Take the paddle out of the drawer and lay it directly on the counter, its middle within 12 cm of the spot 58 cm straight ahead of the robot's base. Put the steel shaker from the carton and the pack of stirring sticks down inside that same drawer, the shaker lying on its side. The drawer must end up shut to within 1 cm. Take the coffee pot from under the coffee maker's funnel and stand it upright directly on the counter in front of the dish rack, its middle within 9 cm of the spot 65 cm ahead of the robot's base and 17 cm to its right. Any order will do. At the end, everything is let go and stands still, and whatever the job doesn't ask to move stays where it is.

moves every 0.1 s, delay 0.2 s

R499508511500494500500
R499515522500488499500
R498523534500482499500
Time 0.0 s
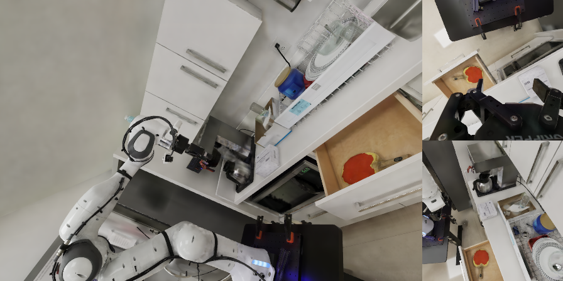C509 R424539434497600498447500585088e330474362

R498528541500478499500
R498524535500481499500
R499524535501481499500
R499524536501480499500
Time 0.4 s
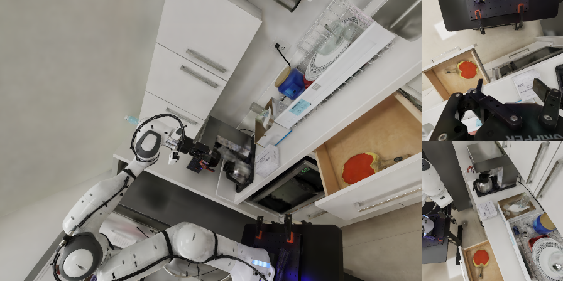C509 R424545442499600498435501576088e334472363

R499519531501482499500
R498521533501481499500
R498523536501479499500
R498520531501482499500
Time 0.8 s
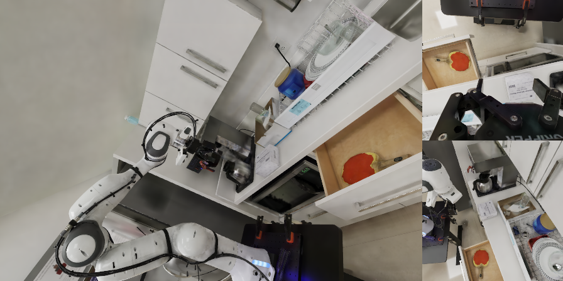C509 R423552452500600498422502563088e340470367

R498522534500481500500
R499524536500479499500
R499520532500482499500
R499521535500481499500
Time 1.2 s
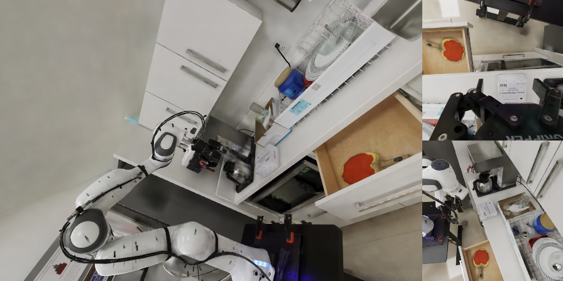C509 R423558461502600498412502548088e346467371

R500522537500479499500
R502517533500482499500
R502519536500481499500
R503520539500479499500
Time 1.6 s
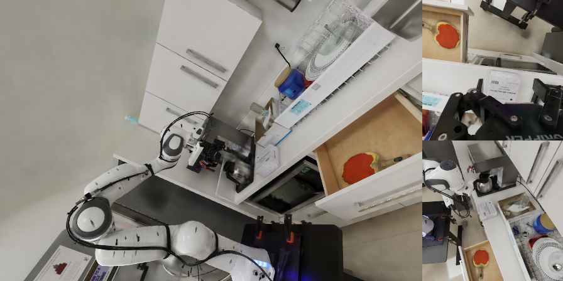C509 R422566470503600499405503531088e352466377

R503517535500482499500
R502520537500481498500
R503521540500479498500
R503518535500482498500
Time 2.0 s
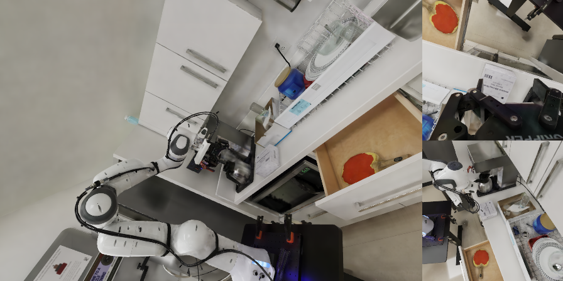C509 R421572479504600500401504514088e357465385

R503520537499481498500
R504521540499479498500
R504518535500481498500
R504520538500480498500
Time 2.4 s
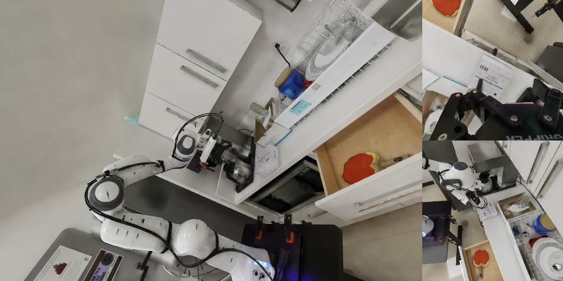C509 R420579489504600501400505496088e363465393

R504522540500479497500
R504518535500482497500
R503521538500481498500
R503523540500479498500
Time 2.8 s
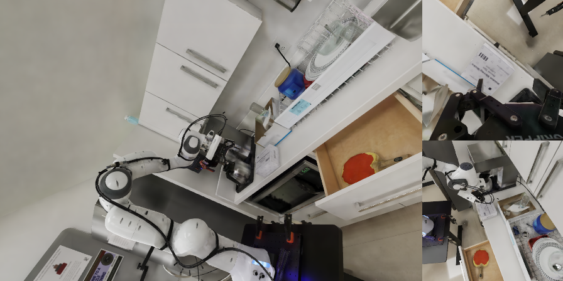C509 R420585498506600502403506478088e367466402

R504520536500481498500
R504524537500483498500
R505528538500484498500
R505528537500485498500
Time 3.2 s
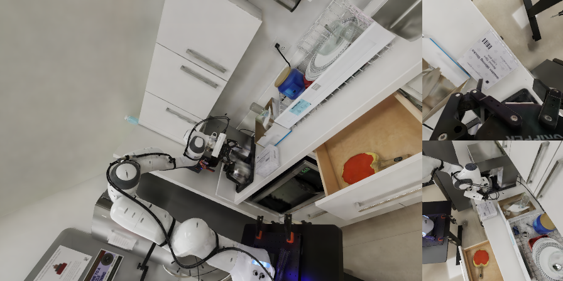C509 R420592507506600504408507461088e372469411

R505533536500490498500
R505537536500493498500
R506537534500496498500
R505530529500497499500
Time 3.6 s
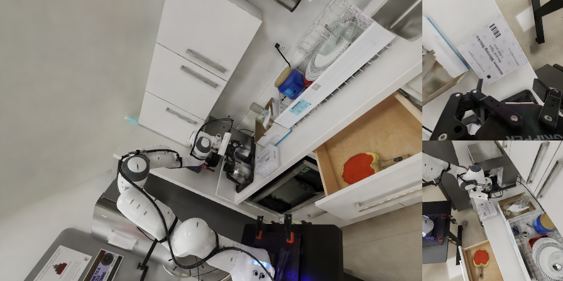C509 R420601516506600504413508451088e376473421

R505526526
R506521523
R505518521
R504516519
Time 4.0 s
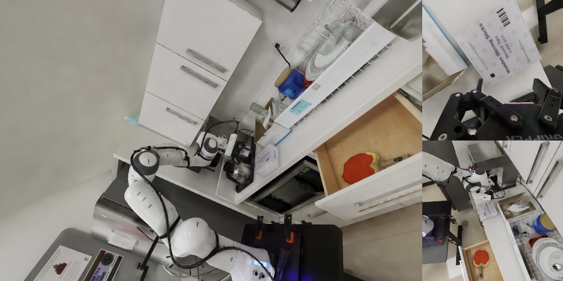C509 R420611522506600504414507449088e380479429

R504513517
R503511515
R503508514
R503507513
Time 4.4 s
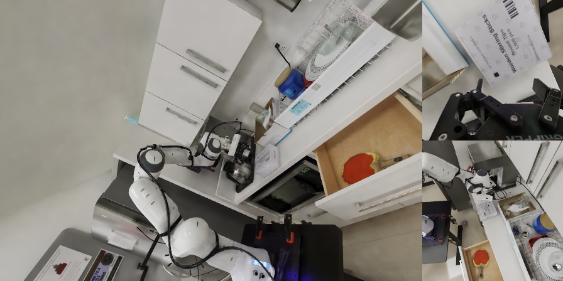C509 R421616525506600504415507448088e382482434

R503507513
R503507512
R503506511
R503503509
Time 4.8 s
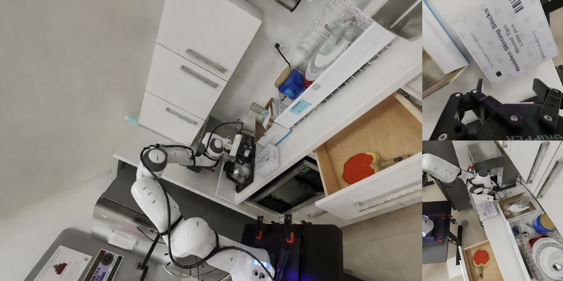C509 R421619527506600504415507448088e383484436

R503501508
R503499507
R503499506
R502499506
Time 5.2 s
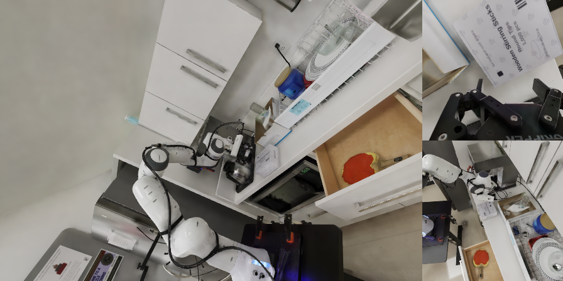C509 R421620528505600504415507448088e384485437

R502499505
R501500503
R502500501
R502500500
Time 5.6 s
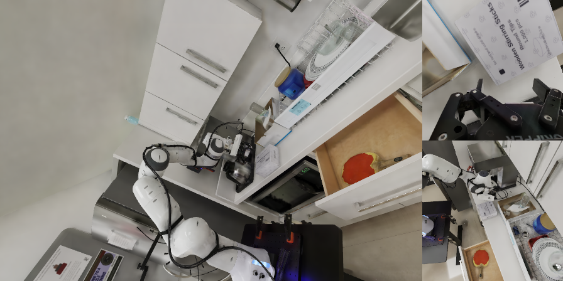C509 R421620530507600505415508448088e384486438

R502500499
hold
hold
hold
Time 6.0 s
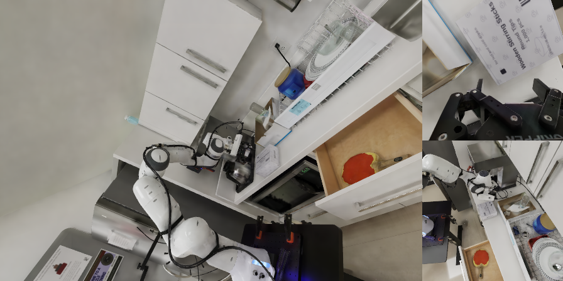C509 R422620530507600505415508448088e384486438

hold
R498513501503500499500
R497523503505500499500
R495527501505500499500
R494529499505500500500
R495525498505500500500
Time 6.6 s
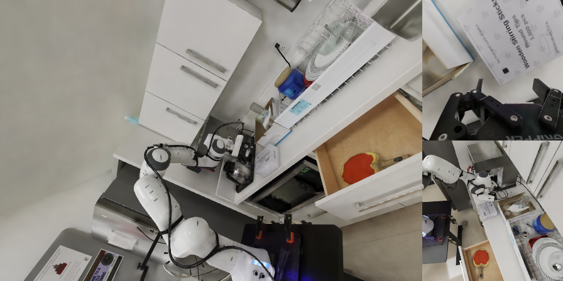C509 R422623531508599508415511449088e384487439

R496520498505500499500
R497516498504500499500
R497512497503500500500
R497510497
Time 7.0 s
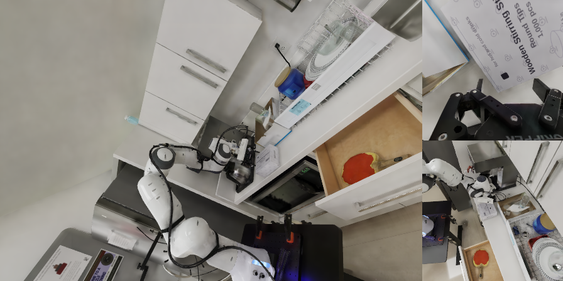C509 R421631532509599513415514449088e386491442

R497509497502500500500
R498508497503500500500
R498509497
R498507496
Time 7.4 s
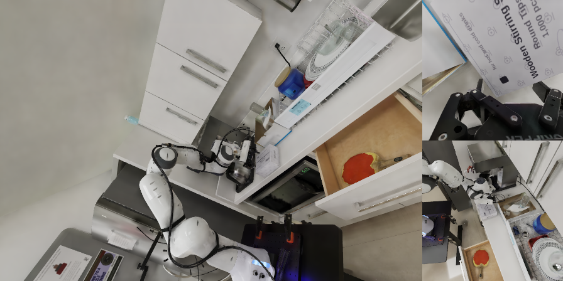C509 R420634533509598516416516449088e386492444

R498504496
R499501496
R499500496
R499499496
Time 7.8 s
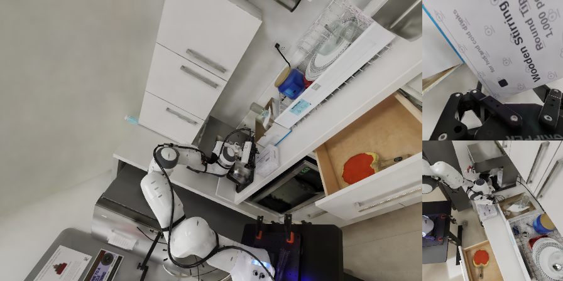C509 R420637533509598517416517449088e387494445

R500499496
R500498497
R500498498
R500497498
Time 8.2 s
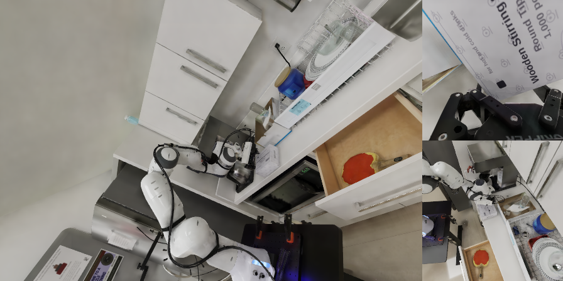C509 R420637533509598517416517449088e387494445

R500497498
R500497498
R500498499
hold
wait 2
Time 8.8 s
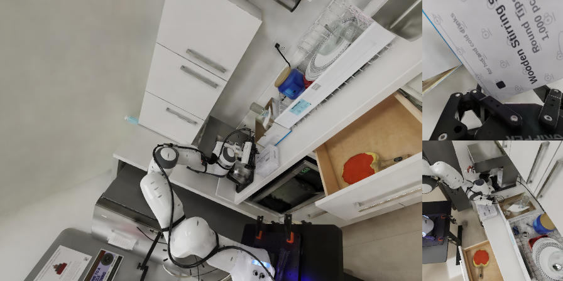C509 R420636532509598517415517449088e387493444

hold
R510500490
R520500480
R530500472500498500500
R534499468501497500500
R531499470500496500500
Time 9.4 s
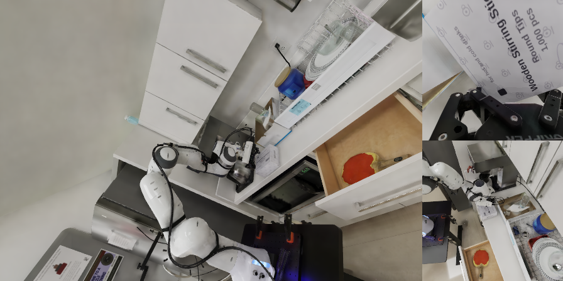C509 R423637529509598517415517451088e388493443

R532500469499495500500
R533501468497495501500
R529501473497495501500
R531500471496495502500
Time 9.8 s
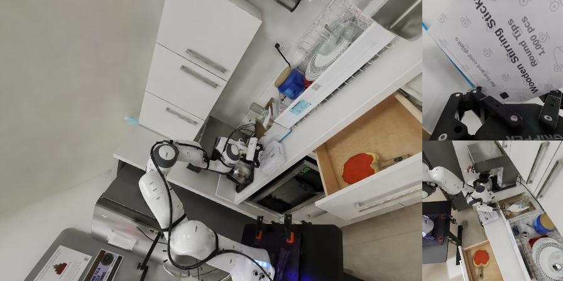C509 R432636520509598517415517450088e393491438

R532500469494495503500
R529500471494495503500
R531499470494495503500
R533498471494495503500
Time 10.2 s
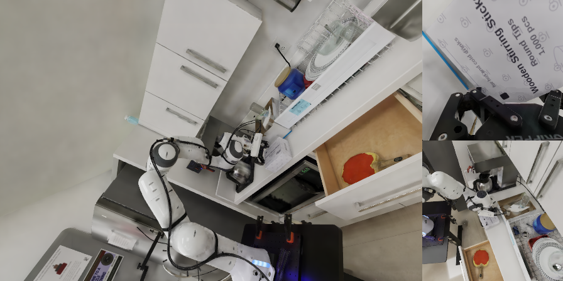C509 R441636512508599515416514448088e398491433

R530498476495495503500
R533498476495495503500
R535498475494495503500
R531499478495496503500
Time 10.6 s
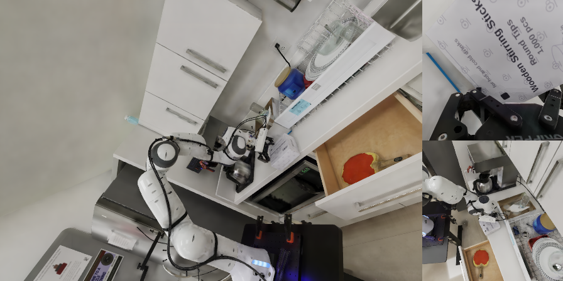C509 R450636503506599510417510445089e402490429

R534499477495496503500
R535500475495495504500
R532500478495495504500
R535501478496495503500
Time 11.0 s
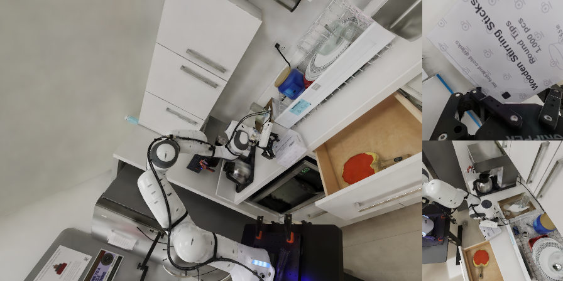C509 R459636494504600505418506444089e405490425

R536502478496496503500
R531504483497496503500
R527505487498496502500
R522506492499496502500
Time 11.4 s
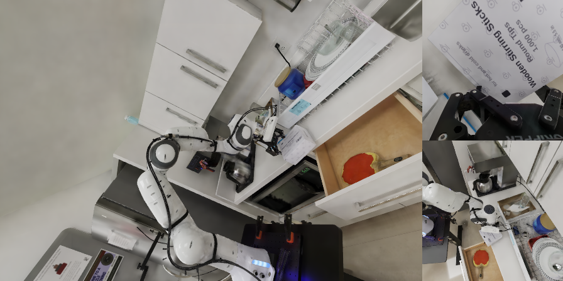C509 R468634486502600501419502442089e408490422

R518506494499496502500
R508503505499496502500
R499499516499497502500
R496480518499497502500
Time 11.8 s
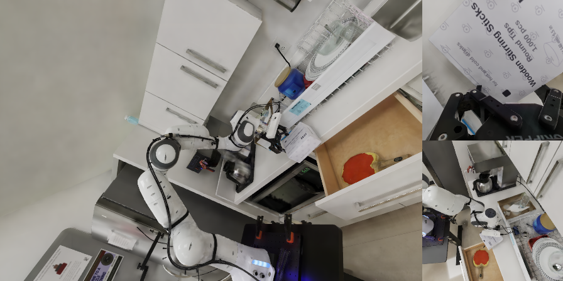C509 R472634482501600500419501441089e409491420

R495463518499497501500
R500447509
R505437499
R504452496
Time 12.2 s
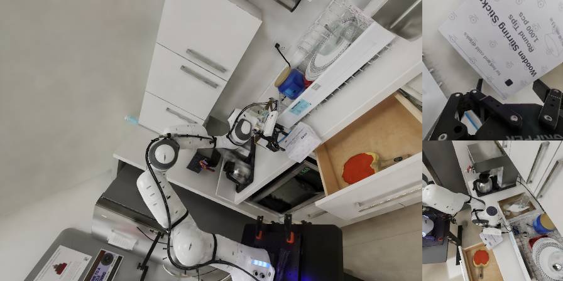C509 R472629485501600500420501440089e408489420

R500472498
R496491501501499504500
R493502503501498505500
R493504503502498505500
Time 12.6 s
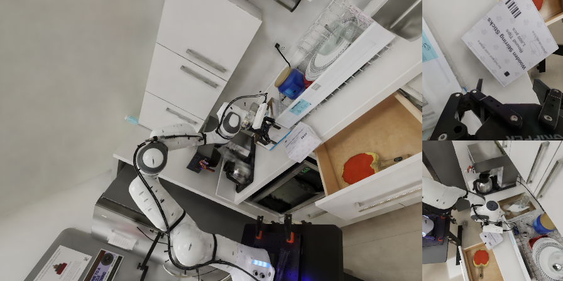C509 R475614484504600499420502440089e402483416

R494503505502498504500
R496503505501498503500
R498502504
R500502503
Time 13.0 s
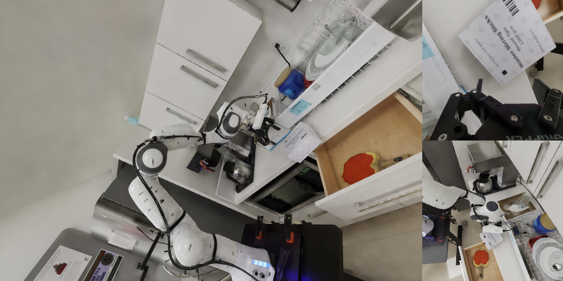C509 R473615484501600499420501440089e402483416

R502501503
R503500502
R503500502
R503500501
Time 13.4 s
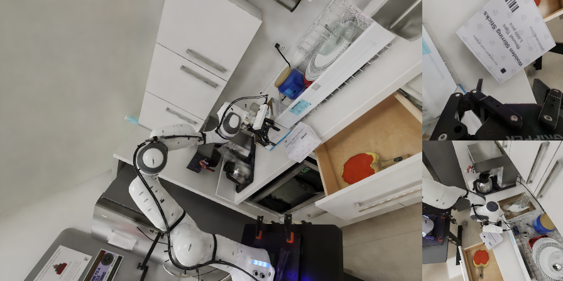C509 R472615484500600500421500439089e402483416

hold
hold
hold
hold
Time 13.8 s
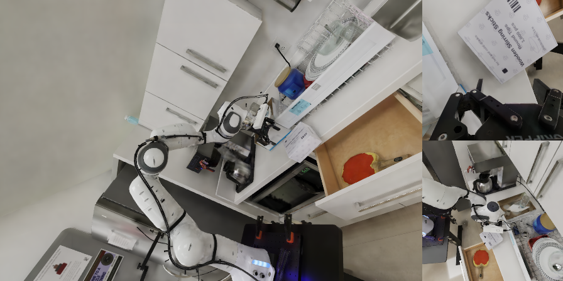C509 R473615485500600500421500439089e403483417

hold
R506501487500500500466
R512501474500500500466
R517502462500500500470
R518503455500500500480
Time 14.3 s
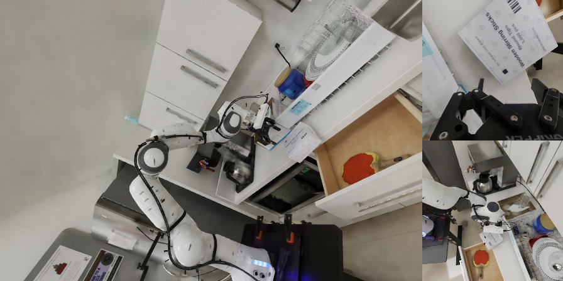C509 R474615484500600500421500439080e403483416

R517503452500499500489
R510501465
R509500466
R510499465
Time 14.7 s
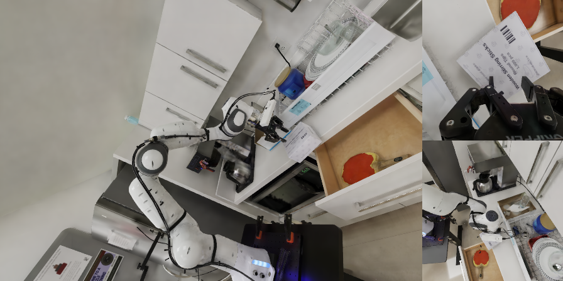C509 R481617471499600499421498438054e405483412

R512499459
R509498467
R510497465501500497500
R511497464501499497500
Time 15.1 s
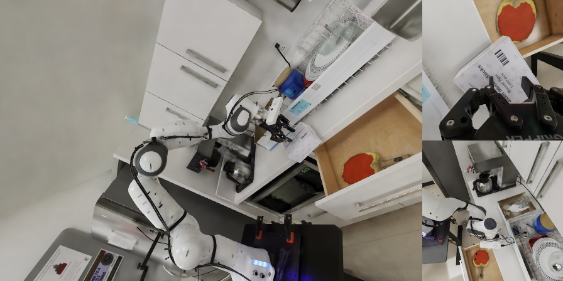C509 R486618461497600499422497438054e407483409

R513498459501499497500
R509497467501499497500
R510497466502500497500
R511498465502499497500
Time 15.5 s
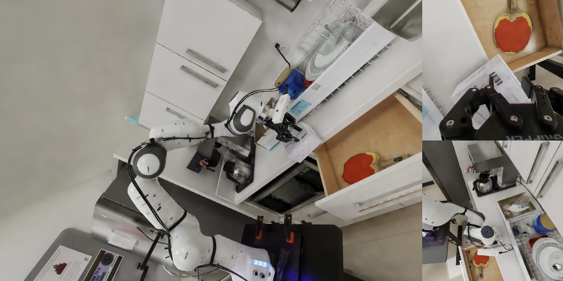C509 R490619450498600499422497437054e408483406

R514498460
R510498468
R511498466
R512499466
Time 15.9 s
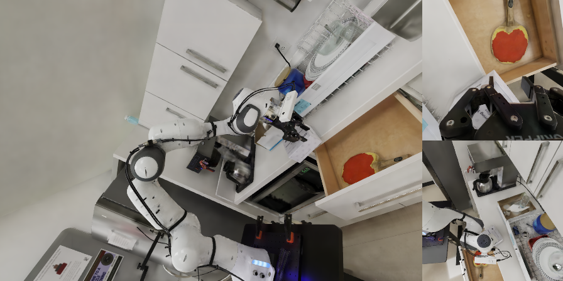C509 R495619440498600500423498437054e409483402

R515500461
R513500470
R515500468500499498500
R518501468
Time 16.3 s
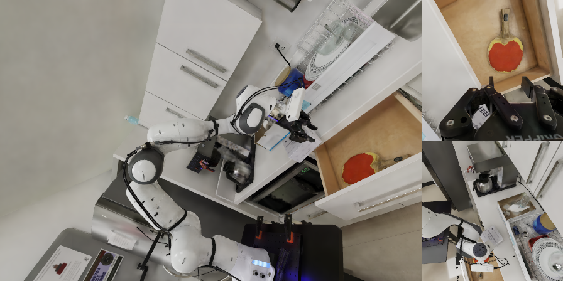C509 R499619429498600500423498437054e410483399

R521502463
R517503471
R517507470
R518511469
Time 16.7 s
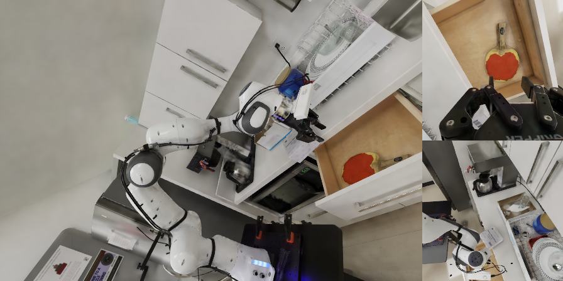C509 R503619418499600499423499436054e411484396

R520513464501499499500
R516511473
R513522480
R510533488
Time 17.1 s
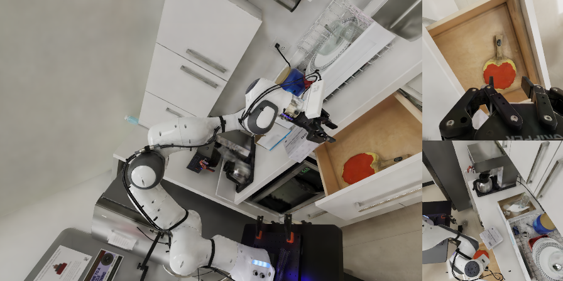C509 R507622408499600500424499435054e414486393

R509543492
R509550495
R508553497500499498500
R508551498
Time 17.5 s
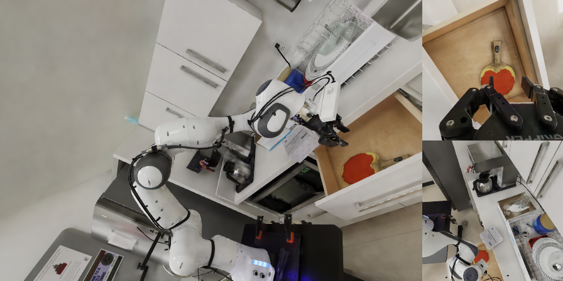C509 R509630404498600500424499435054e419491391

R508550498499499497500
R509549498499499497500
R508544497498499497500
R508545497498499497500
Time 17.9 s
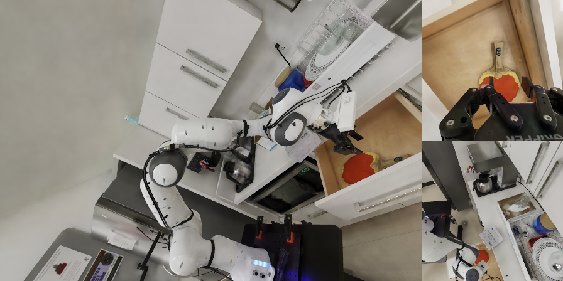C509 R509645404497600502424499435054e426500391

R508547498498498497500
R509541498498498497500
R509542498498498497500
R509540498498499496500
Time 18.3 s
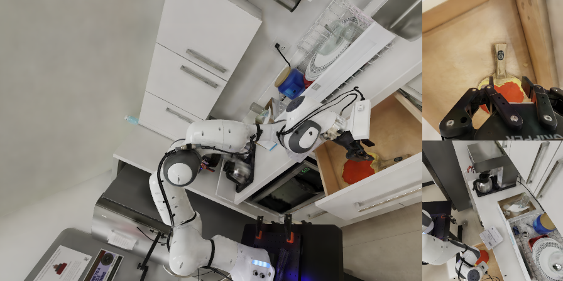C509 R509658403497600502424499435054e431509390

R508533498498499496500
R508530498497499497500
R508525498497498497500
R508522498497498497500
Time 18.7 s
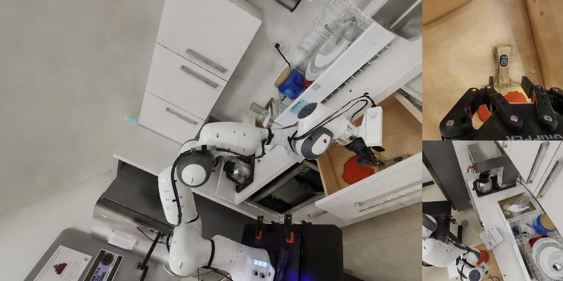C509 R509670403497600503424499436054e435517390

R508517498497499496500
R507515498497499496500
R506512499497499497500
R506511499497499497500
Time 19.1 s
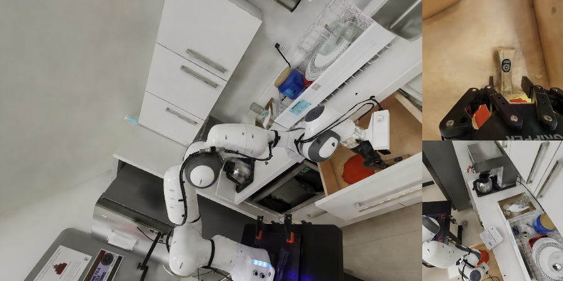C509 R509676403497600503424499435054e437523390

R506511499497499497500
R505511499497499497500
R505512498497498497500
R505509498497498497500
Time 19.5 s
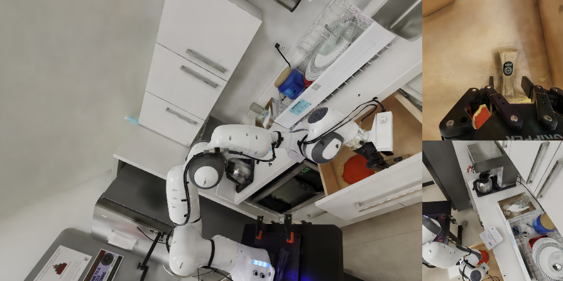C509 R509679403497600503424499435054e438525390

R505506498497499497500
R505503499497499496500
R505502499497499496500
R504501499497499497500
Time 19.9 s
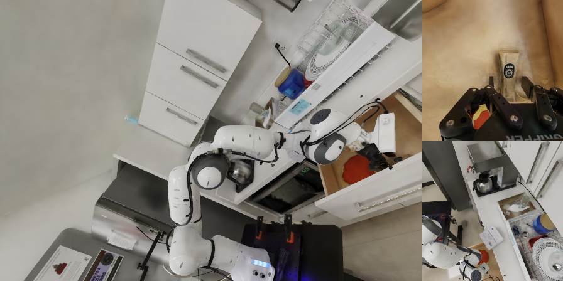C509 R509681403497600503424499435054e438527391

R504501498497499497500
R503501499498499498500
hold
hold
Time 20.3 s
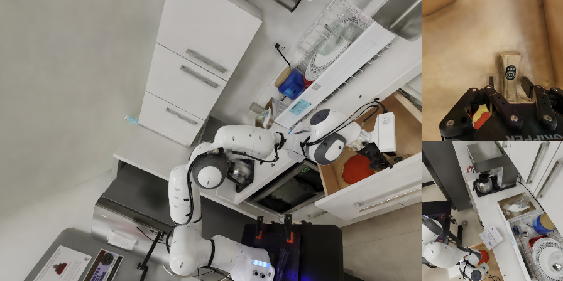C509 R510681403499600501425500434054e438528391

hold
hold
hold
hold
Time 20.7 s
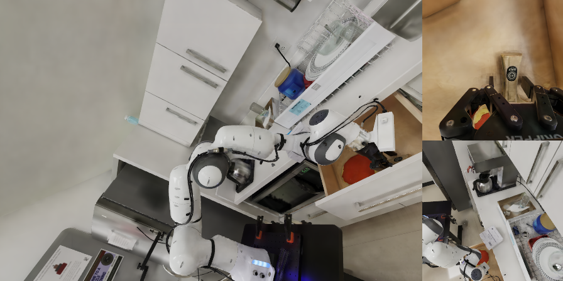C509 R511681403500600500425500434054e438528392

hold
R499500500500500500460
R499500500500500500460
R499500500500500500460
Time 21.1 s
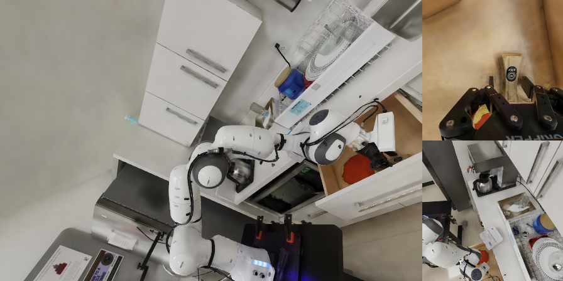C509 R511681403500600500425500434053e438528392

R499500500500500500460
R499500500500500500467
R499500500500500500467
R499500500500500500467
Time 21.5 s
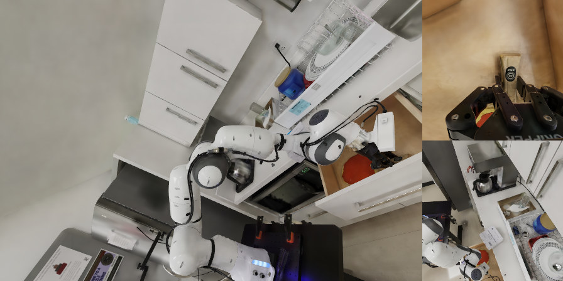C509 R511681403500600500425500434034e438528392

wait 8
R500486495
R502472490
R505449482
R507428477
R508414475
R501431482501499503490
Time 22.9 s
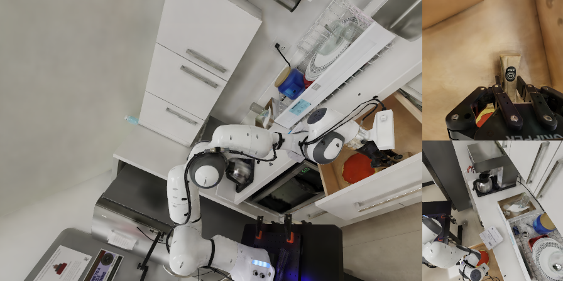C509 R513676400502600499424501435034e437524391

R499430486502497503490
R495429492502495503490
R494421494502494503490
R489412500502493503490
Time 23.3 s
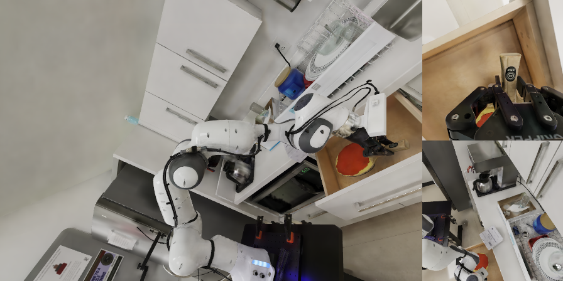C509 R518657394503600499423501436034e432511387

R484408505502491503490
R482431506501492503490
R478432509501492503490
R476431512501491503490
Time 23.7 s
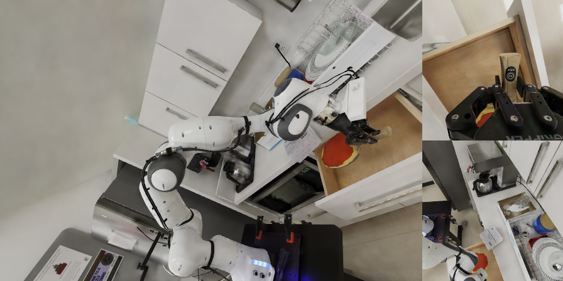C509 R518635393503600499426501433034e425498386

R470432525502490503490
R464431536502489503490
R461448543502491503490
R460465544502492503490
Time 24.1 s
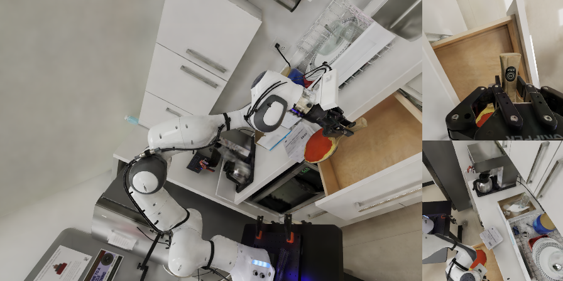C509 R515618398502600499430501429034e415488387

R461479544502494503490
R468487534502496503490
R471490534502497502490
R473490536502498502490
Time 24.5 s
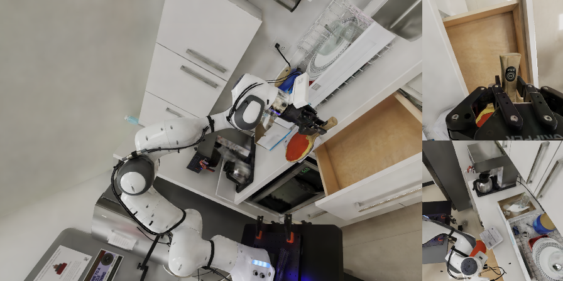C509 R506609411502600499436500423034e407480390

R473490541502498501490
R478489535
R477489537502498500490
R477489537
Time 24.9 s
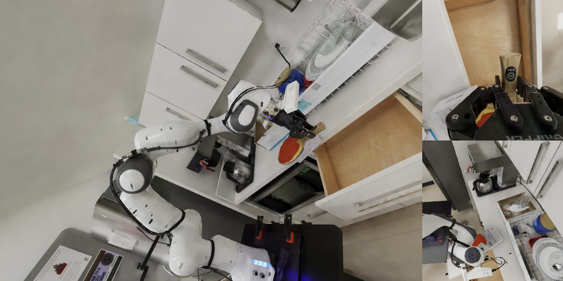C509 R498610421500600499438499421034e404479393

R475490541502498500490
R479489535
R478489536501497500490
R478489537501497499490
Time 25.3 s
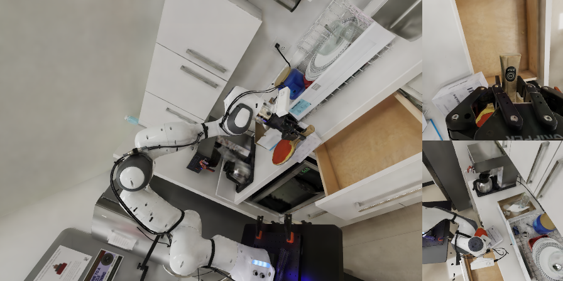C509 R492610432499600499440499420034e402477396

R476490540501497499490
R480490533
R480490533501498499490
R480490534501497499490
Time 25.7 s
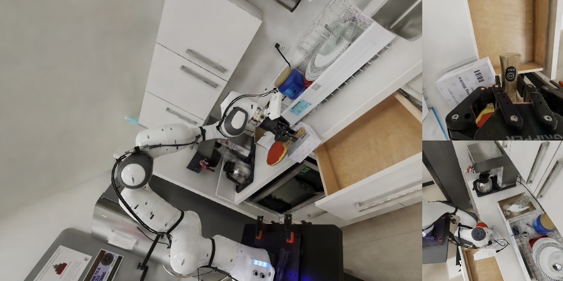C509 R486610443499600500442499418034e400477399

R478490538500497499490
R481490532
R481490534500497499490
R480490535500497499490
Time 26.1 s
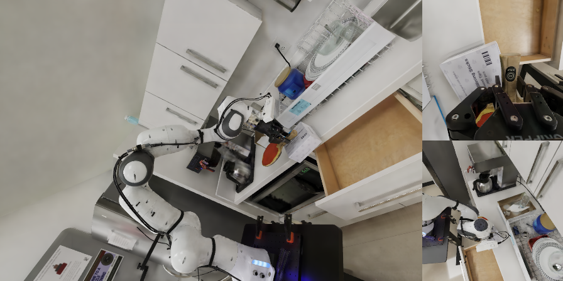C509 R480610454499600500444500417034e399476402

R479490538500497499490
R483491532
R482491534500497500490
R482492535501497500490
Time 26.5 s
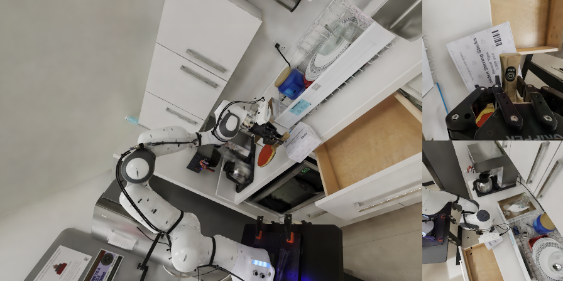C509 R473610465500600500446500416034e398476405

R480493540500497500490
R485493534
R485495537500497500490
R485497540500497500490
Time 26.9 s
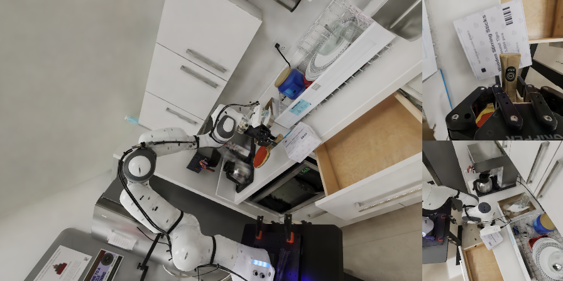C509 R467609474500600500448500414034e397476407

R484499545501497501490
R488499539501497501490
R491508537
R493516536500498501490
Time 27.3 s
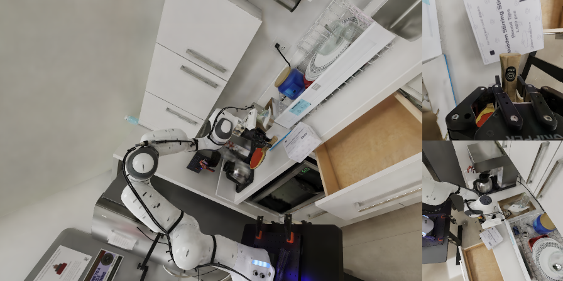C509 R460610484501600500451500413034e397477411

R493524539
R497520534501498501490
R501526528
R507532523
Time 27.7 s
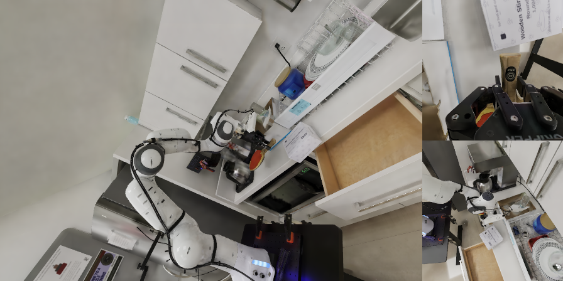C509 R455615493500600500452500412034e400481415

R509537520
R509532518
R509530518
R509524517
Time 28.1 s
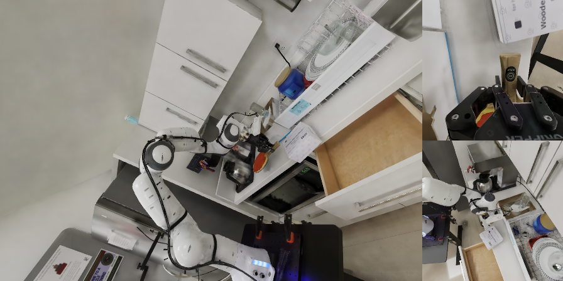C509 R454625497499600500453500412034e405486420

R510520516
R510516514
R509513513
R509510512
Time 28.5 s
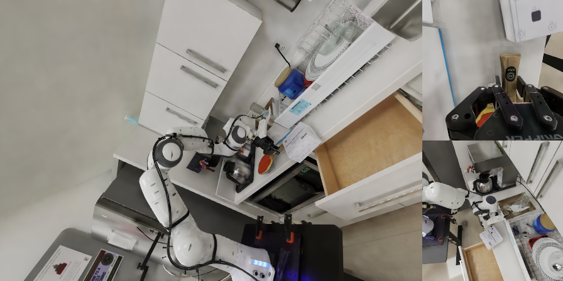C509 R454634500499600500453500412034e409492424

R509507511
R509506511
R509506510
R508506510
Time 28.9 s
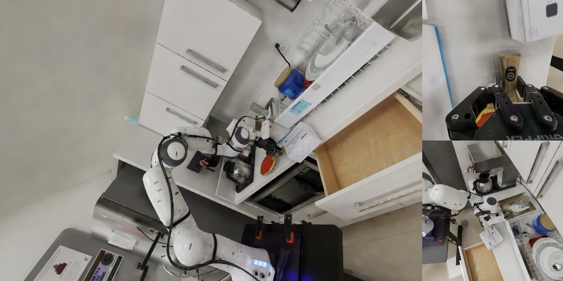C509 R454639501499600500453500412034e411495425

R508504510
R508501509
R507501508
R507501507
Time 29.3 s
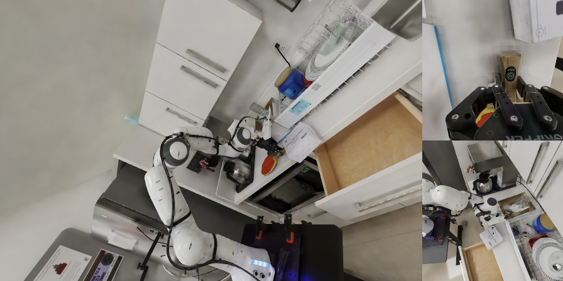C509 R455641502499600500453500412034e412497426

R507501507
R506501506
R504501503
R502501501
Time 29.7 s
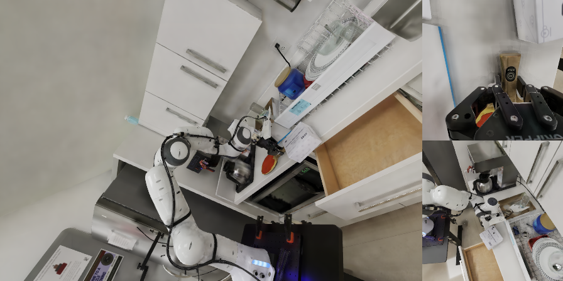C509 R456641503500600501453501412034e412497427

hold
hold
hold
R499501498
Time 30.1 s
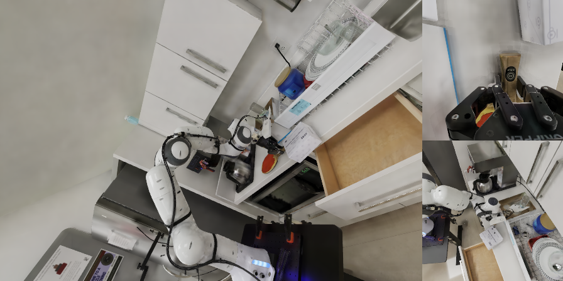C509 R457641504500600501453501412034e412498428

R499501498
R498487498500501499540
R496473499500503497540
R491456496501509492540
R485441492501513487540
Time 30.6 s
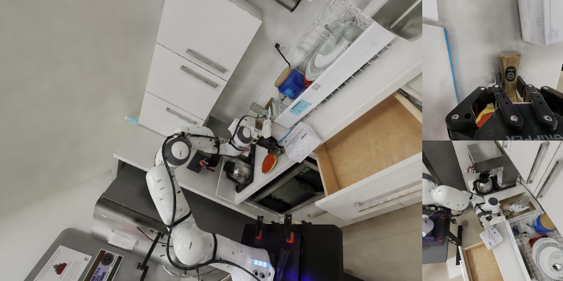C509 R457640504500600501453501412038e411497428

R481442482501516483536
R478449474502518481527
R479463466503519481518
R480474462503519482509
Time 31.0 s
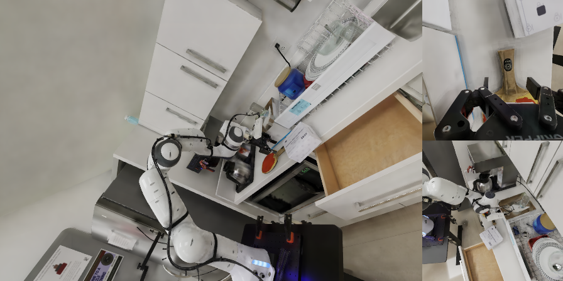C509 R456630505512599500443507418075e404490427

R481480462504519483500
R482483463504519483500
R481484465505519483500
R481484467505519483500
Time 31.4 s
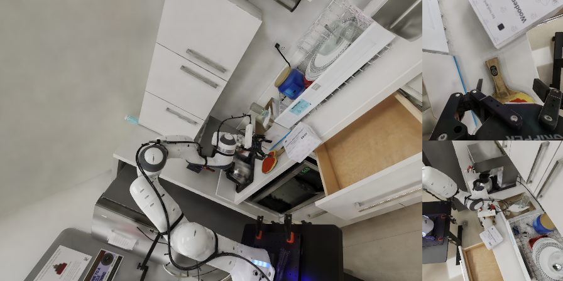C509 R454624497532595496431520430089e392482427

R480484467505519484500
R481484466504519484500
R482485466505519483500
R483487467506518483500
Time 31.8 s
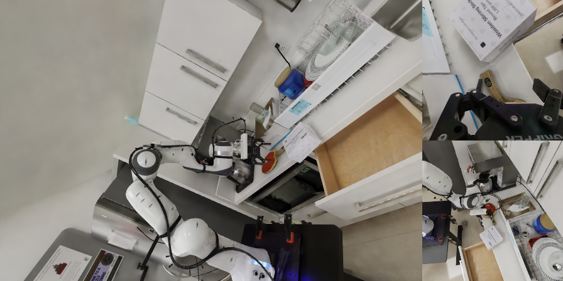C509 R451622489549587491425536445089e385479427

R483491468509516482500
R484495469511514482500
R485497470512512482500
R485499471512512482500
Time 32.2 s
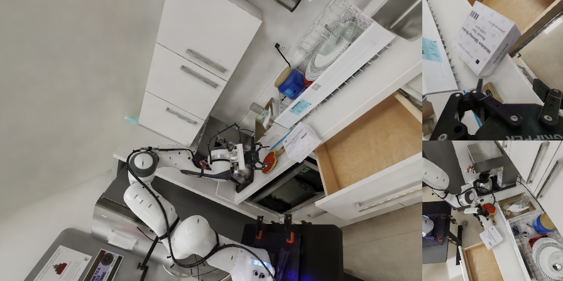C509 R449620483563576486426554461089e380478428

R485500472512512482500
R485502473512512481500
R485505473512511481500
R485507473512511481500
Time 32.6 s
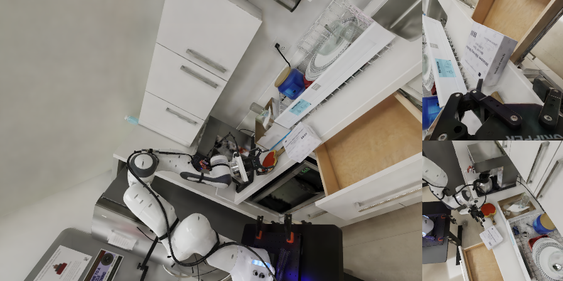C509 R448620476576563486435573478089e377478430

R485508473511511482500
R485509474511511482500
R490512476510510481500
R494515477510510481500
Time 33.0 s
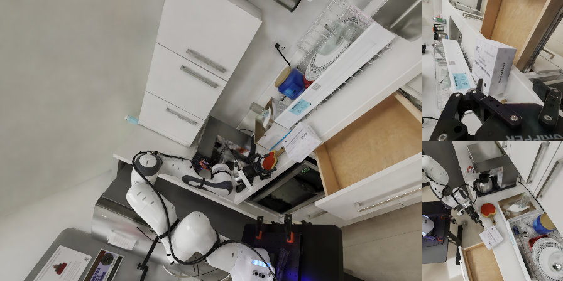C509 R446621471586548483451587495089e374481436

R505524484505507481500
R515532491500505480500
R522535495497504482500
R526537496495503484500
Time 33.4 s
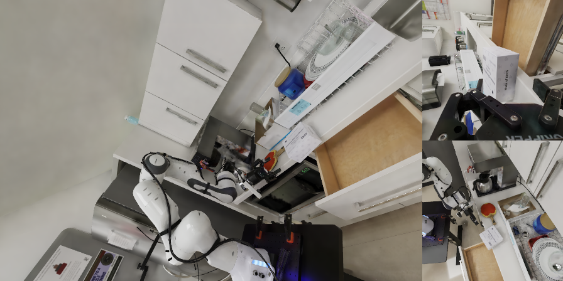C509 R447624467593530480471595507089e372490446

R527529492496503490500
R528520489497502495500
R528510487498502499500
R528504486
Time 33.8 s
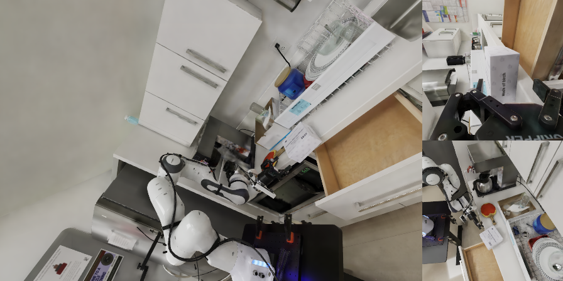C509 R455632467597514479487599505089e373506458

R518503486499502503500
R515506484499503505500
R513509484499503505500
R512510484499503506500
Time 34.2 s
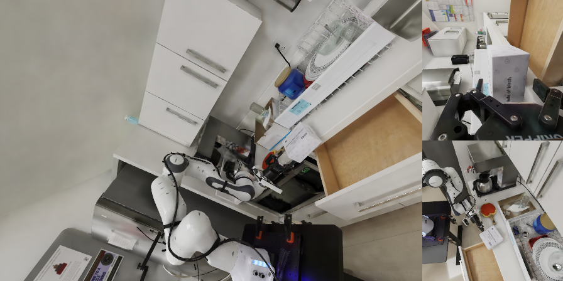C509 R464632467597509479492600504089e375510460

R508510485499502506500
R506511485499502506500
R505510485499502506500
R505511485499503506500
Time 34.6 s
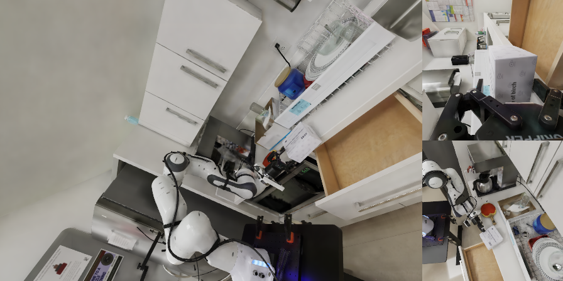C509 R469631466597509479492600504089e377510460

R505511484499503506500
R506511484499503506500
R506510484499502506500
R504510485499502506500
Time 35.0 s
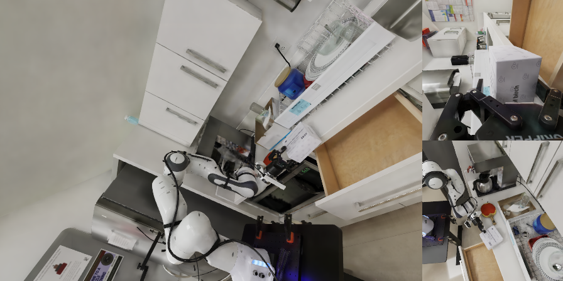C509 R472631465597509479492600504089e378510459

R501510486499503505500
R498510487499503505500
R497509487499503505500
R496509486499503505500
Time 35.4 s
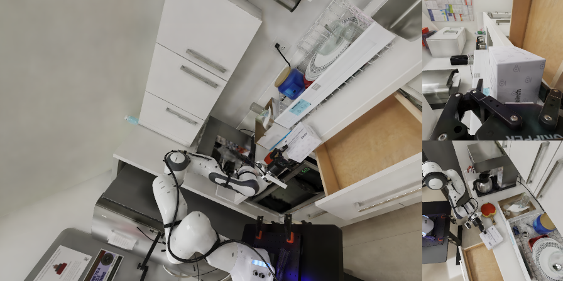C509 R474632465597509479491600504089e379510459

R496509486499503505500
R495508487499503505500
R495506490499502504500
R495502494499501503500
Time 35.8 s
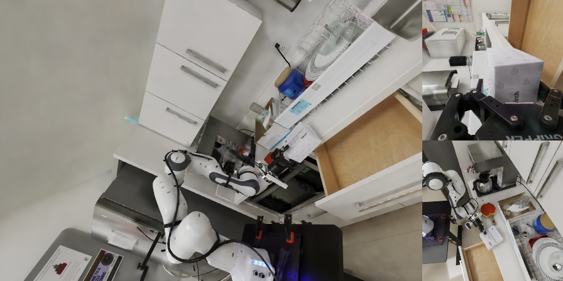C509 R474633464597511478490599504089e380511459

R495499498
R496497500
R498496501
R499496501
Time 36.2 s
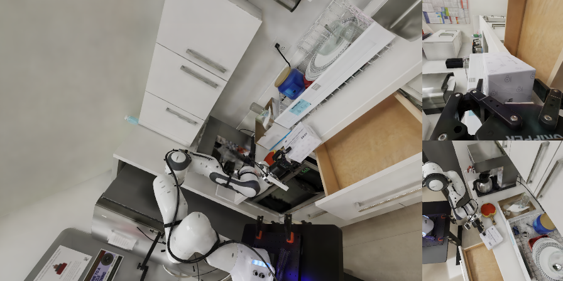C509 R473635461596513477487599504089e381511459

R500497500
hold
hold
hold
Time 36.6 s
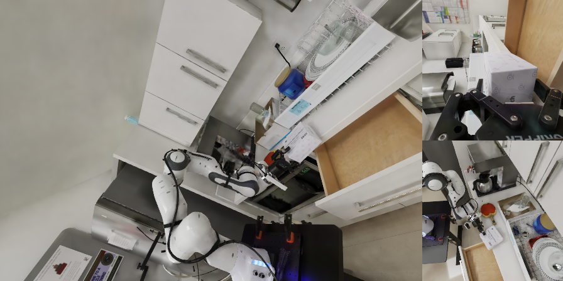C509 R473634462596514477487599504089e381509458

hold
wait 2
R501501500500500500460
R501501500500500500460
R501500500500500500460
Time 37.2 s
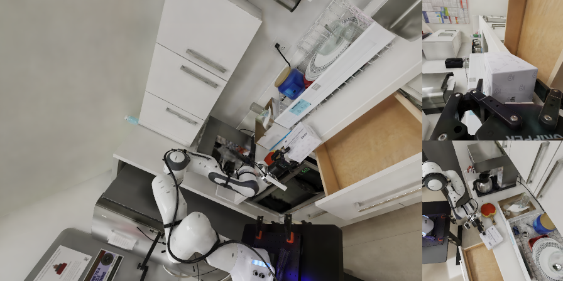C509 R473634462596514477487599504087e381509458

R501500500500500500460
R501499501500500499460
R502498501500500499460
R502498501500500499460
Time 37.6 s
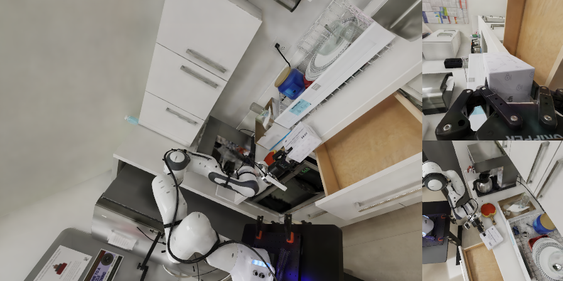C509 R472634461596515477486599504067e381509458

R502498501
R502498501
R502498501
R502499501
R502499501
R501499501
R501499501
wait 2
R499486497
R498473493
R503468480500502501490
R507466467501503502490
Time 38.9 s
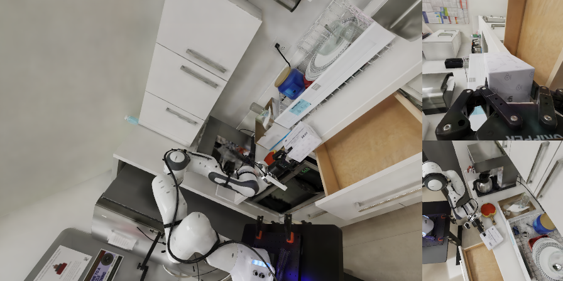C509 R473634462596514477487599504066e381508457

R509469459501504504460
R512476453502504505460
R514481452502505506460
R515484452503505506490
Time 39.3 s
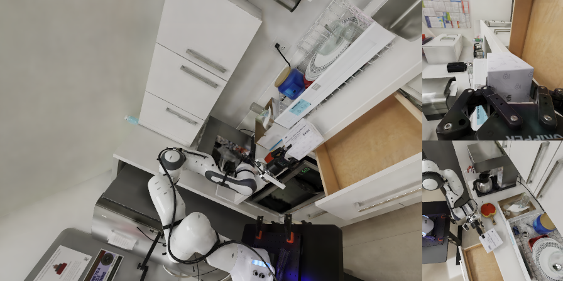C509 R476627454595514473486599504064e383503454

R509487467503503504490
R509487468503503504490
R510487467504503504490
R513487462504504505490
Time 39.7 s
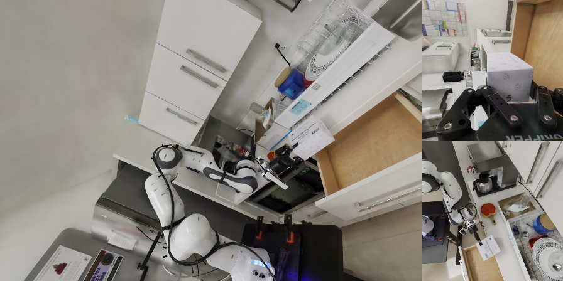C509 R482625441593519467482598505064e387498448

R509488469504503504490
R511491468504504504490
R513495467504505504490
R517498464504505505490
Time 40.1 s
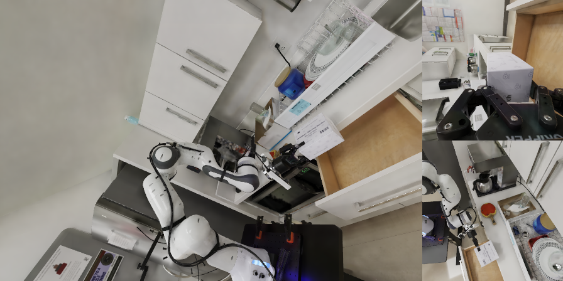C509 R486624431590522464478597506064e391496444

R521507464506507507490
R525514468507508508490
R528520472508509509490
R529526479507508509490
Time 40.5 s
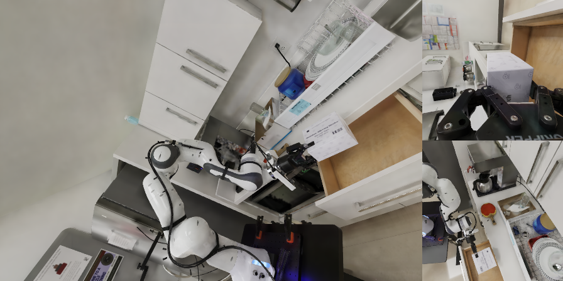C509 R491626420586529458473596511063e396495440

R530533484507508509490
R530538487506508509490
R521529493504506506490
R518533496504505505490
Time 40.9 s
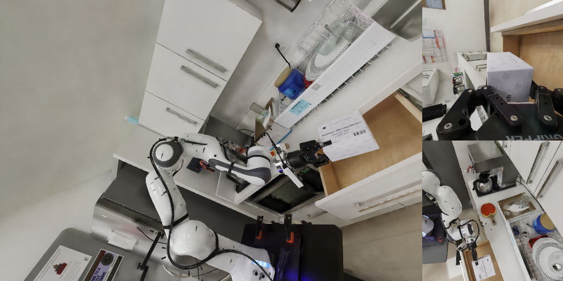C509 R499633411579540453466592520063e404498436

R516537498504505505490
R516541498504505505490
R514533498503504504490
R511531499503503503490
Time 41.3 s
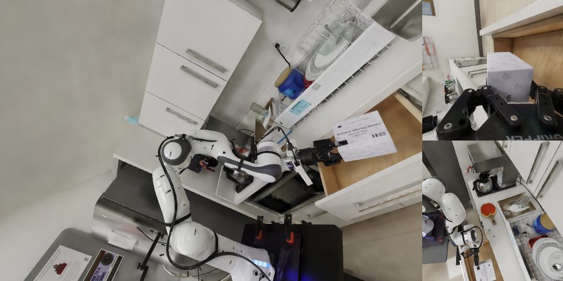C509 R504643408573546450462589526063e411505436

R507527501502502502490
R505525503
R503522504
R502519504
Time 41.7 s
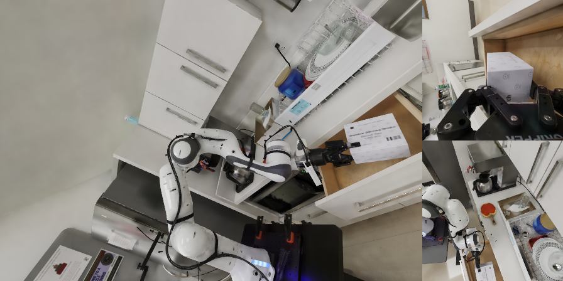C509 R507652407571549449460587528063e416513436

R502516503
R502513502
R502512502503501500490
R501511502503502500490
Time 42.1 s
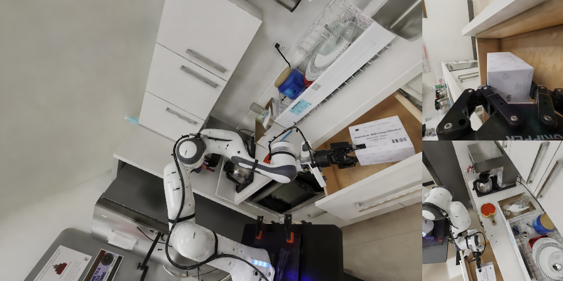C509 R508657407571549449459587527063e418517436

R500511502503502500490
R500508502503502500490
R499506502503501500490
R499503502503501500490
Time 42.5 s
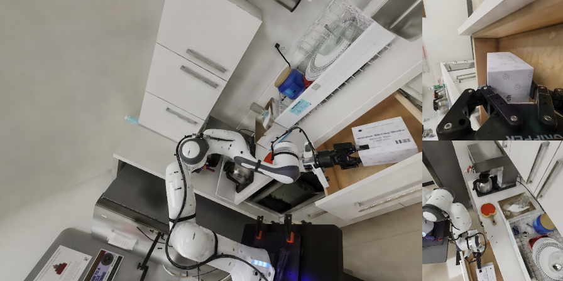C509 R509660407570549449458587527063e420520436

R499502503503502500490
R499501503503501499490
R499501503503501499490
R498501502
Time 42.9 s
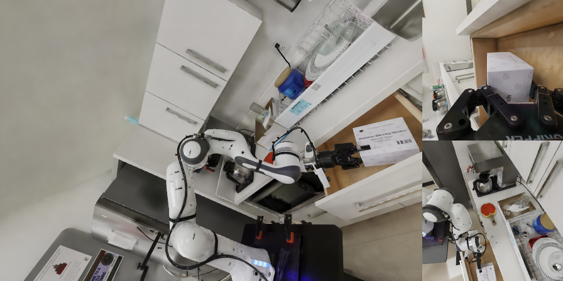C509 R509661407570550449458587527063e420521436

R498501501
hold
hold
hold
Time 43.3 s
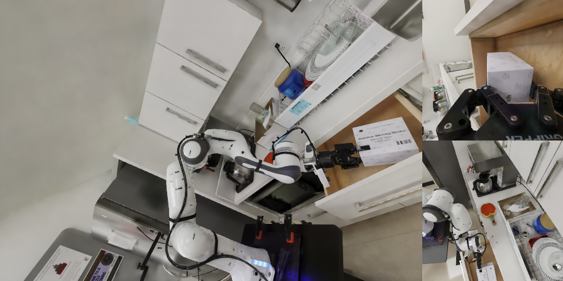C509 R509661407570550449459586529063e420521436

hold
R499499500500500500525
R499499500500500500525
R499499500500500500525
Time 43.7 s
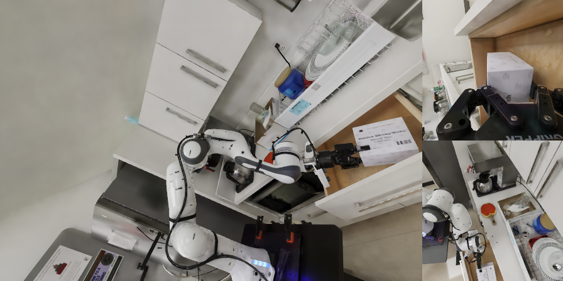C509 R509661407570551450459586530063e420521436

R499499500499500501517
R499499500499500501508
hold
hold
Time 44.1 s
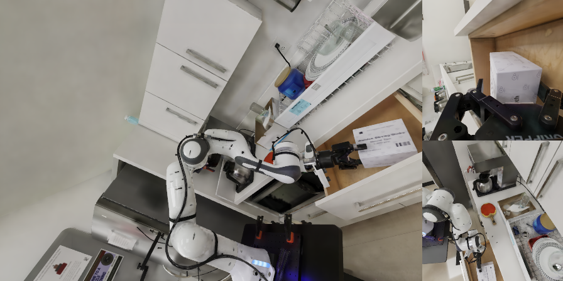C509 R509661407570551450460586530088e420521436

hold
hold
hold
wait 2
R498506500502500504500
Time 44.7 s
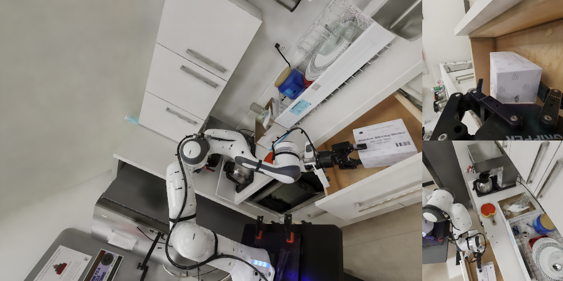C509 R509661407570551450459586530088e420521436

R498512501505500507500
R497518501507500509500
R499521501508500510500
R499521502507500509500
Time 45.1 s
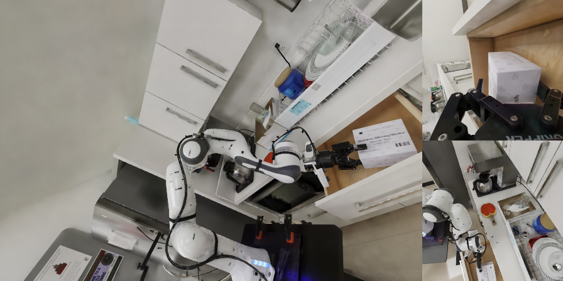C509 R508662408568553450456585531088e420520436

R500521504506499507500
R499521505505499506500
R499523506504499505500
R496521508504499505500
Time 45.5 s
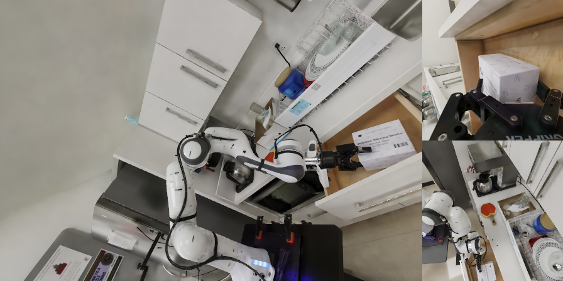C509 R507666407563561453451579536088e423520432

R494520509504499505500
R491516510504499506500
R490512511504499505500
R488509510504499505500
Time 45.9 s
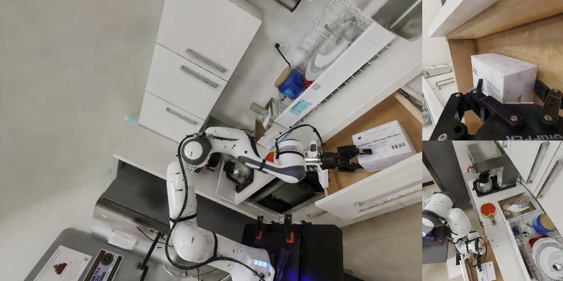C509 R505669409561566455447576539088e424521431

R487506510504500505500
R484503510504500506500
R482499509504500507500
R482484506505501508500
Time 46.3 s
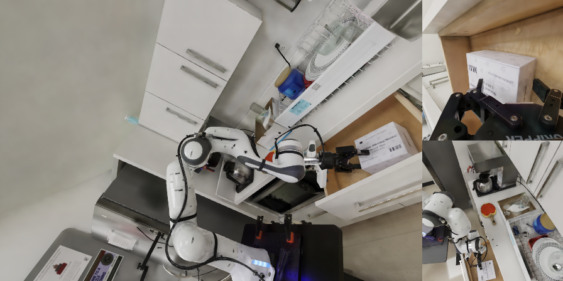C509 R503670413559569458444573540088e424520431

R484470504506501509500
R485451503508501511500
R485436501509501513500
R486450498507501510500
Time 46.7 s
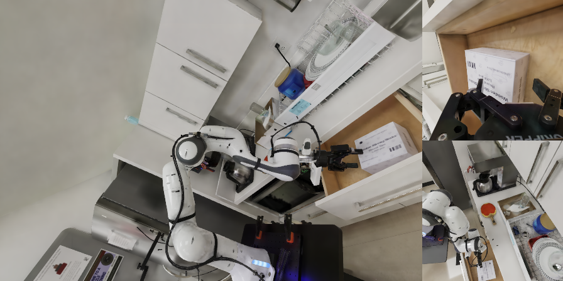C509 R501665416555574461440568543088e422514428

R486468497505501506500
R485490497503500504500
R485504498501501503500
R489509499501501503500
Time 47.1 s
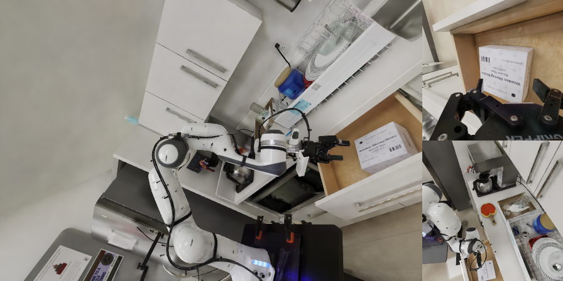C509 R500649416549580465436560547088e418500421

R492509500
R496507501
R499505501
R500504500
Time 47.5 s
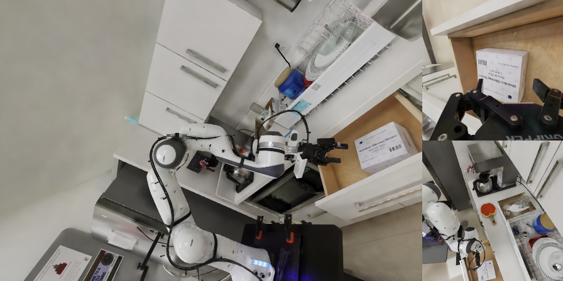C509 R497650416547581466435558548088e417499420

R501503500
R502502500
R503501500
R503500501
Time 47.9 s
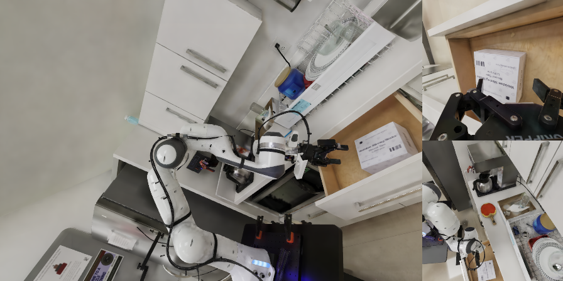C509 R496651416547582466434558548088e417499420

R503500501
R503500501
R502500500
hold
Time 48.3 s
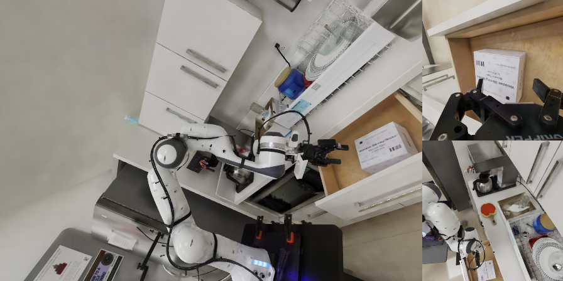C509 R497651416547582466434558548088e418499421

hold
hold
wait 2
R494488508501499501460
R489476515502498502460
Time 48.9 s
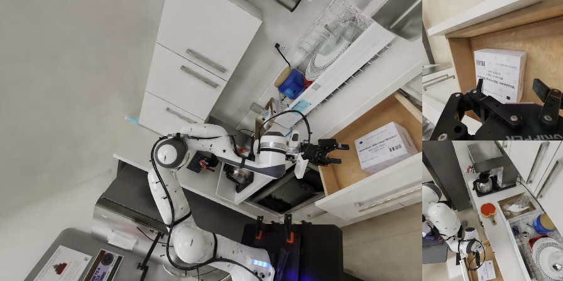C509 R497651416547582466434558548088e418499421

R481456524504497504460
R472439530505496505464
R464427533506496506474
R467442522504497504483
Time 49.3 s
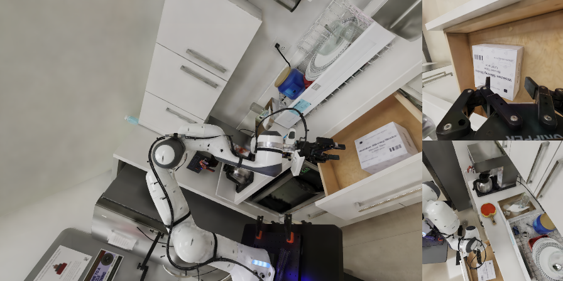C509 R496647421546583469432555548060e415496420

R464441520504497505493
R461441520504497505500
R459435525504496506500
R460432531504495506500
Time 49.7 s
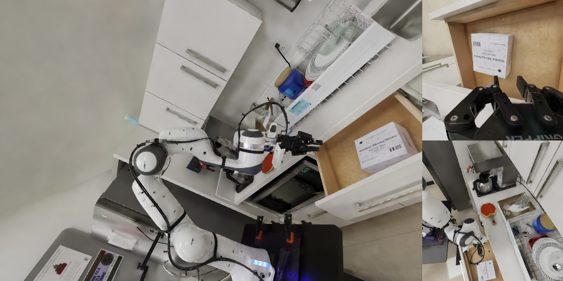C509 R490630432543587477428549550038e404484414

R461432535504495507500
R467445534503495507500
R472458531503496506500
R478470529502496506500
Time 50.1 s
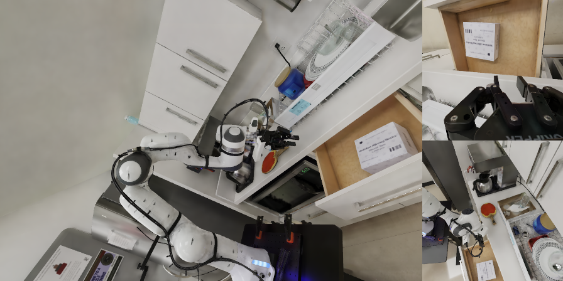C509 R483613447539591486423540550038e393474408

R483481518500497505500
R487485521500497505500
R491485527501497505500
R493484534501497505500
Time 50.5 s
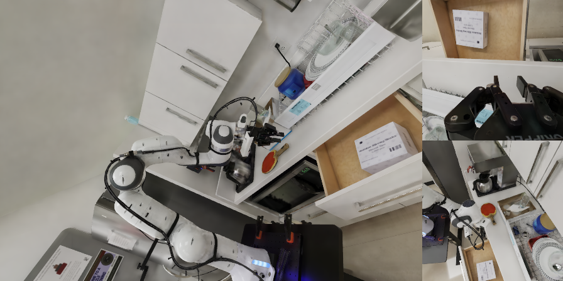C509 R478604458534594493420533549038e386471406

R494486528500497504500
R494488530500497504500
R495490534500497505500
R495491540501497506500
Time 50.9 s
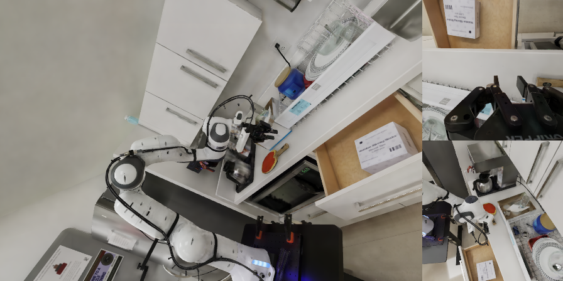C509 R476600469531595498417528548038e385471407

R496493533500497505500
R496494535500497505500
R496494537501497506500
R495493542501496506500
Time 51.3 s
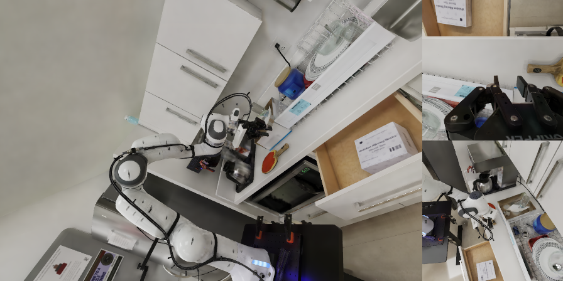C509 R475597480528596503415524547038e386472410

R496494534500497505500
R497496536501497505500
R497499538501496506500
R498500543502496507500
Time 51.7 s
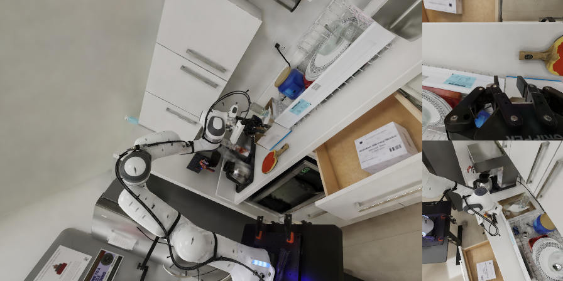C509 R475595492525597507413519546038e389474413

R498501535501496506500
R500506536499498505500
R501510538498498503500
R501513542498499503500
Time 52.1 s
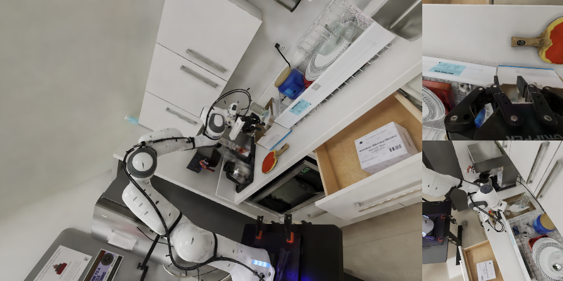C509 R475595503521597512411514544038e392477417

R500512536498500502500
R502513531497501502500
R503512525497502502500
R504511521497502501500
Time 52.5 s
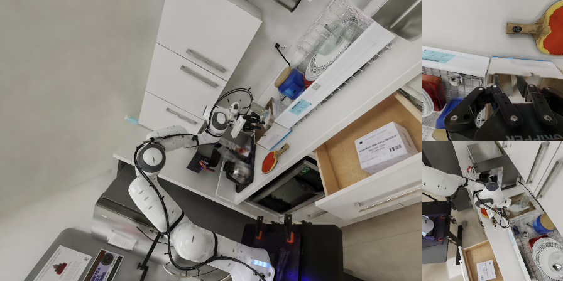C509 R475598515519597513410512541038e396482423

R505509517497502501500
R504507513497502500500
R504505510496502500500
R503504507496502500500
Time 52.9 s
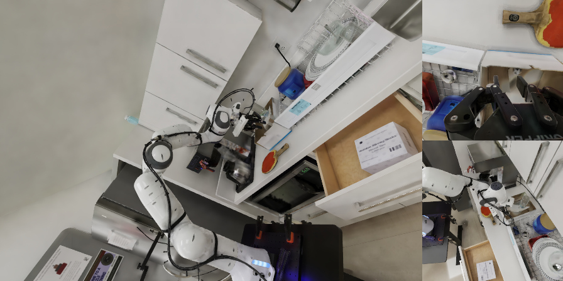C509 R475602522518597514409511541038e399487428

R503503506496502500500
R503503505496502500500
R503503505496502500500
R503502503496502500500
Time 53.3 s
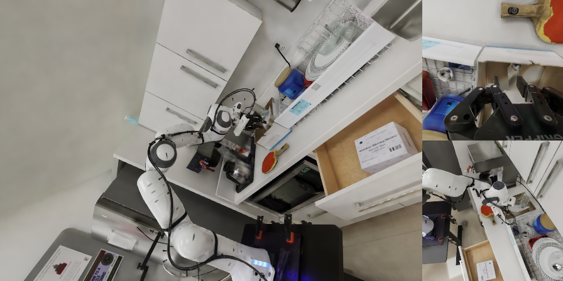C509 R476604526518597514409511541038e401490430

R502501500497502500500
R502499498497502500500
R502499496496502499500
R502498496496502499500
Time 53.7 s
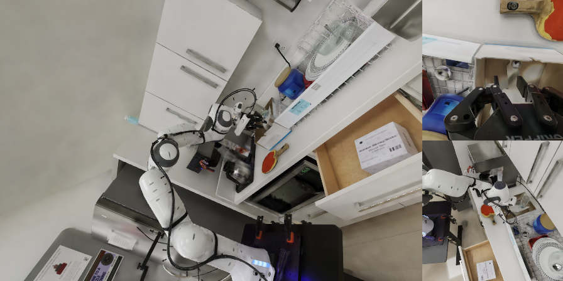C509 R476605528517598514409510541038e402491432

R501498495496502500500
R501498496497502500500
R501499498
R500500499
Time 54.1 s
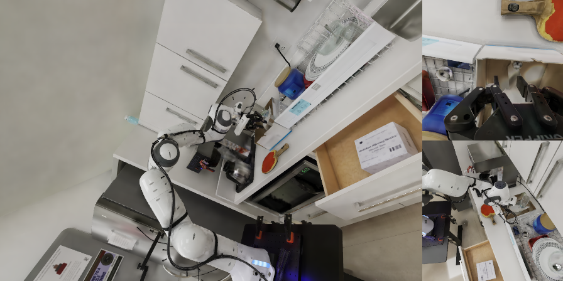C509 R476604527518598512410511541038e402492432

hold
hold
hold
hold
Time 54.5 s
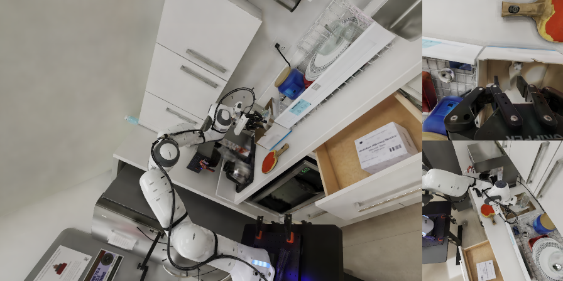C509 R477604527518598510410512542038e402492432

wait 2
R492506502500501504500
R485512504500502507500
R480520507500503511500
R478526510500504513500
R485529509499503511500
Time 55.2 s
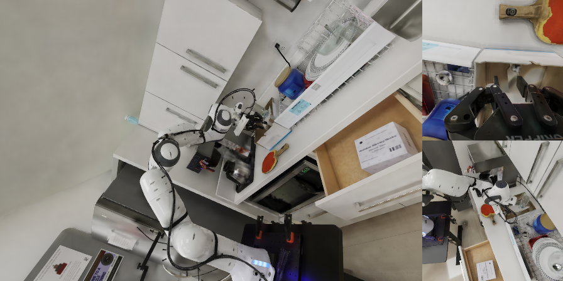C509 R474606527515598508410510543038e402493433

R493529508499502508500
R498526507499502506500
R499517506500502505500
R499513506500501504500
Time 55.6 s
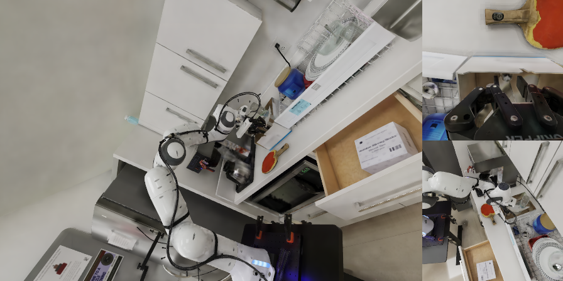C509 R470614528507600505411504545038e404497435

R499510506500501503500
R498509505500501503500
R498509505500501503500
R498509504
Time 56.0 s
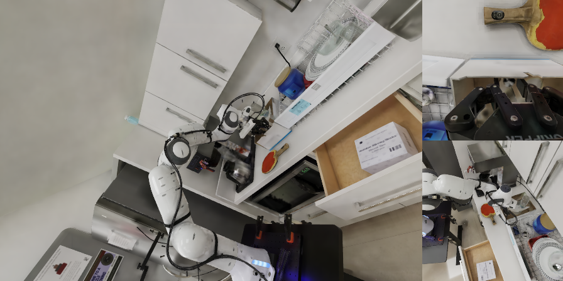C509 R470619528505600503411503545038e406501437

R498510504
R498509504
R498506504
R498503504
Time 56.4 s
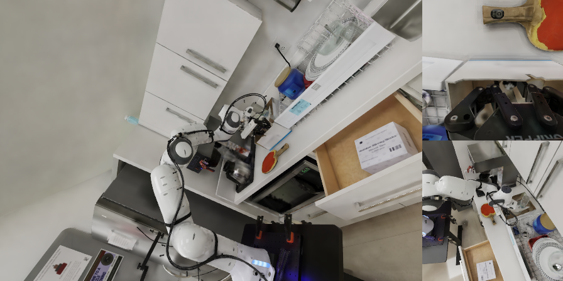C509 R470622529504600503411503545039e407503438

R499501503
R499500503
R499500503
R499500503
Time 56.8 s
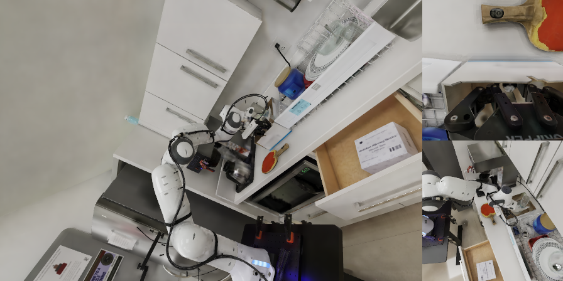C509 R470623529504600502411503545039e408504439

R499500502
R499500502
hold
hold
hold
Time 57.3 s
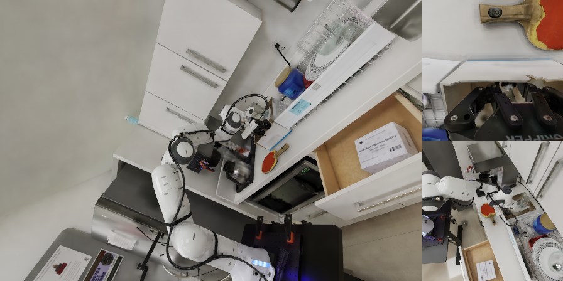C509 R470623529503600503411501546039e408504439

hold
R500500500500499500462
R500500500500499500462
R500500500500499500466
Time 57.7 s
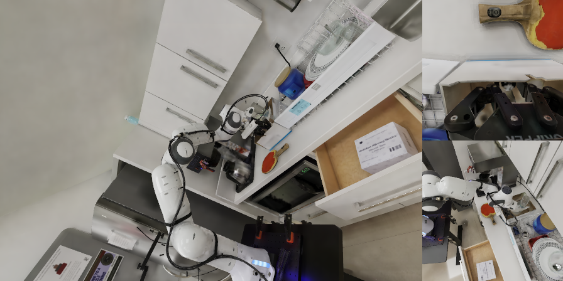C509 R470623530503600503411501547037e408504439

R500500500500499500474
R500500500500499500474
R500500500500499500474
hold
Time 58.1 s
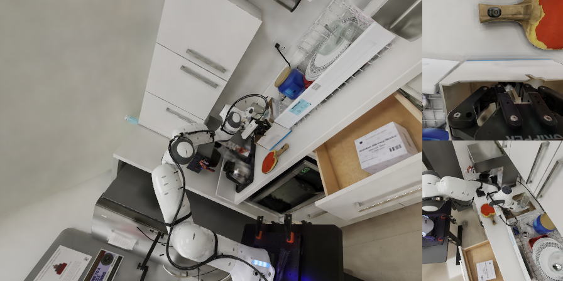C509 R470623530503600503411501546026e408504439

hold
hold
hold
hold
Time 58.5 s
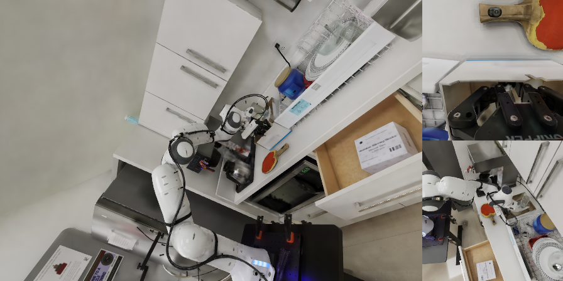C509 R470623530503600503411501545026e407504439

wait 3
R499486500502500499490
R498471501504501498490
R496448499507501497490
R492428495509500496490
R488416489510500496490
R484411484511500495490
R486420469509500496490
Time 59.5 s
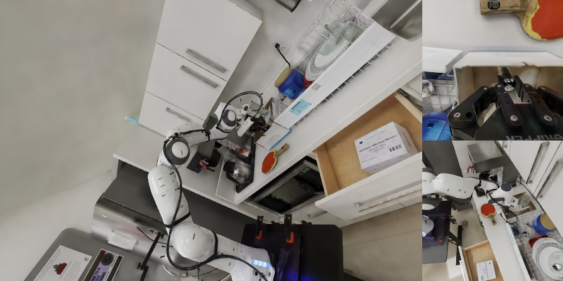C509 R471611533506599510411501546026e405498436

R487433456506499497490
R492461444501499499490
R496483438498499501490
R498499437496500502490
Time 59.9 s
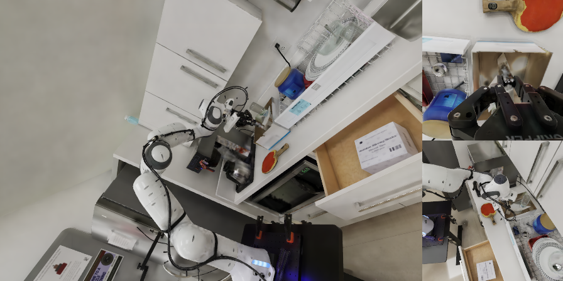C509 R471588529510598519411500546026e398485426

R496505450496500502490
R496505451496499502490
R496503451495499502490
R498502446495499502490
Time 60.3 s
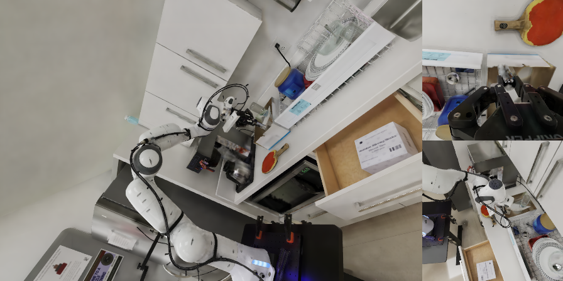C509 R473587514509598517411500547026e395479419

R497500453495500502490
R497502450495500502490
R496503449495499503490
R496506444494499503490
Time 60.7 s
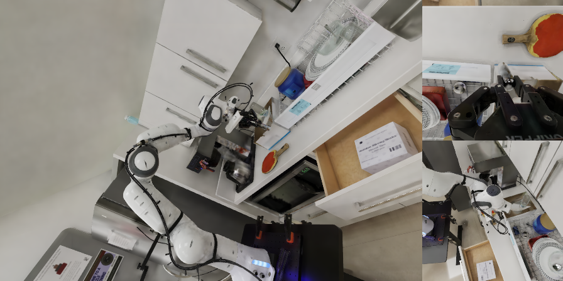C509 R475589503507599513411500546026e394478415

R495504452495500503490
R494506452494500503490
R492508451493500503490
R492510447492499504490
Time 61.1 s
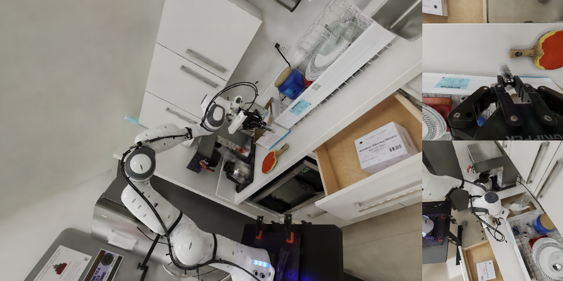C509 R477592491505599509411500546026e394476413

R492507454493499503490
R493509453493499502490
R492511451492499502490
R492515446491499503490
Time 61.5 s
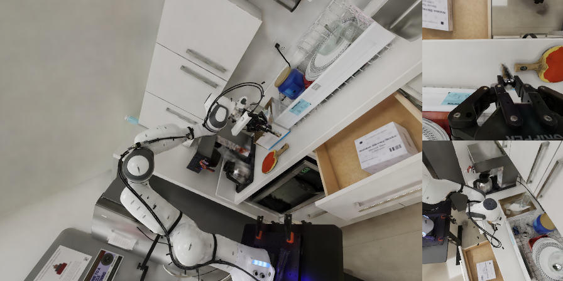C509 R478596480501600504411499546026e394476411

R492511454492499502490
R493512453492499502490
R492514452491499502490
R492517448490499503490
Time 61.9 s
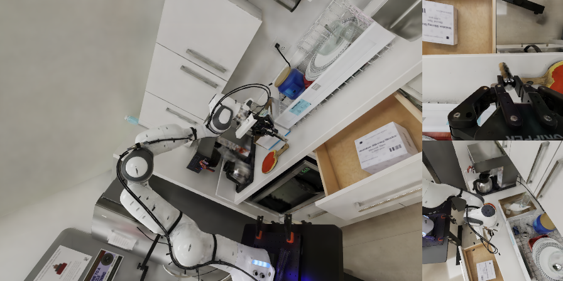C509 R477601469498600499412498547026e395476409

R493513456492499502490
R494515456492498502490
R494517455492498503490
R494520450491498503490
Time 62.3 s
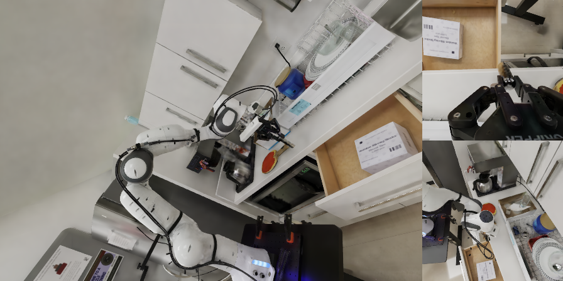C509 R477606458495600493412499547026e396476408

R495517458492499503490
R495519458492499503490
R496521458491499503490
R496524454491498504490
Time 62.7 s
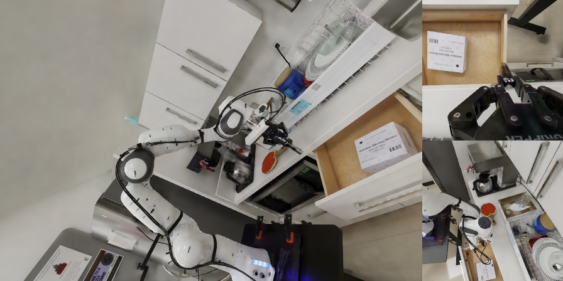C509 R477612447492599487412499547026e398477407

R496520462492499503490
R496524464493499503490
R497528465493498502490
R498533464493498502490
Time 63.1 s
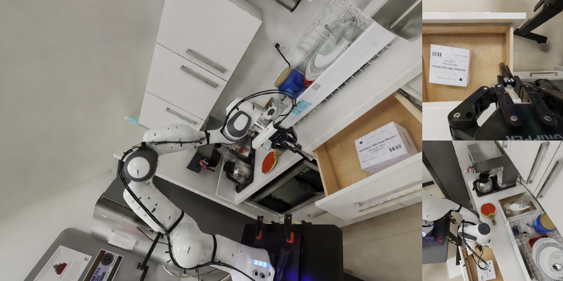C509 R476619437489597481412499547026e401479407

R500528471495498501490
R502532475496499500490
R503535478497499500490
R505540478497499500490
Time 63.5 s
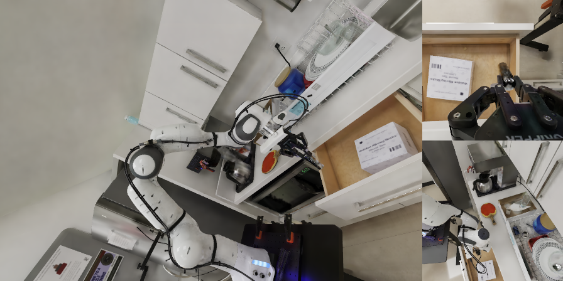C509 R476628428486596475411499547026e406483408

R505534482497499500490
R506536483497499500490
R507539484497499500490
R508543483497499500490
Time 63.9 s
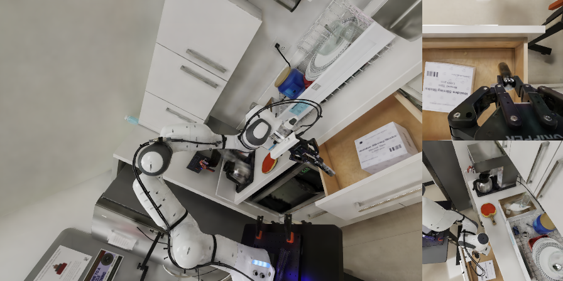C509 R476638423484595473411499546026e412488410

R507536486
R507538487
R507540487498499499490
R505531490
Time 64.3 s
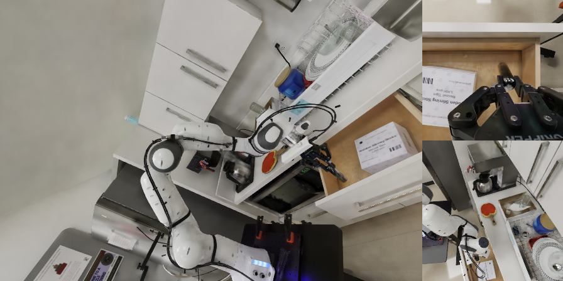C509 R477649419483594471411498546026e418495412

R504531493
R503531496
R507527506501500498490
R511524515503501497490
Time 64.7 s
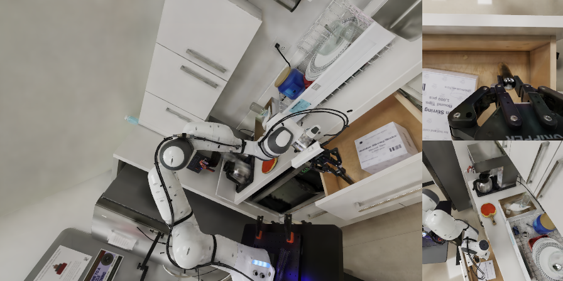C509 R478659416483594470411499545026e423502413

R514521523505501496490
R514520528507501495490
R511521527508502495490
R508526524508503496490
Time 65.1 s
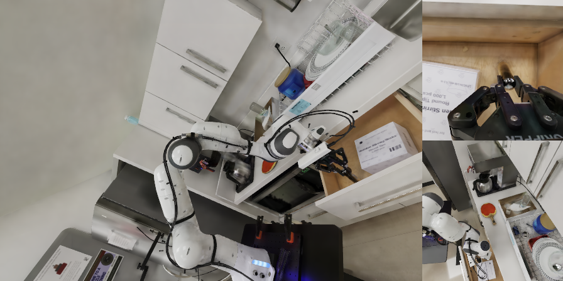C509 R482665420486595472410500544027e426508415

R505529521508503497490
R502527516507503498490
R499528513506503498490
R497527509506503499490
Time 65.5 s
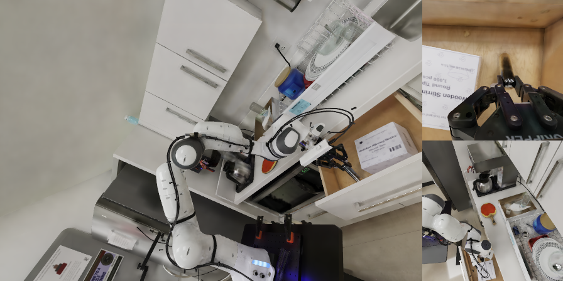C509 R485668425490597477410501543027e427510415

R495527507506504499490
R494527504505504499490
R493526503505503500490
R493525504504503500490
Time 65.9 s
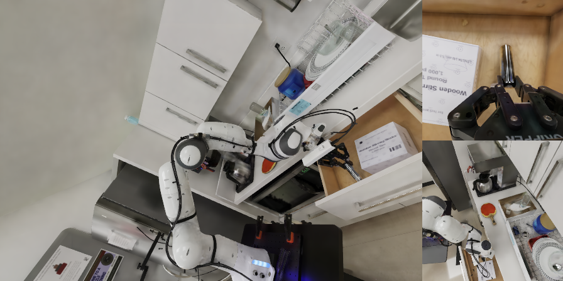C509 R487671428493598480410502543027e429513415

R493521505504503500490
R493517505504503500490
R493513504503503501490
R493510503503503501490
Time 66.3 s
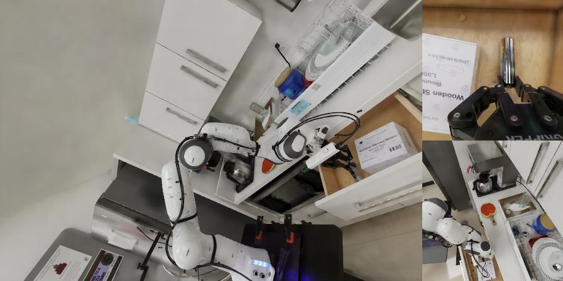C509 R487675428494598482410502543027e430516415

R493508503503503501490
R493507503503503501490
R493507503503503501490
R493507503502502501490
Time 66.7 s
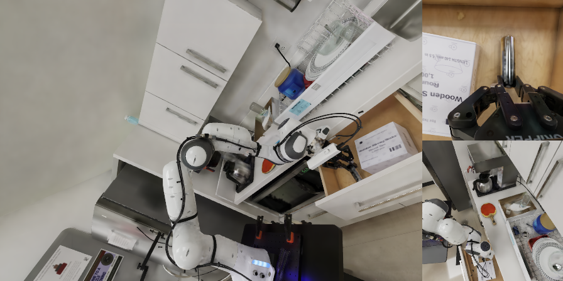C509 R487676429493598482410502544027e431517415

R493507503
R493507503
R493506503
R492492502502502501520
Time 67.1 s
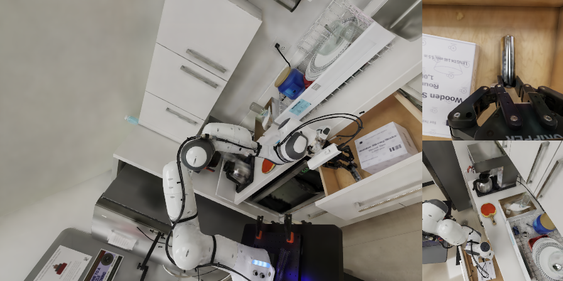C509 R487677428493598483410501544027e431517414

R492477501502502501520
R489456491504502501520
R486436480506502502512
R481423466509502504500
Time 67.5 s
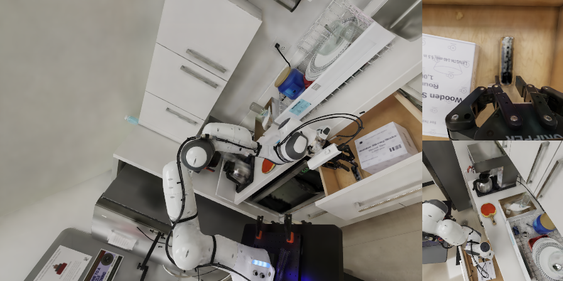C509 R488676429493598484411501545039e431516412

R480436470507501504500
R475437463508500505500
R470443457509500506500
R466444450510500506500
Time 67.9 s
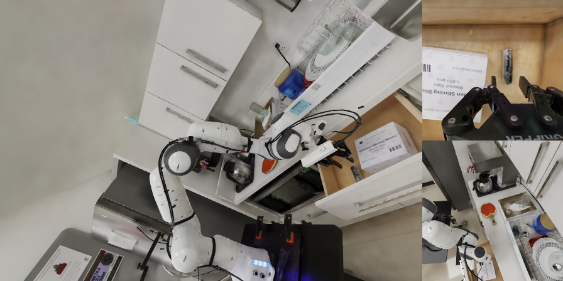C509 R488661421492599491412497547047e427504402

R467455446508499505500
R467466447506499504500
R467477453505498504500
R471484470503498503500
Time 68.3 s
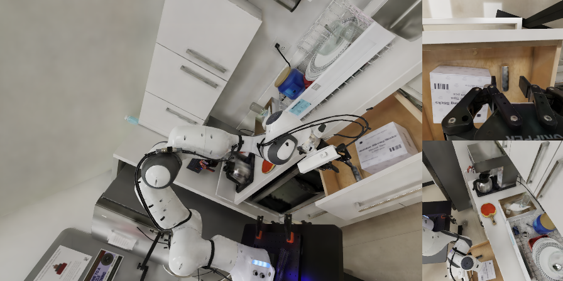C509 R484649406488599501413489548047e421494389

R474487471503498503500
R475488469503498503500
R475488463504498503500
R478487469503499502500
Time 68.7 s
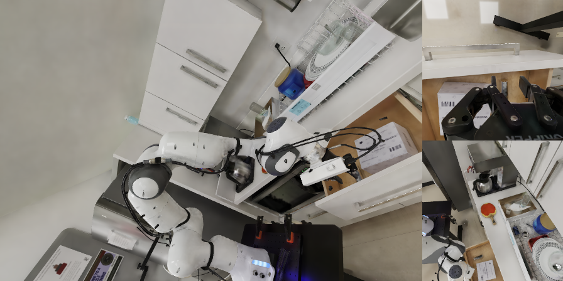C509 R479647393486599504413486548047e418490381

R478493468503499503500
R478498468503498503500
R478503466504498503500
R481502475503499503500
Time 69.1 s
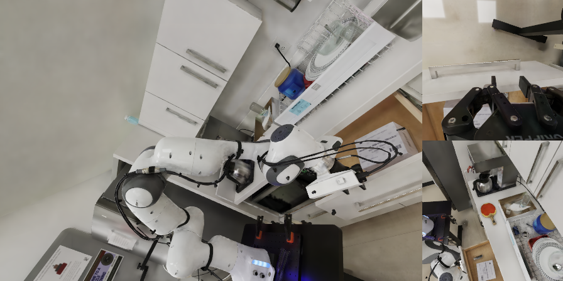C509 R475647382485599507414483547047e416489375

R485515483503499502500
R489527492502498502500
R493538495502498502500
R498533496
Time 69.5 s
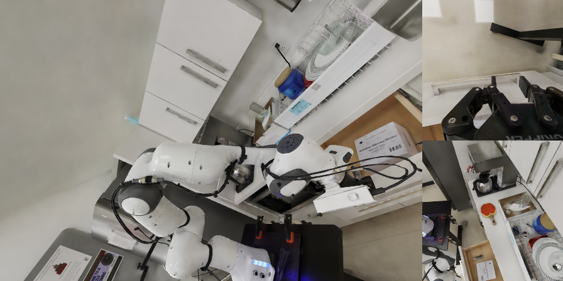C509 R471650373483598510414480547047e416491370

R501538496
R503540496
R503535496
R503537498
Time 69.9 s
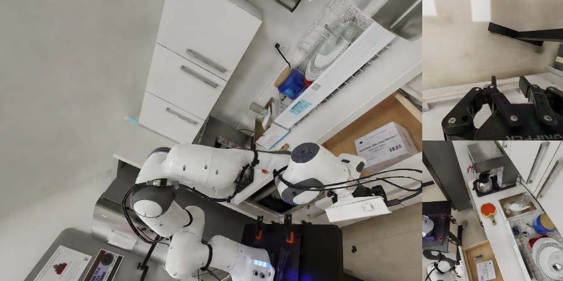C509 R469661372481597512415478547047e421498367

R504537499
R507530505498497500500
R509523511498497500500
R512512515498497500500
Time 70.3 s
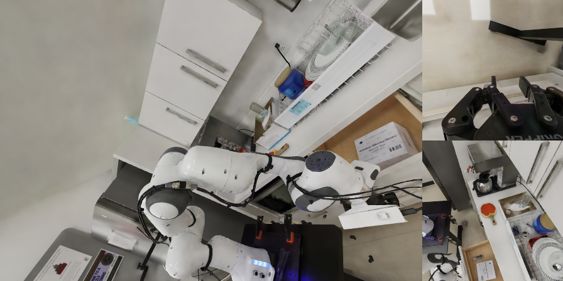C509 R469672372481597513415477547047e426507365

R513504517
R512499516
R510497517
R511497521499500500500
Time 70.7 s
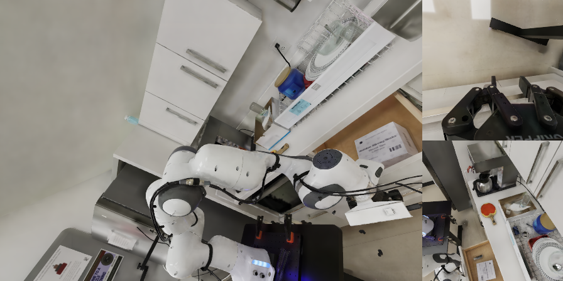C509 R472677376481597513414477545047e430512367

R514497528
R519497539501501500500
R524497549502501499500
R525497551503502499500
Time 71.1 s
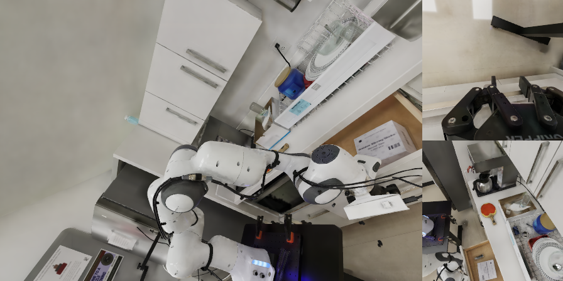C509 R475677380481598512413478544047e431513370

R526497554503502499500
R526497554504502499500
R524497551504502499500
R524497551504502499500
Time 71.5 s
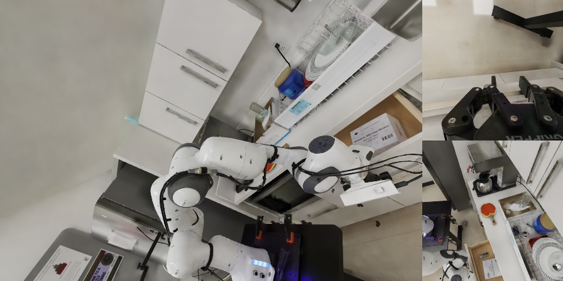C509 R481677392483598514413479544047e433515373

R524496552504502500500
R523496550503502500500
R524496552504503499500
R525496554506503498500
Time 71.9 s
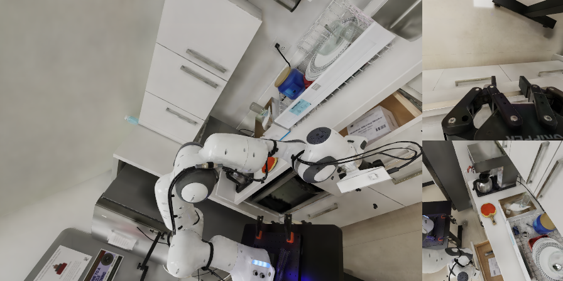C509 R487677404485597518412479543047e434518377

R524496551507503497500
R525496552507503497500
R526496553508503496500
R525496552508503495500
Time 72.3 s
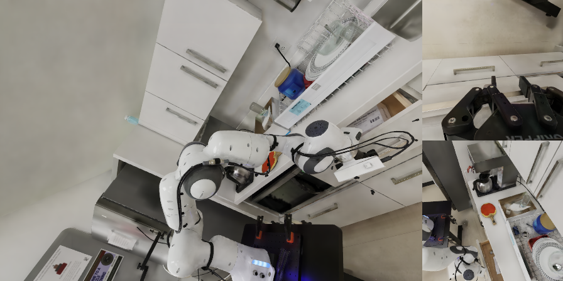C509 R493677416488597523412479543047e436521380

R526496554508503495500
R526496554508503494500
R525496552508503495500
R520496542506502496500
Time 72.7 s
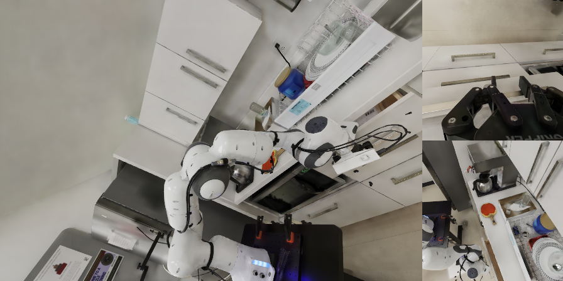C509 R499677428492595530412479542047e437526381

R518496537505502496500
R516496533505501497500
R515495530504501497500
R514495528504501497500
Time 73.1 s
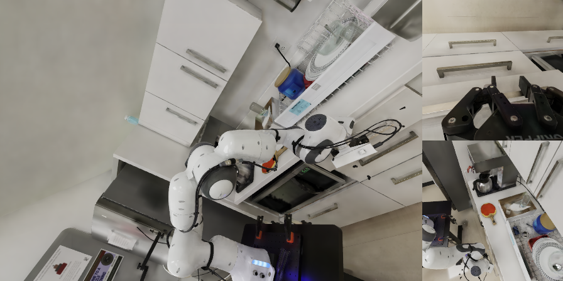C509 R504678437496594535412480542047e438530382

R513495526504501497500
R512494524503501497500
R511494523503501497500
R511494522503501497500
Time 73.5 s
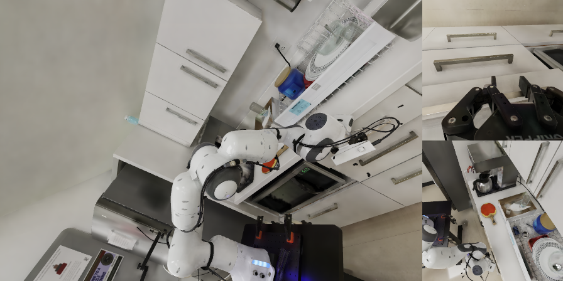C509 R506678442497593538412480542047e439533383

R511494522503501497500
R510494520502500497500
R509493518502500497500
R507493516
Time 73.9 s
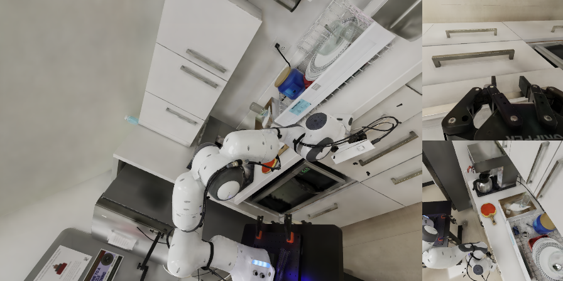C509 R508678445498592539412480543047e439534383

R506493514
R506493513
R506493512
R506493512
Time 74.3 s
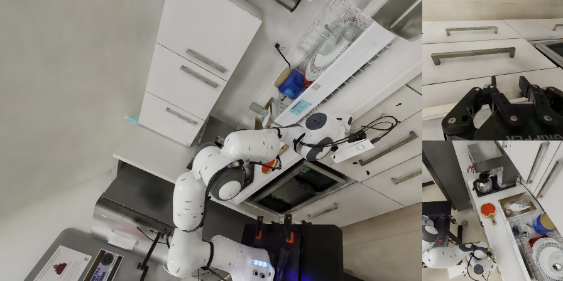C509 R508678446499592540412481543047e439535383

R505493512
R504493510
R504494509
R504494509
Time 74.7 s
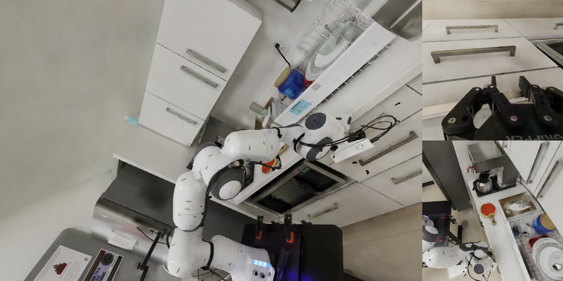C509 R509678447500592540411481543047e439535384

R496495497501500499486
R488496486501500499486
R478486473500497501490
R467476461500493504500
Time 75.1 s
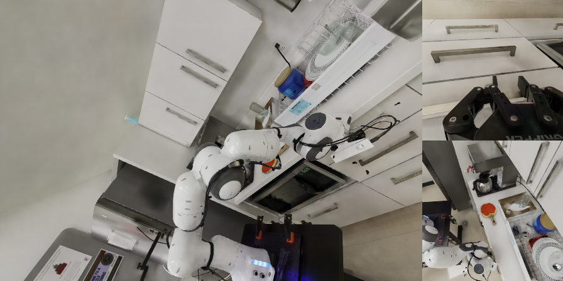C509 R509678447500592540411482543038e439535383

R463454460498487508500
R461434465496481511500
R467443474496484510500
R463439483495482510500
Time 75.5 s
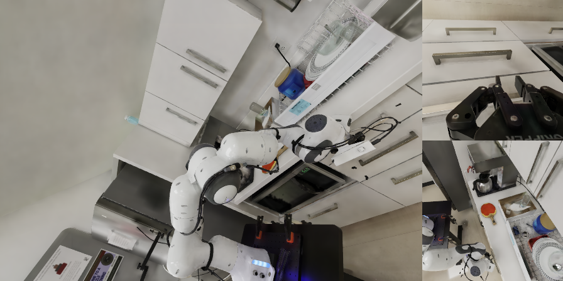C509 R505673441497591542410479537032e438530379

R455440489495480511500
R445440497496478512500
R441439500497478511500
R437441503498479511500
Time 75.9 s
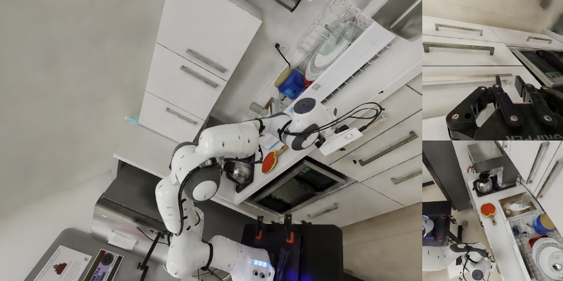C509 R500655442482590540407471522032e434516377

R434444504498480510500
R434446504499480510500
R434447504499480510500
R434448505499481511500
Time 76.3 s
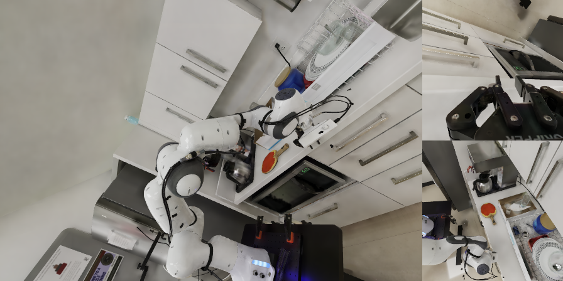C509 R486637451466587537407463503032e429506379

R434450505499481511500
R432454506500481510500
R431457507501481509500
R436465503503484506500
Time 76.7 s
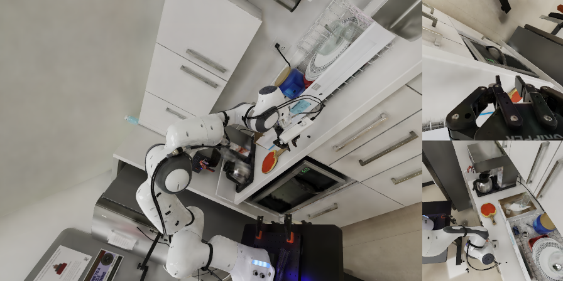C509 R470622461451581532413454484032e424498382

R443472499505486504500
R447477495507488502500
R460485486504491501500
R461487486504491501500
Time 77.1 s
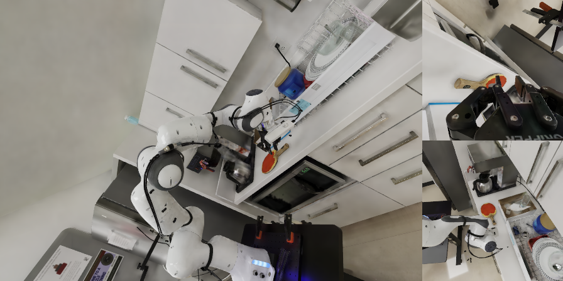C509 R454611471442576530419452466032e420492384

R459488489505491500500
R454487494507490500500
R462491490504492500500
R462493491504492499500
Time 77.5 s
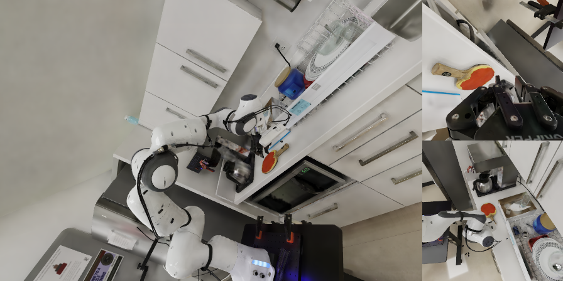C509 R444606475439572532423455455032e417489384

R461494493505492498500
R456494497507491498500
R465497492504493498500
R465499493504493498500
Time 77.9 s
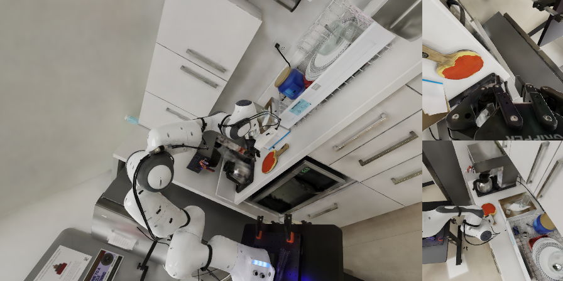C509 R433601481435568534428459444032e414486384

R464499495505492498500
R460498500507491498500
R468501495505493498500
R468502498505493499500
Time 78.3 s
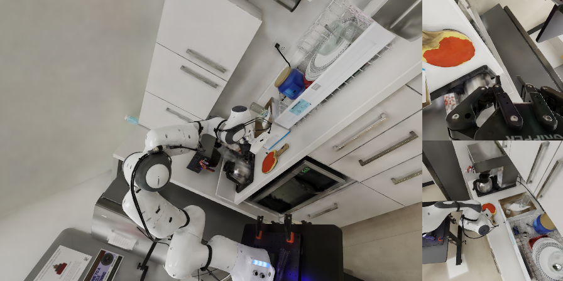C509 R423598486432565535433465435032e412484384

R467502501505492500500
R464501507507490501500
R472504504505493501500
R471505510504492504500
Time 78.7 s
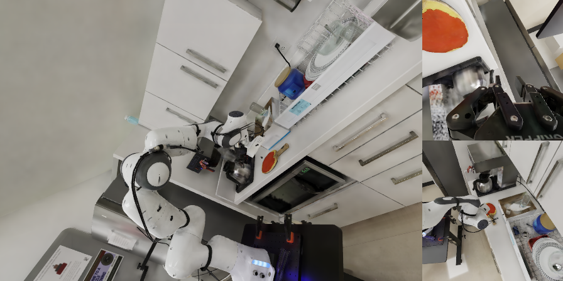C509 R414596491429561535438471427032e412484385

R470506514504490506500
R467505520505488508500
R468506525506487509500
R470507527506486510500
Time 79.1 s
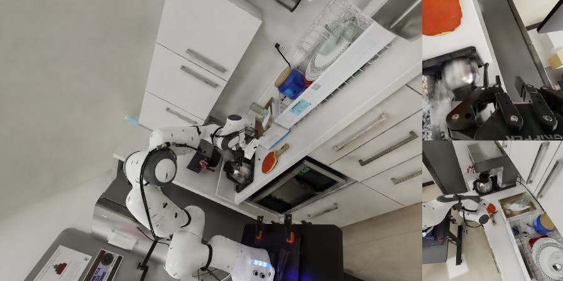C509 R405595498425557533445474420032e415487387

R472508526506486510500
R482509514503488508500
R483509514503488508500
R483509515504487508500
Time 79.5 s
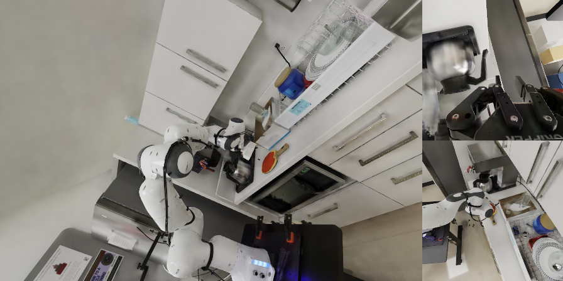C509 R395594510417547530456477413032e423496394

R480509520505485508500
R485510513503487506500
R484516515502488505500
R484520517501489504500
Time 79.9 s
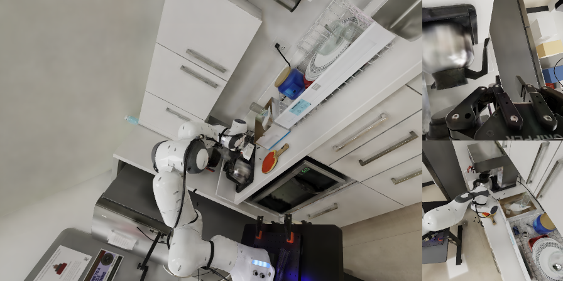C509 R388594518411538525466479408032e428506401

R484522518501490503500
R488521512501491502500
R490522508500492501500
R494523504499494499500
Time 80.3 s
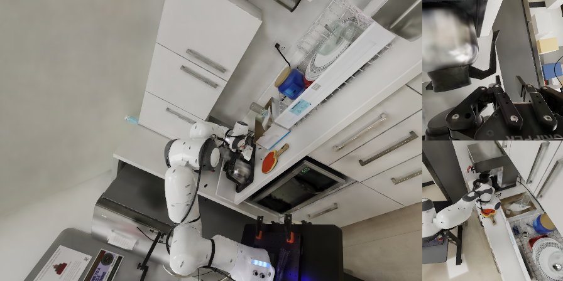C509 R382596528408532520473481406032e431515410

R497523501499495498500
R498522499498495498500
R499520498498495497500
R499519497498495497500
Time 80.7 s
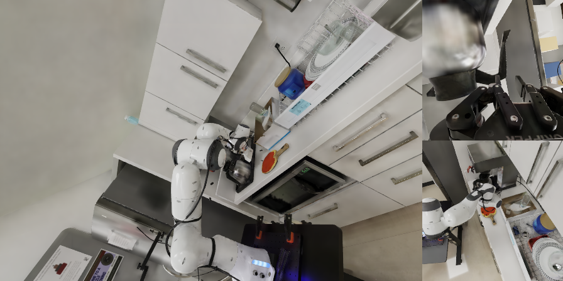C509 R378600533406530519475481405032e431521417

R499518495498496497500
R499518494498496496500
R500518494498496496500
R500518495498496496500
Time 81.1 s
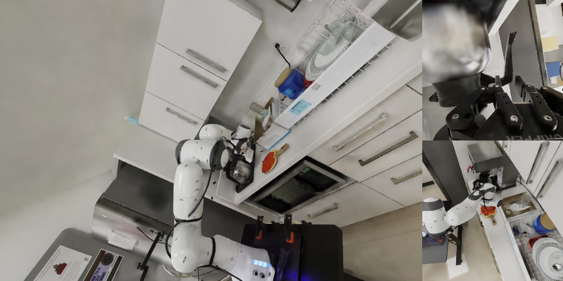C509 R377602536406529518476481405032e431524420

R501517494498496496500
R502515492498496496500
R503514490498496496500
R504513488498496496500
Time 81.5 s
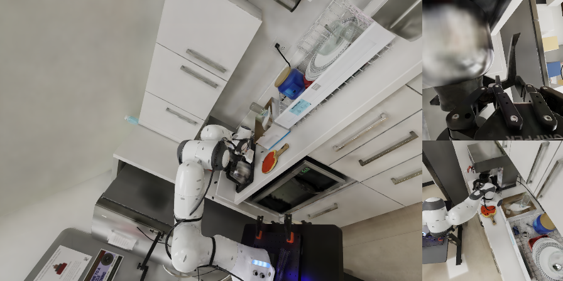C509 R376603538406528518476481405032e431526421

R504513488498496496500
R504513487498496496500
R502509489498497496500
R501505491498497498500
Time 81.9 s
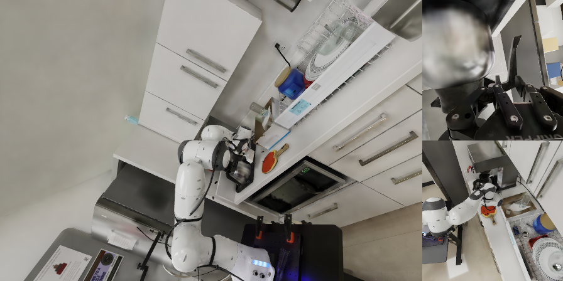C509 R376605538406530518476482405032e431526422

R500501494
R500499496
R501498498
R501498498
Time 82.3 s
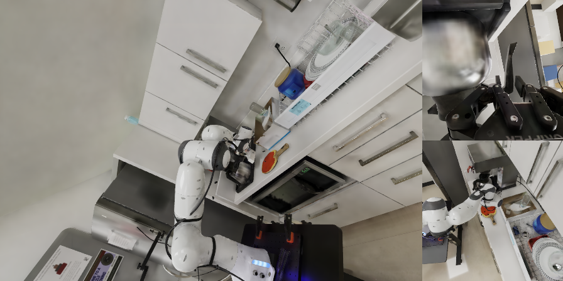C509 R376607535406531515478481404032e430526422

R501499499
hold
hold
hold
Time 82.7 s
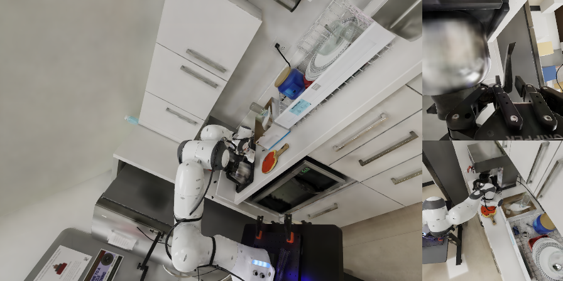C509 R377607535406532514479481404032e430525422

hold
hold
hold
hold
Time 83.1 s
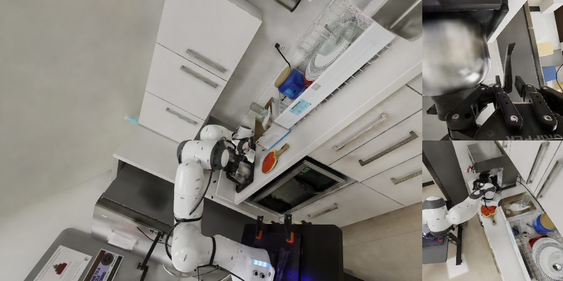C509 R377607535406532514479480404032e430525422

R490500498501502499500
R481500496502503499500
R474502497502504498500
R472502500502503499500
R475501501503503500500
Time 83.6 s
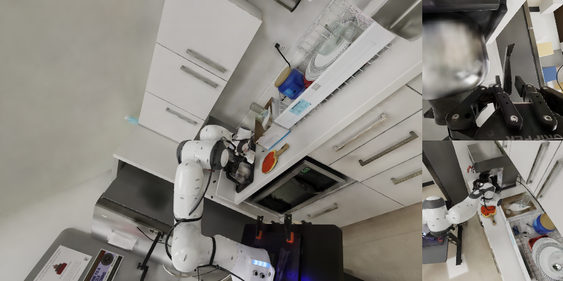C509 R374608534407533514479480404032e430525422

R484500502503503500500
R487500504503503500500
R488499506504502500500
R488499507504502500500
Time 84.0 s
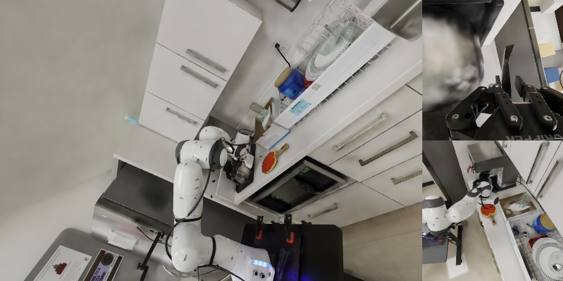C509 R368610534407534514478479405032e429524423

R487499507504502500500
R487499507504502500500
R488499507504502500500
R489499507504503501500
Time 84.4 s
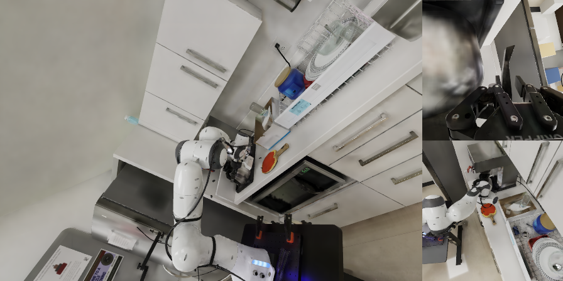C509 R365611534407534514478479405032e429524423

R492498507504503501500
R494497506504503501500
R496497506504502501500
R496497506504502501500
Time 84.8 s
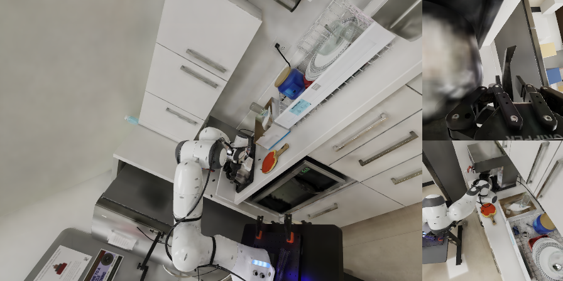C509 R363611534407535514477479405032e429524424

R497496506505502501500
R497496506505502501500
R497497505504502501500
R497497503
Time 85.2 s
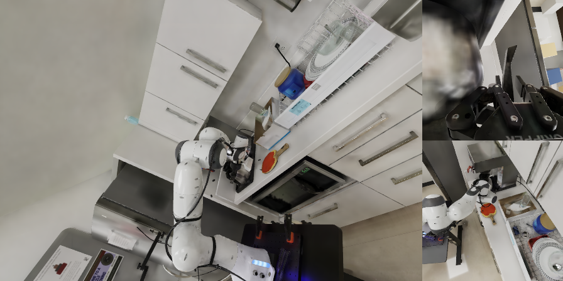C509 R363611535407535515477480405032e429524424

R499498502
hold
hold
hold
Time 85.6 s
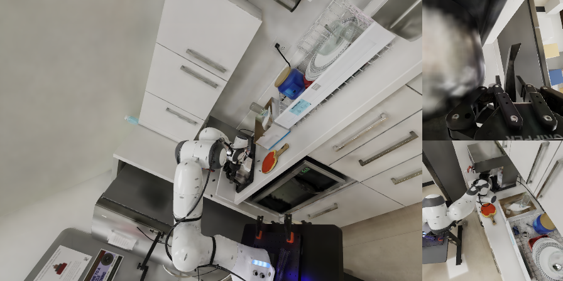C509 R362611536408534517476482405032e429524424

hold
hold
hold
hold
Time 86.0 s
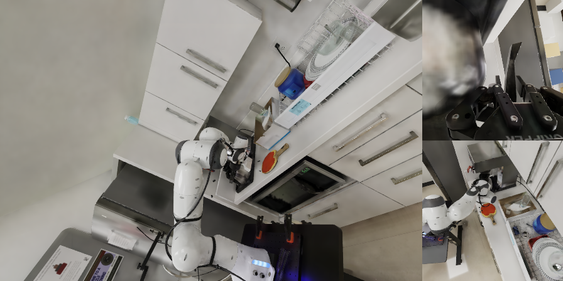C509 R362611536407533518476482405032e429524424

hold
hold
hold
R500500499500500499468
R500500499500500499468
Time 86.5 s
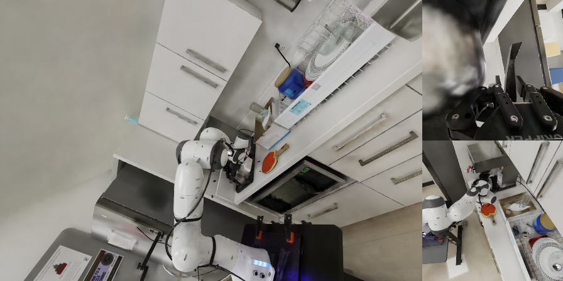C509 R362610536407533518475482405032e429524423

R500501499500500499472
R501501499499499499481
R501501499499500499483
R501501499499500499483
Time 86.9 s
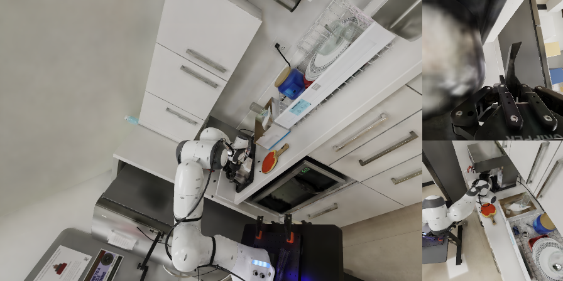C509 R362610536407533518475482405018e429524423

R501501499499500499483
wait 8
R502486497
R503471494
R512469484501502500490
R521468475502505501490
R528471469502508501490
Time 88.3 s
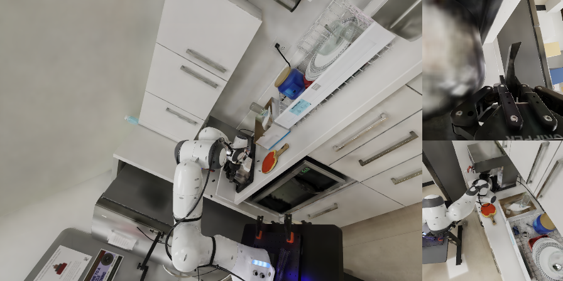C509 R362609535408535518475481405018e429522422

R535475465502510502490
R534477465503510503490
R530478466504509503490
R527479469505510503490
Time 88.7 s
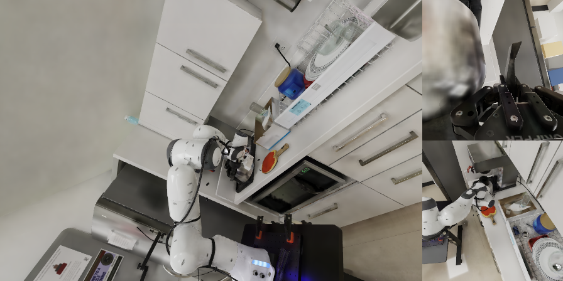C509 R371606525410537523468479408018e431515411

R527479472506511502490
R528479473506511501490
R531478474506513501490
R532477475506514501490
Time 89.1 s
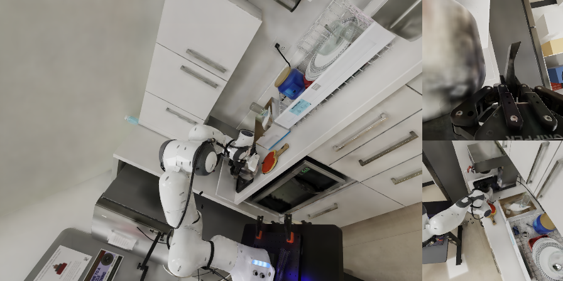C509 R382606514413536533458478412018e431510397

R533477476507515500490
R534476478508516500490
R534475481508516500490
R535474483508516500490
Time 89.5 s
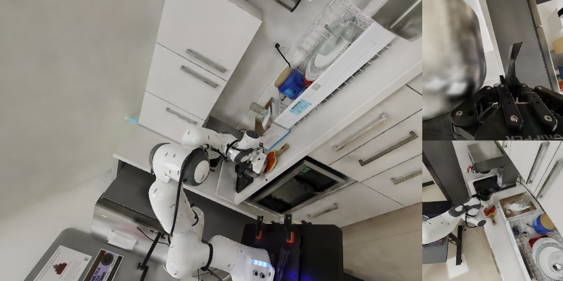C509 R393606503419537546444476421018e429505384

R537475486509514499490
R539475489509512499490
R541476491509510498490
R543476495509509498490
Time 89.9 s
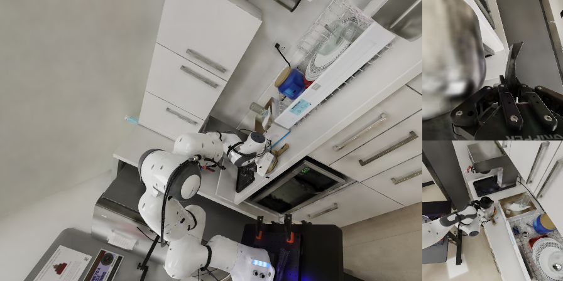C509 R405605494429537559431476432018e425502372

R544476497509509498490
R546476498509509499490
R550477499509509498490
R552478499509509498490
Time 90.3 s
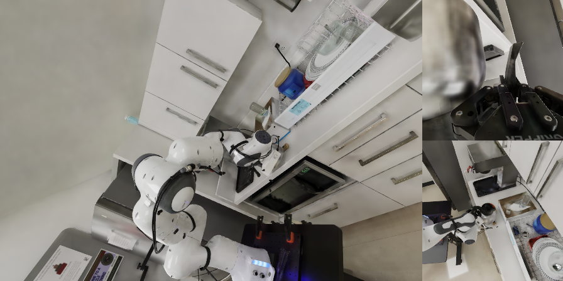C509 R417606488437538567423476441018e422500365

R554478499510509498490
R540478503510505499490
R540478503509505499490
R542478502509506499490
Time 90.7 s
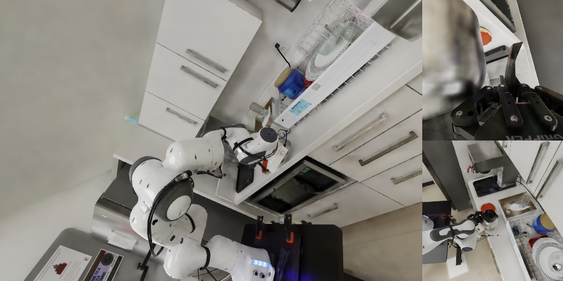C509 R430606483445539574417477450018e420500361

R548478500510507500490
R539478502510506500490
R542478500510506500490
R544478500510507500490
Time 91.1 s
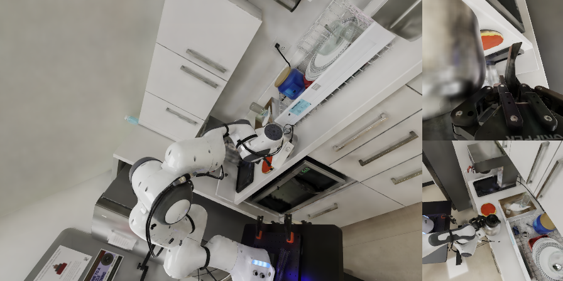C509 R441606480451540577413478456018e420500359

R550479499510508500490
R541479502510506500490
R542482502510506500490
R543485503510506500490
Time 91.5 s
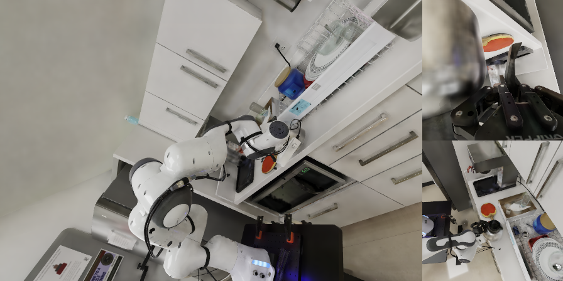C509 R451607476458541581409479463018e419501358

R545488504511506500490
R538486507511505501490
R531492510511503501490
R524496513510500500490
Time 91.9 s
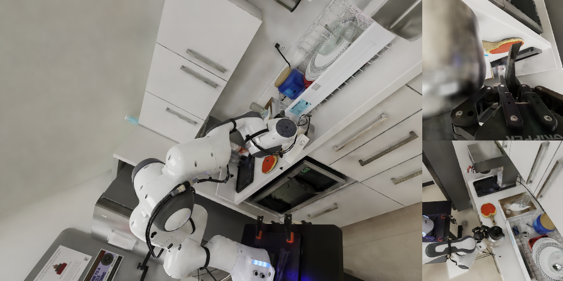C509 R461609472464541584407480470018e420503356

R520498514510499500490
R517498515509498499490
R515496514509497499490
R514497512508497499490
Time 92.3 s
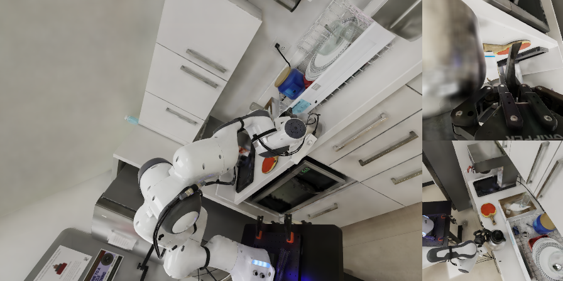C509 R466612471467540586406479473018e422507355

R512499511508497499490
R512501510507497499490
R511503510507497499490
R510504509506497500490
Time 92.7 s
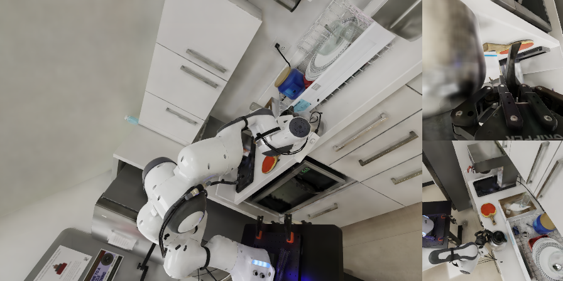C509 R469613471467538586406480473018e424509356

R509502510506498500490
R507501510506498501490
R506499510505498501490
R506499510505498501490
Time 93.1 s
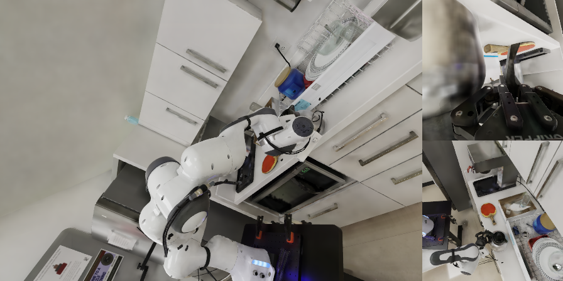C509 R470614471467538586406481472018e425511356

R505499510505498501490
R505499510505498501490
R504499509505498501490
R503499507504499500490
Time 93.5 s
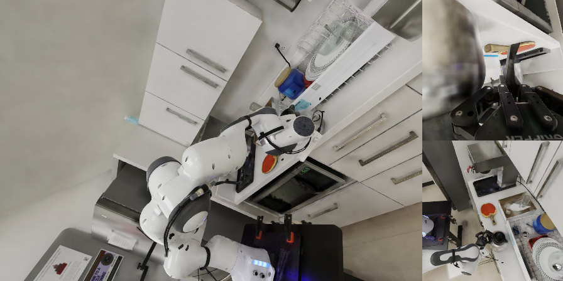C509 R471614471466537587406481471018e425512356

R502500504503499500490
R500500502
hold
hold
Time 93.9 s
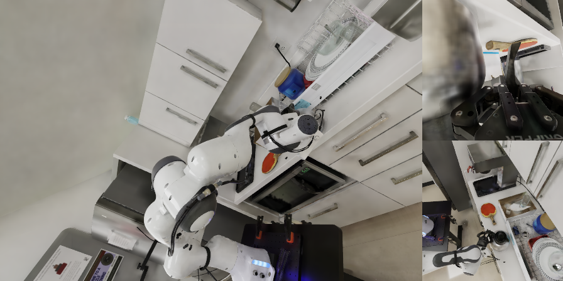C509 R472614474465533587407481470018e427515356

R498500499
R498500499
R498500499499500499517
R498500499499500499517
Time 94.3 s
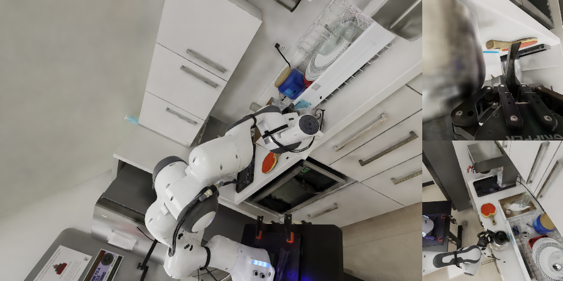C509 R472614474465533588407482469018e427516356

R498500499499500499517
R499500499499500500508
R500500498
R500500498
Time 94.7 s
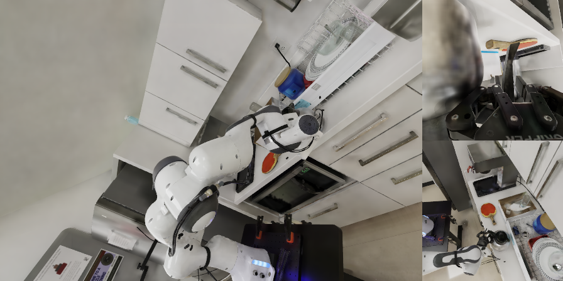C509 R472614474465533588407483469035e427516356

R500500498
R500500498
hold
R500500498
hold
R504497490
R508494481
R511490473
R513487468
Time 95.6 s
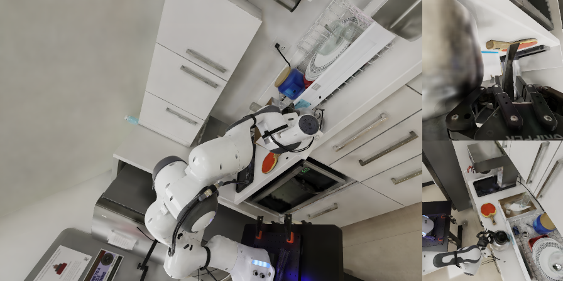C509 R472614473465533588406483469035e427515356

R513480467
R512475468
R511463469
R510453470
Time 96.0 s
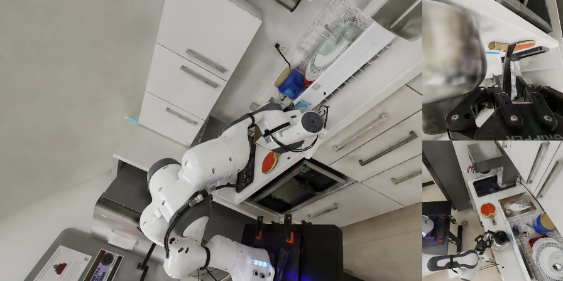C509 R476612465466535588406483470035e424512354

R506461479
R502472488
R498484496
R496491501
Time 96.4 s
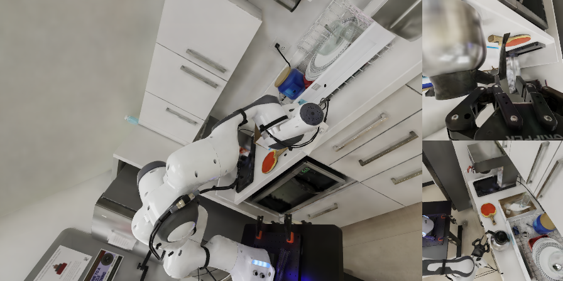C509 R480602456466535587406483470035e420507352

R497494501
R499496500
R500497500
R501498500
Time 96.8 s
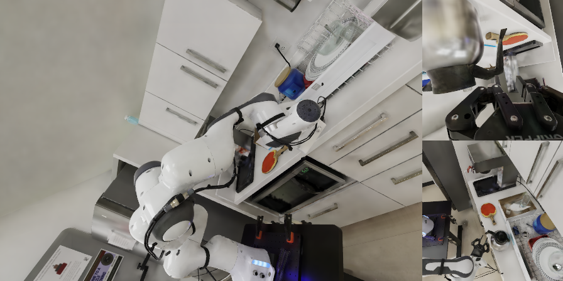C509 R479600456464535587407482469035e419505352

hold
hold
hold
hold
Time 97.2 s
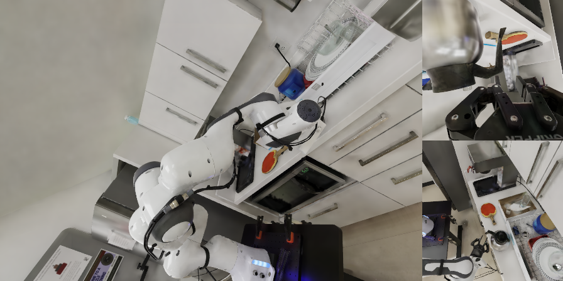C509 R479599456464534587407482469035e419505352

hold
hold
hold
hold
hold
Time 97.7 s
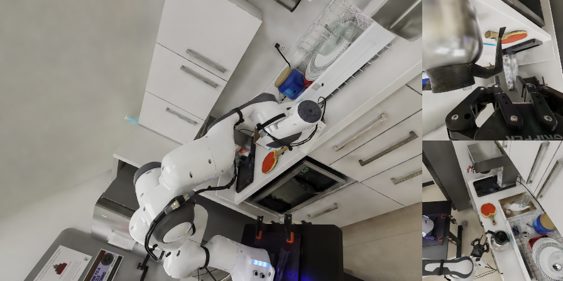C509 R479599456464533587407482469035e419505352

hold
hold
hold
hold
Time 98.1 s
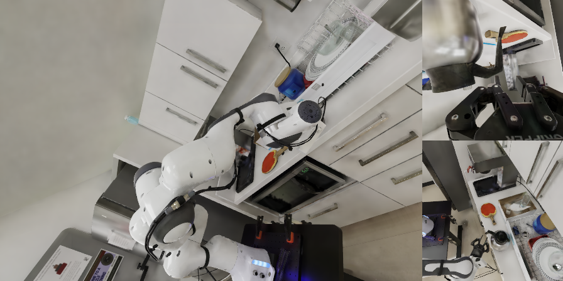C509 R479599456464533587407482469035e419505352

hold
hold
hold
hold
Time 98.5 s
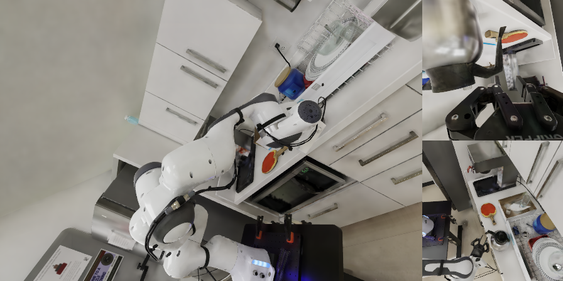C509 R479599456464533587407482469035e419505352

hold
hold
hold
hold
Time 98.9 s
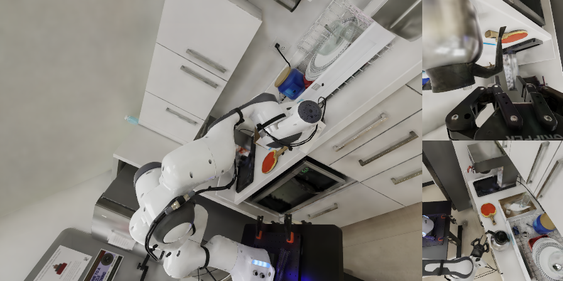C509 R479599456464533587407482469035e419505352

done
